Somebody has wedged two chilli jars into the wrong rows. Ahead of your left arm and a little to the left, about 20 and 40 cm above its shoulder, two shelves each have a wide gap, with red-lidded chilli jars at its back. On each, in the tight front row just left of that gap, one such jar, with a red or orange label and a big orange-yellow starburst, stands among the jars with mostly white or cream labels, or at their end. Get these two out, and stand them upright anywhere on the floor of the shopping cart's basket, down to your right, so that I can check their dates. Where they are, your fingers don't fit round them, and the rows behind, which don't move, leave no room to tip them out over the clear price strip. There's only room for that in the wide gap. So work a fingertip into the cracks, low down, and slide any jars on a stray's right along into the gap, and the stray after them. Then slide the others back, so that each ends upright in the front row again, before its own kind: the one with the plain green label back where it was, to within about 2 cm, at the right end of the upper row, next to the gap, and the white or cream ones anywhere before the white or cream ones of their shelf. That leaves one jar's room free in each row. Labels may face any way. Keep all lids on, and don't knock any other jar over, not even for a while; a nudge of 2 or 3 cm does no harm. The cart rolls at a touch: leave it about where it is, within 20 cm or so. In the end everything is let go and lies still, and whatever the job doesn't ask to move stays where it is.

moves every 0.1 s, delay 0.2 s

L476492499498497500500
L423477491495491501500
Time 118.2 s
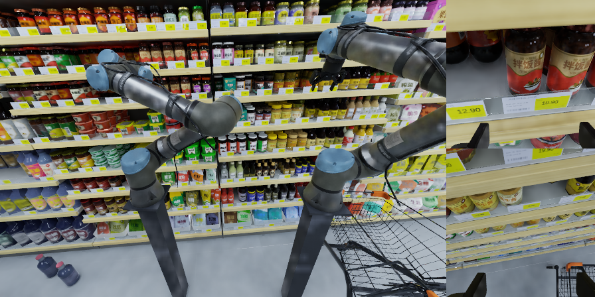C527 R626540481505590544600500490087 L393538496505555583600498495088

L374465478492486500500
L381471472493487500500
L437486482497493499500
L483497494
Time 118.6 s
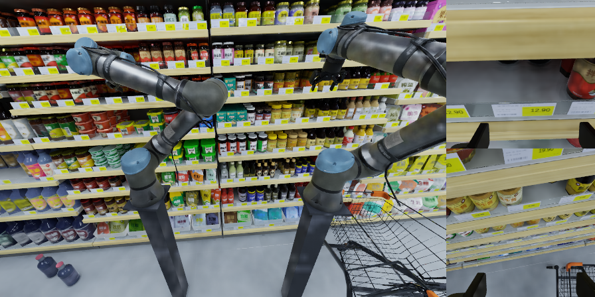C527 R626540481505590544600500490087 L358528490493562578600499509088

hold
hold
hold
L494495502501501500500
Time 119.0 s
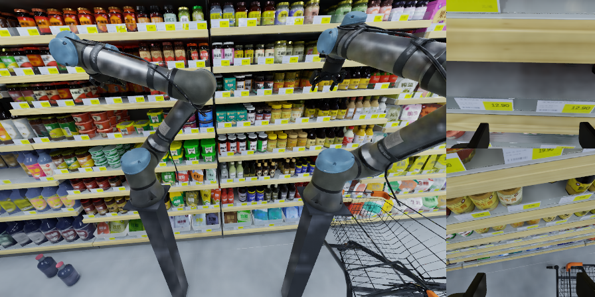C527 R626540481505590544600500490087 L354527489492562578599499511088

L478480505505502500500
L454461508510504500500
L428445508515504500500
L406439505518504500500
L391440497520502501500
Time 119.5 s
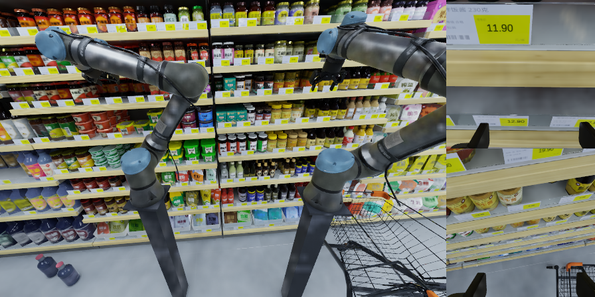C527 R626540481505590544600500490087 L340515491496553585600498507088

L385447489520500503500
L391458482518497504500
L409471481515497503500
L440484485509497502500
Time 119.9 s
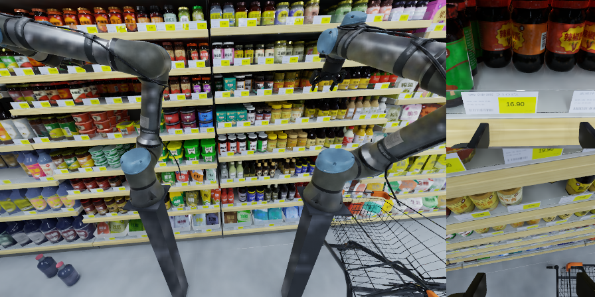C527 R626540481505590544600500490087 L299495489495530595600499506088

L473494493504499501500
L493498498
hold
hold
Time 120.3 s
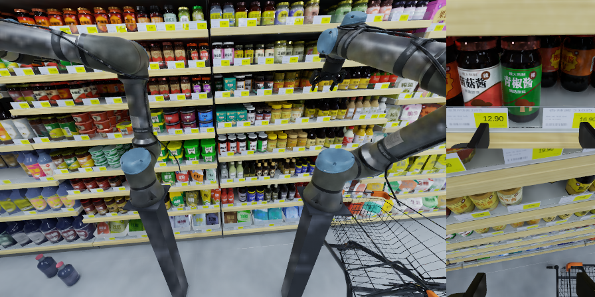C527 R626540481505590544600500490087 L284491486492522597600500508088

hold
hold
L499500506500500500486
L499500512500500500486
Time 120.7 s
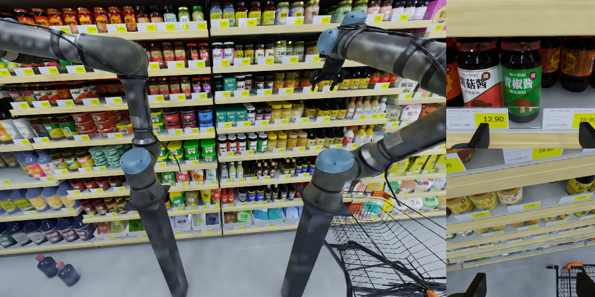C527 R626540481505590544600500490087 L284491486492522597600500508088

L499501517500500500487
L499501517
L499501517
L499501513
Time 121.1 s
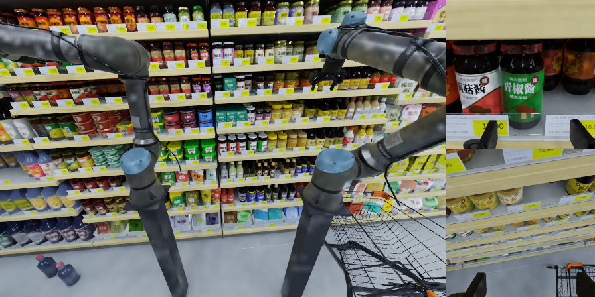C527 R626540481505590544600500490087 L283491490492522597600500508074

L499502512
L499502513
L498502517
L498502517
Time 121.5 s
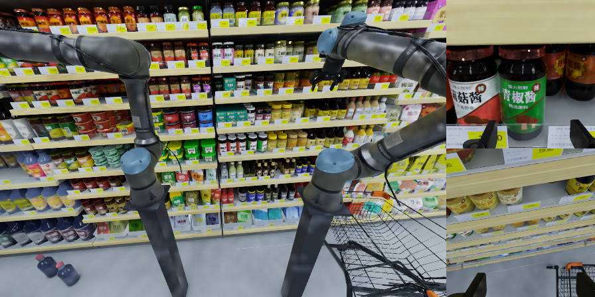C527 R626540481505590544600500490087 L283491495492522597600500508074

L498502517
L499502512
L500502511
L500502511
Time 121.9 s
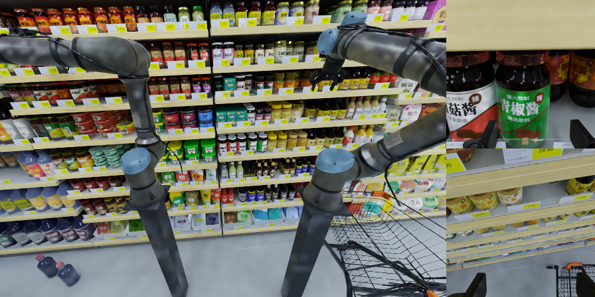C527 R626540481505590544600500490087 L282491501492522597600500508074

L502502512
L502501511
L505501510
L505501512
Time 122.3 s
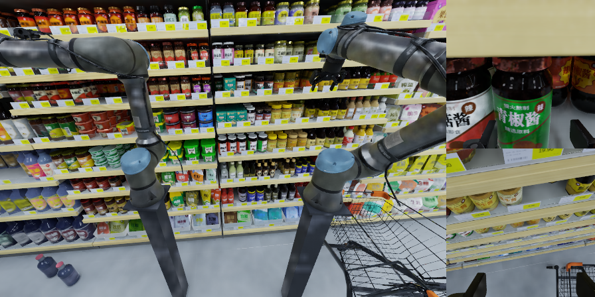C527 R626540481505590544600500490087 L283491505492522597600500508074

L506502513
L506501514
L508502514
L509501514
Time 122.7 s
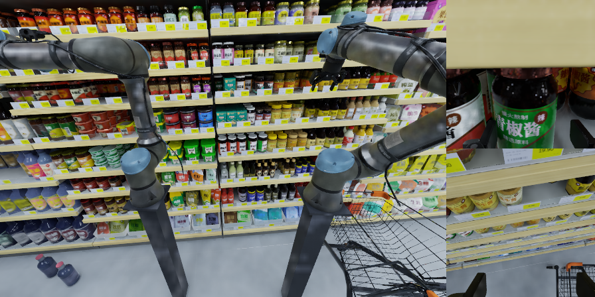C527 R626540481505590544600500490087 L284491509492522597600500508074

L507502510
L509501507500503500500
L512502505500506500500
L516500506500508500500
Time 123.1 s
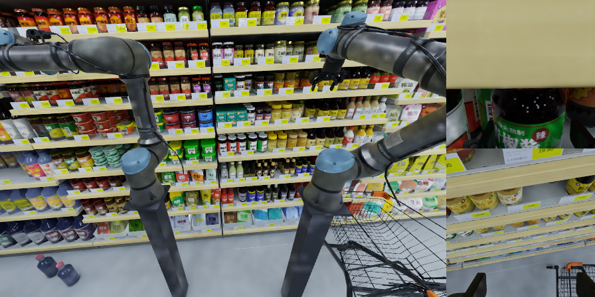C527 R626540481505590544600500490087 L287491513493522597600500507074

L518498504500505500500
L518498503
L518499502
L517500502
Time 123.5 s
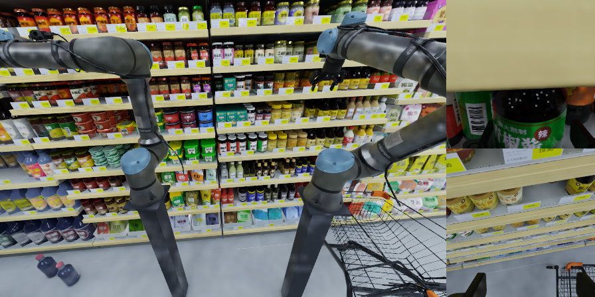C527 R626540481505590544600500490087 L293491514500522597600500500074

L518500502
L518500502
L518500502
L513500501
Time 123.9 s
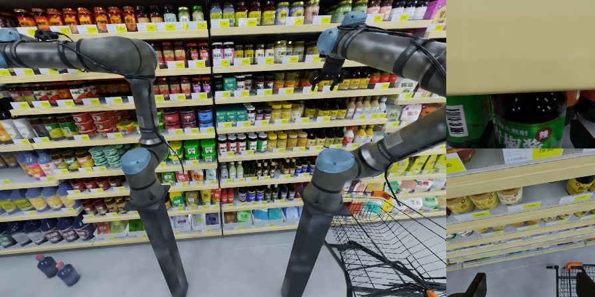C527 R626540481505590544600500490087 L299491515500522597600500500074

L513500501
L514500501
L518500502
L518500502
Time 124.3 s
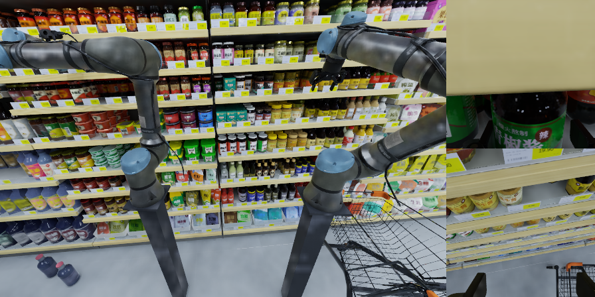C527 R626540481505590544600500490087 L303491515500522597600500500074

L518500502
L518500502
L518500502
L513500501
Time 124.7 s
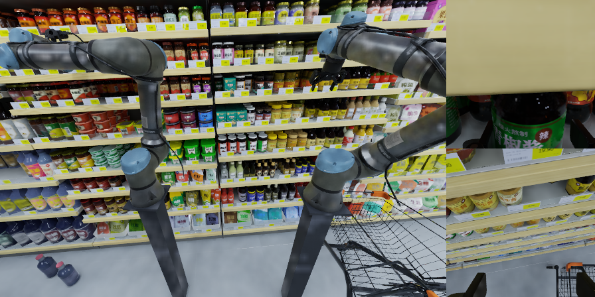C527 R626540481505590544600500490087 L309491515500522597600500500074

L512500501
L514500502
L518500502
L518500502
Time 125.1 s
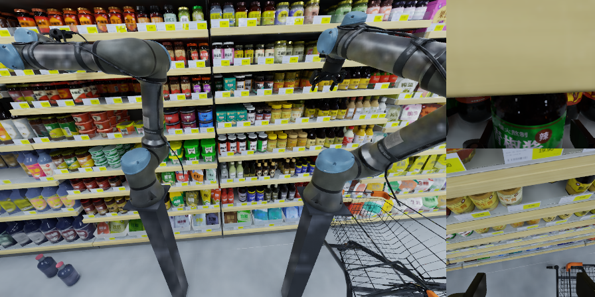C527 R626540481505590544600500490087 L314491516500522597600500500074

L517500501
L517501502
L518500502
L513500501
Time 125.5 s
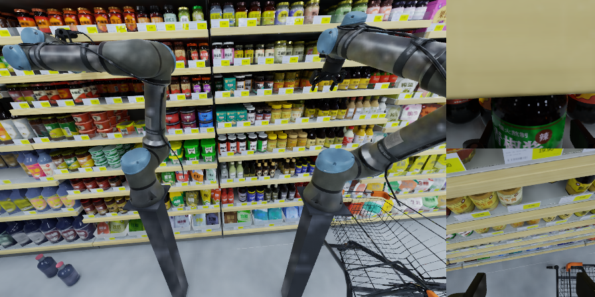C527 R626540481505590544600500490087 L320491516500522597600500500074

L513500501
L514501501
L518501502
L517500502
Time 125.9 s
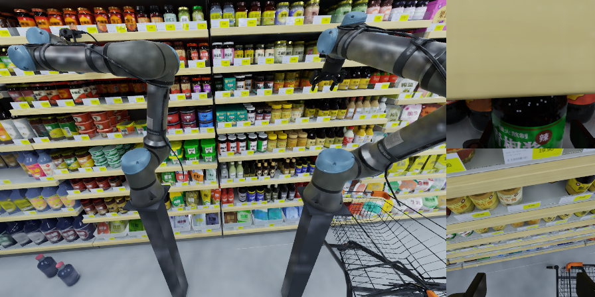C527 R626540481505590544600500490087 L325491516500522597600500500074

L517500502
L517500501
L518500501
L513500501
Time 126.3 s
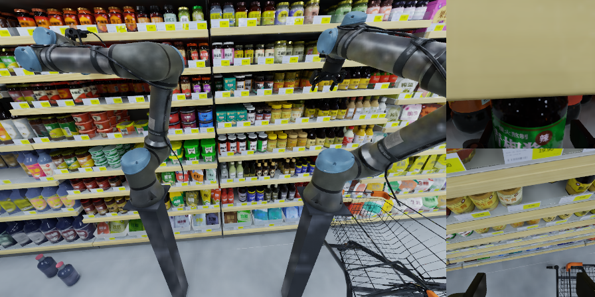C527 R626540481505590544600500490087 L331491517500522597600500500074

L513501502
L514501501
L518501502
L517500501
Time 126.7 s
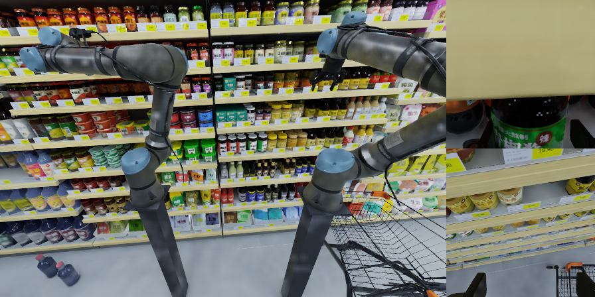C527 R626540481505590544600500490087 L336491517500522597600500500074

L517500502
L517500501
L518501502
L513501501
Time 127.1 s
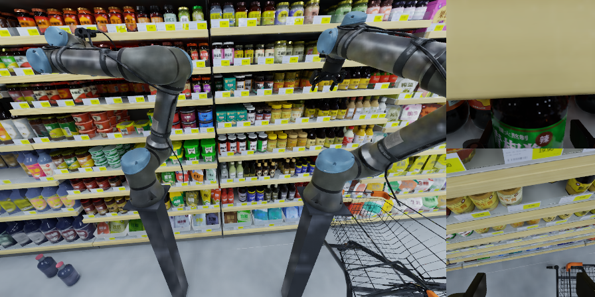C527 R626540481505590544600500490087 L342491518500522597600500500074

L505500496
L498500490
L498500485
L500499484
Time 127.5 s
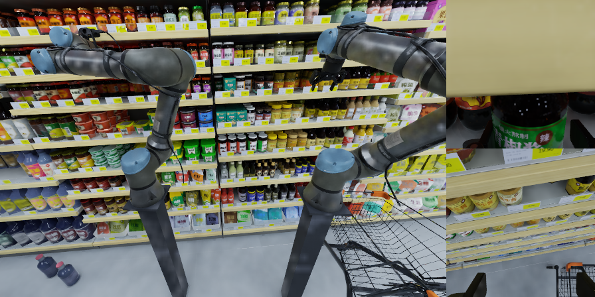C527 R626540481505590544600500490087 L344491516500522597600500500074

L501499483
L501499483500499501500
L501499484
L501498484500498500500
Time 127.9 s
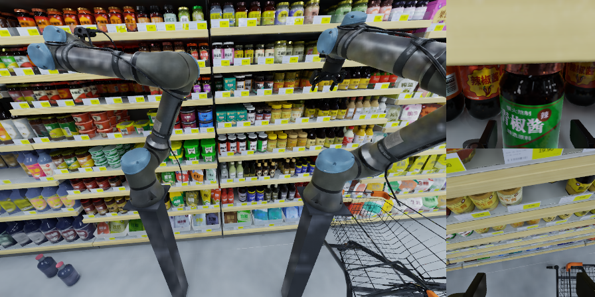C527 R626540481505590544600500490087 L344491510500522597600500501074

L500498484
L501498484
L501499490
L501495491
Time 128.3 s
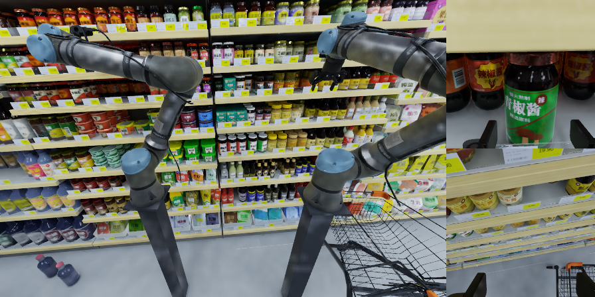C527 R626540481505590544600500490087 L344491504498522597600499502074

L501491491500499501500
L501487488
L502488489
L502488489500499500500
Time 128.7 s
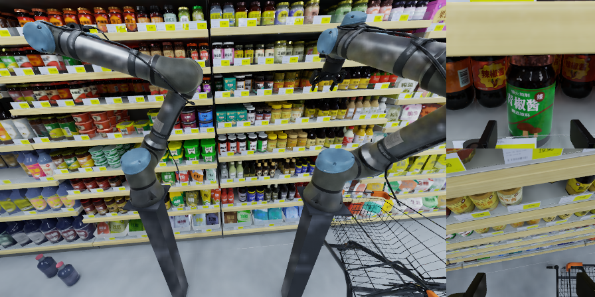C527 R626540481505590544600500490087 L344489501497522597600500503074

L501488489
L500488489500498500500
L500489490
L500495494
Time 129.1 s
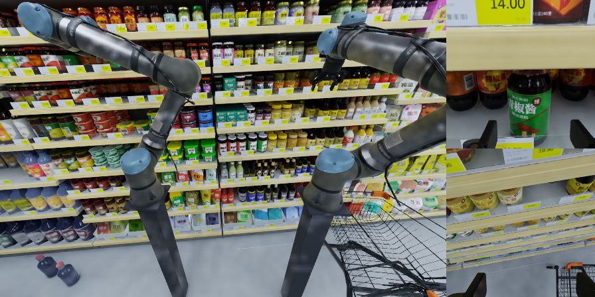C527 R626540481505590544600500490087 L344484497496522597600500504074

L501498498
hold
hold
hold
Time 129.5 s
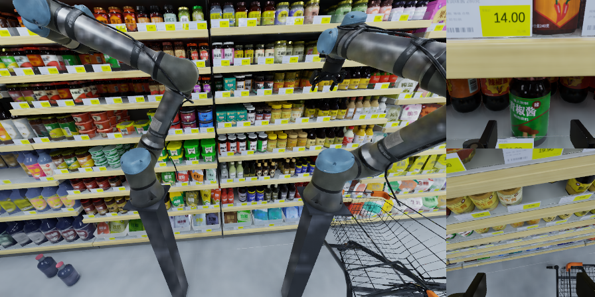C527 R626540481505590544600500490087 L344482495495522597600500505074

hold
L492499499
L469495497
L436491493
L406492490
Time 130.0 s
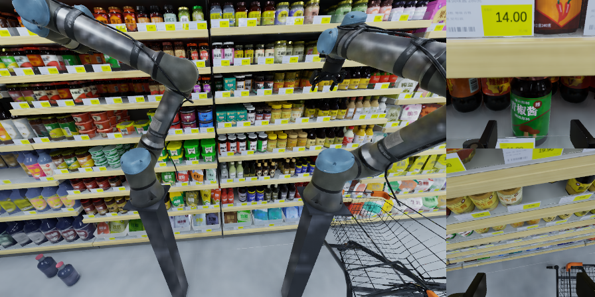C527 R626540481505590544600500490087 L341482495495522597600500505074

L386499488500499500500
L376509488
L377519488
L388526489500499500500
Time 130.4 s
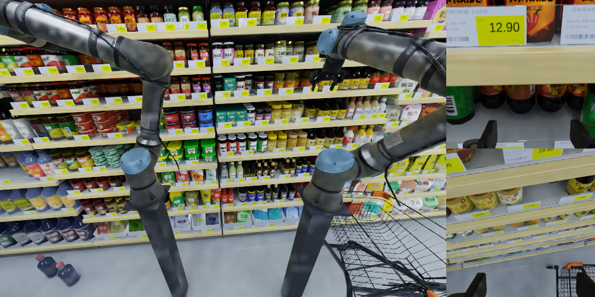C527 R626540481505590544600500490087 L302481491494522597600500506074

L410527491
L443520495
L475509498
L494502500
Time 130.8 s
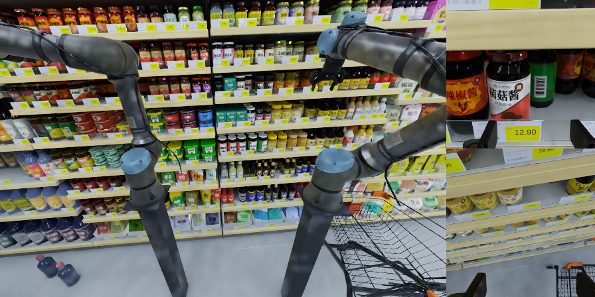C527 R626540481505590544600500490087 L267490488493523597600500507074

hold
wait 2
L500500506
L500500512
L500501516
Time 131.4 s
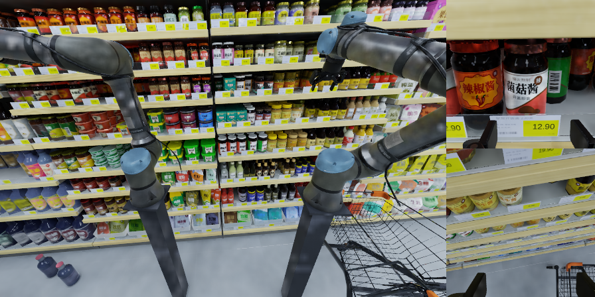C527 R626540481505590544600500490087 L266491489493523597600501507074

L500501516
L500502516
L501503517
L501503516
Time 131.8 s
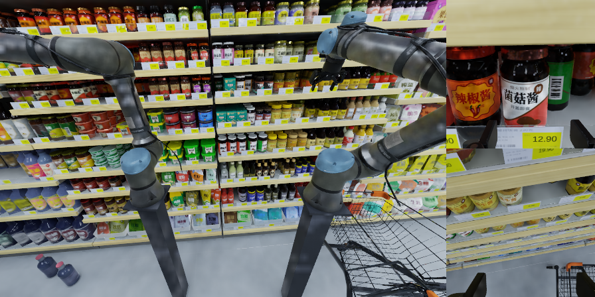C527 R626540481505590544600500490087 L266491495493522597600501507074

L500503516
L500502510
L500502510
L499501510
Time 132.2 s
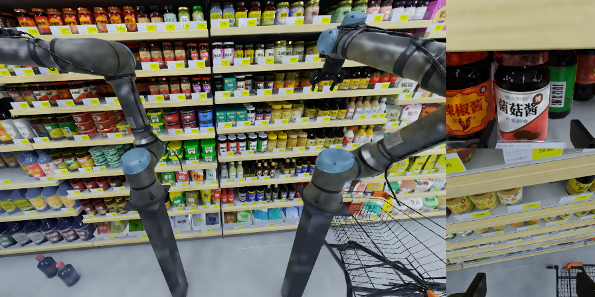C527 R626540481505590544600500490087 L266491500493522597600501507074

L501501512
L502502510
L504501510
L505501510
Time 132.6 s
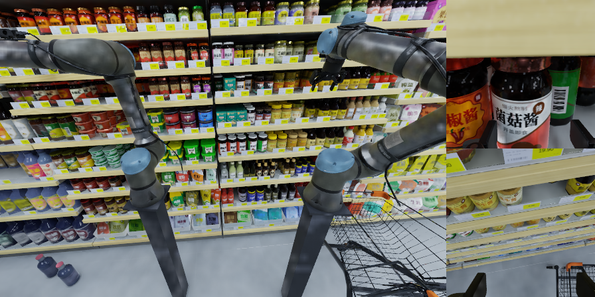C527 R626540481505590544600500490087 L267491504493522597600500507074

L506501512
L506502513
L507501514
L508502514
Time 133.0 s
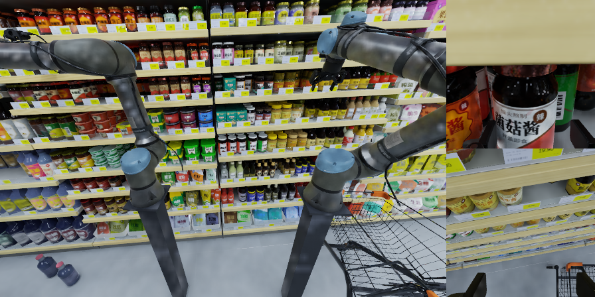C527 R626540481505590544600500490087 L269491508493522597600501507074

L506502510
L509501506500502499500
L512501504500505499500
L516500505500507500500
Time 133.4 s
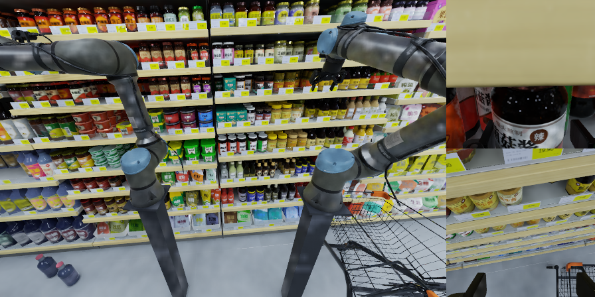C527 R626540481505590544600500490087 L271491512494523597600500507074

L517498504501505501500
L517498502
L518498501
L517499501
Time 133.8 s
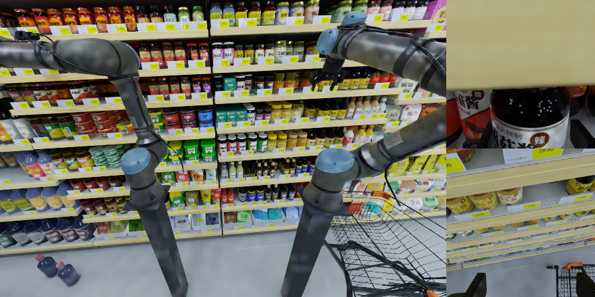C527 R626540481505590544600500490087 L277492513500522598600500500074

L517499501
L517500502
L518500502
L518500502
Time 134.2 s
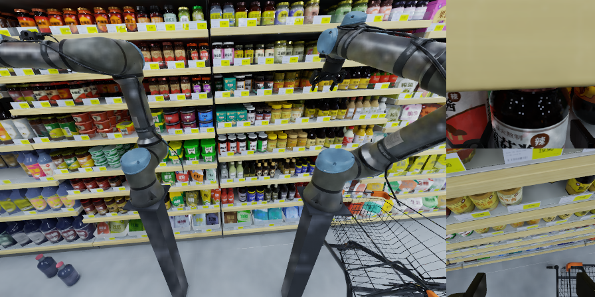C527 R626540481505590544600500490087 L283491513500522598600500500074

L512500500
L511500501
L513500501
L517500501
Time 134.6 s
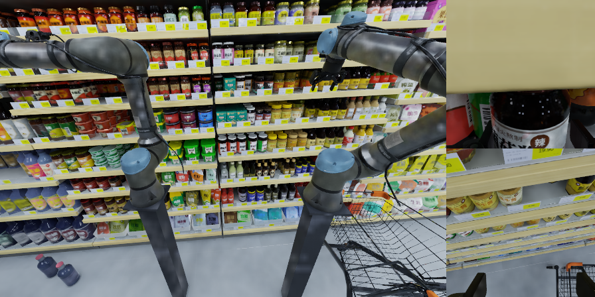C527 R626540481505590544600500490087 L288491514500522598600500500074

L517500501
L517500501
L517500501
L517500501
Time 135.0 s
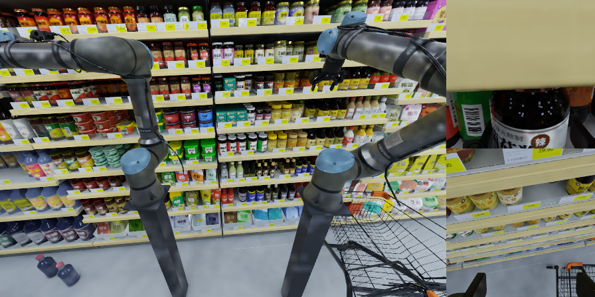C527 R626540481505590544600500490087 L293491514500522598600500500074

L517500502
L512500501
L512500501
L513500501
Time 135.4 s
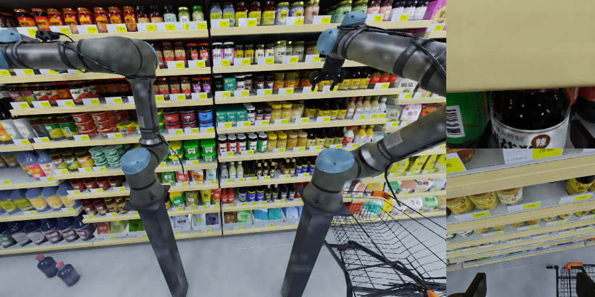C527 R626540481505590544600500490087 L299491515500522598600500500074

L517500501
L517500501
L517500501
L517500502
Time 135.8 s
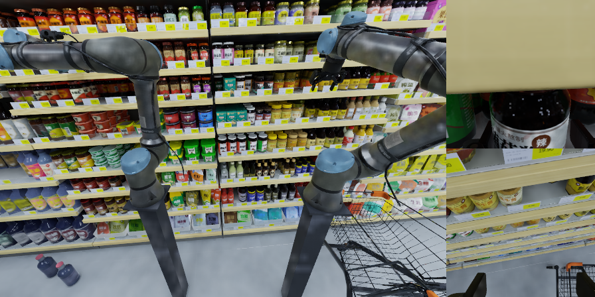C527 R626540481505590544600500490087 L304491515500522598600500500074

L517500501
L517500501
L511500501
L511500501
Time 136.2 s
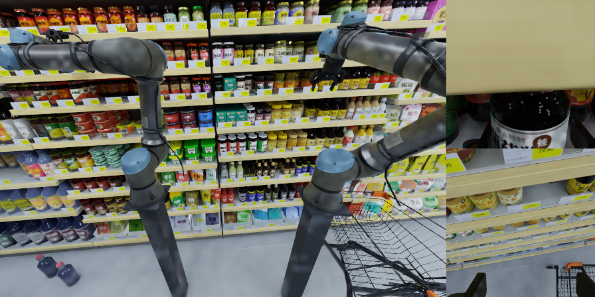C527 R626540481505590544600500490087 L310491515500522598600500500074

L513500501
L518500501
L517500501
L517500501
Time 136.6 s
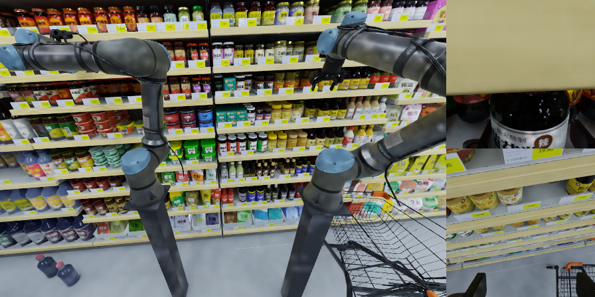C527 R626540481505590544600500490087 L315491516500522598600500500074

L517501501
L517500502
L517500502
L511500501
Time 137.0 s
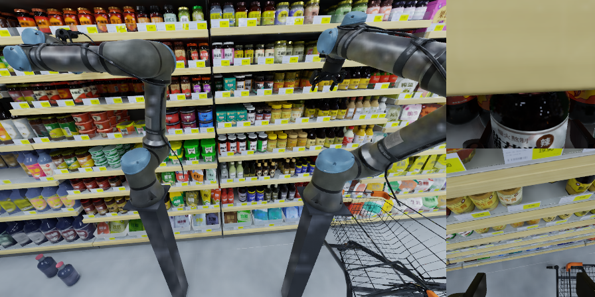C527 R626540481505590544600500490087 L321491516500522598600500500074

L504501495
L497501489
L497500485
L499499484
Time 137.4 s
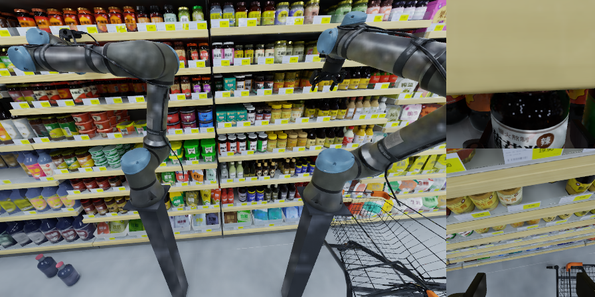C527 R626540481505590544600500490087 L323491515500522598600500500074

L501498483500499500500
L501498483
L500498483
L500499484500499501500
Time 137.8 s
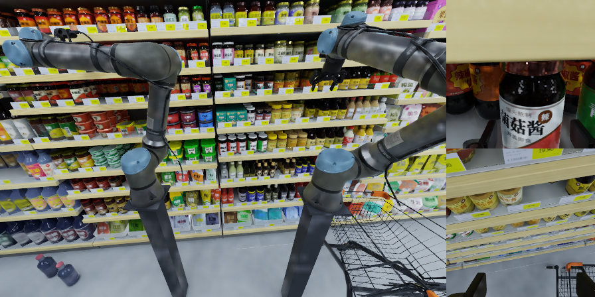C527 R626540481505590544600500490087 L323491509499522598600499501074

L500499484
L501499485
L500499489
L501494490500499500500
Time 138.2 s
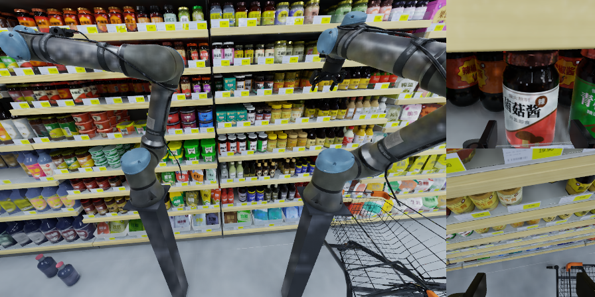C527 R626540481505590544600500490087 L322491503498522598600500502074

L501490490
L501487488500498500500
L501488489
L501488489
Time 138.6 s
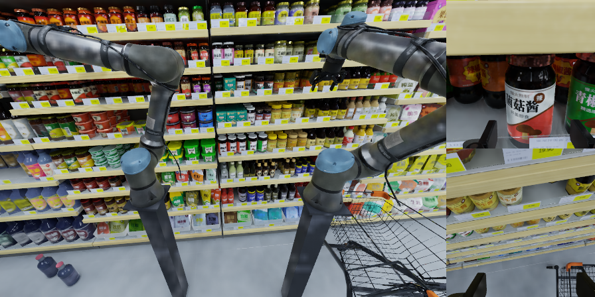C527 R626540481505590544600500490087 L323489500497522598600500503074

L501487488500499500500
L500488488
L500490489500498500500
L500494494
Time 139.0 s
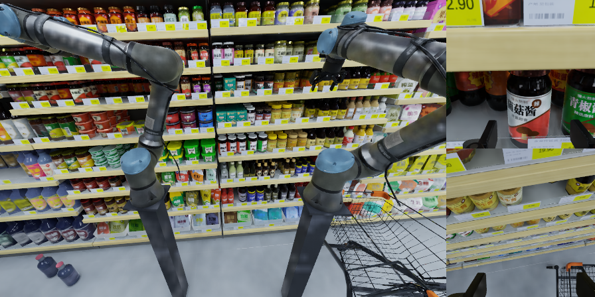C527 R626540481505590544600500490087 L323484495496522597600499504074

L500498498
hold
hold
hold
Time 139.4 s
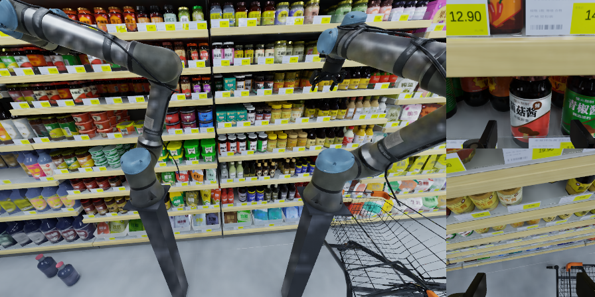C527 R626540481505590544600500490087 L323483494495522597600500505074

hold
L492499499
L470495497
L439492493
L410493490
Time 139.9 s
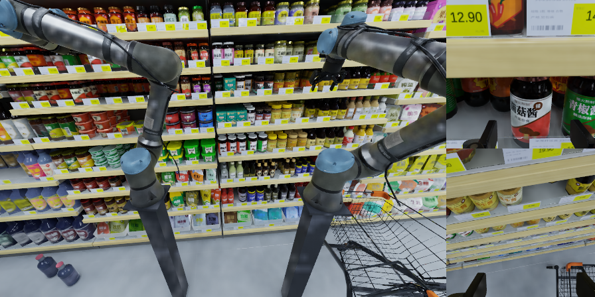C527 R626540481505590544600500490087 L320482494495522597600500505074

L391500488500499500500
L381510487
L383520488
L394526489
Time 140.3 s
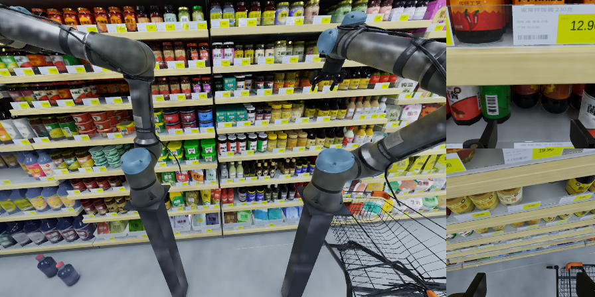C527 R626540481505590544600500490087 L283481490494522597600500506074

L415527491500499500500
L446520494
L476510497
L494502499
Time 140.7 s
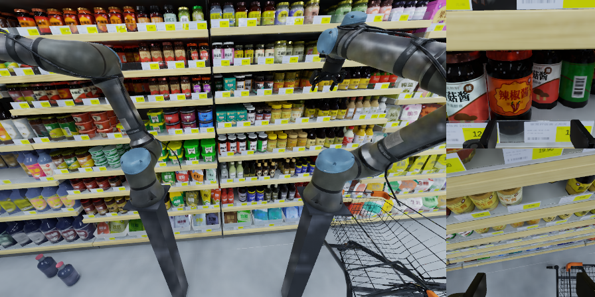C527 R626540481505590544600500490087 L250490487493522597600500507074

hold
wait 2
L499501506
L499501512
L500502517
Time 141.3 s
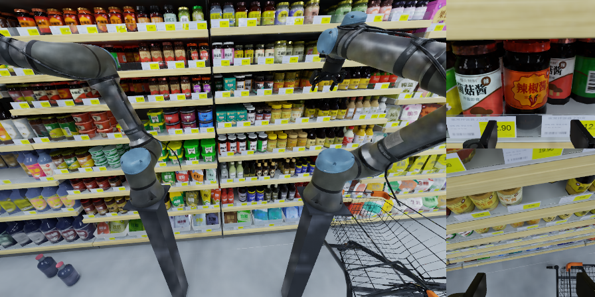C527 R626540481505590544600500490087 L249491487493522597600500507074

L500502516
L500502516
L500502517
L500502517
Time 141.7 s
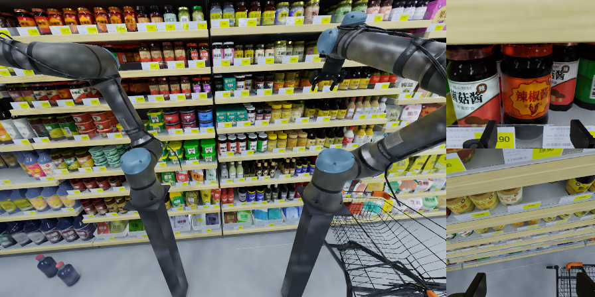C527 R626540481505590544600500490087 L249491493493522597600500507074

L500502517
L500502515
L500502515
L501502512
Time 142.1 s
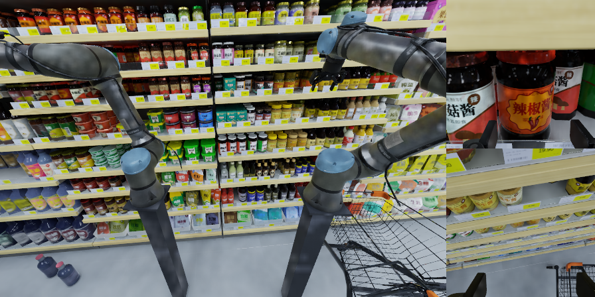C527 R626540481505590544600500490087 L249491499493522597600500507074

L502502511
L504502510
L505502511
L506502513
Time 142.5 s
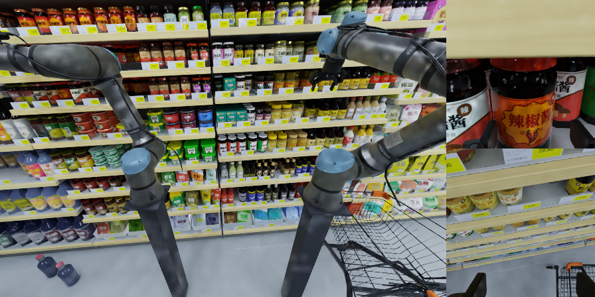C527 R626540481505590544600500490087 L249491503493522597600500507074

L507500514
L508500515
L509500514
L507500510
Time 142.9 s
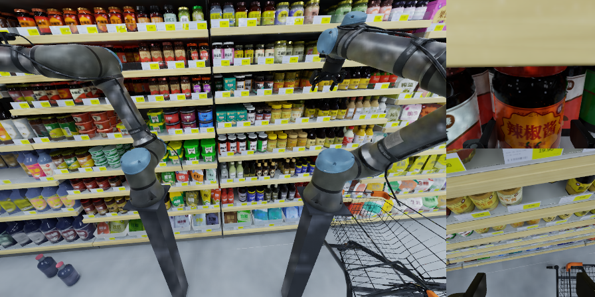C527 R626540481505590544600500490087 L251491508493522597600500507074

L510499507500501500500
L514500505500503500500
L518500505500504500500
L518499504
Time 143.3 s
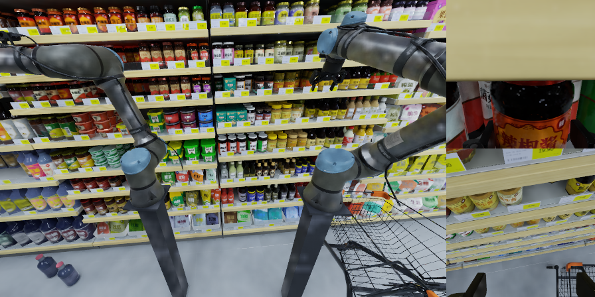C527 R626540481505590544600500490087 L255491511494522597600500506074

L517499503
L518499502
L518499502
L518499502
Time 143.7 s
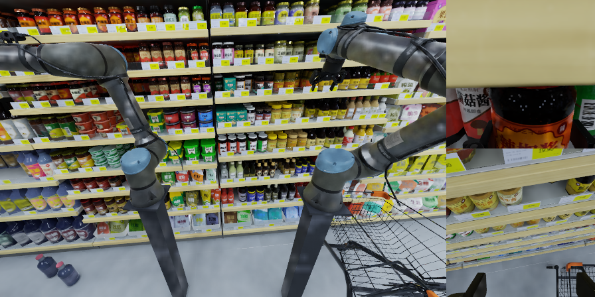C527 R626540481505590544600500490087 L260491512497522598600500504074

L518499502
L516500501
L516500502
L516500502
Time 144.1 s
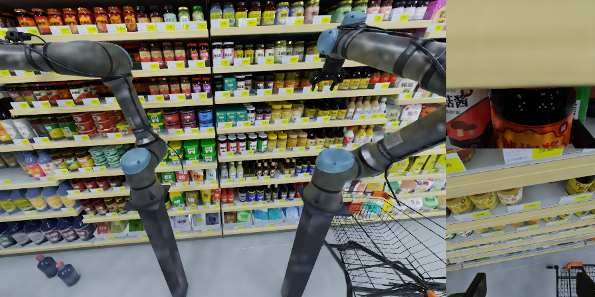C527 R626540481505590544600500490087 L266491512497522598600500504074

L518499502
L518499502
L518499502
L518500502
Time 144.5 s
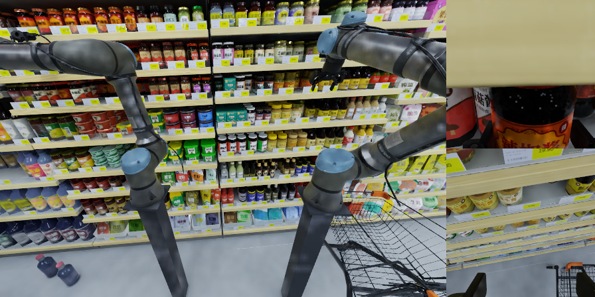C527 R626540481505590544600500490087 L272491512497522598600500504074

L516500501
L516500502
L516499502
L518499502
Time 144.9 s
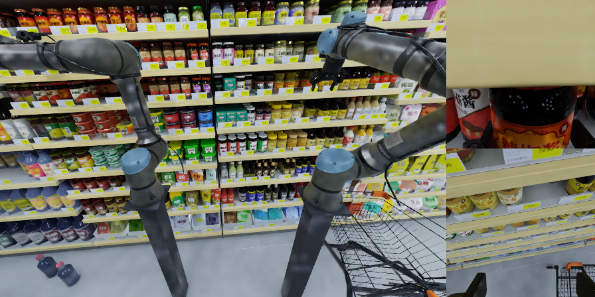C527 R626540481505590544600500490087 L278491513497522598600500504074

L518499501
L518500502
L518500502
L516500502
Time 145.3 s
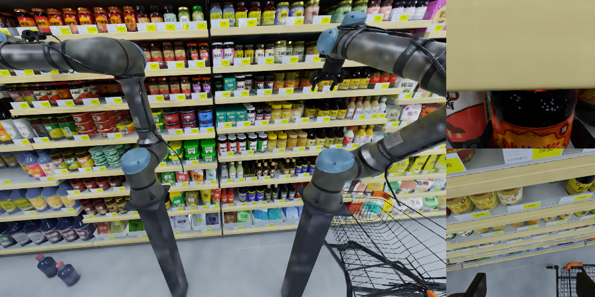C527 R626540481505590544600500490087 L284491513497522598600500504074

L516500501
L516500502
L518500502
L517500502
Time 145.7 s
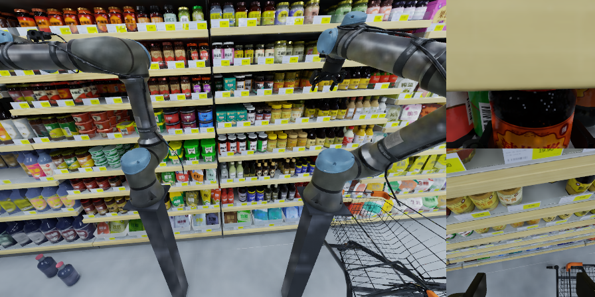C527 R626540481505590544600500490087 L289491514497522598600500504074

L516500501
L515500501
L514500501
L512500502
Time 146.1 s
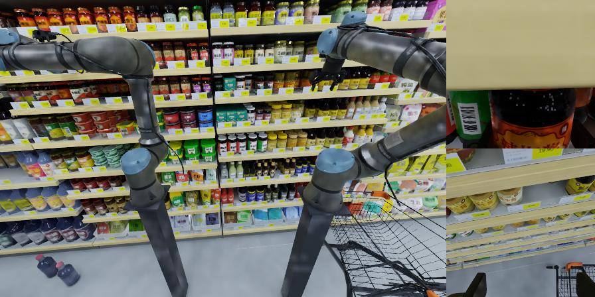C527 R626540481505590544600500490087 L295491514497522598600500504074

L508500501
L502495500501496500500
L498492499502492500500
L497487498503487501500
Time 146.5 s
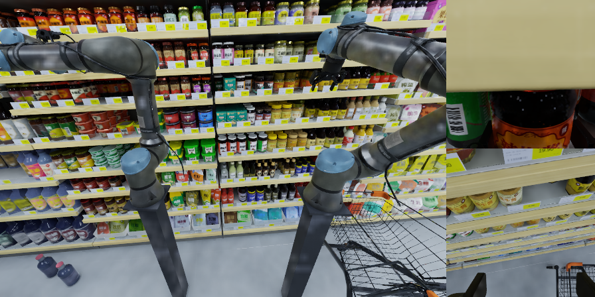C527 R626540481505590544600500490087 L297491514496522598600500504074

L498486498503485501500
L498484497504484501500
L498484497504484500500
L499490498503490500460
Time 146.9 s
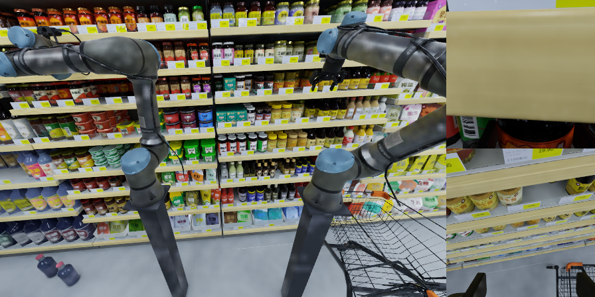C527 R626540481505590544600500490087 L296486514478518596597500523074

L501496499501495500460
L501501500500500501460
L501501500500500500460
L500501500500500500460
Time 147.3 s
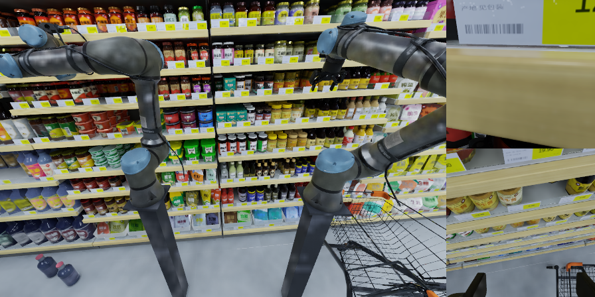C527 R626540481505590544600500490087 L295483513469515594595500531067

L500501500500500500460
hold
hold
hold
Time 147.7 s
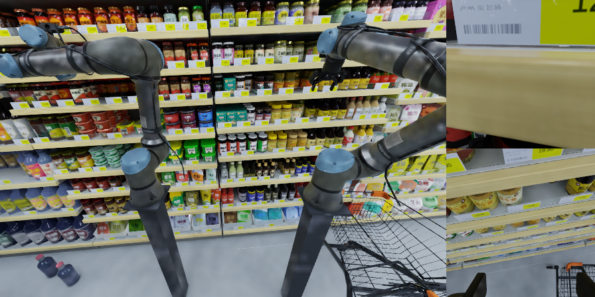C527 R626540481505590544600500490087 L296483513469515594595500531067

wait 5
R500500500500500500492 L500498500504500501490
R500500500500500500492 L500496499507500502490
R500500500500500500493 L501494497512500504490
L502494495514500505490
L502496494517501505490
L502497494517502505490
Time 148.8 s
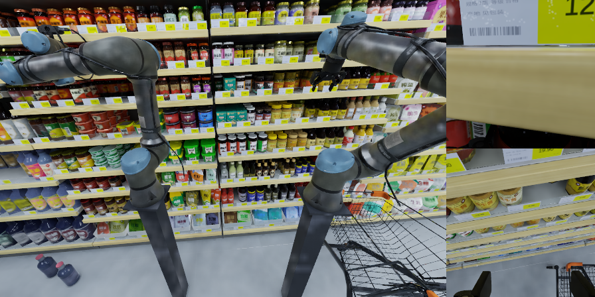C527 R626540481505590544600500490080 L296481512469501595595500531067

L502499495518505505490
L502498496518508506490
L501499496518510505490
L501499495518509505490
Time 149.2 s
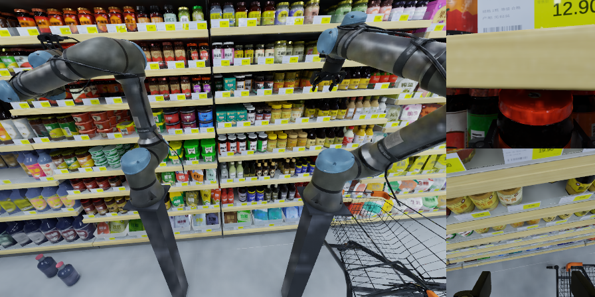C527 R626540481505590544600500490080 L297480510475478594597500526067

L501500495517508503490
L501500494517508503490
L502501495515508502490
L501502494513507502490
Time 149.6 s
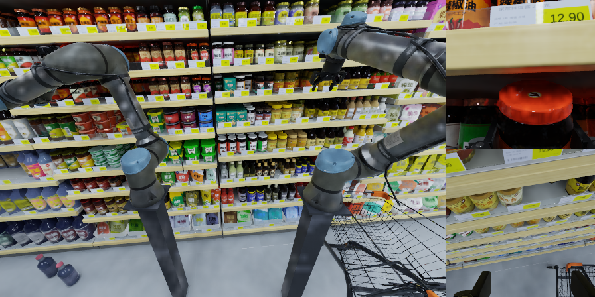C527 R626540481505590544600500490080 L297480508487456589599500515067

L501501495511504501490
L501501494511503501490
L501500495511501501490
L501501494510501501490
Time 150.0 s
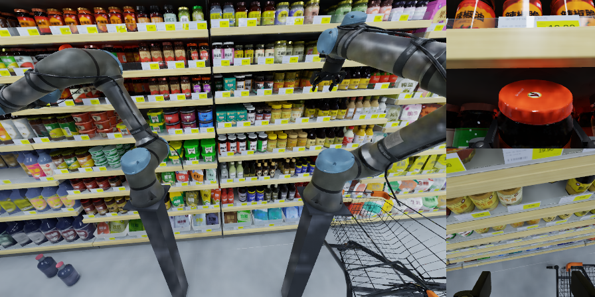C527 R626540481505590544600500490080 L298481506493442581600500508067

L501498493509500501490
L501499492509500501490
L501498492510500501490
L501497492510500501490
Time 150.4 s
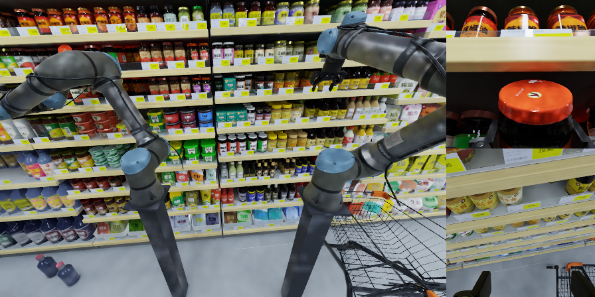C527 R626540481505590544600500490080 L298481504494433574600500508067

L501496491510500501490
L501495490510500501490
L501494489512500501490
L501493488513500501490
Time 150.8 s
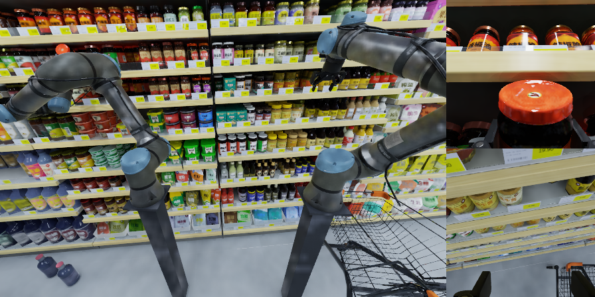C527 R626540481505590544600500490080 L298480501495424565600500508067

L501494486514499502490
L502495484514498502490
L502495484509496502490
L503495484505494501490
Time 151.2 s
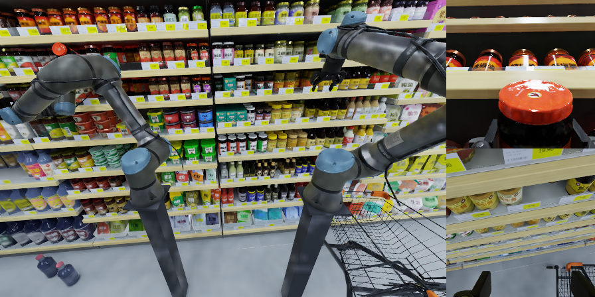C527 R626540481505590544600500490080 L298477495495414551600500509067

L503495484502493500490
L505493484499492500490
L504492485495491499490
L505492486492491499490
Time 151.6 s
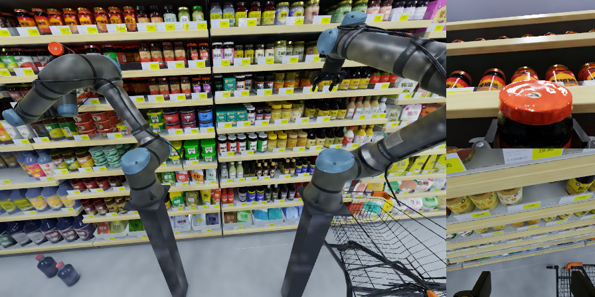C527 R626540481505590544600500490080 L299476490492412546599499516067

L504493488494492499490
L504493487491491498490
L504493487488490496490
L504495490490492497490
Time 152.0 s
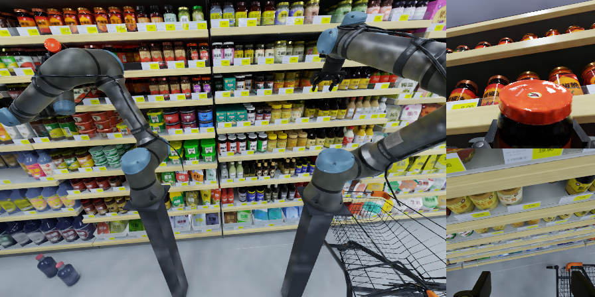C527 R626540481505590544600500490080 L300474485484417553596499527067

L504495491490492497490
L503495490489491497490
L504495490491492497490
L503497493490493495490
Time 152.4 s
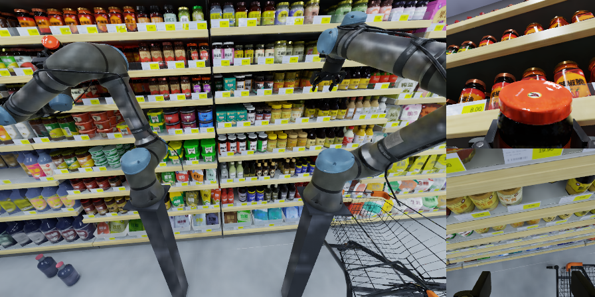C527 R626540481505590544600500490080 L301472481473427563592499538067

L501497494487492492490
L502496492482490491490
L503497493483491491490
L503497492483491491490
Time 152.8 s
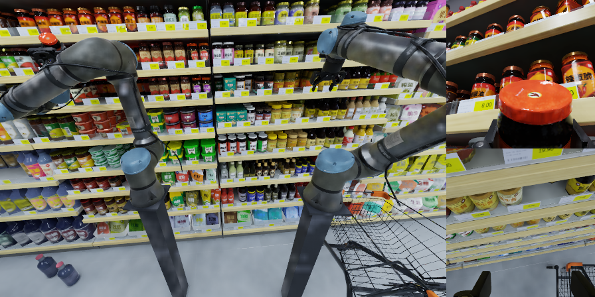C527 R626540481505590544600500490080 L301471479461441570588498548067

L503497492483490491490
L502496493484491490490
L502496494486492490490
L502496496491496493490
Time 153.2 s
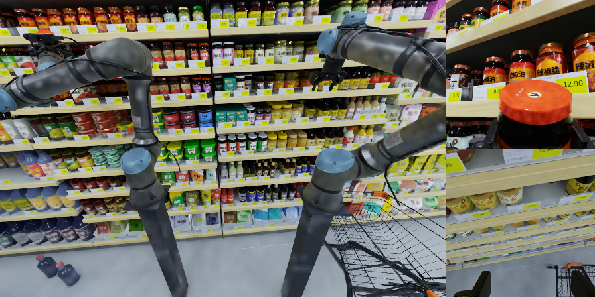C527 R626540481505590544600500490080 L301471476446462575581499558067

L502497497492496494490
L501497497492496494490
L503495497491495494490
L502496496491496494490
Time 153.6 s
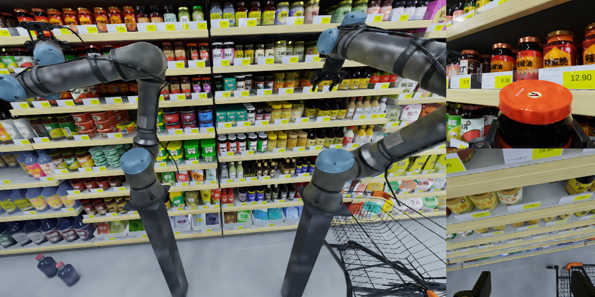C527 R626540481505590544600500490080 L302470475438477575578498563067

L502496497492496494490
L502496497492496495490
L502496497494496496490
L502496498495498497490
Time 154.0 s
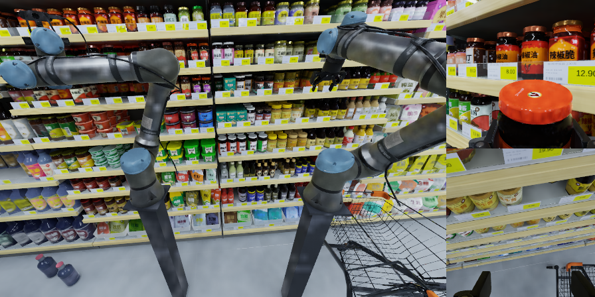C527 R626540481505590544600500490080 L302469473433491574574499567067

L502495499497498498490
L502495500497499498490
L502495500497499498490
L502495500497499499490
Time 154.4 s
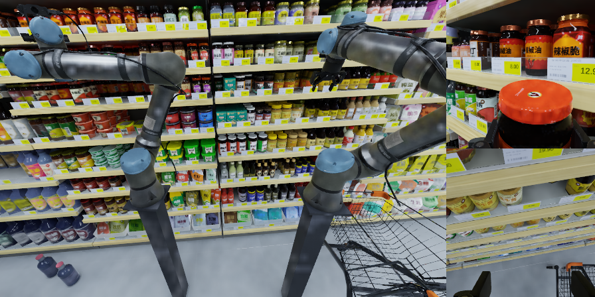C527 R626540481505590544600500490080 L302468472431497572572499570067

L502495499498499499490
L502495499498498499490
L502495499498499498490
L501496500497498498490
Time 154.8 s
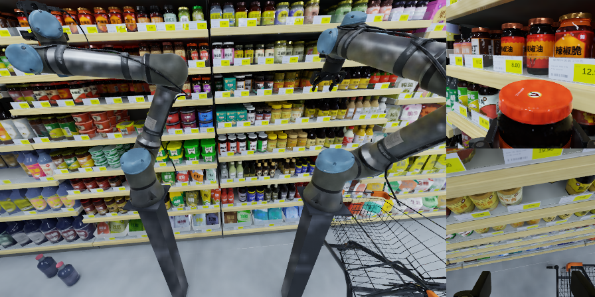C527 R626540481505590544600500490080 L302467472430501571571499570067

L501496500497499498490
L502495500497499499490
L502495499498499499490
L502496500
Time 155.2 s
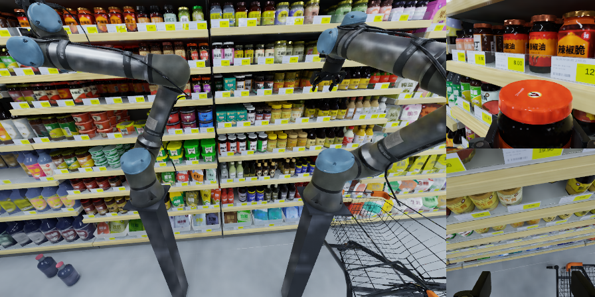C527 R626540481505590544600500490080 L302467472428506570570499572067

L501498500
L502498501
L502498500
L502498500
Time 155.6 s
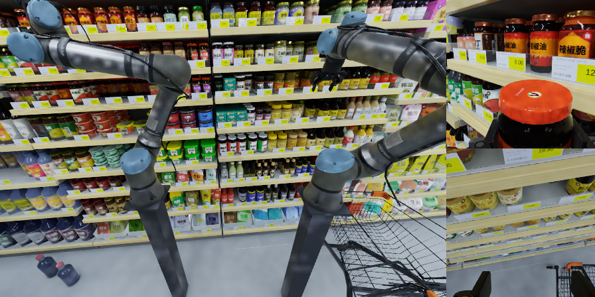C527 R626540481505590544600500490080 L302466472428507569569499572067

L501498500
hold
hold
hold
L503498501
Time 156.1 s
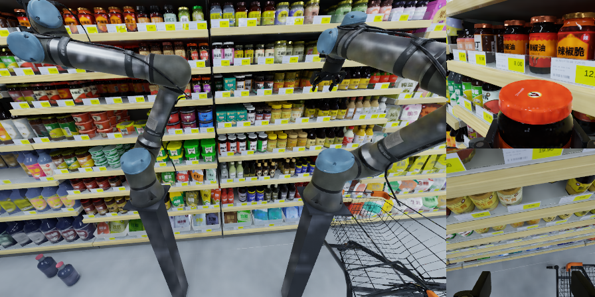C527 R626540481505590544600500490080 L302466472428507569569500572067

L510494504
L523488509
L537481514500501500490
L550477517
L563474518500502499490
L577473519500502499490
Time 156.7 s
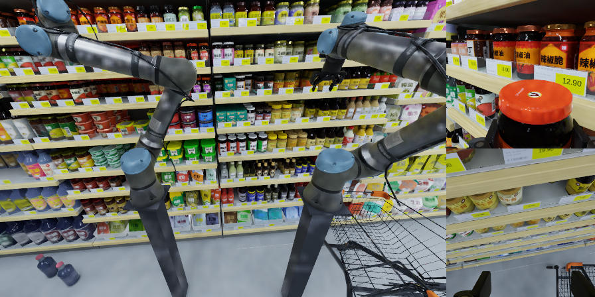C527 R626540481505590544600500490080 L314460476428507569570500572067

L590473518499503499490
L602476516
L613481511499502499490
L624488506500502499490
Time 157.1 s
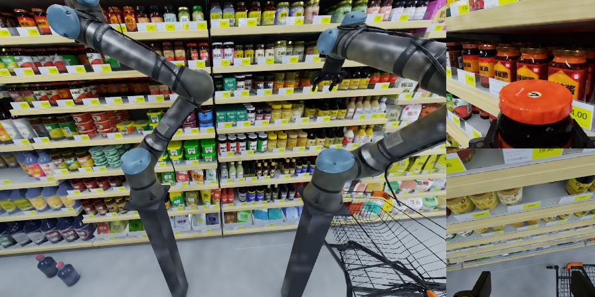C527 R626540481505590544600500490080 L346450482431508572572500570067

L631497499500503499490
L637507492499503500490
L639518483499503500490
L639530475499503499490
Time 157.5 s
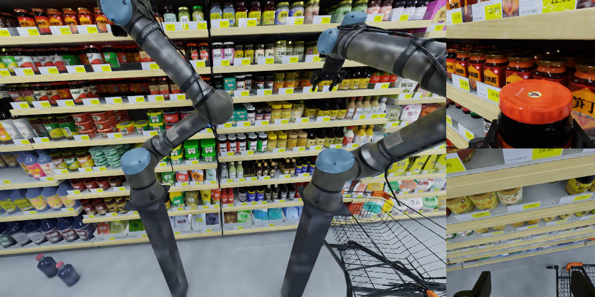C527 R626540481505590544600500490080 L393448482433509574574499567067

L637542466500503499490
L632552459499503499490
L624561452
L613569448499503499490
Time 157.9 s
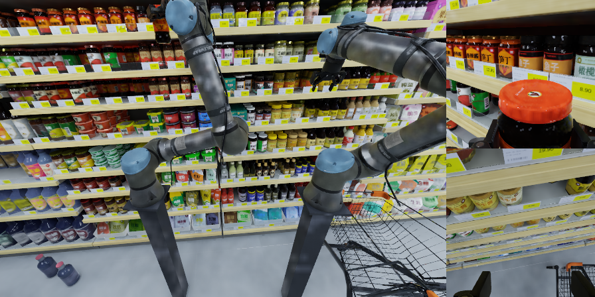C527 R626540481505590544600500490080 L444462470436511576576500565067

L601575446
L589578445499503500490
L577579446
L564576450499502500490
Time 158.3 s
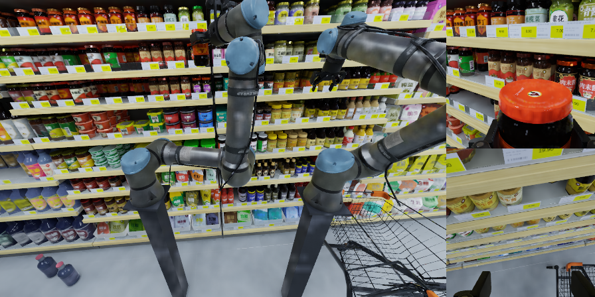C527 R626540481505590544600500490080 L483488450438512578578500562067

L552571455
L540563461500502499490
L530553468
L520540477
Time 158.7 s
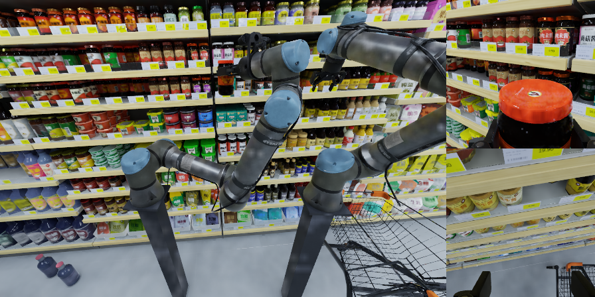C527 R626540481505590544600500490080 L503515433440512579580500561067

L512524486
L504511494
L501503499
hold
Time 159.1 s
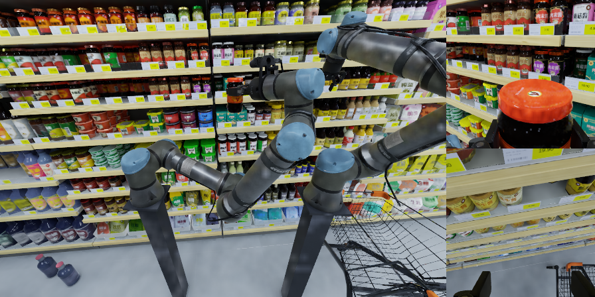C527 R626540481505590544600500490080 L509525426441512580580500560067

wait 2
R496499501500498500500
R486496504499493499500
R470492507497486497500
R454488510495479496500
R439484509494472495500
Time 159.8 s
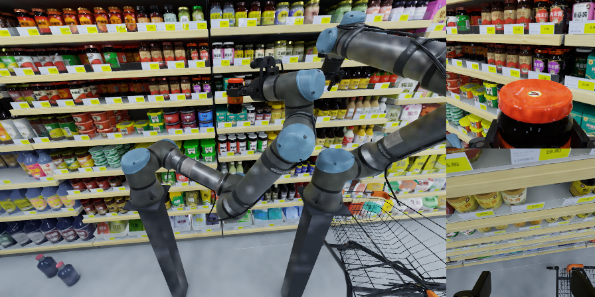C527 R622539482502590543600498498080 L509525426441513580580500560067

R426481506494466494500
R415479500494461493500
R407478493493457492500
R401477483493454491500
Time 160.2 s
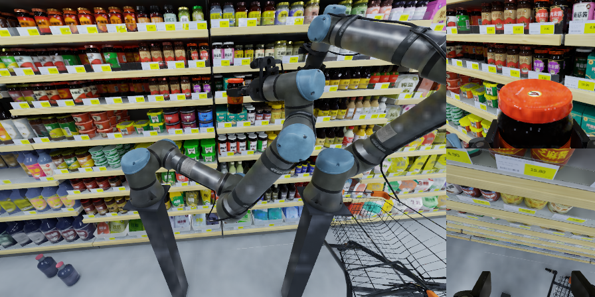C527 R596532484493593535592492538080 L509525426441513580580500560067

R399477472493452490500
R399477460494451490500
R404477449494450490500
R410478440495450491500
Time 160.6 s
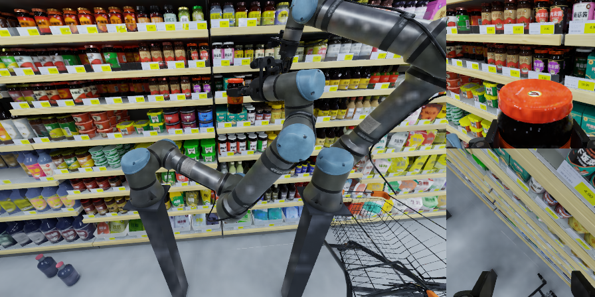C527 R560524475488597520552489585080 L509525426441513580580500560067

R420479434495452491500
R430481430496454491500
R441483429496458492500
R452486432497462493500
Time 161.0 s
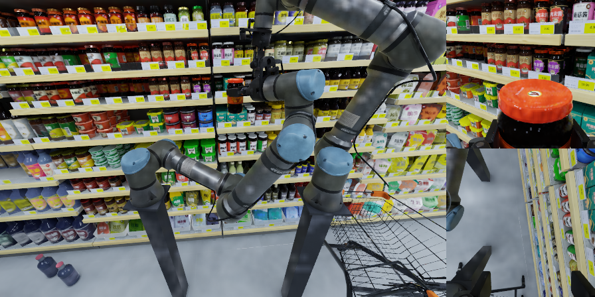C527 R529516452492599507492492599080 L509525426441513580580500560067

R463488438497467494500
R474490448498473495500
R482493460499480496500
R490496476499488497500
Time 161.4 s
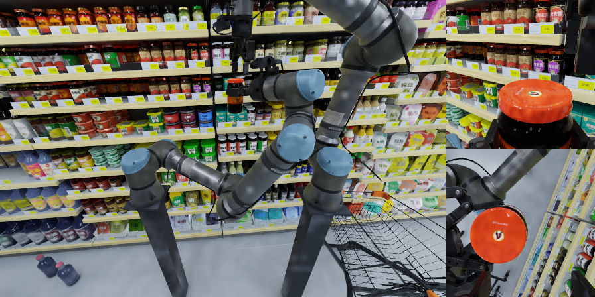C527 R514511429498600501449498586080 L509525426441513580580500560067

R495498490500495499500
R499499498
hold
hold
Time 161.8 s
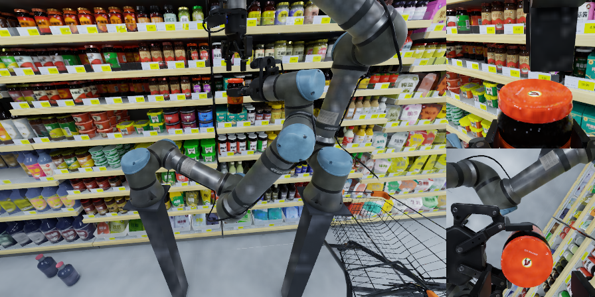C527 R511510423500600500441500581080 L509525426441513580580500560067

hold
R499512499
R499535496
R500544495
R501529496
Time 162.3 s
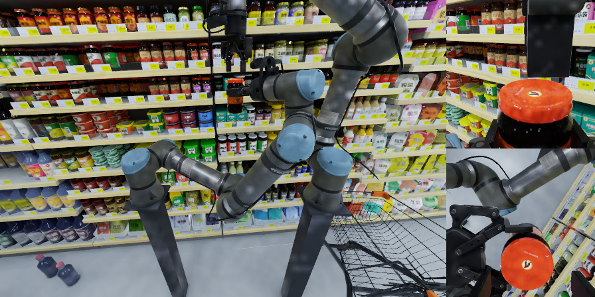C527 R511515423500600500441500581080 L509525426441513580580500560067

R501508499
hold
hold
hold
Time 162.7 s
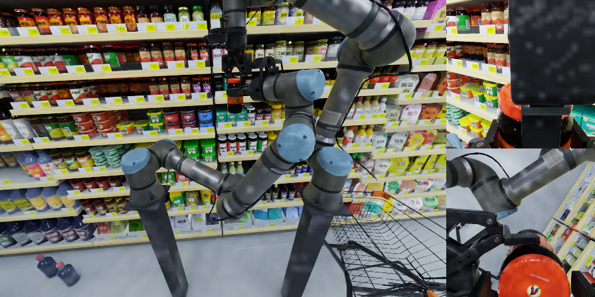C527 R511522422500600500441500581080 L509525426441513580580500560067

hold
R500500500500500500460
R500500500500500500460
R500500500500500500460
R501501499499500499460
R501501499499500499460
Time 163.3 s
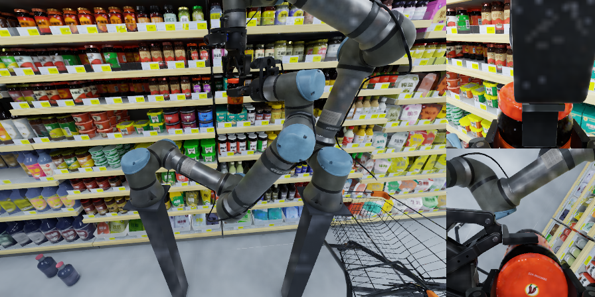C527 R511522422500600501441499581065 L509525426441513580580500560067

R501500499499500499460
hold
hold
hold
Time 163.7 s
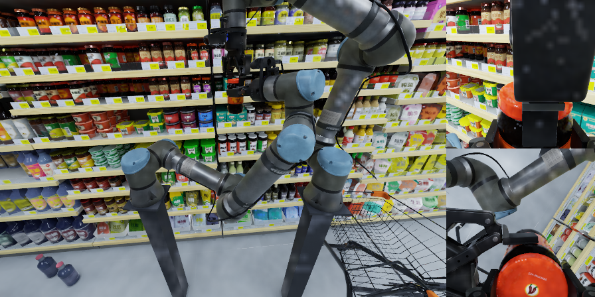C527 R511522422500600500441500581065 L509526426441513580580500560067

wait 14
L499499500499500500514
L499499500499500500512
L499499500499500500512
L499499500500500500509
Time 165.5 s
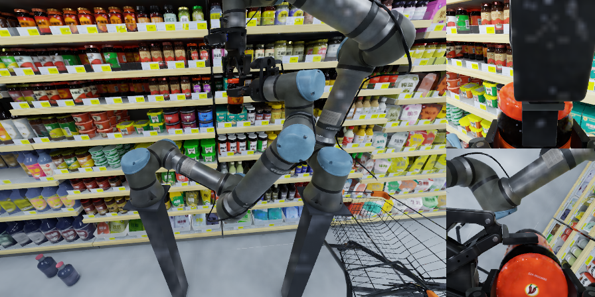C527 R511522422501600500441500581065 L509526426441513580580500560070

hold
hold
hold
hold
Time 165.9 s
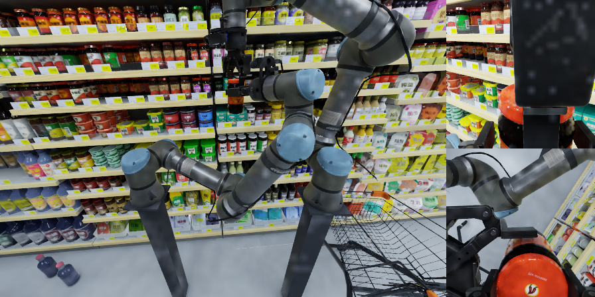C527 R511522422501600500441500581065 L509525426441513580580500560079

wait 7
L512511485
L533533458
L540542448
L525528466
L507509490
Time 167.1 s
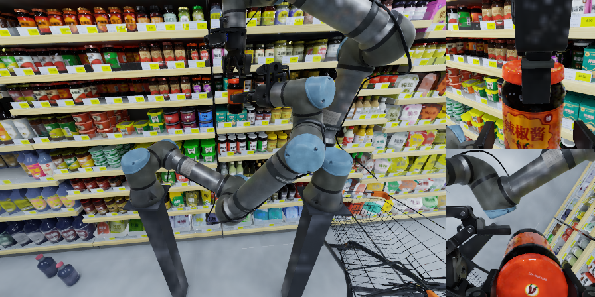C527 R511522422501600500441500581065 L518534415441513580580501560079

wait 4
R501501502
R504503509500503500490
R509505519500506500490
R517508530500511500490
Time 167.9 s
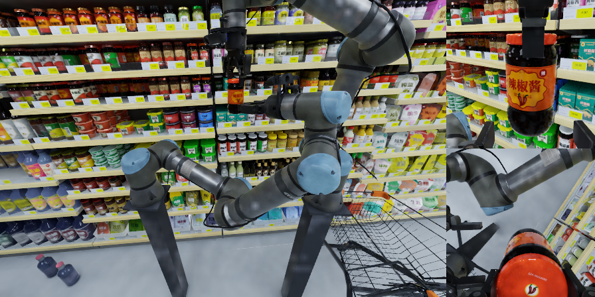C527 R511522423500600500441500581065 L519537412441513580580500560079

R524510540500514500490
R531513547500517500490
R539515553500519500490
R548518556500522500490
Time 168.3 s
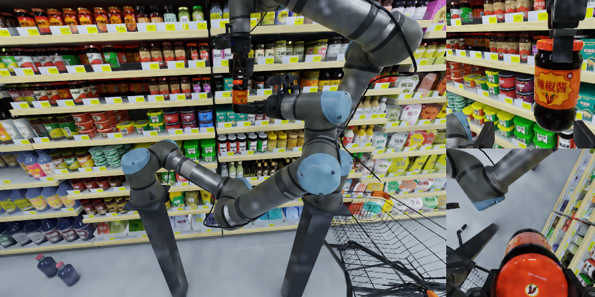C527 R519526437500600500455500589065 L519537412441513580580500560079

R557519557500525500490
R565521556500527500490
R574522553500528500490
R582524548500530500490
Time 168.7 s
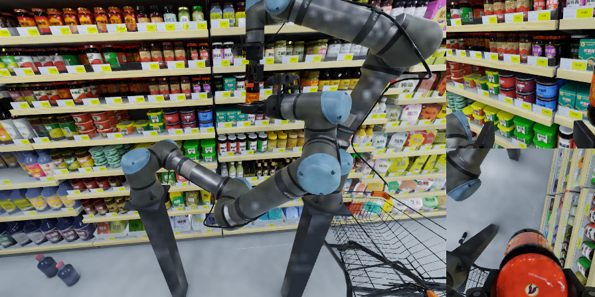C527 R539532457500600500484500599065 L519537412441513580580500560079

R590525540500531499490
R595527532500532499490
R598528522500532500490
R600528512500532500490
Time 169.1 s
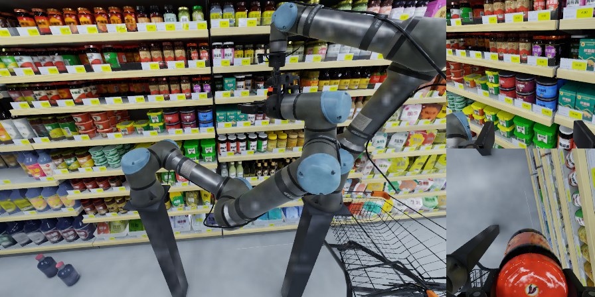C527 R571541473501600500523500597065 L519537412441513580580500560079

R599528501500532500490
R597528491500532500490
R593528481500532500490
R588528473500531500490
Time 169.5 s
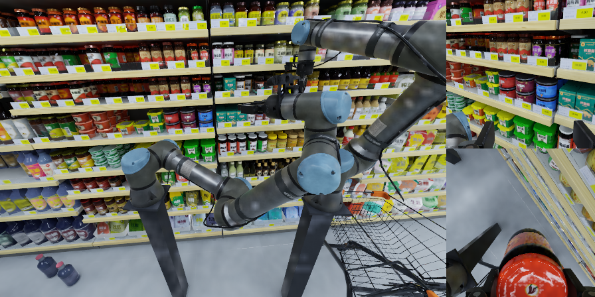C527 R607552475500600500560500580065 L519537412441513580580500560079

R580527466500529500490
R572526461500527500490
R563524458500526500490
R554523457500524500490
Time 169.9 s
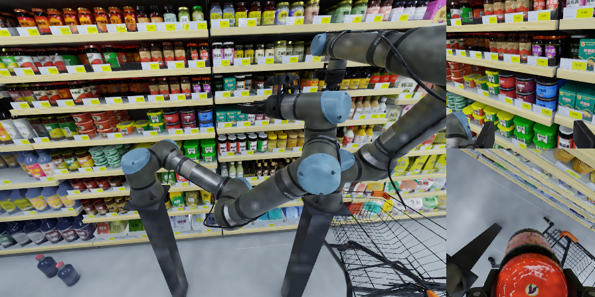C527 R638561463500600500586500552065 L519537412441513580580500560079

R545521458500522500490
R537518460499519500490
R529516465499516500490
R522513470500513500490
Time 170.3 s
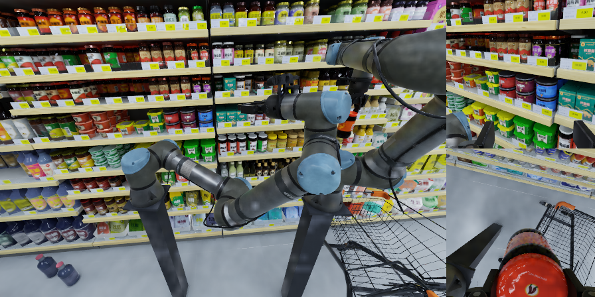C527 R655569448500600500597500525065 L519537412441513580580500560079

R515510477500510500490
R509506486500506500490
R503503494
R500502498
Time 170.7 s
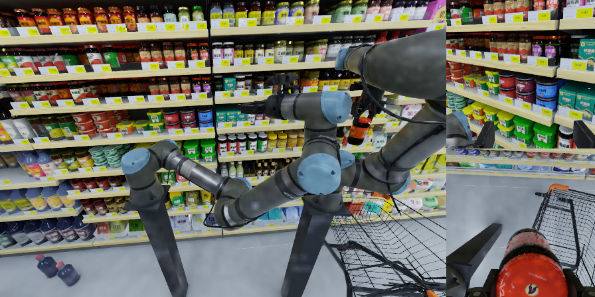C527 R662572439500600500599500512065 L519537412441513580580500560079

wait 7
R502501501
R506503506
R513507513
R521511520500501500490
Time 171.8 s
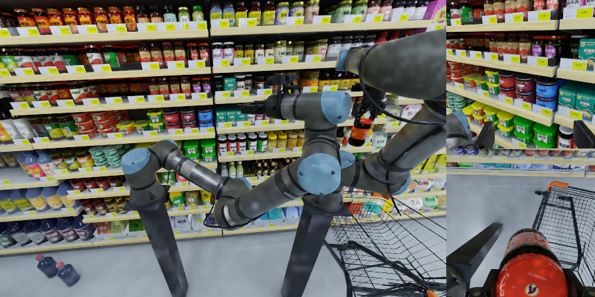C527 R662573439500600499599500511065 L519537412441513580580500560079

R530516526
R537522529501502500490
R545529531501502500490
R552537531501503500490
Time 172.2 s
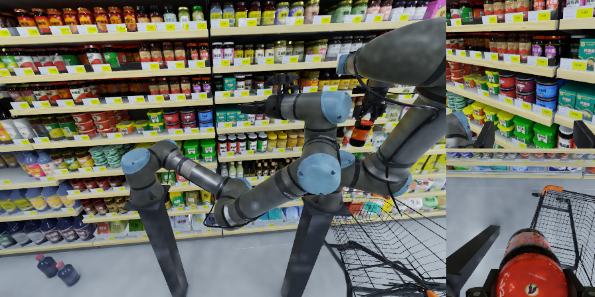C527 R672579447500600500600500510065 L519537412441513580580500560079

R559546530
R564555526501503500490
R569565521501503500490
R572574513501504500490
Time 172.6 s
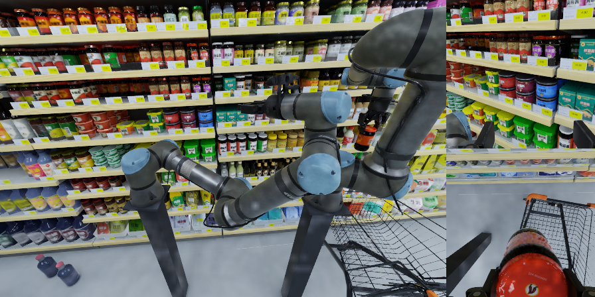C527 R693596458500600500600500507065 L519537412441513580580500560079

R574584504500503501490
R573593493501503501490
R570601482501503500490
R563606471501503500490
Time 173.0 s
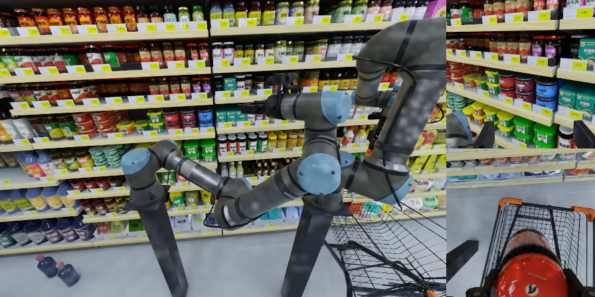C527 R719626460499600501600501502065 L519537412441513580580500560079

R556610462500503500490
R548613453501503500490
R537614446501504500490
R526613440501504500490
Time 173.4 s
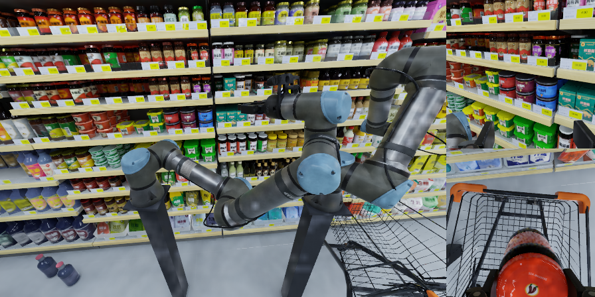C527 R741666447499600502600501498065 L519537412441513580580500560079

R514609437500503500490
R504603435501502500490
R495596437501502500490
R488588440501503500490
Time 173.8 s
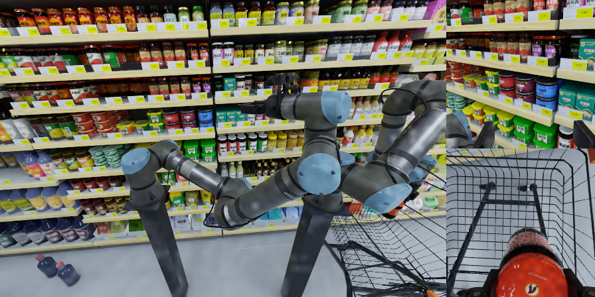C527 R747706424499600503600501494065 L519537412441513580580500560079

R482578446
R479567451500502499490
R478556459
R480545466500502500490
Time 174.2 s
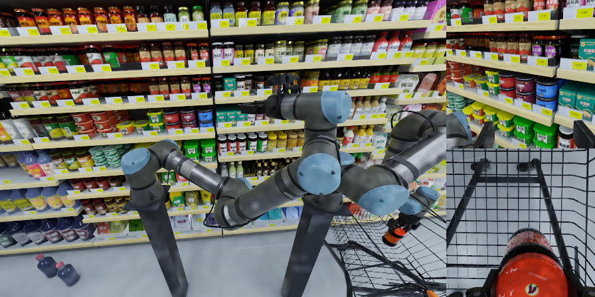C527 R741736404500600504600501491065 L519537412441513580580500560079

R484532476
R490519485
R496508494
R500502498
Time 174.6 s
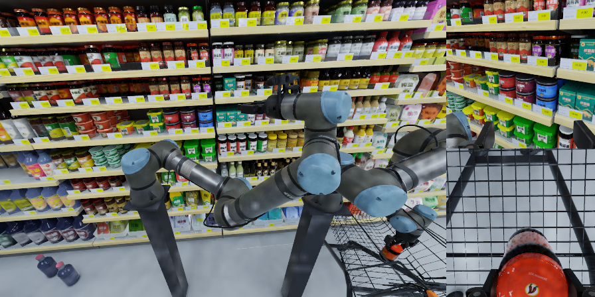C527 R734749394500600504599501489065 L519537412441513580580500560079

hold
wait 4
R500507500
R500512500
R500515500
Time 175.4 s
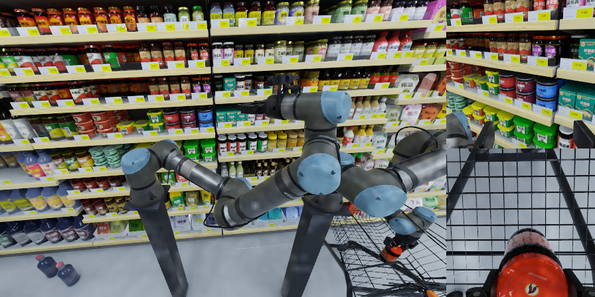C527 R734750394500600504599500489065 L519537412441513580580500560079

R500509500
R500506500
R500505500
R500505500
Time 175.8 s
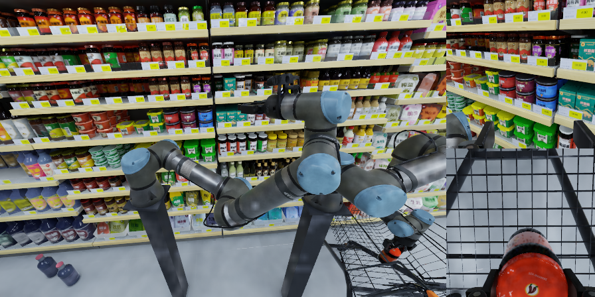C527 R735754394500600504599500489065 L519537412441513580580500560079

R500504500
hold
hold
R500501500500500499514
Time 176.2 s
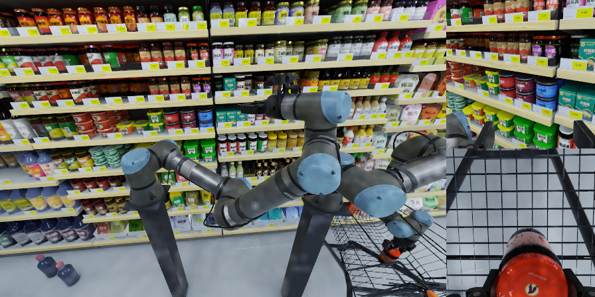C527 R735755394500600504599501489065 L519537412441513580580500560079

R500501500500500499514
R499500500500500500514
R498500500500500501511
hold
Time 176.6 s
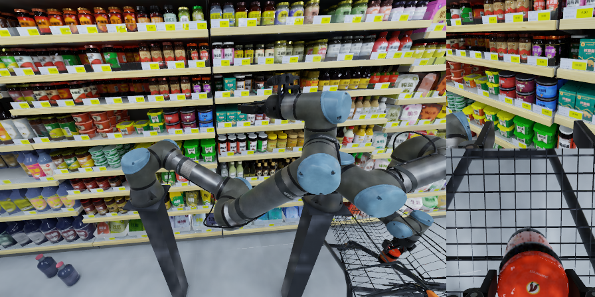C527 R735756394501600504599500489079 L519537412441513580580500560079

hold
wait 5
R500494499
R500488499
R500484499
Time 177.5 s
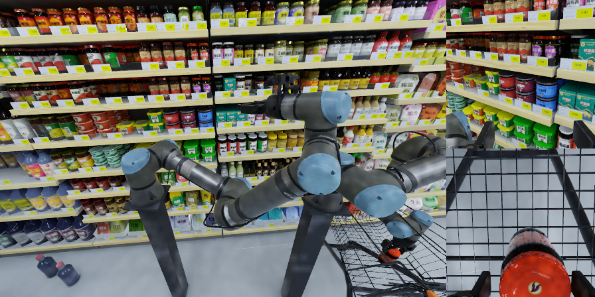C527 R734755394500600504599500489080 L519537412441513580580500560079

R500484499
R500484499
R500484499
R500490499
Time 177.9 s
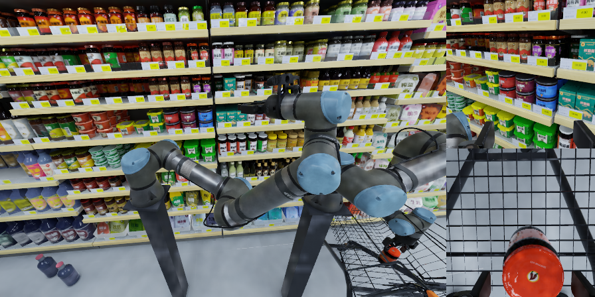C527 R735749393500600504599500489080 L519537412441513580580500560079

R500496499
hold
hold
hold
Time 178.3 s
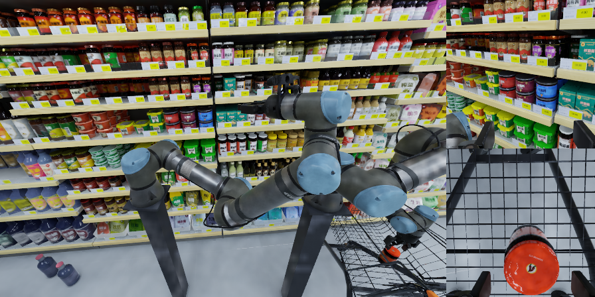C527 R735746393500600504599500489080 L519537412441513580580500560079

R501497502
R506488509
R513475519
R519461530500499500500
R522447540500498500500
R522434549499497500500
R520422556
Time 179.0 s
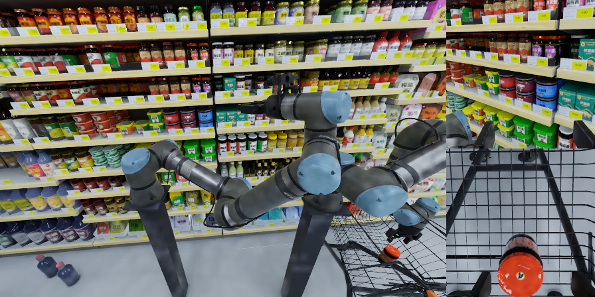C527 R741734402500600504600501491080 L519537412441513580580500560079

R514411562499497500500
R507401566
R497392568499497500500
R486386567499497500500
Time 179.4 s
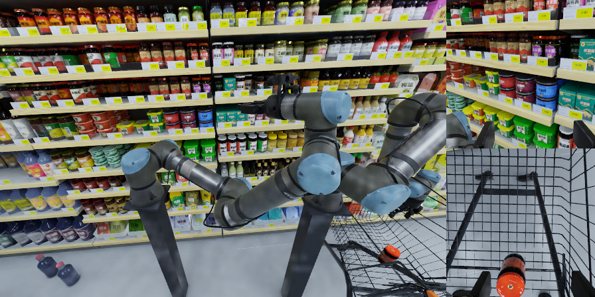C527 R746702424499600503600501494080 L519537412441513580580500560079

R473382564499496500500
R460381558500496500500
R448381549500496499500
R439385539499497499500
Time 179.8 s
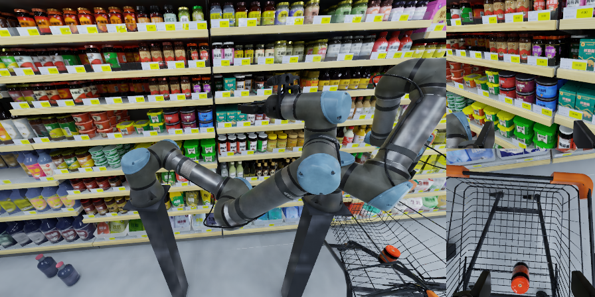C527 R738660448499600502600501499080 L519537412441513580580500560079

R431390527499497500500
R426397515499497500500
R423406503500496500500
R424416493499496499500
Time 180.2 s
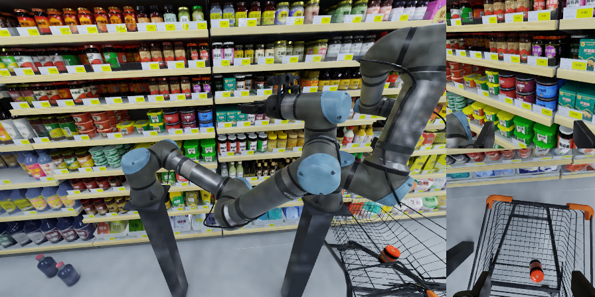C527 R714618460499600501600501503080 L519537412441513580580500560079

R427427483499497499500
R431437476499497499500
R437448471
R445458469500497500500
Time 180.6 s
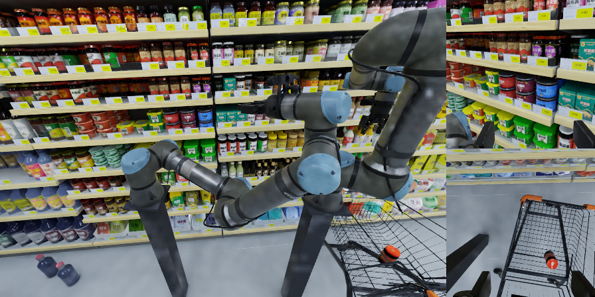C527 R686590455500600500600500507080 L519537412441513580580500560079

R453467468
R461475470500498500500
R470482474
R479489481499499500500
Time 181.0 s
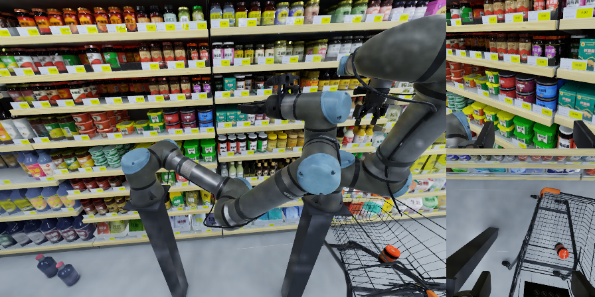C527 R668576444500600500600500510080 L519537412441513580580500560079

R488494488
R494498495
R499500498
hold
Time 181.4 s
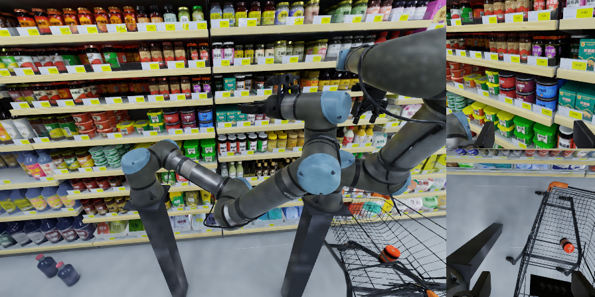C527 R662573438500600500599500511080 L519537412441513580580500560079

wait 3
L498497503499501499500
L494488512497501499500
L487474526494503499500
L478460540490504499500
L468449552487506498500
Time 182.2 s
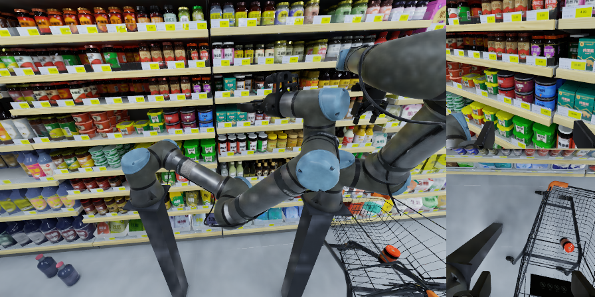C527 R662573438500600499599500511080 L518533416442516580581502558079

L456441563486507497500
L444435572486509496500
L430433577486511495500
L415433580487513495500
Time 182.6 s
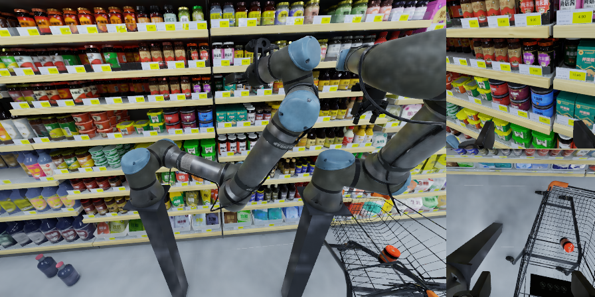C527 R662573438500600499599500511080 L504513438450531581586509550079

L400436581489514495500
L386442579491515494500
L373449574494515494500
L415471545497509496500
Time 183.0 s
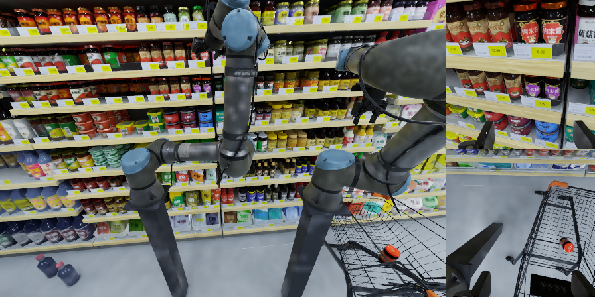C527 R662573438500600499599500511080 L470489468467546583594510533079

L410477539500509497500
L392480539502510496500
L404483533502508496500
L404490526504507497500
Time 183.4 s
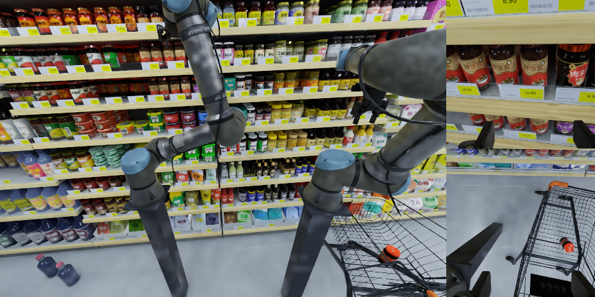C527 R662573438500600499599500511080 L432478486481548585598506519079

L390496522506507498500
L350502524509509497500
L357510513510506498500
L368518503511504499500
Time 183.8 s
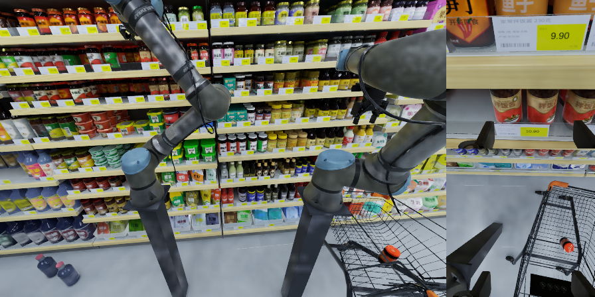C527 R662573438500600499599500511080 L390476496491543590600501509079

L380523496511502500500
L395526491510501500500
L411526488509499500500
L429523488507499501500
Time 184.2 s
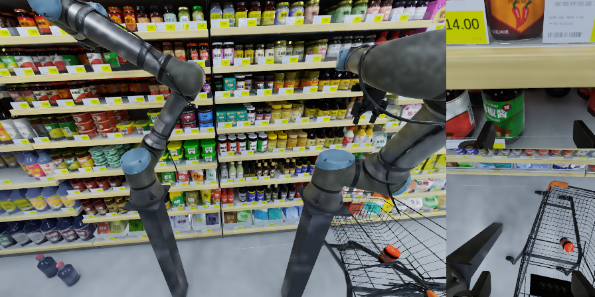C527 R662573438500600499599500511080 L345483496495530595600500506079

L448519489506498501500
L469512493504499501500
L487506497
L496502499
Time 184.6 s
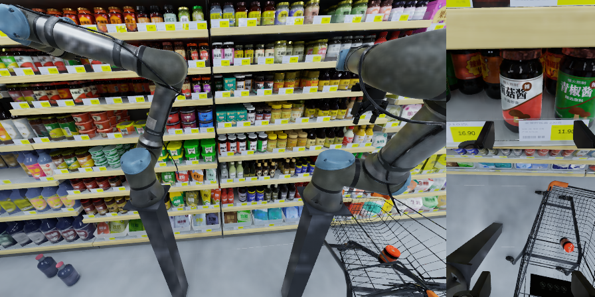C527 R662573438500600499599500511080 L324490492493522597600500508079

hold
hold
hold
hold
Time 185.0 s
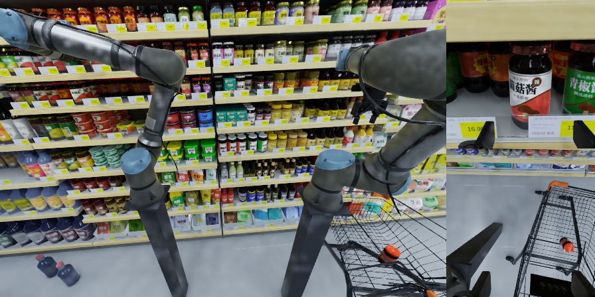C527 R662573438500600499599500511080 L323491492493522597600501507079

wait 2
L499500506500500499495
L499500512500500500495
L499501517500500500495
L499501517
L499502517
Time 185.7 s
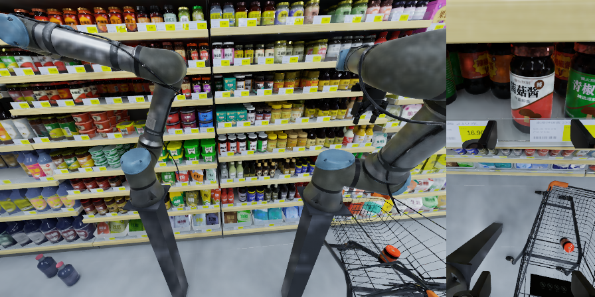C527 R662573438500600499599500511080 L322491495492522597600501508074

L499502517
L499502516
L499502516
L499502510
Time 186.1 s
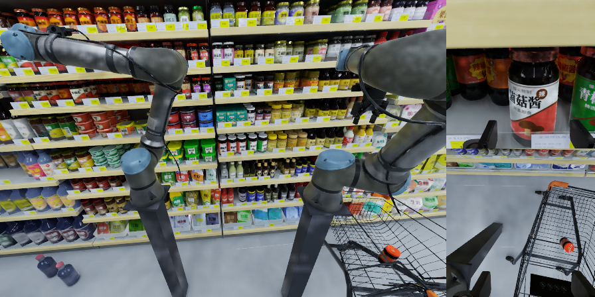C527 R662573438500600499599500511080 L322491502492522597600501508074

L499502511
L499501513
L499501517500499499500
L499501516
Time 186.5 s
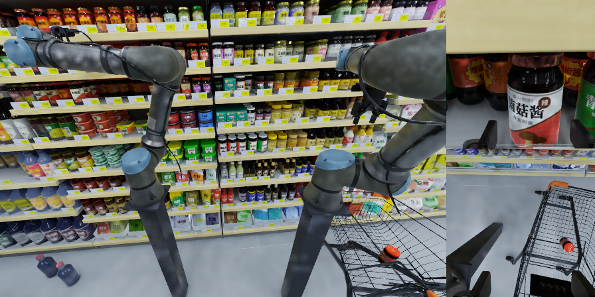C527 R662573438500600499599500511080 L322491506492522597600501508074

L499501516500498500500
L498502517
L498501517500498500500
L499501510
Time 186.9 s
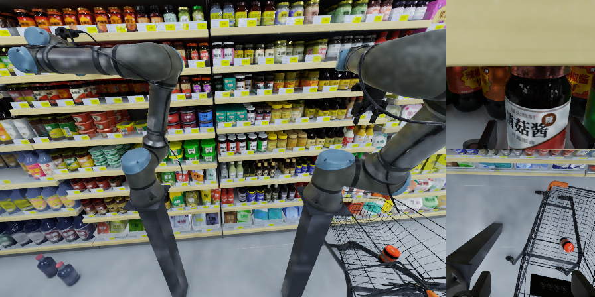C527 R662573438500600499599500511080 L321491512490522597600501510074

L494499506500496500500
L489500504499493500500
L484500506500491500500
L490500503500494500500
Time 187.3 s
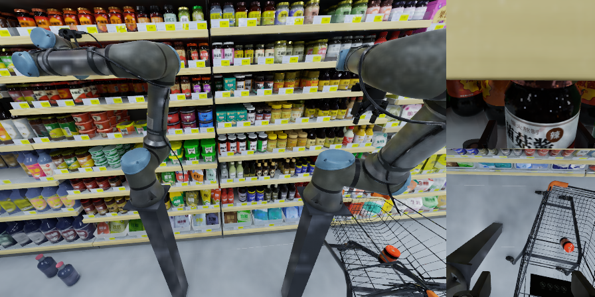C527 R662573438500600499599500511080 L319491515486522597599500515074

L490500501500497500500
L489501499500498500500
L484500499500497500500
L483499498500496500500
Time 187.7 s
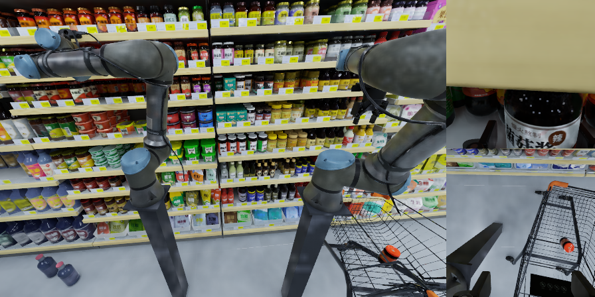C527 R662573438500600499599500511080 L314491516480522595598500520074

L483499498500496500500
L483499498500496500500
L487500499
L487500499
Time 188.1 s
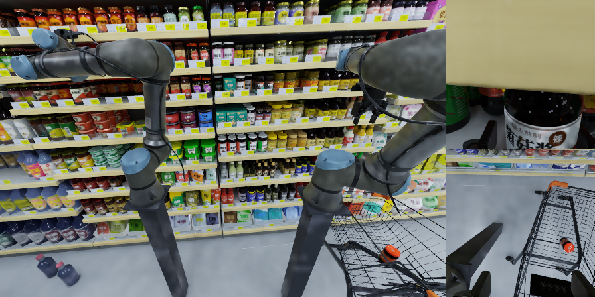C527 R662573438500600499599500511080 L308491515476522594597499525074

L487500499
L484499498
L484499499
L483500498
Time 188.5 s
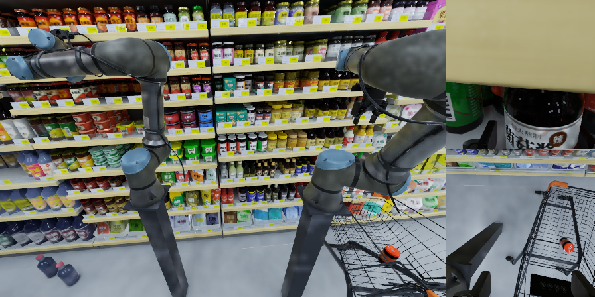C527 R662573438500600499599500511080 L303491515475522594597499526074

L484500499
L484500498500501501500
L484499499
L484500498
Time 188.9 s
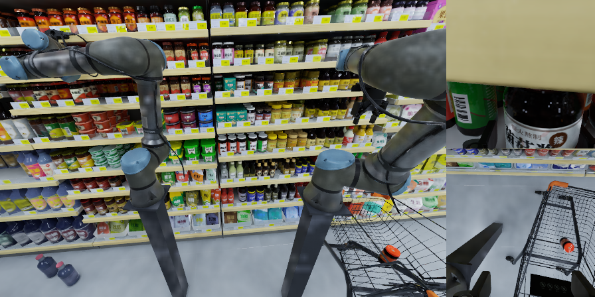C527 R662573438500600499599500511080 L297491515475522594597500526074

L484500499
L484500499
L483500499500501500500
L484500498
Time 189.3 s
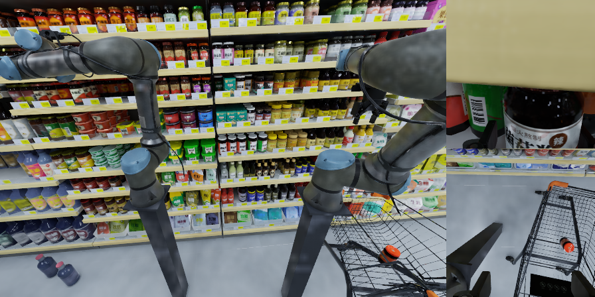C527 R662573438500600499599500511080 L292491514475522594597500525074

L484500498
L485500498
L484500499
L484500499
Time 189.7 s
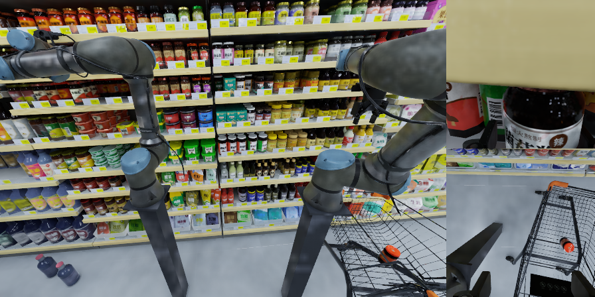C527 R662573438500600499599500511080 L286491514476522595597500524074

L483500499
L483500498500501500500
L483500498
L485500498
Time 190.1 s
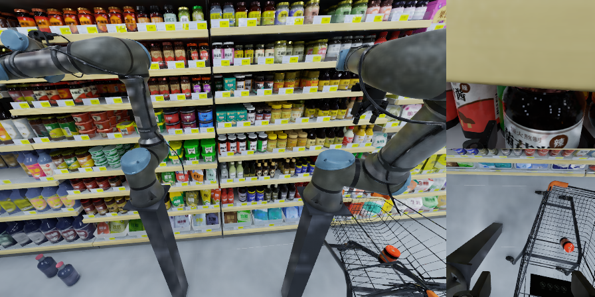C527 R662573438500600499599500511080 L280492513476522595597500524074

L485500499
L484500499
L483500499
L483500498500501500500
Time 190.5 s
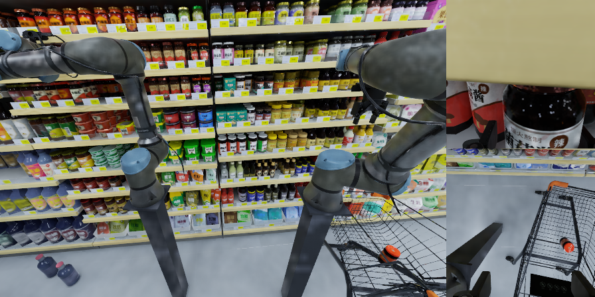C527 R662573438500600499599500511080 L274491513477522595597500523074

L484500498
L484500498
L485500499
L484500499
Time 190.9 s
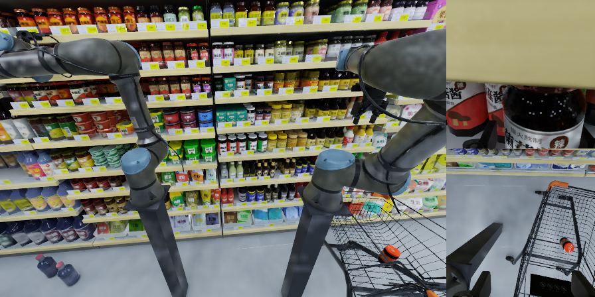C527 R662573438500600499599500511080 L268491512478522595597500523074

L484500499
L483500498500501500500
L483500498
L483500498
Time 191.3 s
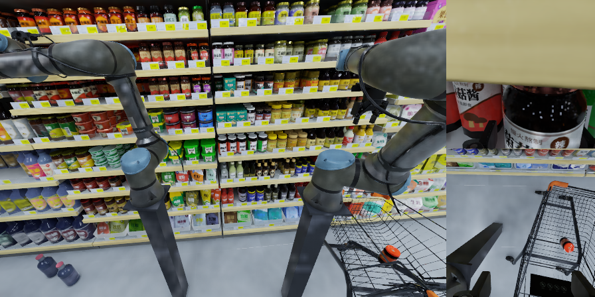C527 R662573438500600499599500511080 L262491512478522595597500522074

L484500499
L484500499
L493500494
L502500490
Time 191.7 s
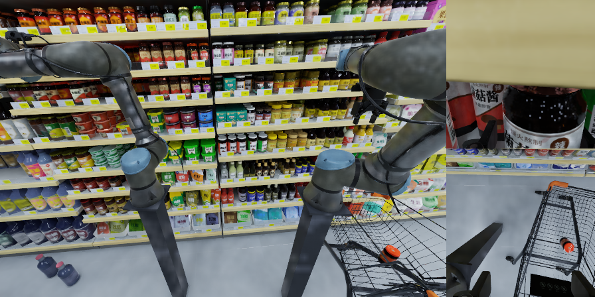C527 R662573438500600499599500511080 L256491512479522595598500522074

L507500486500501500500
L506499485
L505499484500502500500
L505499484
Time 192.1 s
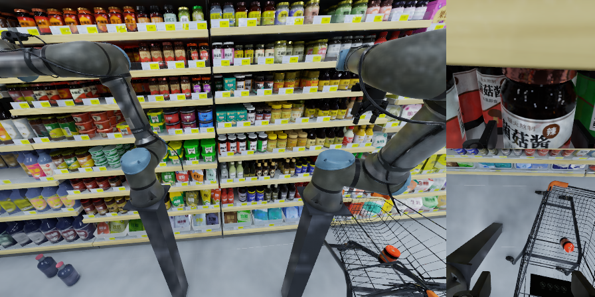C527 R662573438500600499599500511080 L257492507480522595598500521074

L505499484500502500500
L505499484
L505498484500502500500
L505499485
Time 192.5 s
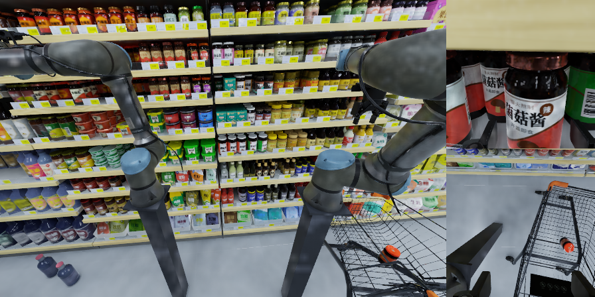C527 R662573438500600499599500511080 L258492501482522596598499519074

L503499490500502501500
L503494492
L502490491500502500500
L502487488500502500500
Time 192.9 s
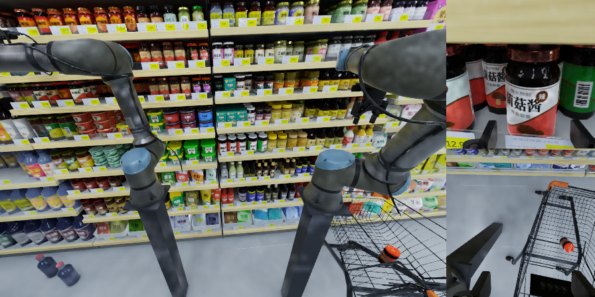C527 R662573438500600499599500511080 L259491497484522596599500517074

L503486489500503501500
L503487489
L503486489500502501500
L503486489500502500500
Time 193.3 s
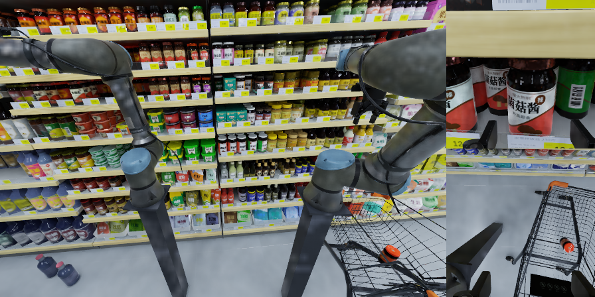C527 R662573438500600499599500511080 L260487493487522597599500514074

L503487490
L501494494
L500498498
hold
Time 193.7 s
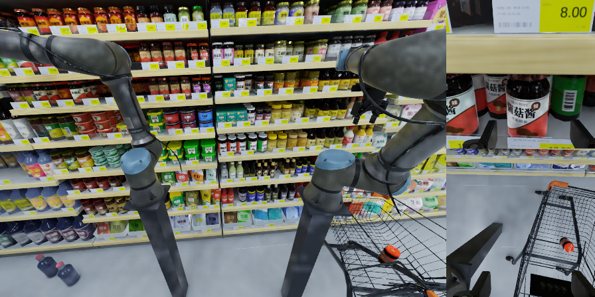C527 R662573438500600499599500511080 L261483489488522597599499512074

hold
L507498501499501500500
L525494501
L552490502
L578488502500501501500
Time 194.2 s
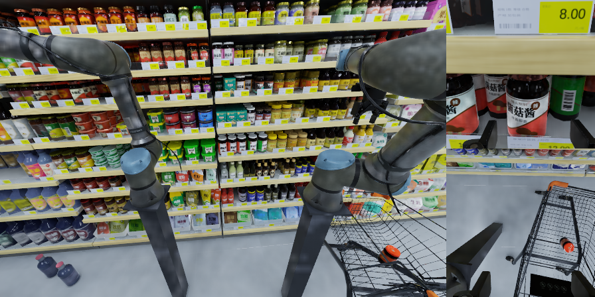C527 R662573438500600499599500511080 L263482489489522597599499511074

L597491504
L609498505500502501500
L614507507
L611516508500502500500
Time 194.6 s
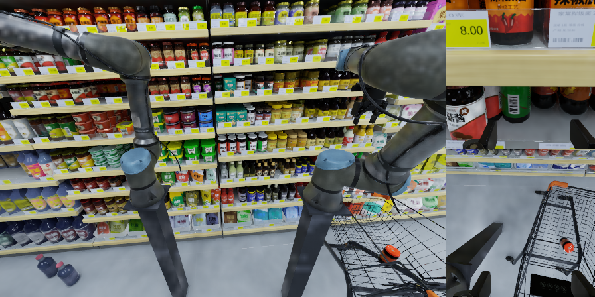C527 R662573438500600499599500511080 L296479490490522597599500510074

L602523509
L587526508
L567524507500501500500
L541517505
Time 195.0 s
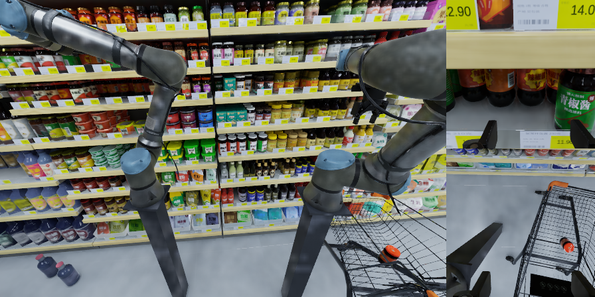C527 R662573438500600499599500511080 L334486493492522597600500508074

L518508502
L505503500
hold
hold
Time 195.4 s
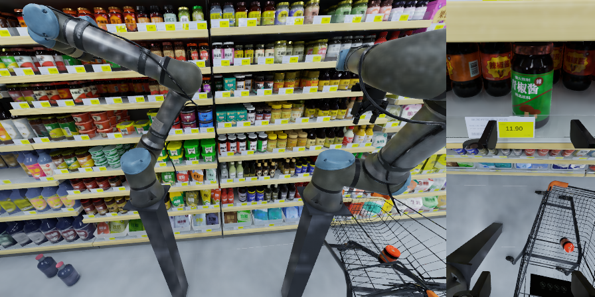C527 R662573438500600499599500511080 L344491494493522597600499508074

hold
L500500506
L500500512
L500501517
L500501517
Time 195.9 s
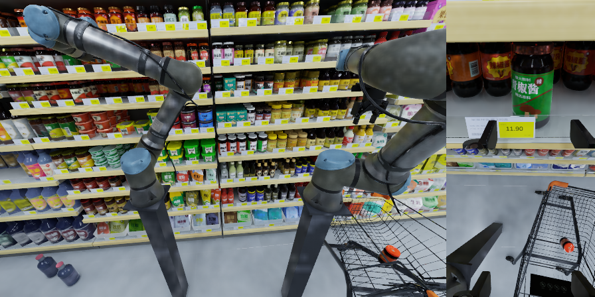C527 R662573438500600499599500511080 L344491496493522597600500508074

L500502517
L499502516
L499503516
L499502516
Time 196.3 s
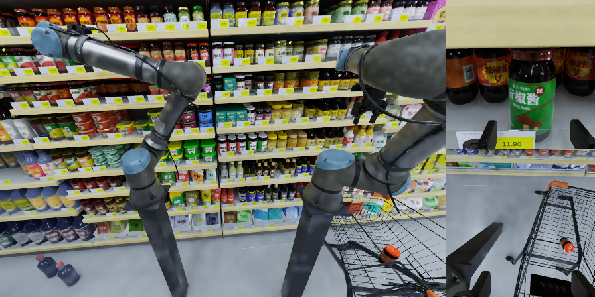C527 R662573438500600499599500511080 L344491502492522597600500508074

L499502517
L498502516
L498502517500499500500
L498502516
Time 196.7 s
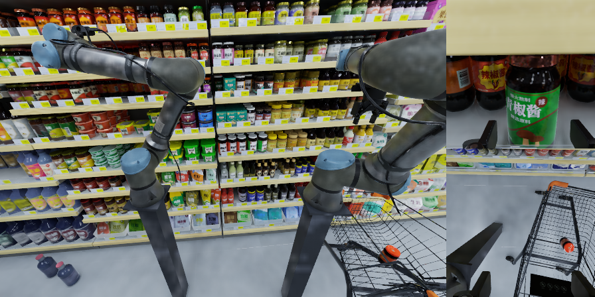C527 R662573438500600499599500511080 L344491508493522597600500508074

L498501517500498500500
L498502516
L498501517500498499500
L498501513
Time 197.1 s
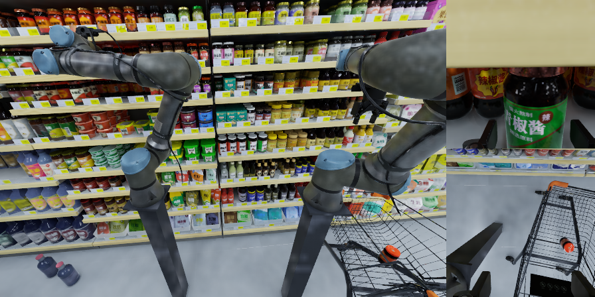C527 R662573438500600499599500511080 L343491514490522597600501510074

L493500509500496500500
L488500506500493500500
L484500506500491500500
L490501504500495500500
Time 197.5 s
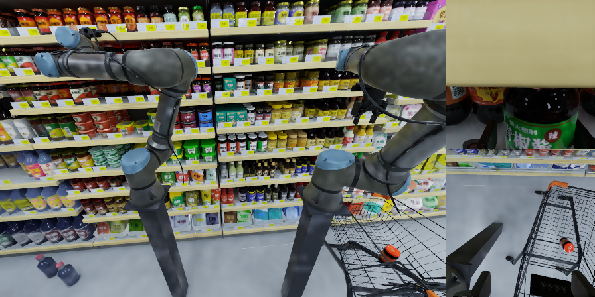C527 R662573438500600499599500511080 L341491517486522596599500515074

L490500501500497500500
L488500499500498500500
L483500498500496500500
L483500498500496500500
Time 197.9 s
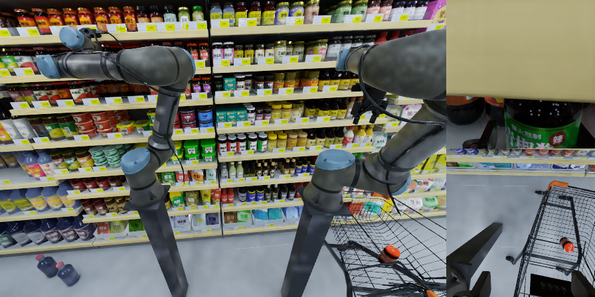C527 R662573438500600499599500511080 L336491518480522595598500520074

L483500498500496500500
L482500498500497500500
L487500499
L487500499
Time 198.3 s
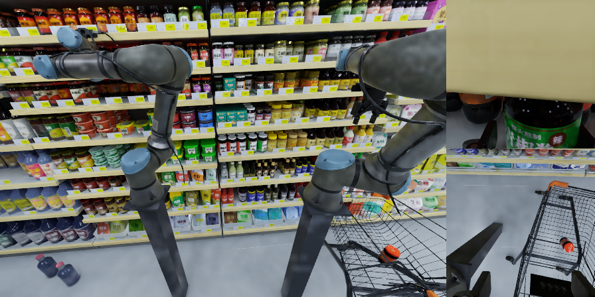C527 R662573438500600499599500511080 L330491518476522594597500525074

L487500499
L483500498
L483500499
L483500499
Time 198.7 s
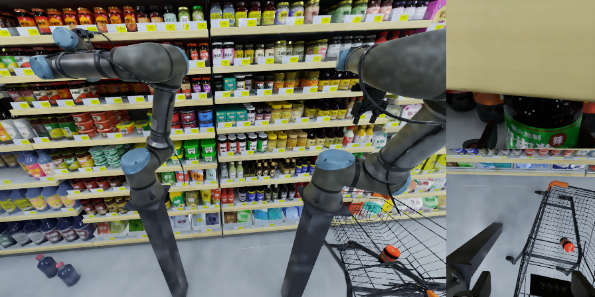C527 R662573438500600499599500511080 L325491517475522594597500526074

L484500499
L484500498
L484500498
L483500498
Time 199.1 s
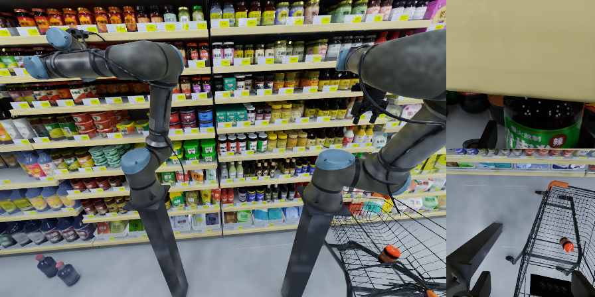C527 R662573438500600499599500511080 L319491517475522594597500526074

L483500499500501500500
L483500499
L484500499
L484501498
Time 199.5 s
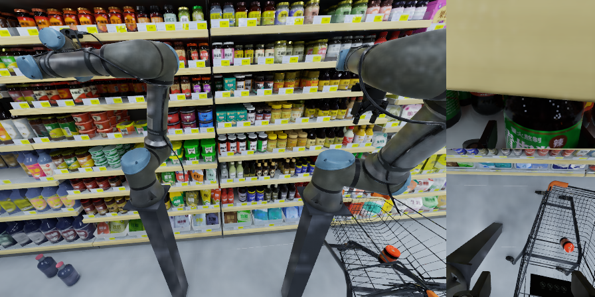C527 R662573438500600499599500511080 L313491516476522594597500525074

L484501498
L483501498
L483500499500501500500
L483500499
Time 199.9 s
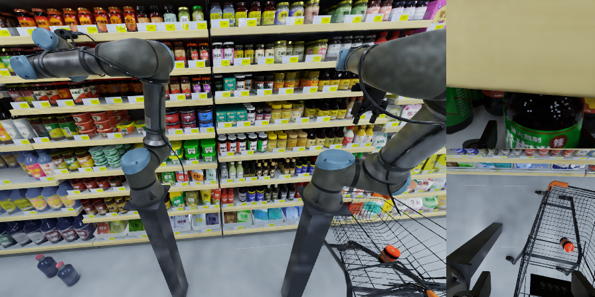C527 R662573438500600499599500511080 L307491515476522594597500525074

L484500499
L484500498
L483500498
L483500498500501500500
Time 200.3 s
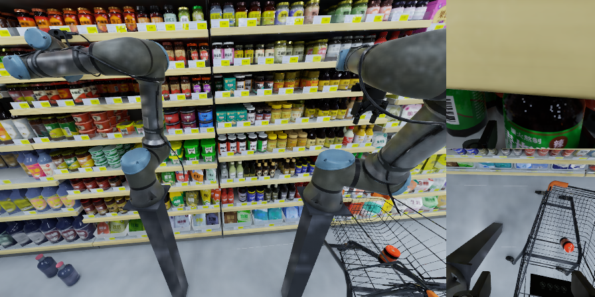C527 R662573438500600499599500511080 L301491515477522595597500524074

L484501499
L484501499
L483501499
L483500498
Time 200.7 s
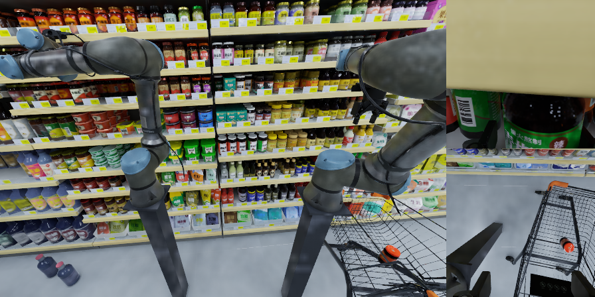C527 R662573438500600499599500511080 L296491515477522595597500523074

L483500498
L484500498500501500500
L483501499
L484501499
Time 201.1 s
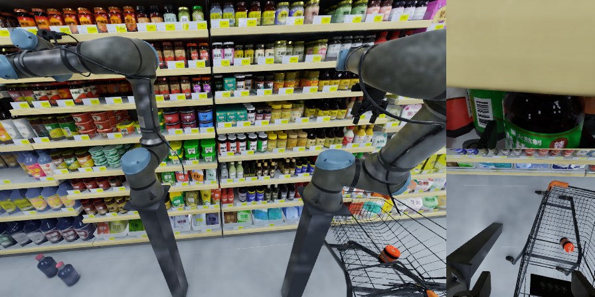C527 R662573438500600499599500511080 L290491514478522595597500523074

L483501499
L484500498
L483500498500501499500
L483500498
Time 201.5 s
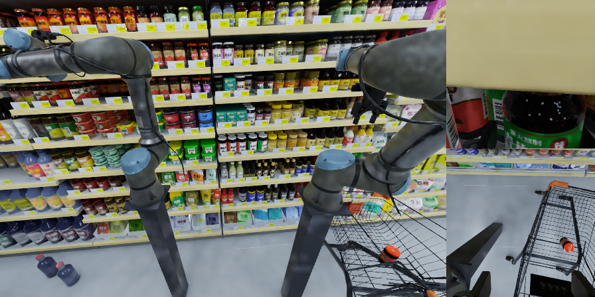C527 R662573438500600499599500511080 L284491514478522595597500522074

L483501498
L484501498
L493501494
L501500491
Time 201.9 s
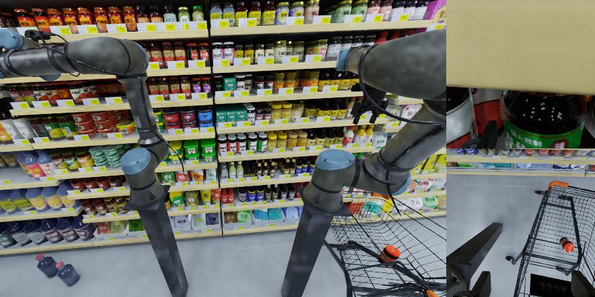C527 R662573438500600499599500511080 L278491513479522595598500522074

L506500486500501500500
L506500485
L505500484500502500500
L505500485
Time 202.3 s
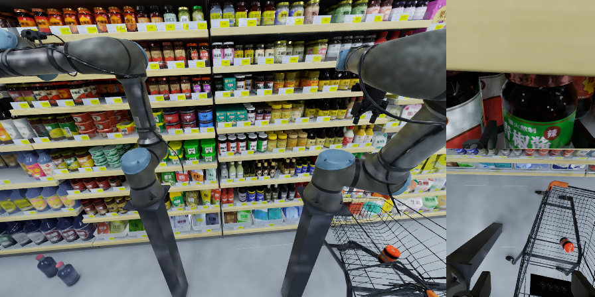C527 R662573438500600499599500511080 L278491508480522595598500521074

L504499484500502500500
L504500484
L504500484500502500500
L504500485
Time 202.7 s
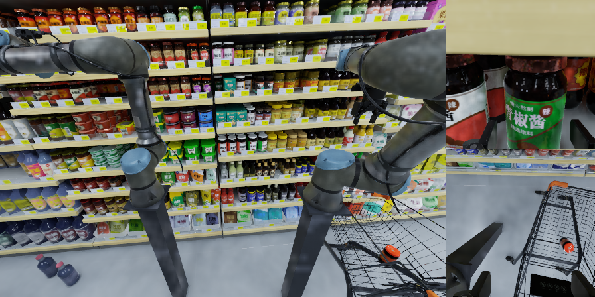C527 R662573438500600499599500511080 L280491503482523596598500519074

L503499490
L503494491500502501500
L502491491
L502487489501503501500
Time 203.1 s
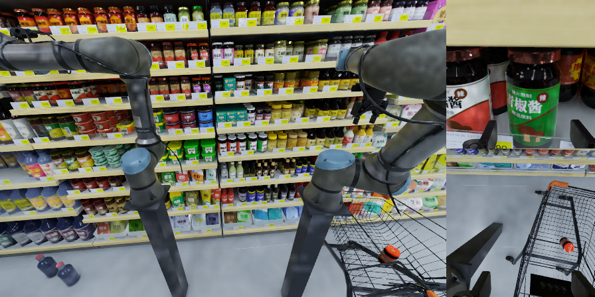C527 R662573438500600499599500511080 L281491498483523596599499517074

L502487489
L503487489500503500500
L503487489
L502487489500503500500
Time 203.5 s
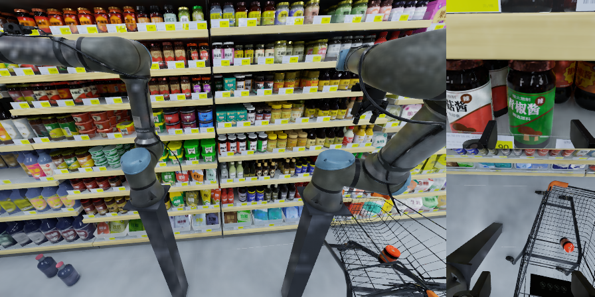C527 R662573438500600499599500511080 L281487494486522597599499514074

L501490490
L501493494
L500499498
hold
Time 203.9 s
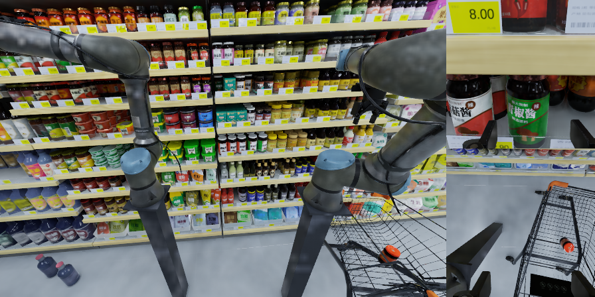C527 R662573438500600499599500511080 L282483491489522597599499512074

hold
L498511499
L493541495500501501500
L491579491499502500500
L494606489500503500500
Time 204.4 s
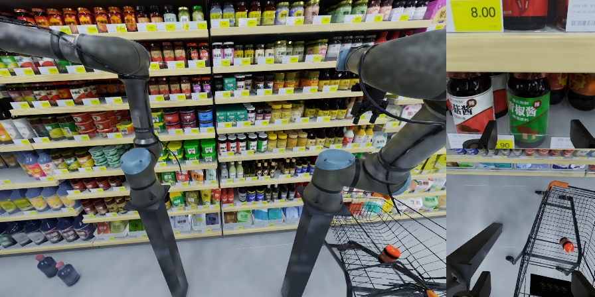C527 R662573438500600499599500511080 L281488490489522597599500511074

L502614489
L509600491501502500500
L510568494
L506531498
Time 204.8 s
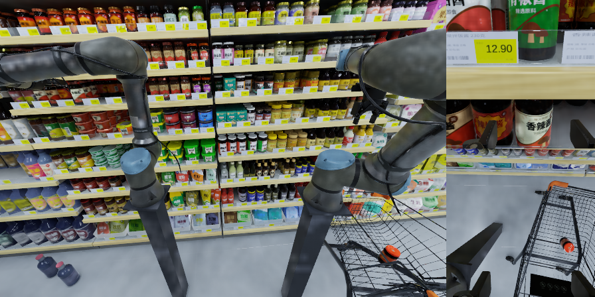C527 R662573438500600499599500511080 L281527486492522597600500508074

L502509499
hold
hold
hold
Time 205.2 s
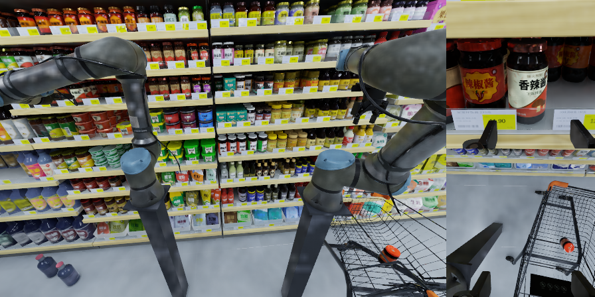C527 R662573438500600499599500511080 L282534486492522597600500508074

hold
L500501506
L500500512
L500500517
L500501517
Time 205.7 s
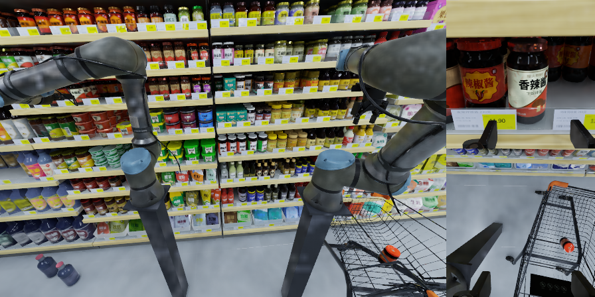C527 R662573438500600499599500511080 L282534487492522597600500508074

L500502517
L500501512
L500501512
L500501513
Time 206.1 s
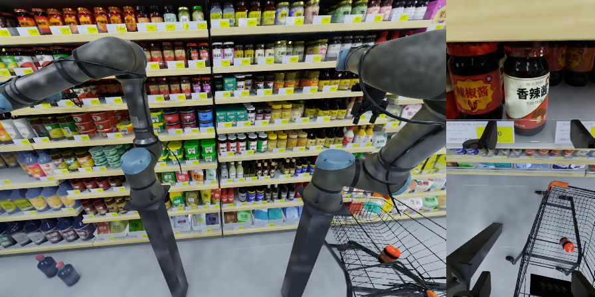C527 R662573438500600499599500511080 L282534493492522597600500508074

L501502517
L501501517
L500501517
L500501512
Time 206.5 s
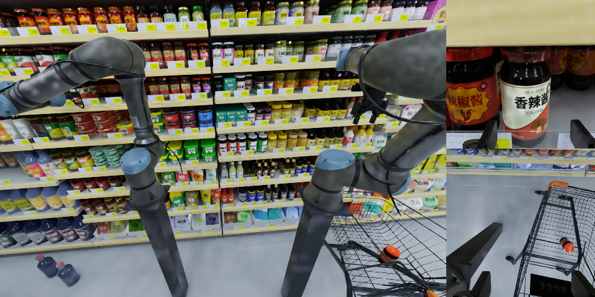C527 R662573438500600499599500511080 L283534498492522597600500508074

L500502511
L500501511
L501502512
L502501510
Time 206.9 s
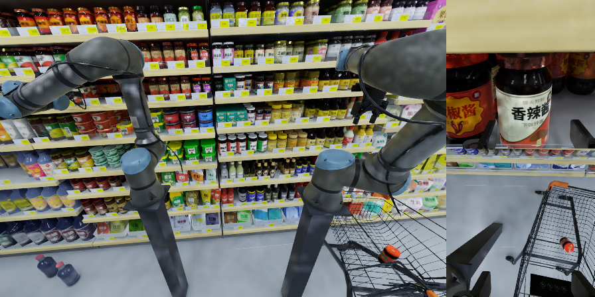C527 R662573438500600499599500511080 L283534503492522597600500508074

L504501510
L505501512
L506501513
L506501514
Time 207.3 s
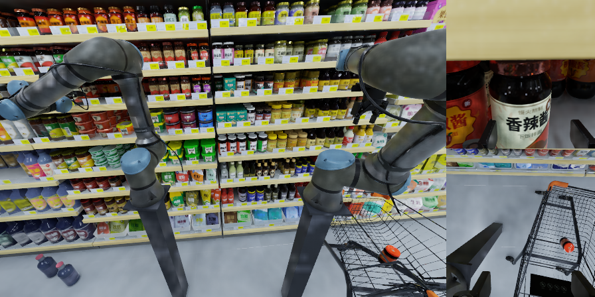C527 R662573438500600499599500511080 L284534506492522597600500508074

L507502514
L508502515
L506501510
L509501507500503500500
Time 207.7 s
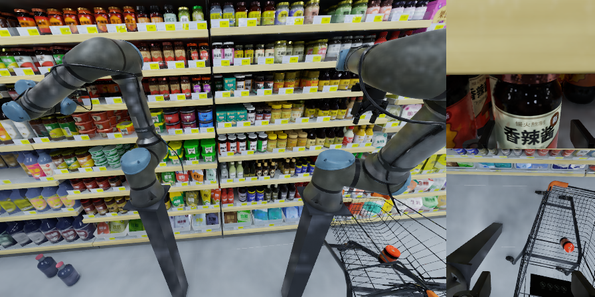C527 R662573438500600499599500511080 L286534511492522597600500508074

L512501505500506500500
L517500506500508500500
L516498504500505500500
L517498503
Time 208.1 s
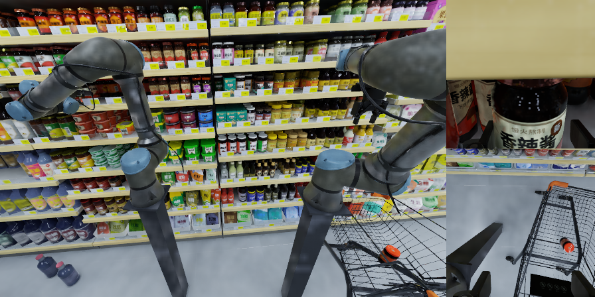C527 R662573438500600499599500511080 L290535514498522598600499502074

L517499502
L517500502
L517500502
L517500502
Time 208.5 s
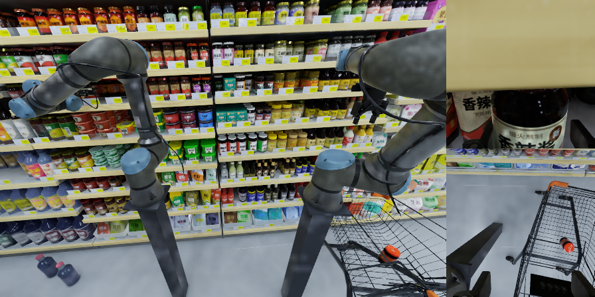C527 R662573438500600499599500511080 L296534514500522598600499500074

L517500502
L512499501
L512499501
L513500502
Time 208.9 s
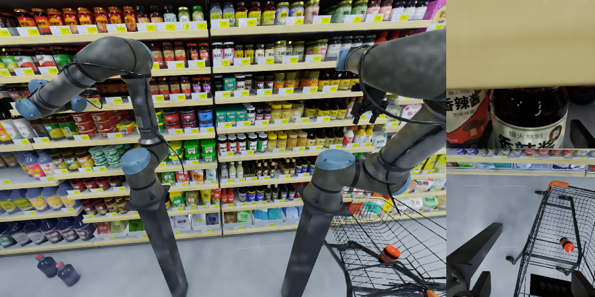C527 R662573438500600499599500511080 L302534515500522598600499500074

L517500502
L517500502
L517499502
L517500502
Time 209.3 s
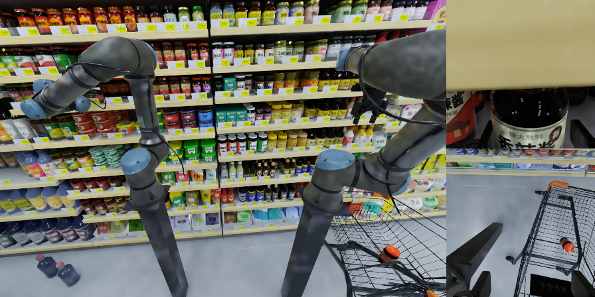C527 R662573438500600499599500511080 L307534515500522598600499500074

L517500502
L512500501
L512500501
L513500501
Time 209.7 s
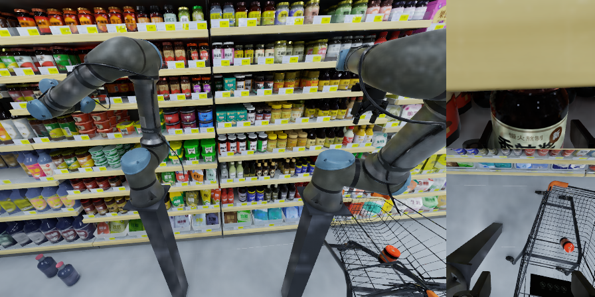C527 R662573438500600499599500511080 L313534515500522598600499500074

L517500502
L517499502
L517499502
L517500502
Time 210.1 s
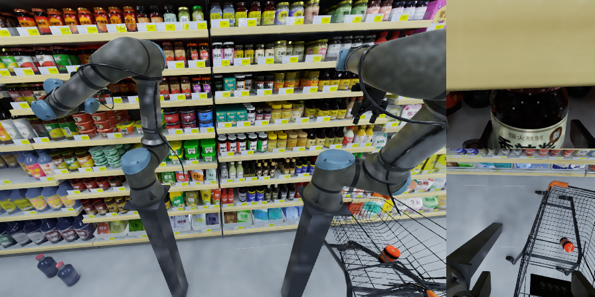C527 R662573438500600499599500511080 L318534516500522598600499500074

L517500502
L512500502
L504500496
L497500490
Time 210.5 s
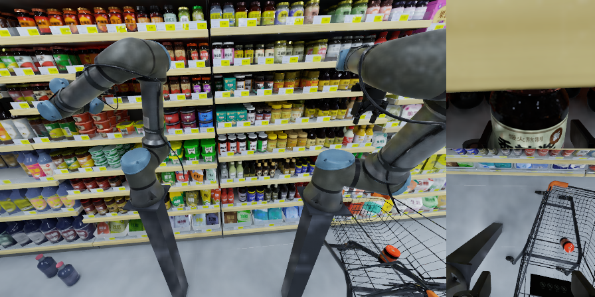C527 R662573438500600499599500511080 L323534516500522598600500500074

L497500485
L499499484
L501499484500499501500
L500499484
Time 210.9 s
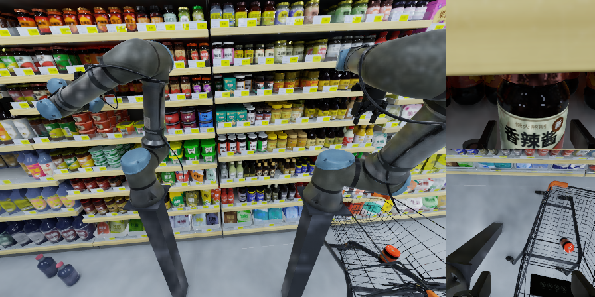C527 R662573438500600499599500511080 L322534512500522598600499500074

L500500484
L500499483
L500498484500499500500
L500498485
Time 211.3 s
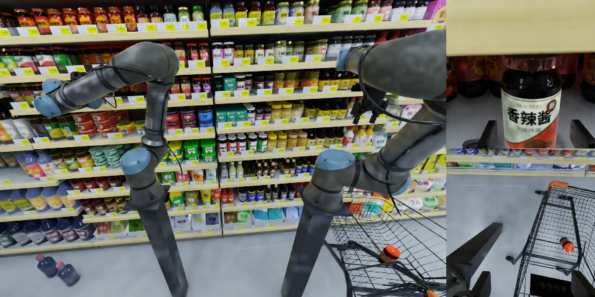C527 R662573438500600499599500511080 L323535506499522598600500501074

L500499490
L500494491
L500490491500499500500
L500486489
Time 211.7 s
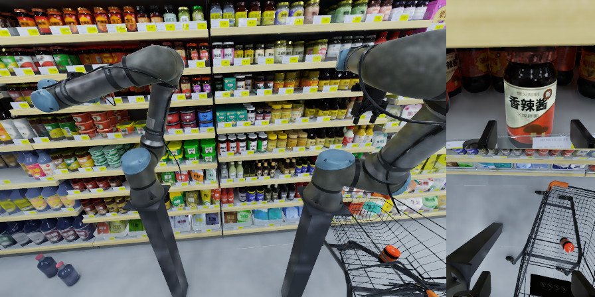C527 R662573438500600499599500511080 L323534501498522597600499502074

L501487489500498501500
L501487489
L501487488
L500487488500499500500
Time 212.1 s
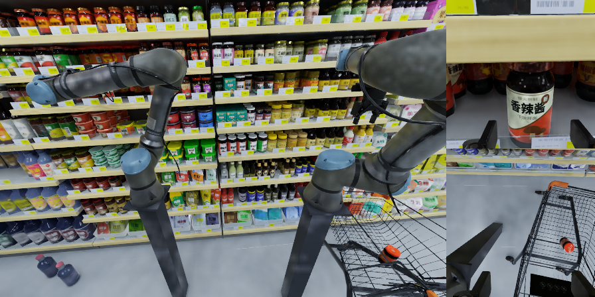C527 R662573438500600499599500511080 L323530497496522597600500504074

L500488490
L500493495
L500497498
hold
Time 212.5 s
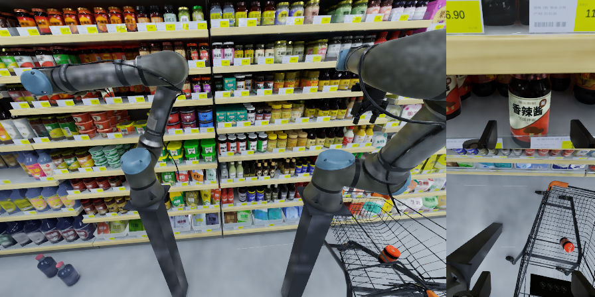C527 R662573438500600499599500511080 L323526494495522597600500505074

hold
hold
hold
L492498500
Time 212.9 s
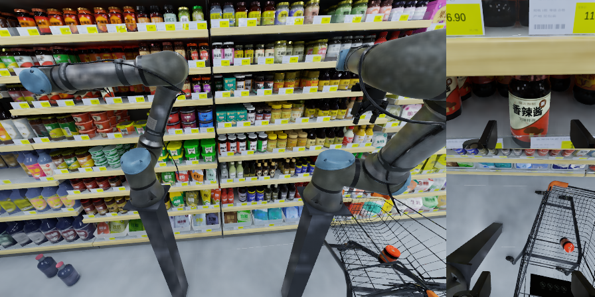C527 R662573438500600499599500511080 L323526494495522597600500505074

L471496497
L443496494
L418499491500499500500
L402507489
L398516489
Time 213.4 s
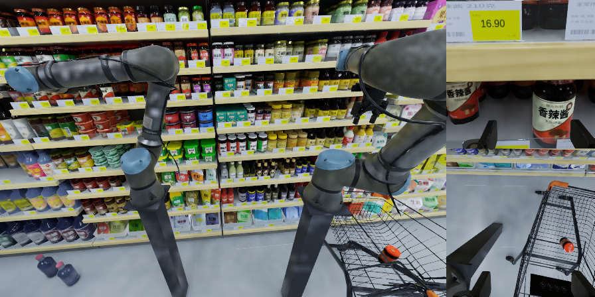C527 R662573438500600499599500511080 L306525492495522597600500505074

L404524490500499500500
L422526492
L449520494
L478510497
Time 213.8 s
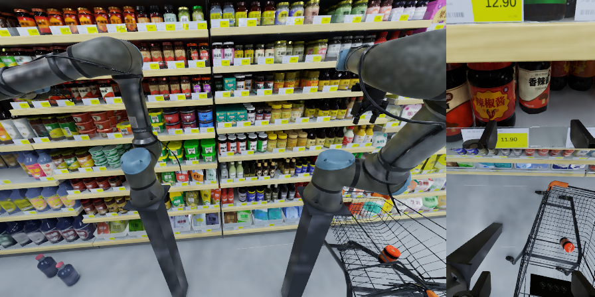C527 R662573438500600499599500511080 L271532488493522597600500507074

L494503499
hold
hold
hold
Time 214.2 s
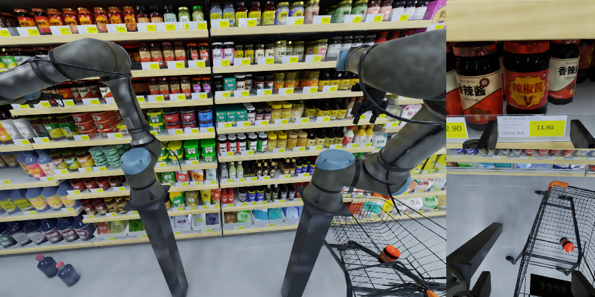C527 R662573438500600499599500511080 L265534488493522597600500507074

L500501506
L500501512
L500502517
L500502517
L501502517
L501502517
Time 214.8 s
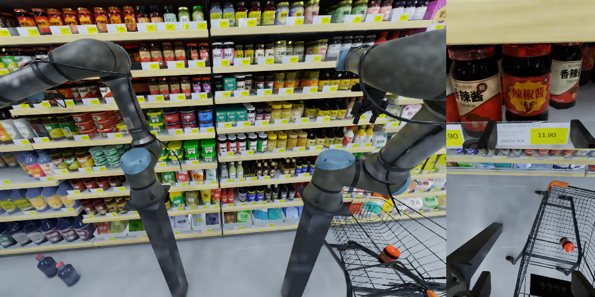C527 R662573438500600499599500511080 L265534493493522597600501507074

L501503517
L500503517
L501503511
L500502510
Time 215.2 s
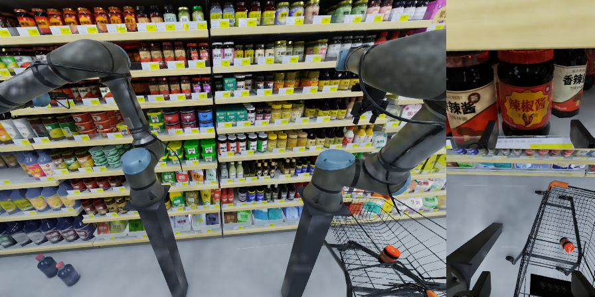C527 R662573438500600499599500511080 L265534499493522597600501507074

L500501511
L501501513
L503501510
L505501510
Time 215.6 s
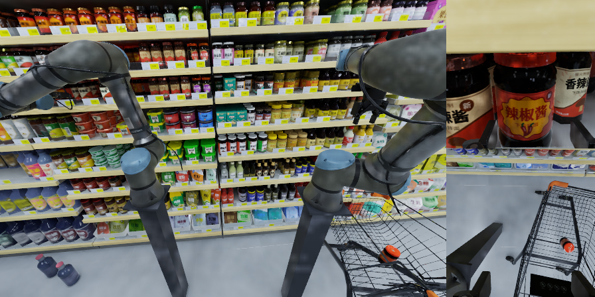C527 R662573438500600499599500511080 L265534503493522597600500507074

L506502511
L506502514
L506502514
L508502515
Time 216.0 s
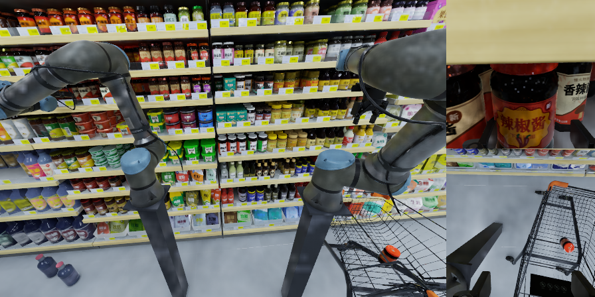C527 R662573438500600499599500511080 L267534506493522597600501507074

L509502514
L507502510
L509501507500501499500
L512501505500502499500
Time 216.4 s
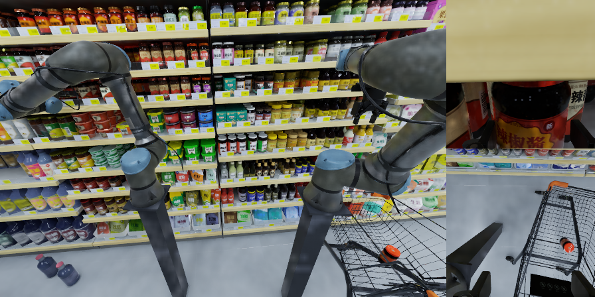C527 R662573438500600499599500511080 L269534511493522597600501507074

L517501506500504500500
L517500504
L518500503
L518500502
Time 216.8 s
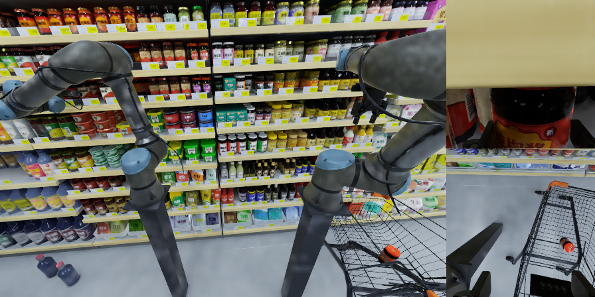C527 R662573438500600499599500511080 L274535513496522597600500504074

L518500502
L517499502
L517499502
L518500502
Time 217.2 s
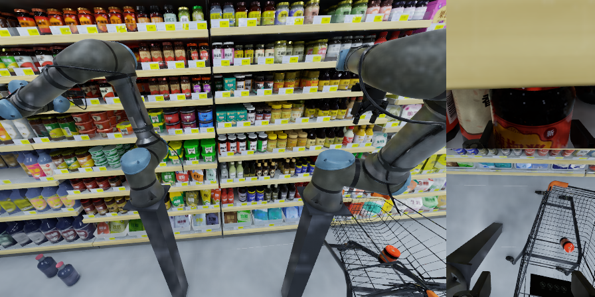C527 R662573438500600499599500511080 L280535513497522597600500504074

L518500502
L512500501
L512500501
L513500502
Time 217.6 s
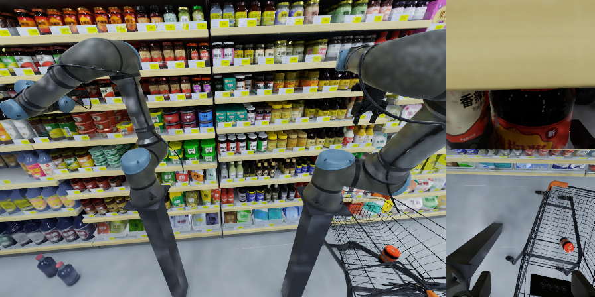C527 R662573438500600499599500511080 L285534513497522597600500504074

L517500502
L517500502
L518500502
L517500502
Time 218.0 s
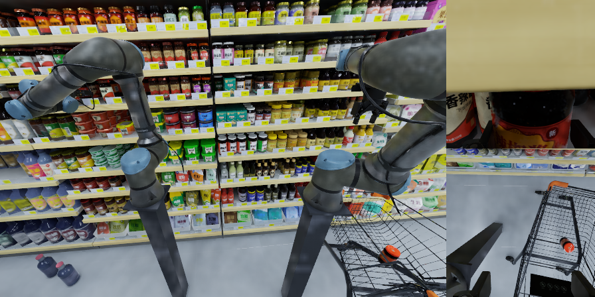C527 R662573438500600499599500511080 L290535514496522597600500504074

L515500502
L513500501
L512500501
L509500501
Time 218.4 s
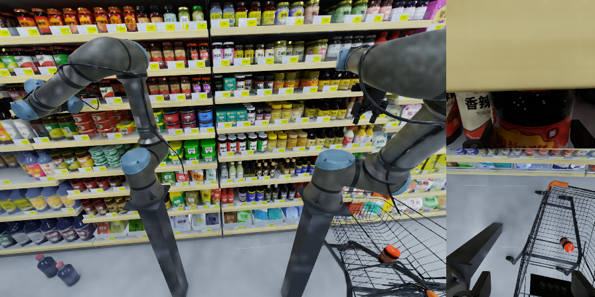C527 R662573438500600499599500511080 L295534514497522597600500504074

L504496501501496500500
L499492500502492500500
L497488498504487500500
L496487498504485500500
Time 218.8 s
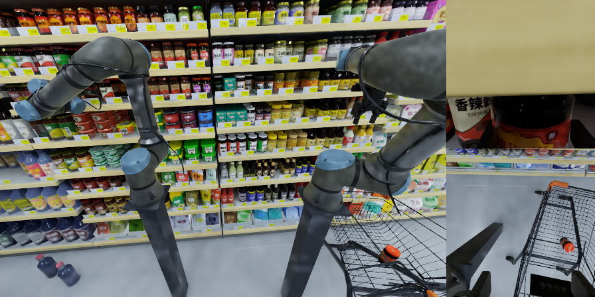C527 R662573438500600499599500511080 L297533514492521597600501508074

L497486498504484500500
L497485498504484500500
L500490499503490500460
L501496500501496500460
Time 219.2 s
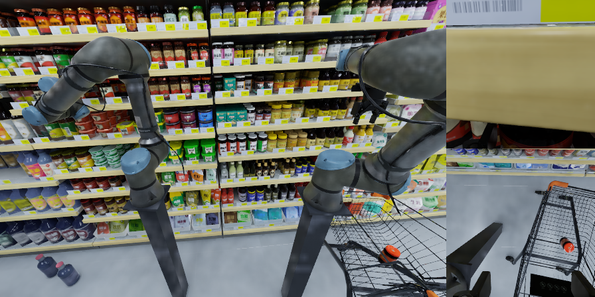C527 R662573438500600499599500511080 L295528513473516595596500528074

L501501501500500500460
L501501500500500500460
L501501500500500500460
L501501500500500500460
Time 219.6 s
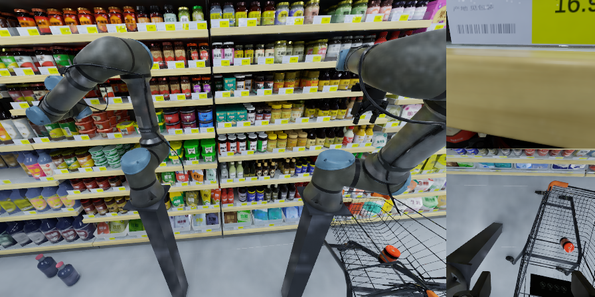C527 R662573438500600499599500511080 L295526513469515594595500531067

hold
hold
hold
hold
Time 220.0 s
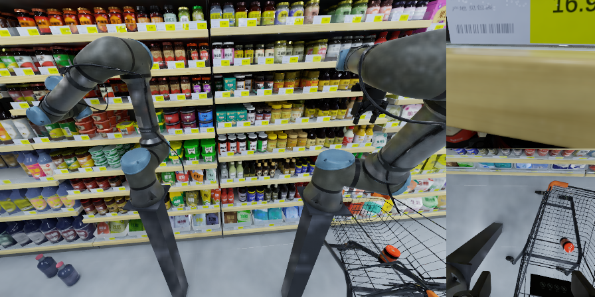C527 R662573438500600499599500511080 L296526513469515594595500531067

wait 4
L500498499503500501490
L501496499507500502490
L501494496512500504490
L502494495515500505490
L501496493517501506490
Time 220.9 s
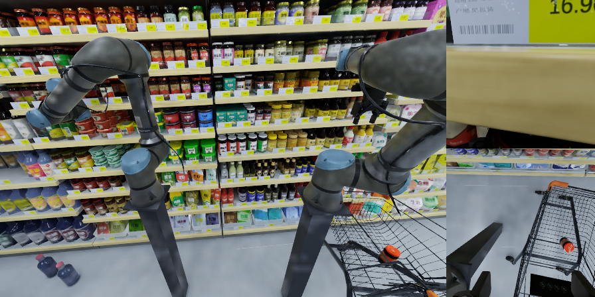C527 R662573438500600499599500511080 L296525513469507595595500531067

L502497494517502506490
L501497495518505505490
L502497496518508505490
L501499496518510505490
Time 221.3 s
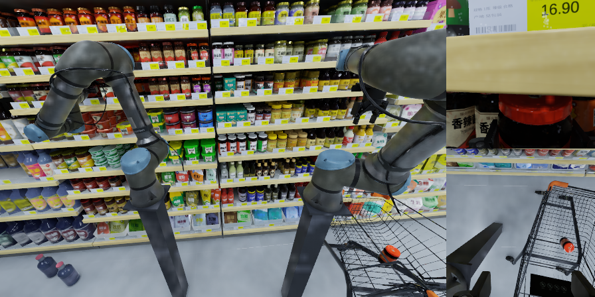C527 R662573438500600499599500511080 L297524511472484594596500529067

L501500495518509505490
L500500495518509503490
L501500494517508502490
L501501494515507502490
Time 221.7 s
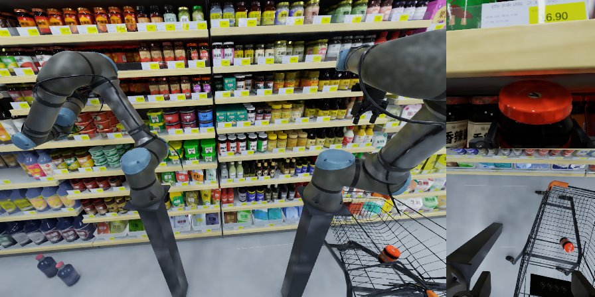C527 R662573438500600499599500511080 L297524509484461591599500517067

L502501494513506502490
L501501495512505502490
L501501495511504501490
L500501494510502501490
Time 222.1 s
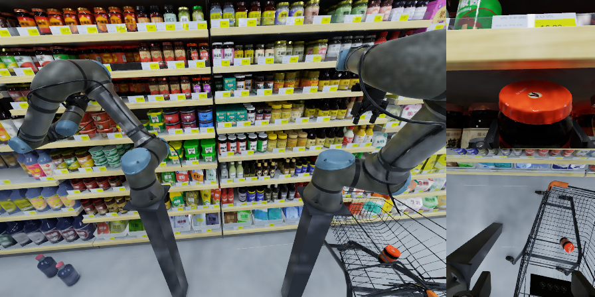C527 R662573438500600499599500511080 L298524507493445583600500509067

L500500494510501501490
L501499493510500501490
L501498493510500501490
L501497491510500501490
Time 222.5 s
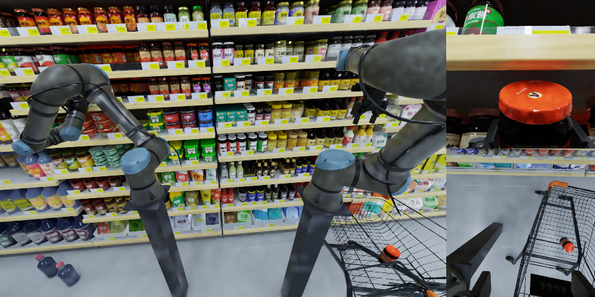C527 R662573438500600499599500511080 L298524505494435576600500507067

L501497491510500501490
L501495491510500501490
L501494491510500501490
L501494489512500501490
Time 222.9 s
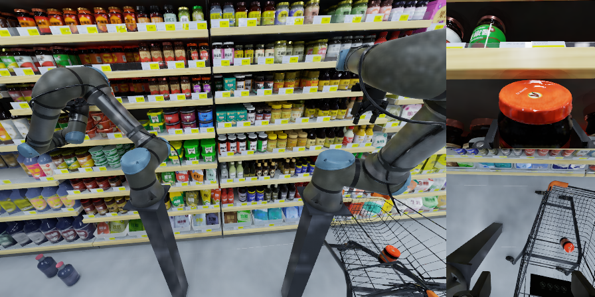C527 R662573438500600499599500511080 L298523501495426567600499508067

L502494487513500502490
L502494485514499502490
L502494484514498502490
L502495484509496501490
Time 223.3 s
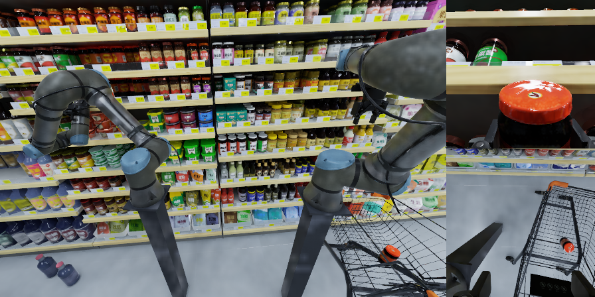C527 R662573438500600499599500511080 L298521497496416555600500508067

L502496484505494501490
L503495484502493501490
L504493484499492500490
L505492485495492499490
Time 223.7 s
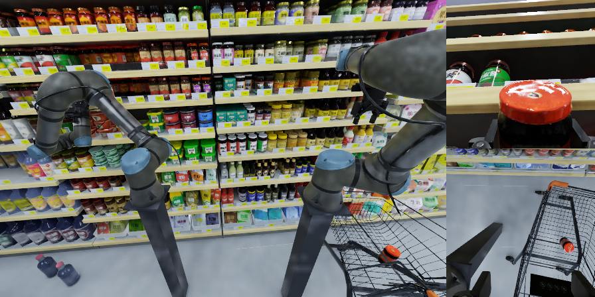C527 R662573438500600499599500511080 L299520491493412547599499515067

L504492485493491499490
L504493487494493500490
L504493487491491498490
L504493487488490496490
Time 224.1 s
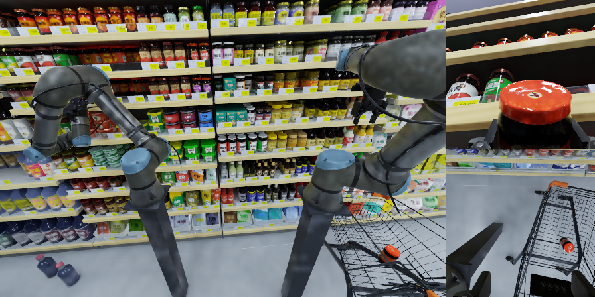C527 R662573438500600499599500511080 L300517486486415552597500525067

L503495491491492497490
L503495491491492497490
L503495490489491496490
L503495490490492497490
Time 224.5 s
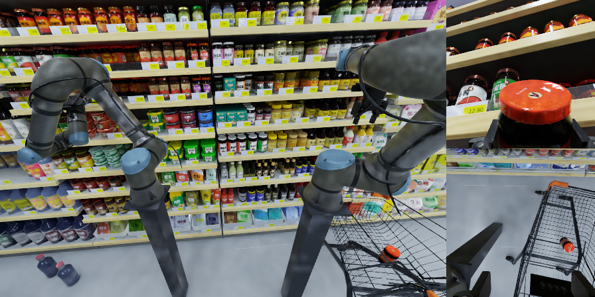C527 R662573438500600499599500511080 L301516483477423560594499535067

L502496493489494496490
L501497494487493493490
L502496491483490490490
L502497492483490491490
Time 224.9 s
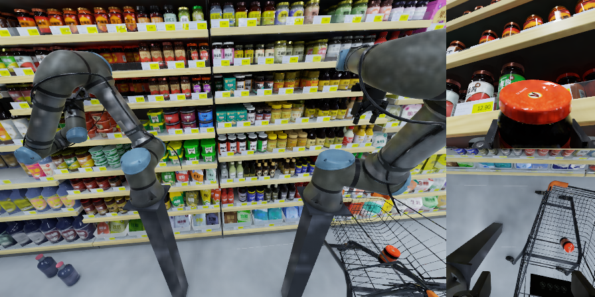C527 R662573438500600499599500511080 L301515480466436568590499544067

L502497492483490491490
L502496492483490491490
L503495493485491490490
L502495493486492490490
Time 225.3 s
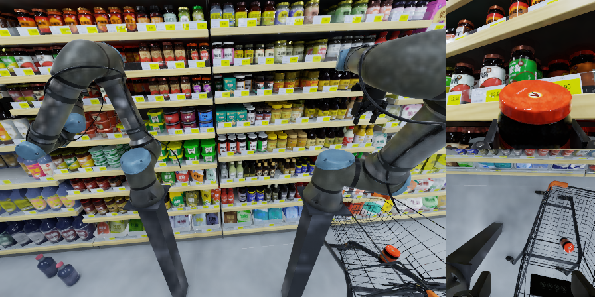C527 R662573438500600499599500511080 L301514477449457575583499556067

L502495494486493489490
L502495494486493489490
L502494494486493490490
L502494494486493490490
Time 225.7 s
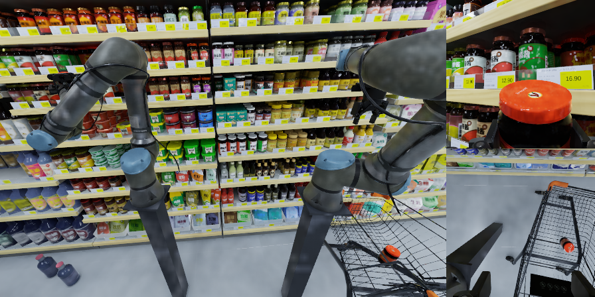C527 R662573438500600499599500511080 L302513474437480575577499564067

L502491494486493489490
L502487495486492488490
L502488497492495493490
L502493499496498498490
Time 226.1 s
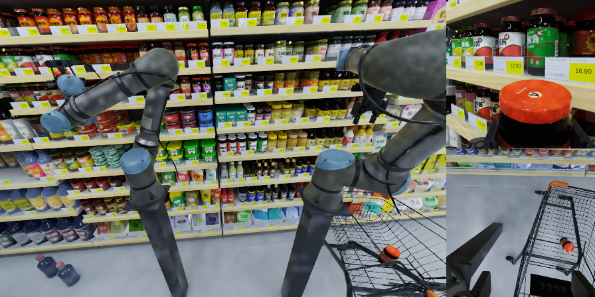C527 R662573438500600499599500511080 L302511472429503571571499571067

hold
hold
L500498500
L500498500
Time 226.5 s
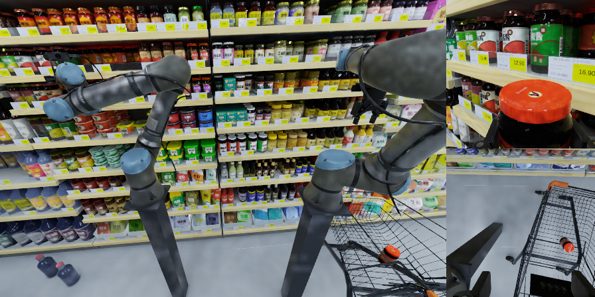C527 R662573438500600499599500511080 L302509472428507569569500572067

L500498500
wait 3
L501498501
L503495502
L507489504
L512483507
L517477509500501499490
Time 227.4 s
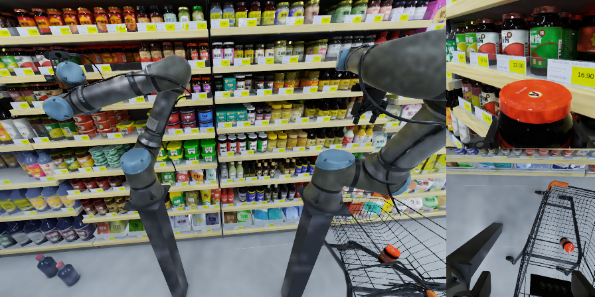C527 R662573438500600499599500511080 L303507472428507569569500572067

L523472511
L529467512
L536463513500501500490
L543460513500502500490
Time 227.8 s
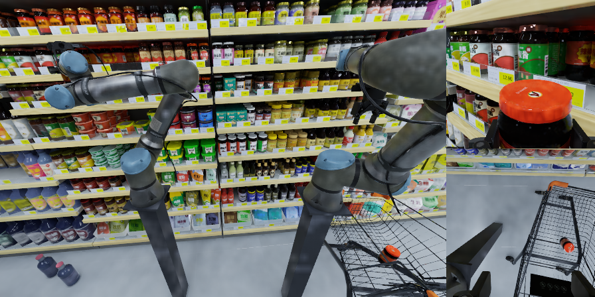C527 R662573438500600499599500511080 L311497476429507570570500572067

L550458514
L559458514499502499490
L568458513
L577460510499502499490
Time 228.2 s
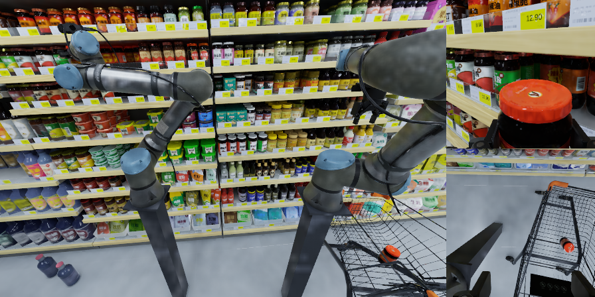C527 R662573438500600499599500511080 L329482481430508571571500570067

L585463508500502500490
L593468504500503500490
L601473500
L606479495499502499490
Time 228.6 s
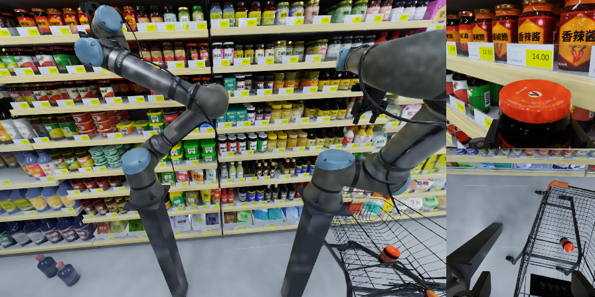C527 R662573438500600499599500511080 L359468484432509573573500568067

L611487490
L614496484499503499490
L617506478
L616514473499503499490
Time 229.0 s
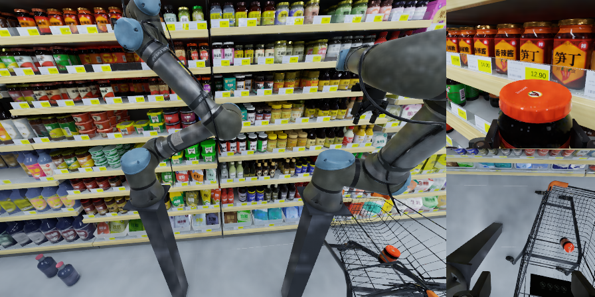C527 R662573438500600499599500511080 L400462480434510575575500566067

L614523468
L610532463499502500490
L605540459499502500490
L599547457
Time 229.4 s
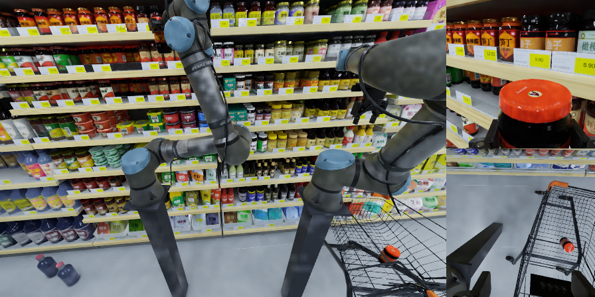C527 R662573438500600499599500511080 L442470468436511576577500564067

L591552455499502499490
L583556455
L574559455500502500490
L565560457
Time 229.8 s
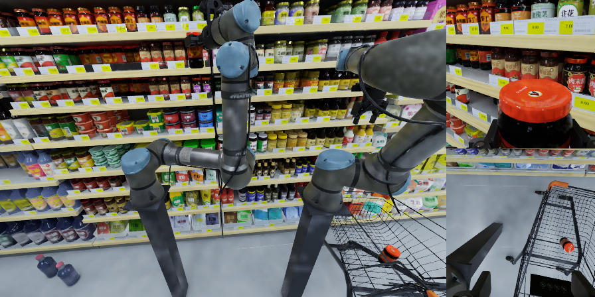C527 R662573438500600499599500511080 L476488452438513578578500562067

L556559460500502500490
L547555463
L539550468499502499490
L531544472
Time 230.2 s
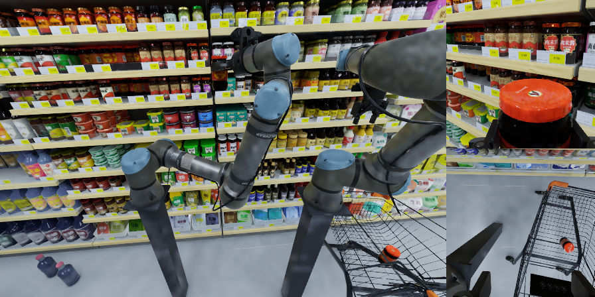C527 R662573438500600499599500511080 L498509436440512579580500560067

L523537478
L516528484
L509517491
L504507496
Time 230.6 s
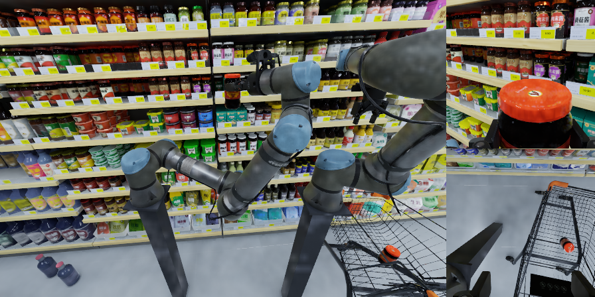C527 R662573438500600499599500511080 L508524427441513580580500560067

L500502499
hold
hold
hold
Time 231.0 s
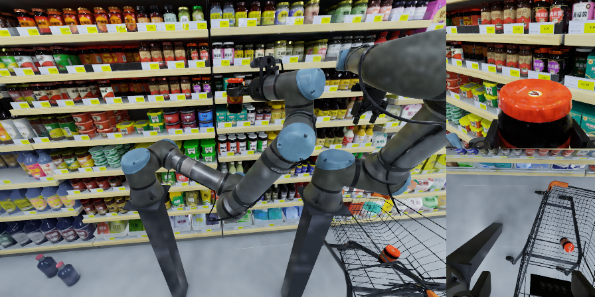C527 R662573438500600499599500511080 L509525426441513580580500560067

R491493514500494500500
R470478542500482500500
R448464565500471500500
R448467557500473500500
R470483529500486500500
R492496507500496500500
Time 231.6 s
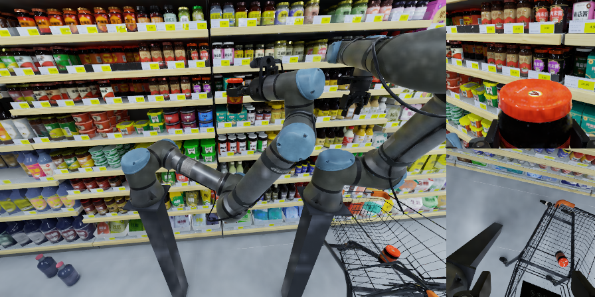C527 R648563456500600499592500538080 L509525426441513580580500560067

hold
hold
hold
hold
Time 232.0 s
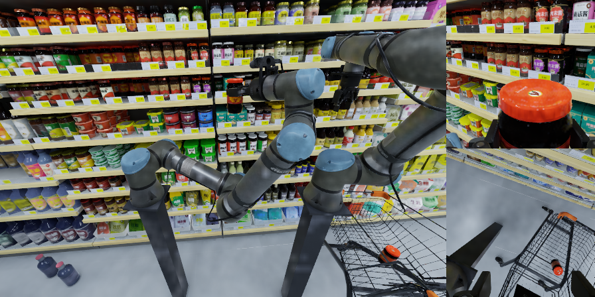C527 R646562458500600499591500541080 L509525426441513580580500560067

R498499502
R491496507500497500500
R481490514500492500500
R470485521500487500500
R459481526500483500500
R448477529500480500500
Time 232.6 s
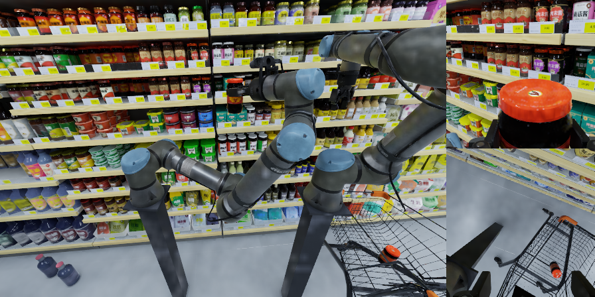C527 R640559463500600499587500549080 L509525426441513580580500560067

R438474529500477500500
R428471527500474500500
R418469522500472500500
R410467515500470500500
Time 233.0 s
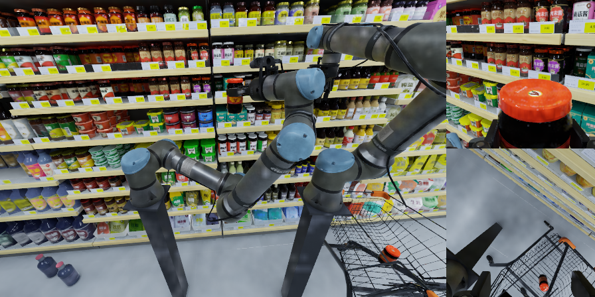C527 R619550473500600499570500571080 L509525426441513580580500560067

R404466506500469500500
R400466495500468500500
R398466484500467500500
R399467473500467500500
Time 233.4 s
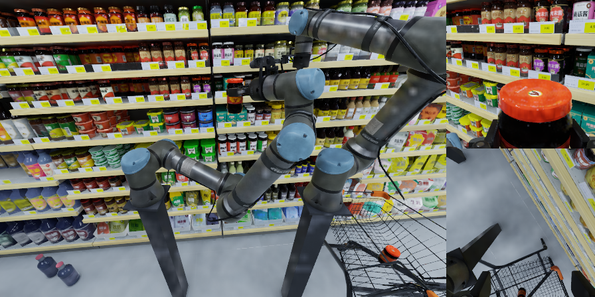C527 R584538477500600499538500593080 L509525426441513580580500560067

R403467463500467500500
R409468453500468500500
R417470445500469500500
R426473440501470500500
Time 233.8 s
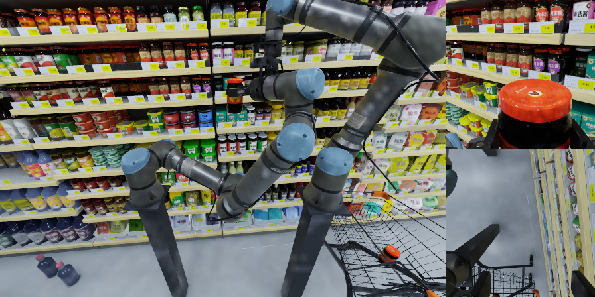C527 R548525465500600500496500600080 L509525426441513580580500560067

R435475438501472500500
R446478438500475500500
R456481442500478500500
R466484447500481500500
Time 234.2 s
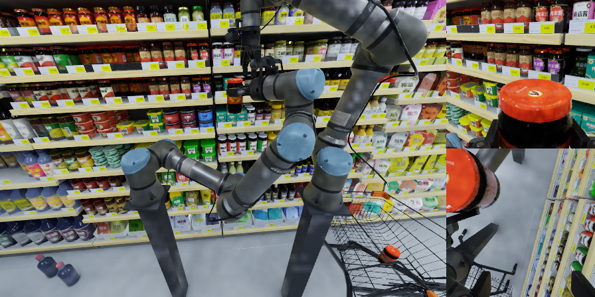C527 R522516443500600500461500592080 L509525426441513580580500560067

R475487456500484500500
R483490467500489500500
R490494480500493500500
R496497491
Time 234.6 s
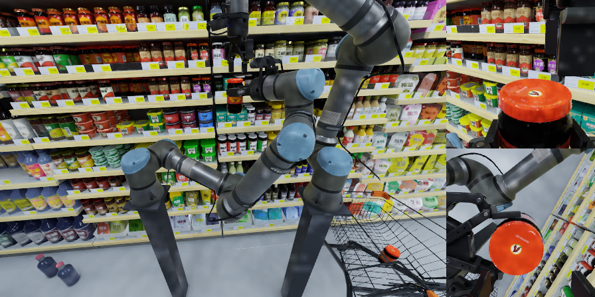C527 R512511426500600500443500582080 L509525426441513580580500560067

R499499498
hold
hold
hold
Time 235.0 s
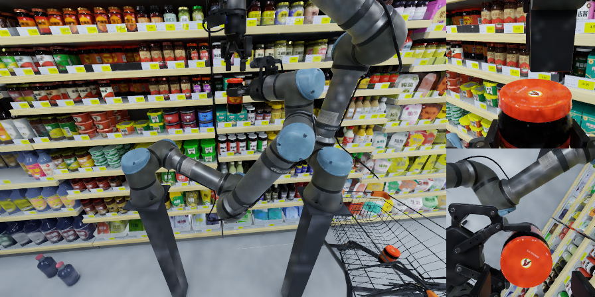C527 R511510424500600500441500580080 L509525426441513580580500560067

R500512498
R499535495
R500545494
R501529496
R501508499
hold
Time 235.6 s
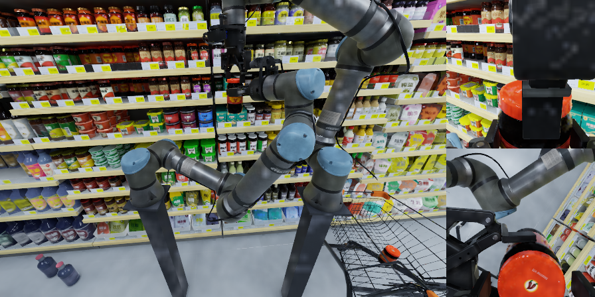C527 R511522422500600500440500580080 L509525426441513580580500560067

hold
hold
R500500500500500500460
R500500500500500500460
R500500500500500500460
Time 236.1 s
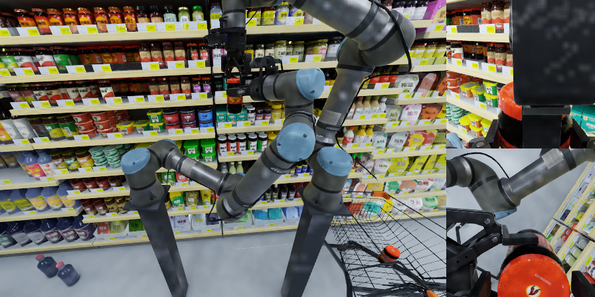C527 R511522422500600500440500580079 L509525426441513580580500560067

R501501499500500499460
R501501499500500499460
R501500499500500499460
hold
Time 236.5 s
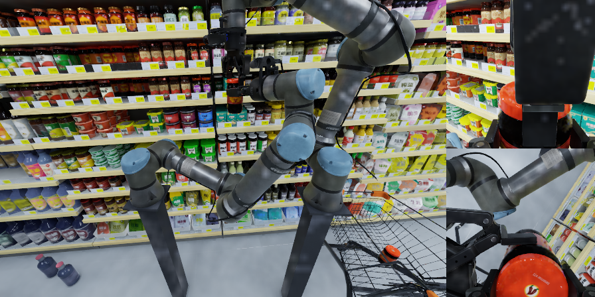C527 R511522423500600501440499580066 L509525426441513580580500560067

hold
hold
hold
hold
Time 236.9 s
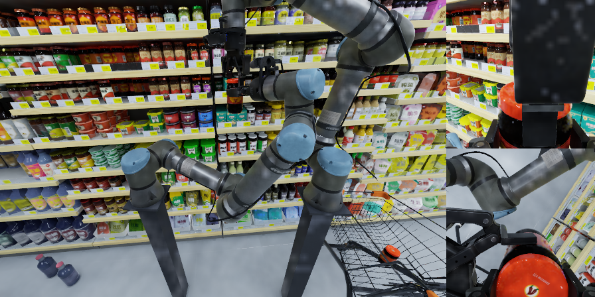C527 R511522423500600501440500580066 L509525426441513580580500560067

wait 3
L500500500500500500514
L500500500500500500512
L500500500500500500512
L500500500500500500509
hold
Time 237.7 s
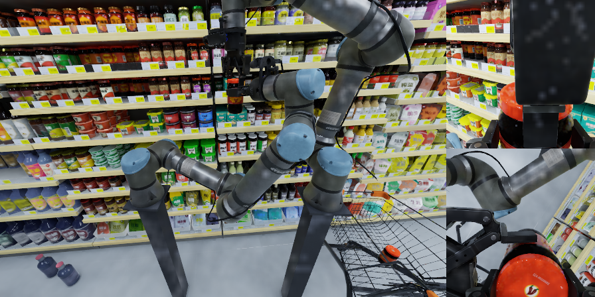C527 R511522422501600501440500580066 L509525426441513580580500560079

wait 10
L512511486
L532532459
L539542448
L524528466
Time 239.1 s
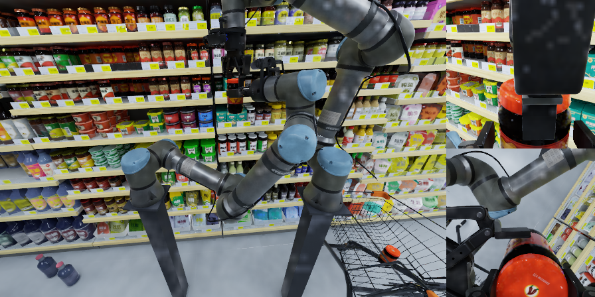C527 R511522422501600501440500580066 L513530421441513580580500560079

L507510490
hold
hold
hold
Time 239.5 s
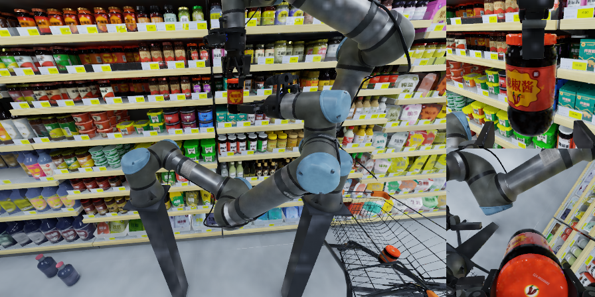C527 R511522422501600501440500580066 L519537412441513580580500560079

hold
R501501503500501500490
R504503510500503500490
R510505520500507500490
R517509531500510500490
R524511540500514500490
R531514548500517500490
R539515553500520500490
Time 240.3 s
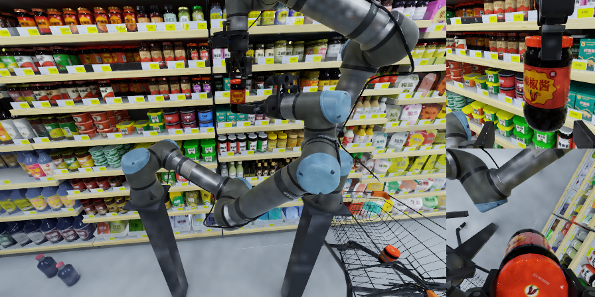C527 R516525432500600501450500587066 L519537412441513580580500560079

R548518556500522500490
R557519557500525500490
R566522557499527500490
R575523554499528500490
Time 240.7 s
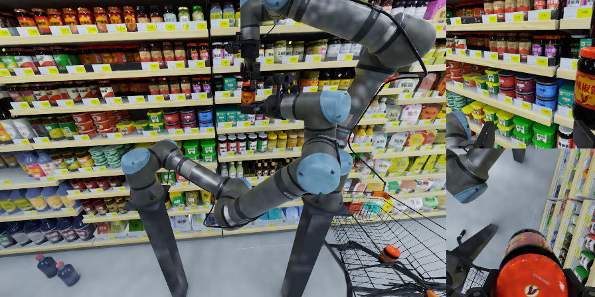C527 R533530452500600501476499597066 L519537412441513580580500560079

R583525548500529500490
R590526540500530499490
R595527532500532499490
R598527523500532499490
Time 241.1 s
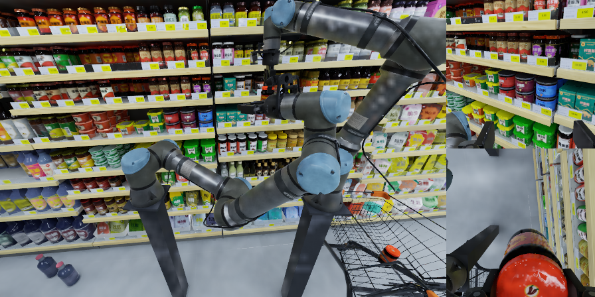C527 R562539470500600500513500599066 L519537412441513580580500560079

R600528513500533500490
R600529502500532500490
R598529491500532500490
R594529481500531500490
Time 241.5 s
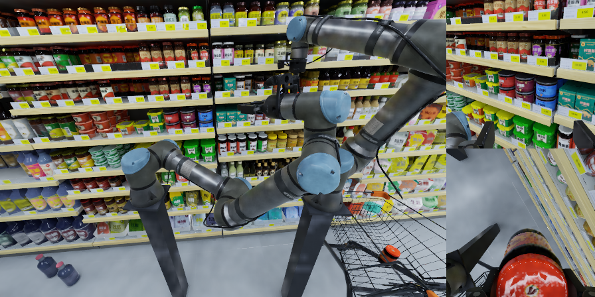C527 R598549476500600500552500585066 L519537412441513580580500560079

R588528473499531500490
R581527466499529500490
R572526461500528500490
R563525458500526500490
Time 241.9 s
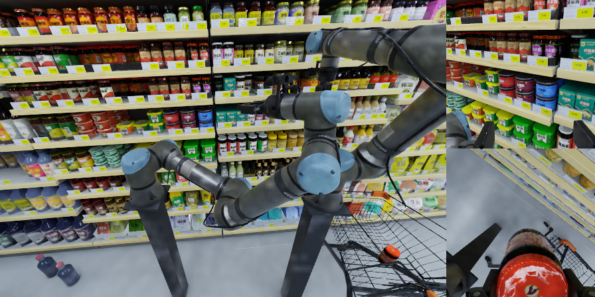C527 R631559467500600500581500559066 L519537412441513580580500560079

R554524457500524500490
R546521458499521500490
R538519460500519500490
R530516464500516500490
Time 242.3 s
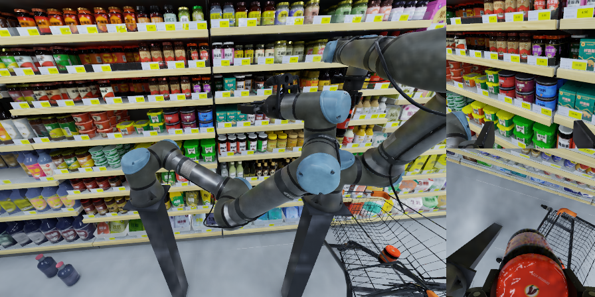C527 R652567451500600500595500531066 L519537412441513580580500560079

R522514470500513500490
R515510478499510500490
R509507486499506500490
R504503494
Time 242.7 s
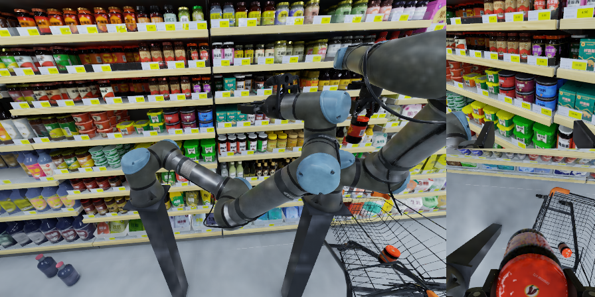C527 R661572440500600500599500513066 L519537412441513580580500560079

R501502498
hold
hold
hold
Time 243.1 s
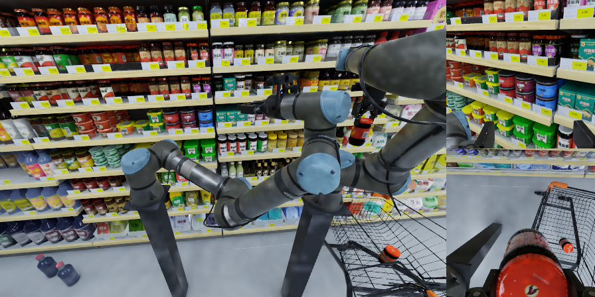C527 R662573439500600500599500511066 L519537412441513580580500560079

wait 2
R501502501
R505504506
R512508513
R519513521500501500490
R526517528501502500490
R533523533
R539530536501502500490
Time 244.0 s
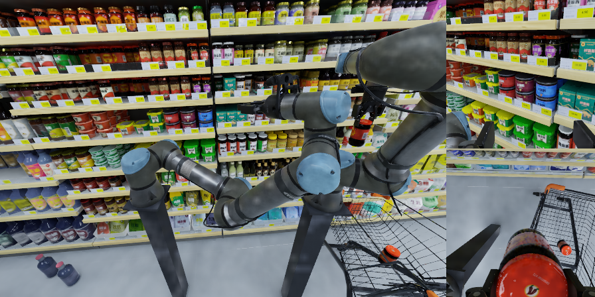C527 R668577445500600499599500510066 L519537412441513580580500560079

R545539537501502501490
R550548536501503501490
R556557534500503501490
R559566530500503500490
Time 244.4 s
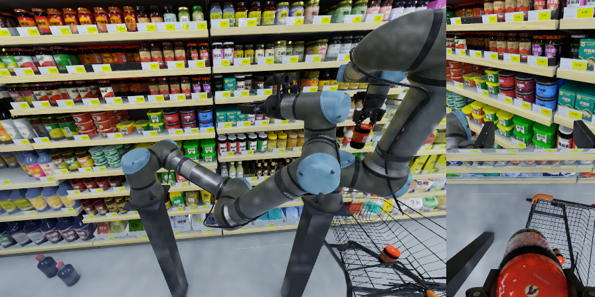C527 R684591458499600501600501507066 L519537412441513580580500560079

R563575524501503500490
R563585516501503500490
R562593507501504500490
R559601498501504500490
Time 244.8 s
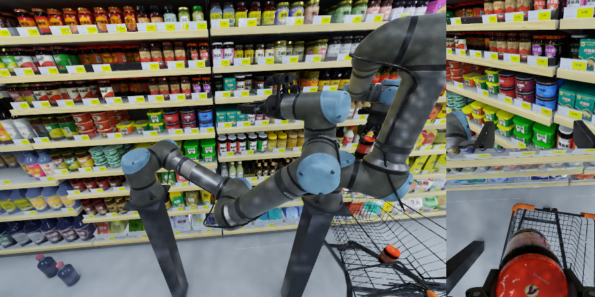C527 R707618468500600501600500503066 L519537412441513580580500560079

R555605488501504500490
R549610479
R541612470500503500490
R532612462501503500490
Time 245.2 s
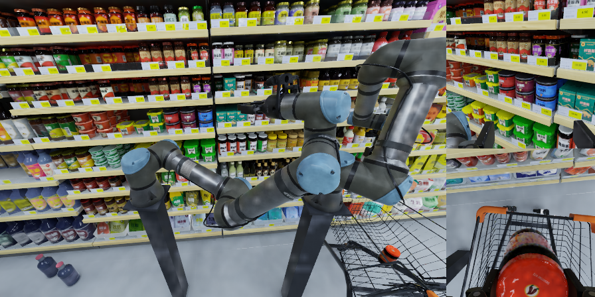C527 R727656464500600502600500499066 L519537412441513580580500560079

R523610455501504500490
R514606451501503500490
R505601449500503500490
R497593448501502500490
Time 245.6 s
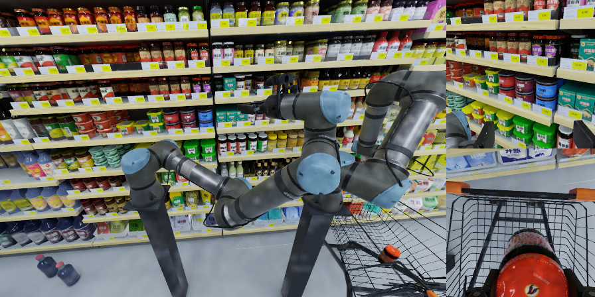C527 R736697449500600503600500495066 L519537412441513580580500560079

R491584449501502500490
R487575452501502500490
R484564457
R483554463500502500490
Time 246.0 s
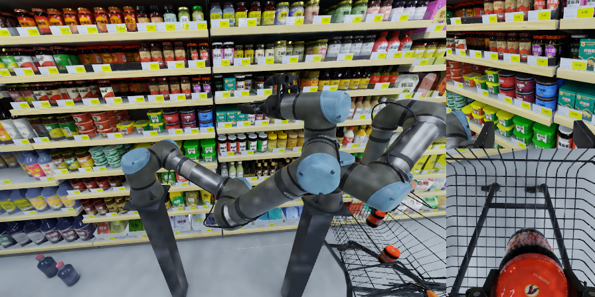C527 R734729430500600504600500492066 L519537412441513580580500560079

R484542470
R487531478
R492518486
R497508494
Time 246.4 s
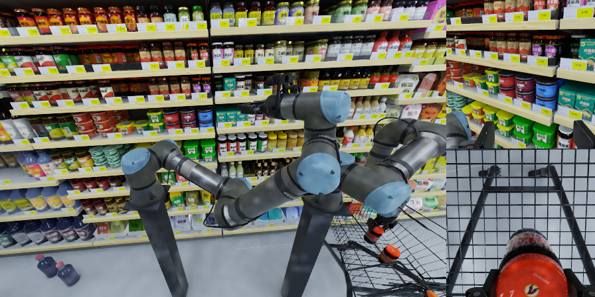C527 R728746418500600504600500490066 L519537412441513580580500560079

R500502499
hold
hold
hold
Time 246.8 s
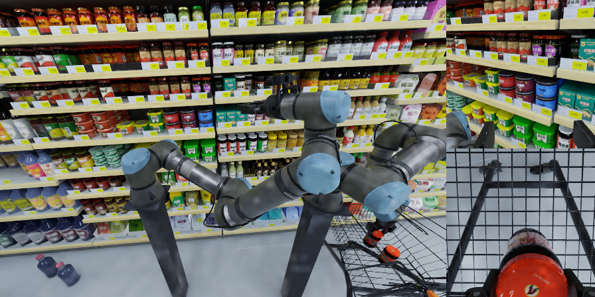C527 R727748417501600504600500490066 L519537412441513580580500560079

hold
R500506500
R500511500
R500515499
R500511499
R500508500
R500505500
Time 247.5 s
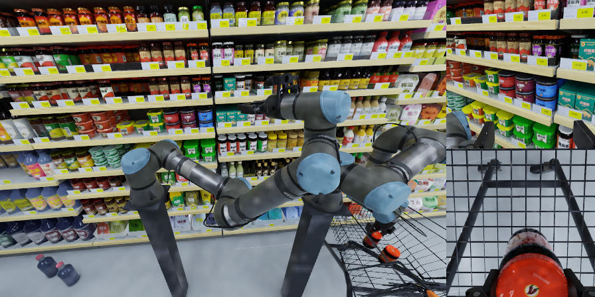C527 R727753417501600504600500490066 L519537412441513580580500560079

R500504500
R500503500
R500503500
R500502500
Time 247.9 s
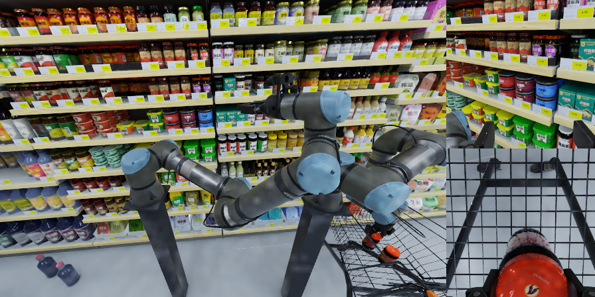C527 R727754417501600504600500490066 L519537412441513580580500560079

R500501500500501500514
R500500500500501500514
R500500500500501500514
R500500500500500500510
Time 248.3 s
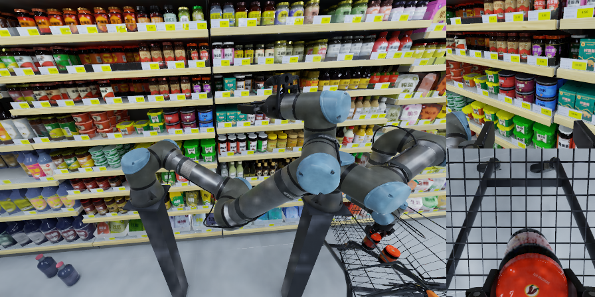C527 R727755417501600504599500489069 L519537412441513580580500560079

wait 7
R500494500
R500488500
R500483499
R500483499
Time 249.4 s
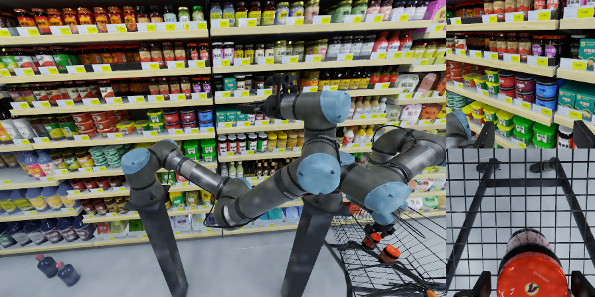C527 R727753417501600504599500489080 L519537412441513580580500560079

R500483499
R500483499
R500489499
R500495500
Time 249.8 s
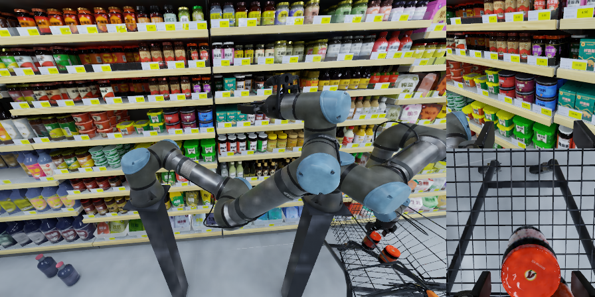C527 R727747417501600504599500489080 L519537412441513580580500560079

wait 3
R501496502
R505488508
R510476517
R515462528500498500500
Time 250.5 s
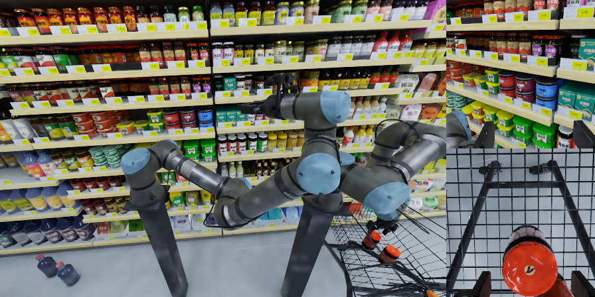C527 R727745417501600504599500489080 L519537412441513580580500560079

R518449536
R518436543500497500500
R515425549
R510413553499497500500
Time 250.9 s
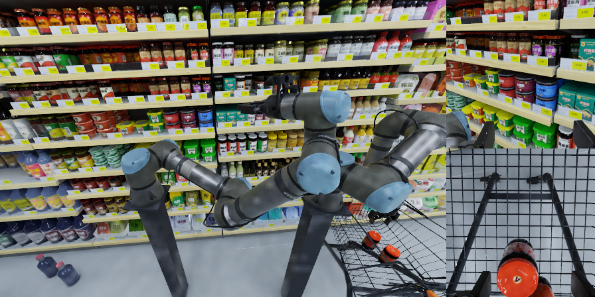C527 R734728429500600504600500491080 L519537412441513580580500560079

R504403555
R496395554499497500500
R486389552500497500500
R475384547499496500500
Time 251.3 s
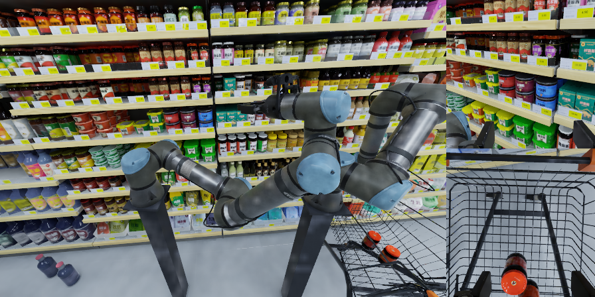C527 R736693449500600503600500495080 L519537412441513580580500560079

R465381540499496500500
R455382531499496500500
R447385521500497500500
R441390510500497500500
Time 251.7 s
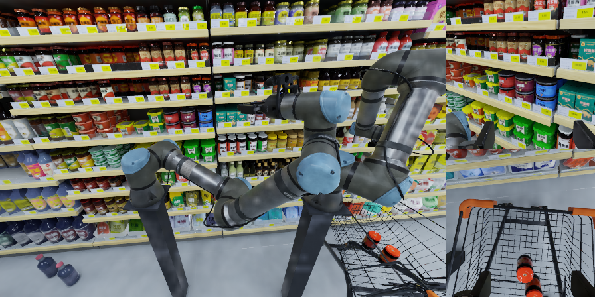C527 R724650465499600502600501500080 L519537412441513580580500560079

R437396499500497500500
R434405489499496500500
R433415480499496500500
R436425472499497500500
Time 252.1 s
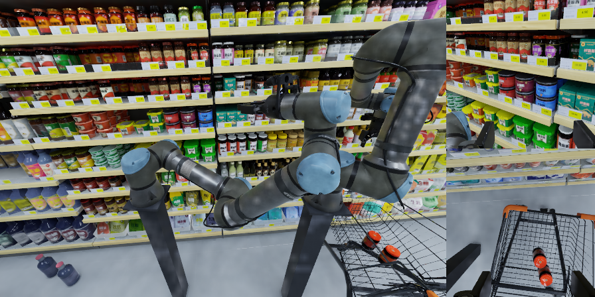C527 R701611466499600501600501504080 L519537412441513580580500560079

R440435466500497499500
R445446462
R451457461500497499500
R458466462
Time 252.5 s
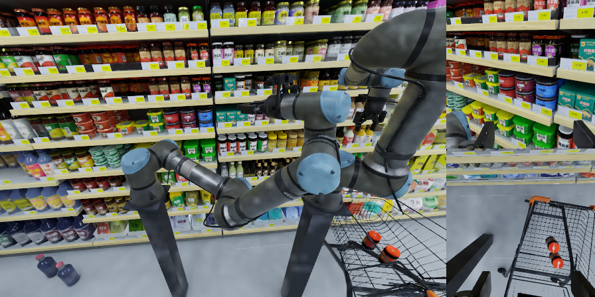C527 R679586454500600501600500508080 L519537412441513580580500560079

R466474466499498500500
R473481471
R481487478
R488493487500499500500
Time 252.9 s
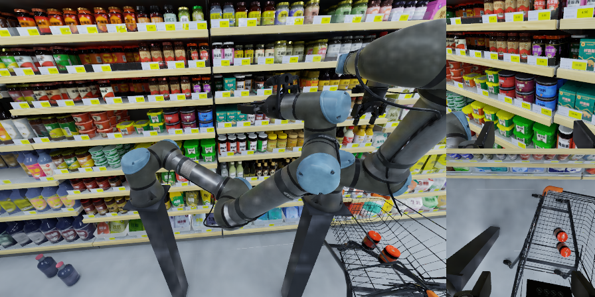C527 R665575442500600500599500510080 L519537412441513580580500560079

R495498494
hold
hold
hold
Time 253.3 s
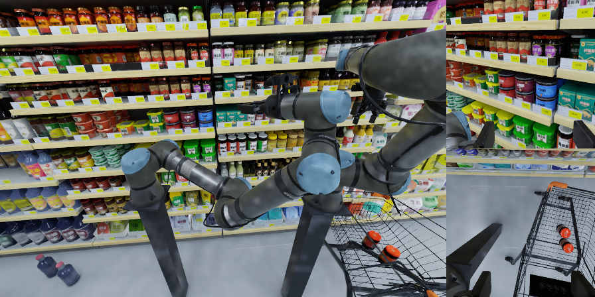C527 R662573439500600500599500511080 L519537412441513580580500560079

hold
L499498502499500500500
L495492509497501500500
L488483521494502499500
L479472533491503499500
L471465543488504498500
L462460551486505498500
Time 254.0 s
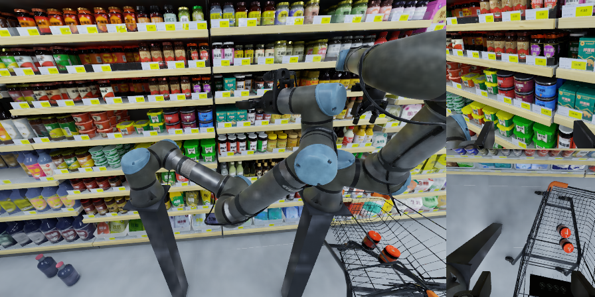C527 R662573438500600500599500511080 L516532418443518580582503558079

L452457559485506496500
L441455565485508496500
L430455569485510495500
L420457570486511495500
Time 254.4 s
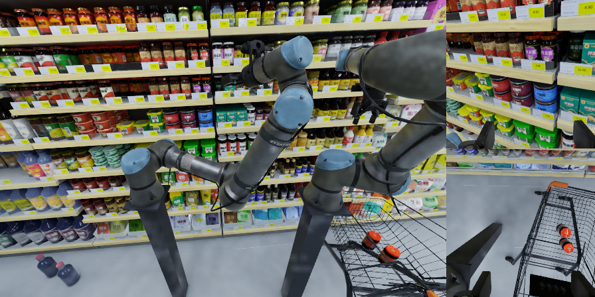C527 R662573438500600500599500511080 L500517439450535579586511550079

L409461570488512494500
L399467568490513494500
L390474564492514493500
L383481559495514493500
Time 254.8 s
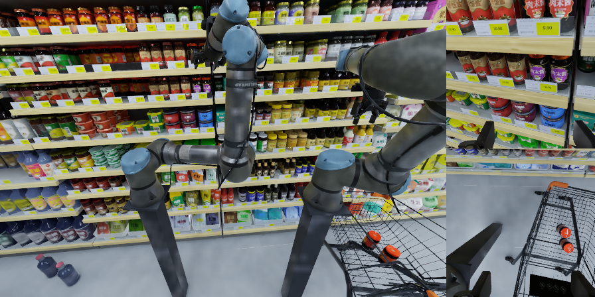C527 R662573438500600500599500511080 L468502465465550579593512534079

L378489551498514493500
L375498543501514494500
L374507534504512495500
L375516526507510495500
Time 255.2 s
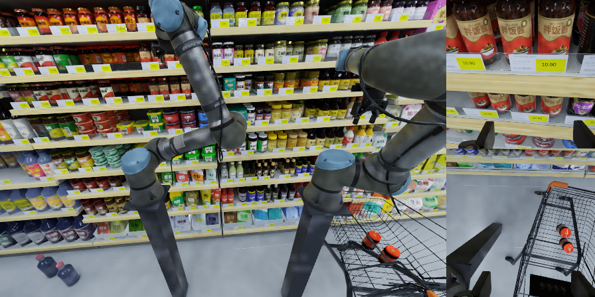C527 R662573438500600500599500511080 L424497486484556581599505516079

L379523517509508496500
L384529509510507497500
L392534501511505499500
L401538495511503499500
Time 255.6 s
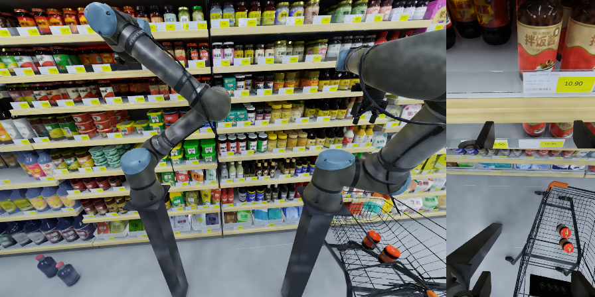C527 R662573438500600500599500511080 L380505494496548588600499505079

L411539490512501500500
L421540488511499500500
L432539486511498501500
L442536486509497501500
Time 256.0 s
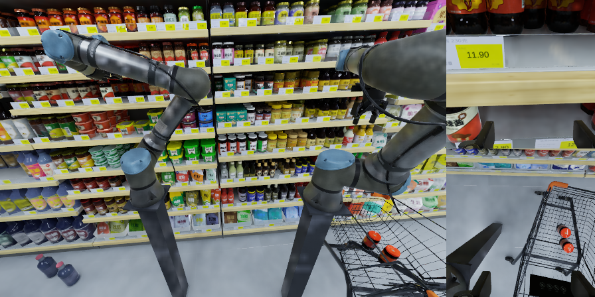C527 R662573438500600500599500511080 L346519491498534594600499503079

L453532486508497502500
L464527488506497501500
L474520490505498501500
L485512494503499500500
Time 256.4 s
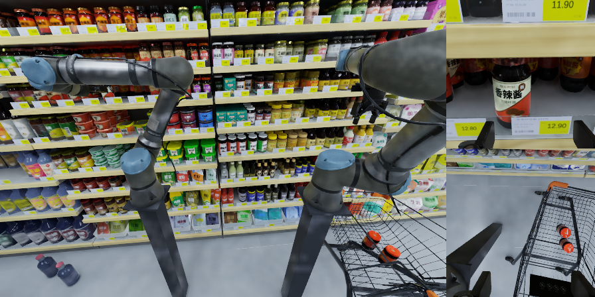C527 R662573438500600500599500511080 L327531486494524597600500506079

L493506497
L498502500
hold
hold
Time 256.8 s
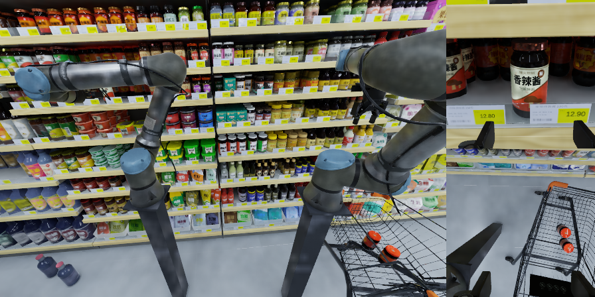C527 R662573438500600500599500511080 L323534485493522597600500507079

hold
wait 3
L500501506500500500495
L499501512500500500495
L499500516500500500495
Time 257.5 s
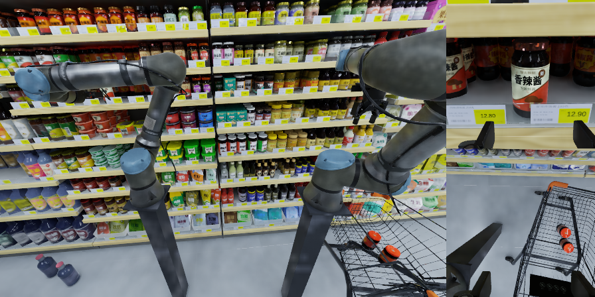C527 R662573438500600500599500511080 L323534485493522597600500507079

L499499516
L499500516
L499501516
L499501513
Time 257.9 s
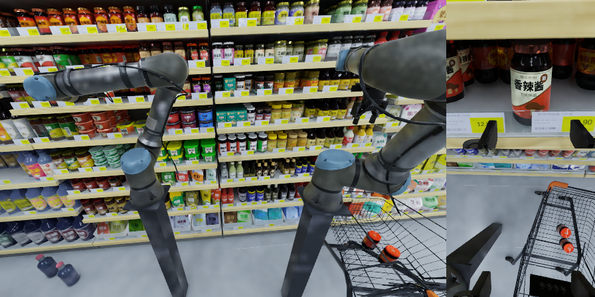C527 R662573438500600500599500511080 L323534491493522597600500507074

L499500513
L499500514
L499501516
L499501516
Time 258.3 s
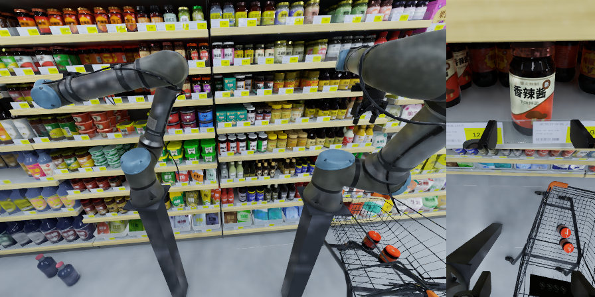C527 R662573438500600500599500511080 L322534497493522597600500507074

L499501516
L499501516
L499501512
L498501512500499500500
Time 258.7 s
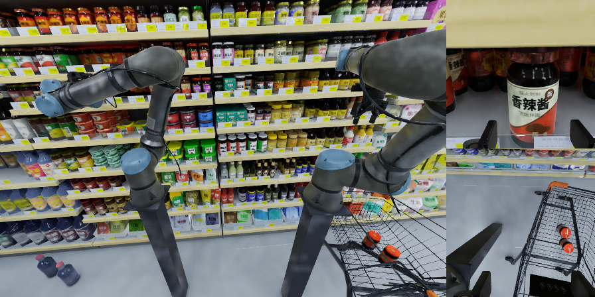C527 R662573438500600500599500511080 L322534503493522597600500507074

L498500513
L498501516500498500500
L498500516
L498500516500498500500
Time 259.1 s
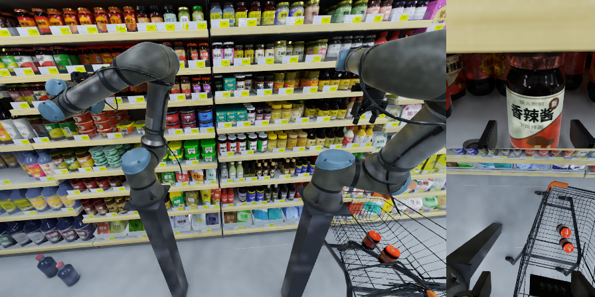C527 R662573438500600500599500511080 L322535507492522597600500508074

L498500516
L498499516500498500500
L498498510
L493499506499496500500
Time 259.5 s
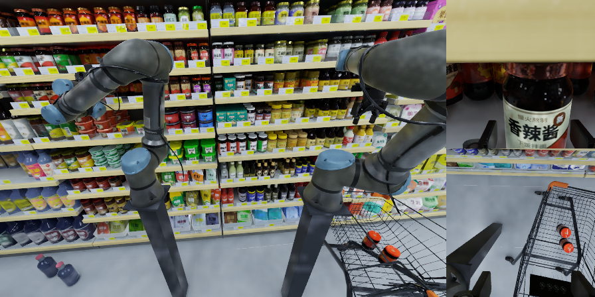C527 R662573438500600500599500511080 L321535513490522597599500510074

L487499504499493500500
L483499505500491500500
L489498503501494500500
L489499501500496500500
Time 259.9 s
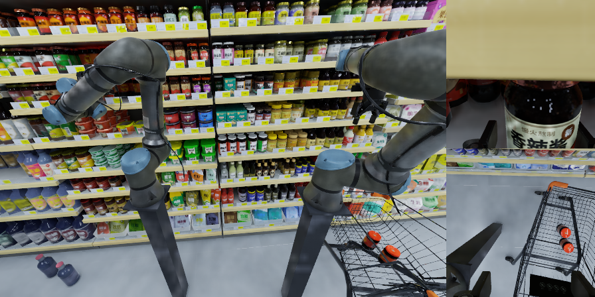C527 R662573438500600500599500511080 L318535516483522596598500517074

L487499499500497501500
L482499499500497501500
L482498498500497500500
L482498498500496500500
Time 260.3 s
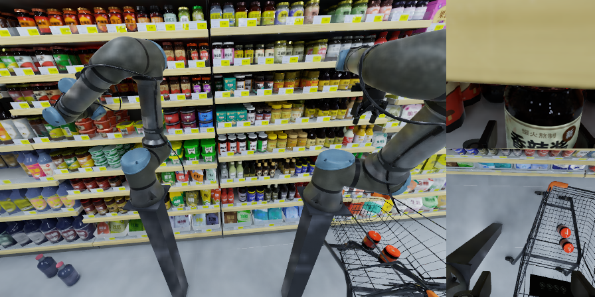C527 R662573438500600500599500511080 L313535516479522595598500522074

L482499498500496500500
L486499498500497501500
L486499498
L486499498
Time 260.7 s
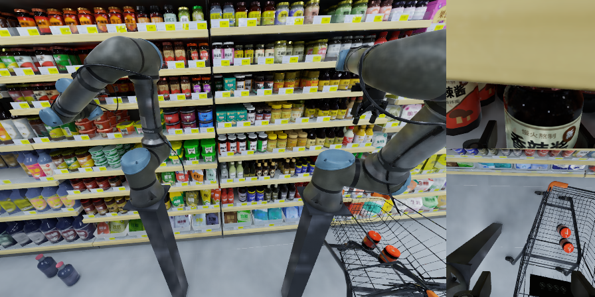C527 R662573438500600500599500511080 L307535515475522594597500526074

L482499498
L483499498500501500500
L482499498
L483499498
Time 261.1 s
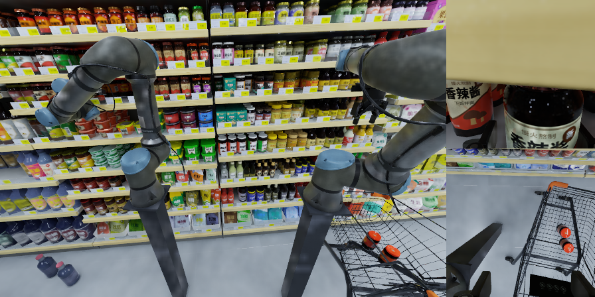C527 R662573438500600500599500511080 L302535515475522594597500526074

L483499498
L488499498
L487499498500501500500
L486499498
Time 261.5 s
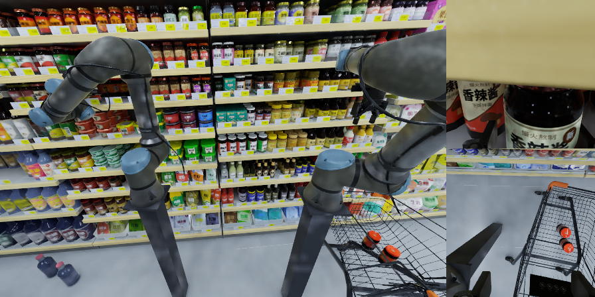C527 R662573438500600500599500511080 L297535515476522594597500525074

L482499498
L483499498
L482499498
L482499498500501500500
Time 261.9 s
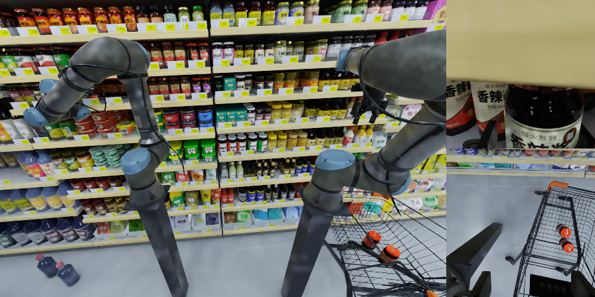C527 R662573438500600500599500511080 L291535514477522595597500524074

L483499498
L488499498
L488499498
L486499498
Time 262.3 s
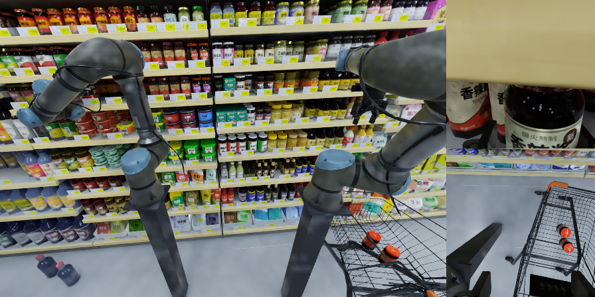C527 R662573438500600500599500511080 L286535514478522595597500523074

L482499498500501500500
L482499498
L482499498
L483499498
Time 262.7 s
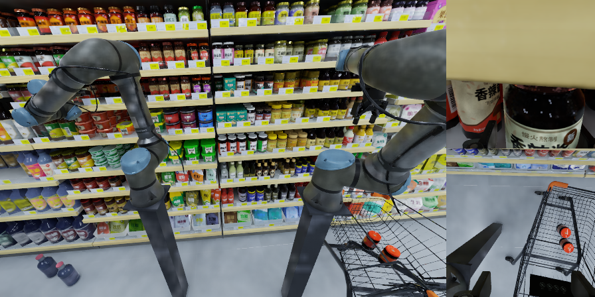C527 R662573438500600500599500511080 L281535513479522595598499522074

L483499498500501501500
L487499498
L496500494
L504500490
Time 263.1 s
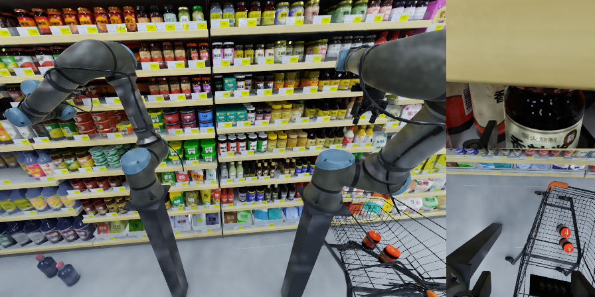C527 R662573438500600500599500511080 L275535513480522595598500521074

L506499485
L505498484500501500500
L504498483
L504498483500502500500
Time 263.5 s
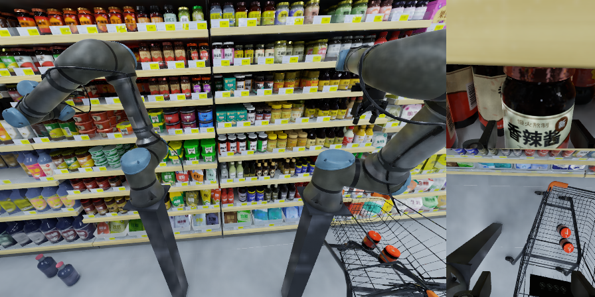C527 R662573438500600500599500511080 L276535509480522595598500521074

L504498483
L504498484500502500500
L504498484
L503498485
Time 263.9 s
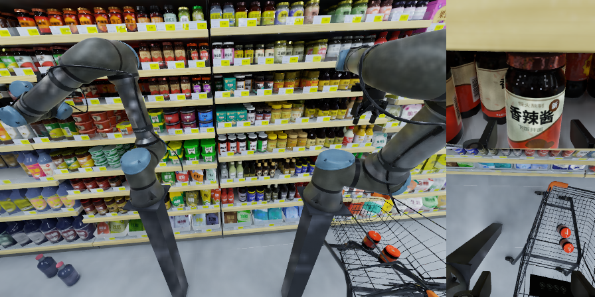C527 R662573438500600500599500511080 L278535503482522596598499518074

L502498489500501501500
L502495490
L502490490500502501500
L501486488500502500500
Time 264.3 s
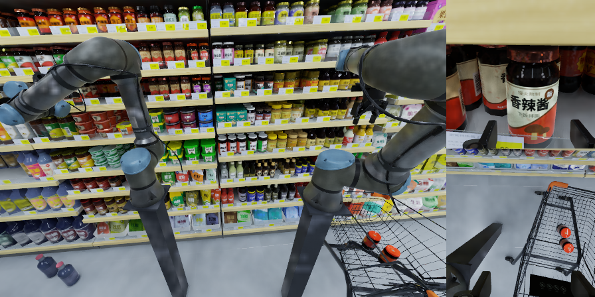C527 R662573438500600500599500511080 L279535498484522596599500517074

L501485488500503500500
L501486488
L501485488500502501500
L501486488
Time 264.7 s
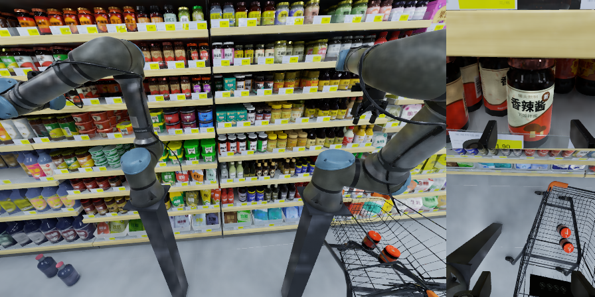C527 R662573438500600500599500511080 L279530494487522597599499514074

L501487490500502501500
L501492494
L500495498
L500498499
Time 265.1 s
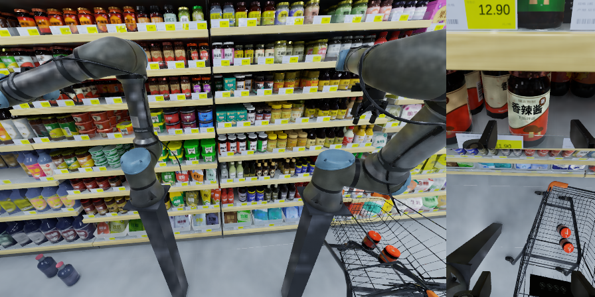C527 R662573438500600500599500511080 L280527491489522597599499511074

L500498499
L500498499
L500498499
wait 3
L505497495499499500500
L519491481497495500500
L538488466495490499500
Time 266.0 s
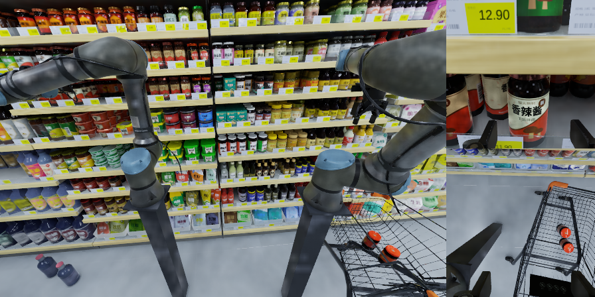C527 R662573438500600500599500511080 L280526490489522597599500512074

L553490458493487499500
L558498462492486498500
L553505471493488498500
L536508483496492498500
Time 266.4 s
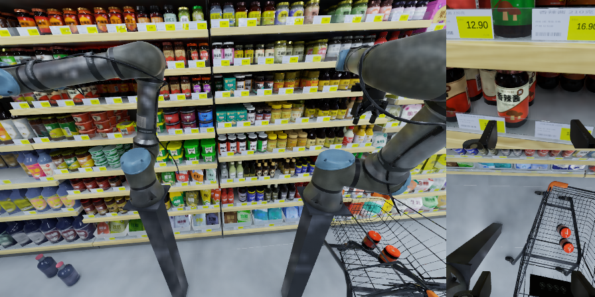C527 R662573438500600500599500511080 L297522477475530592597500526074

L516505492498497499500
L504503498
hold
hold
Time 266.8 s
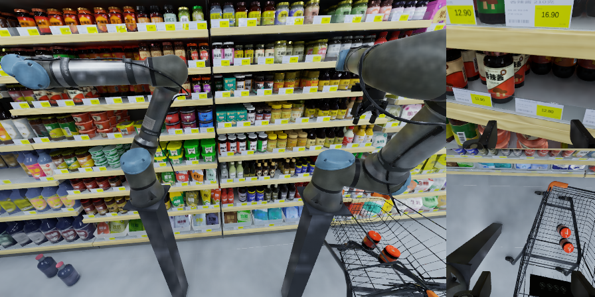C527 R662573438500600500599500511080 L306524472469534589595500533074

hold
hold
hold
hold
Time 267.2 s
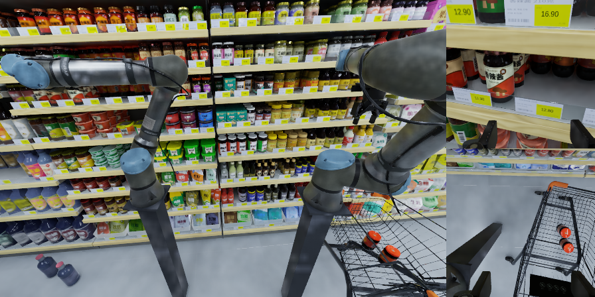C527 R662573438500600500599500511080 L306524472469534589595500533074

hold
hold
hold
hold
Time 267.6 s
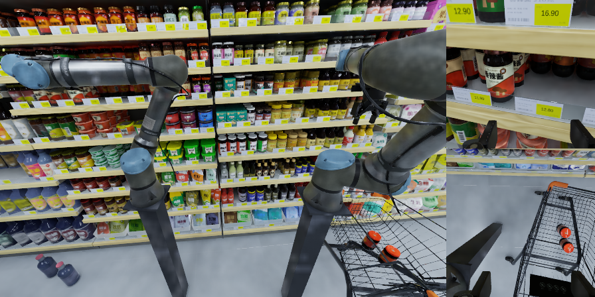C527 R662573438500600500599500511080 L306524472469534589595500533074

hold
hold
hold
hold
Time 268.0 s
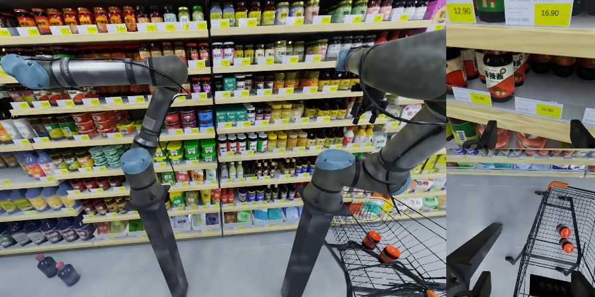C527 R662573438500600500599500511080 L306524472469534589595500533074

done
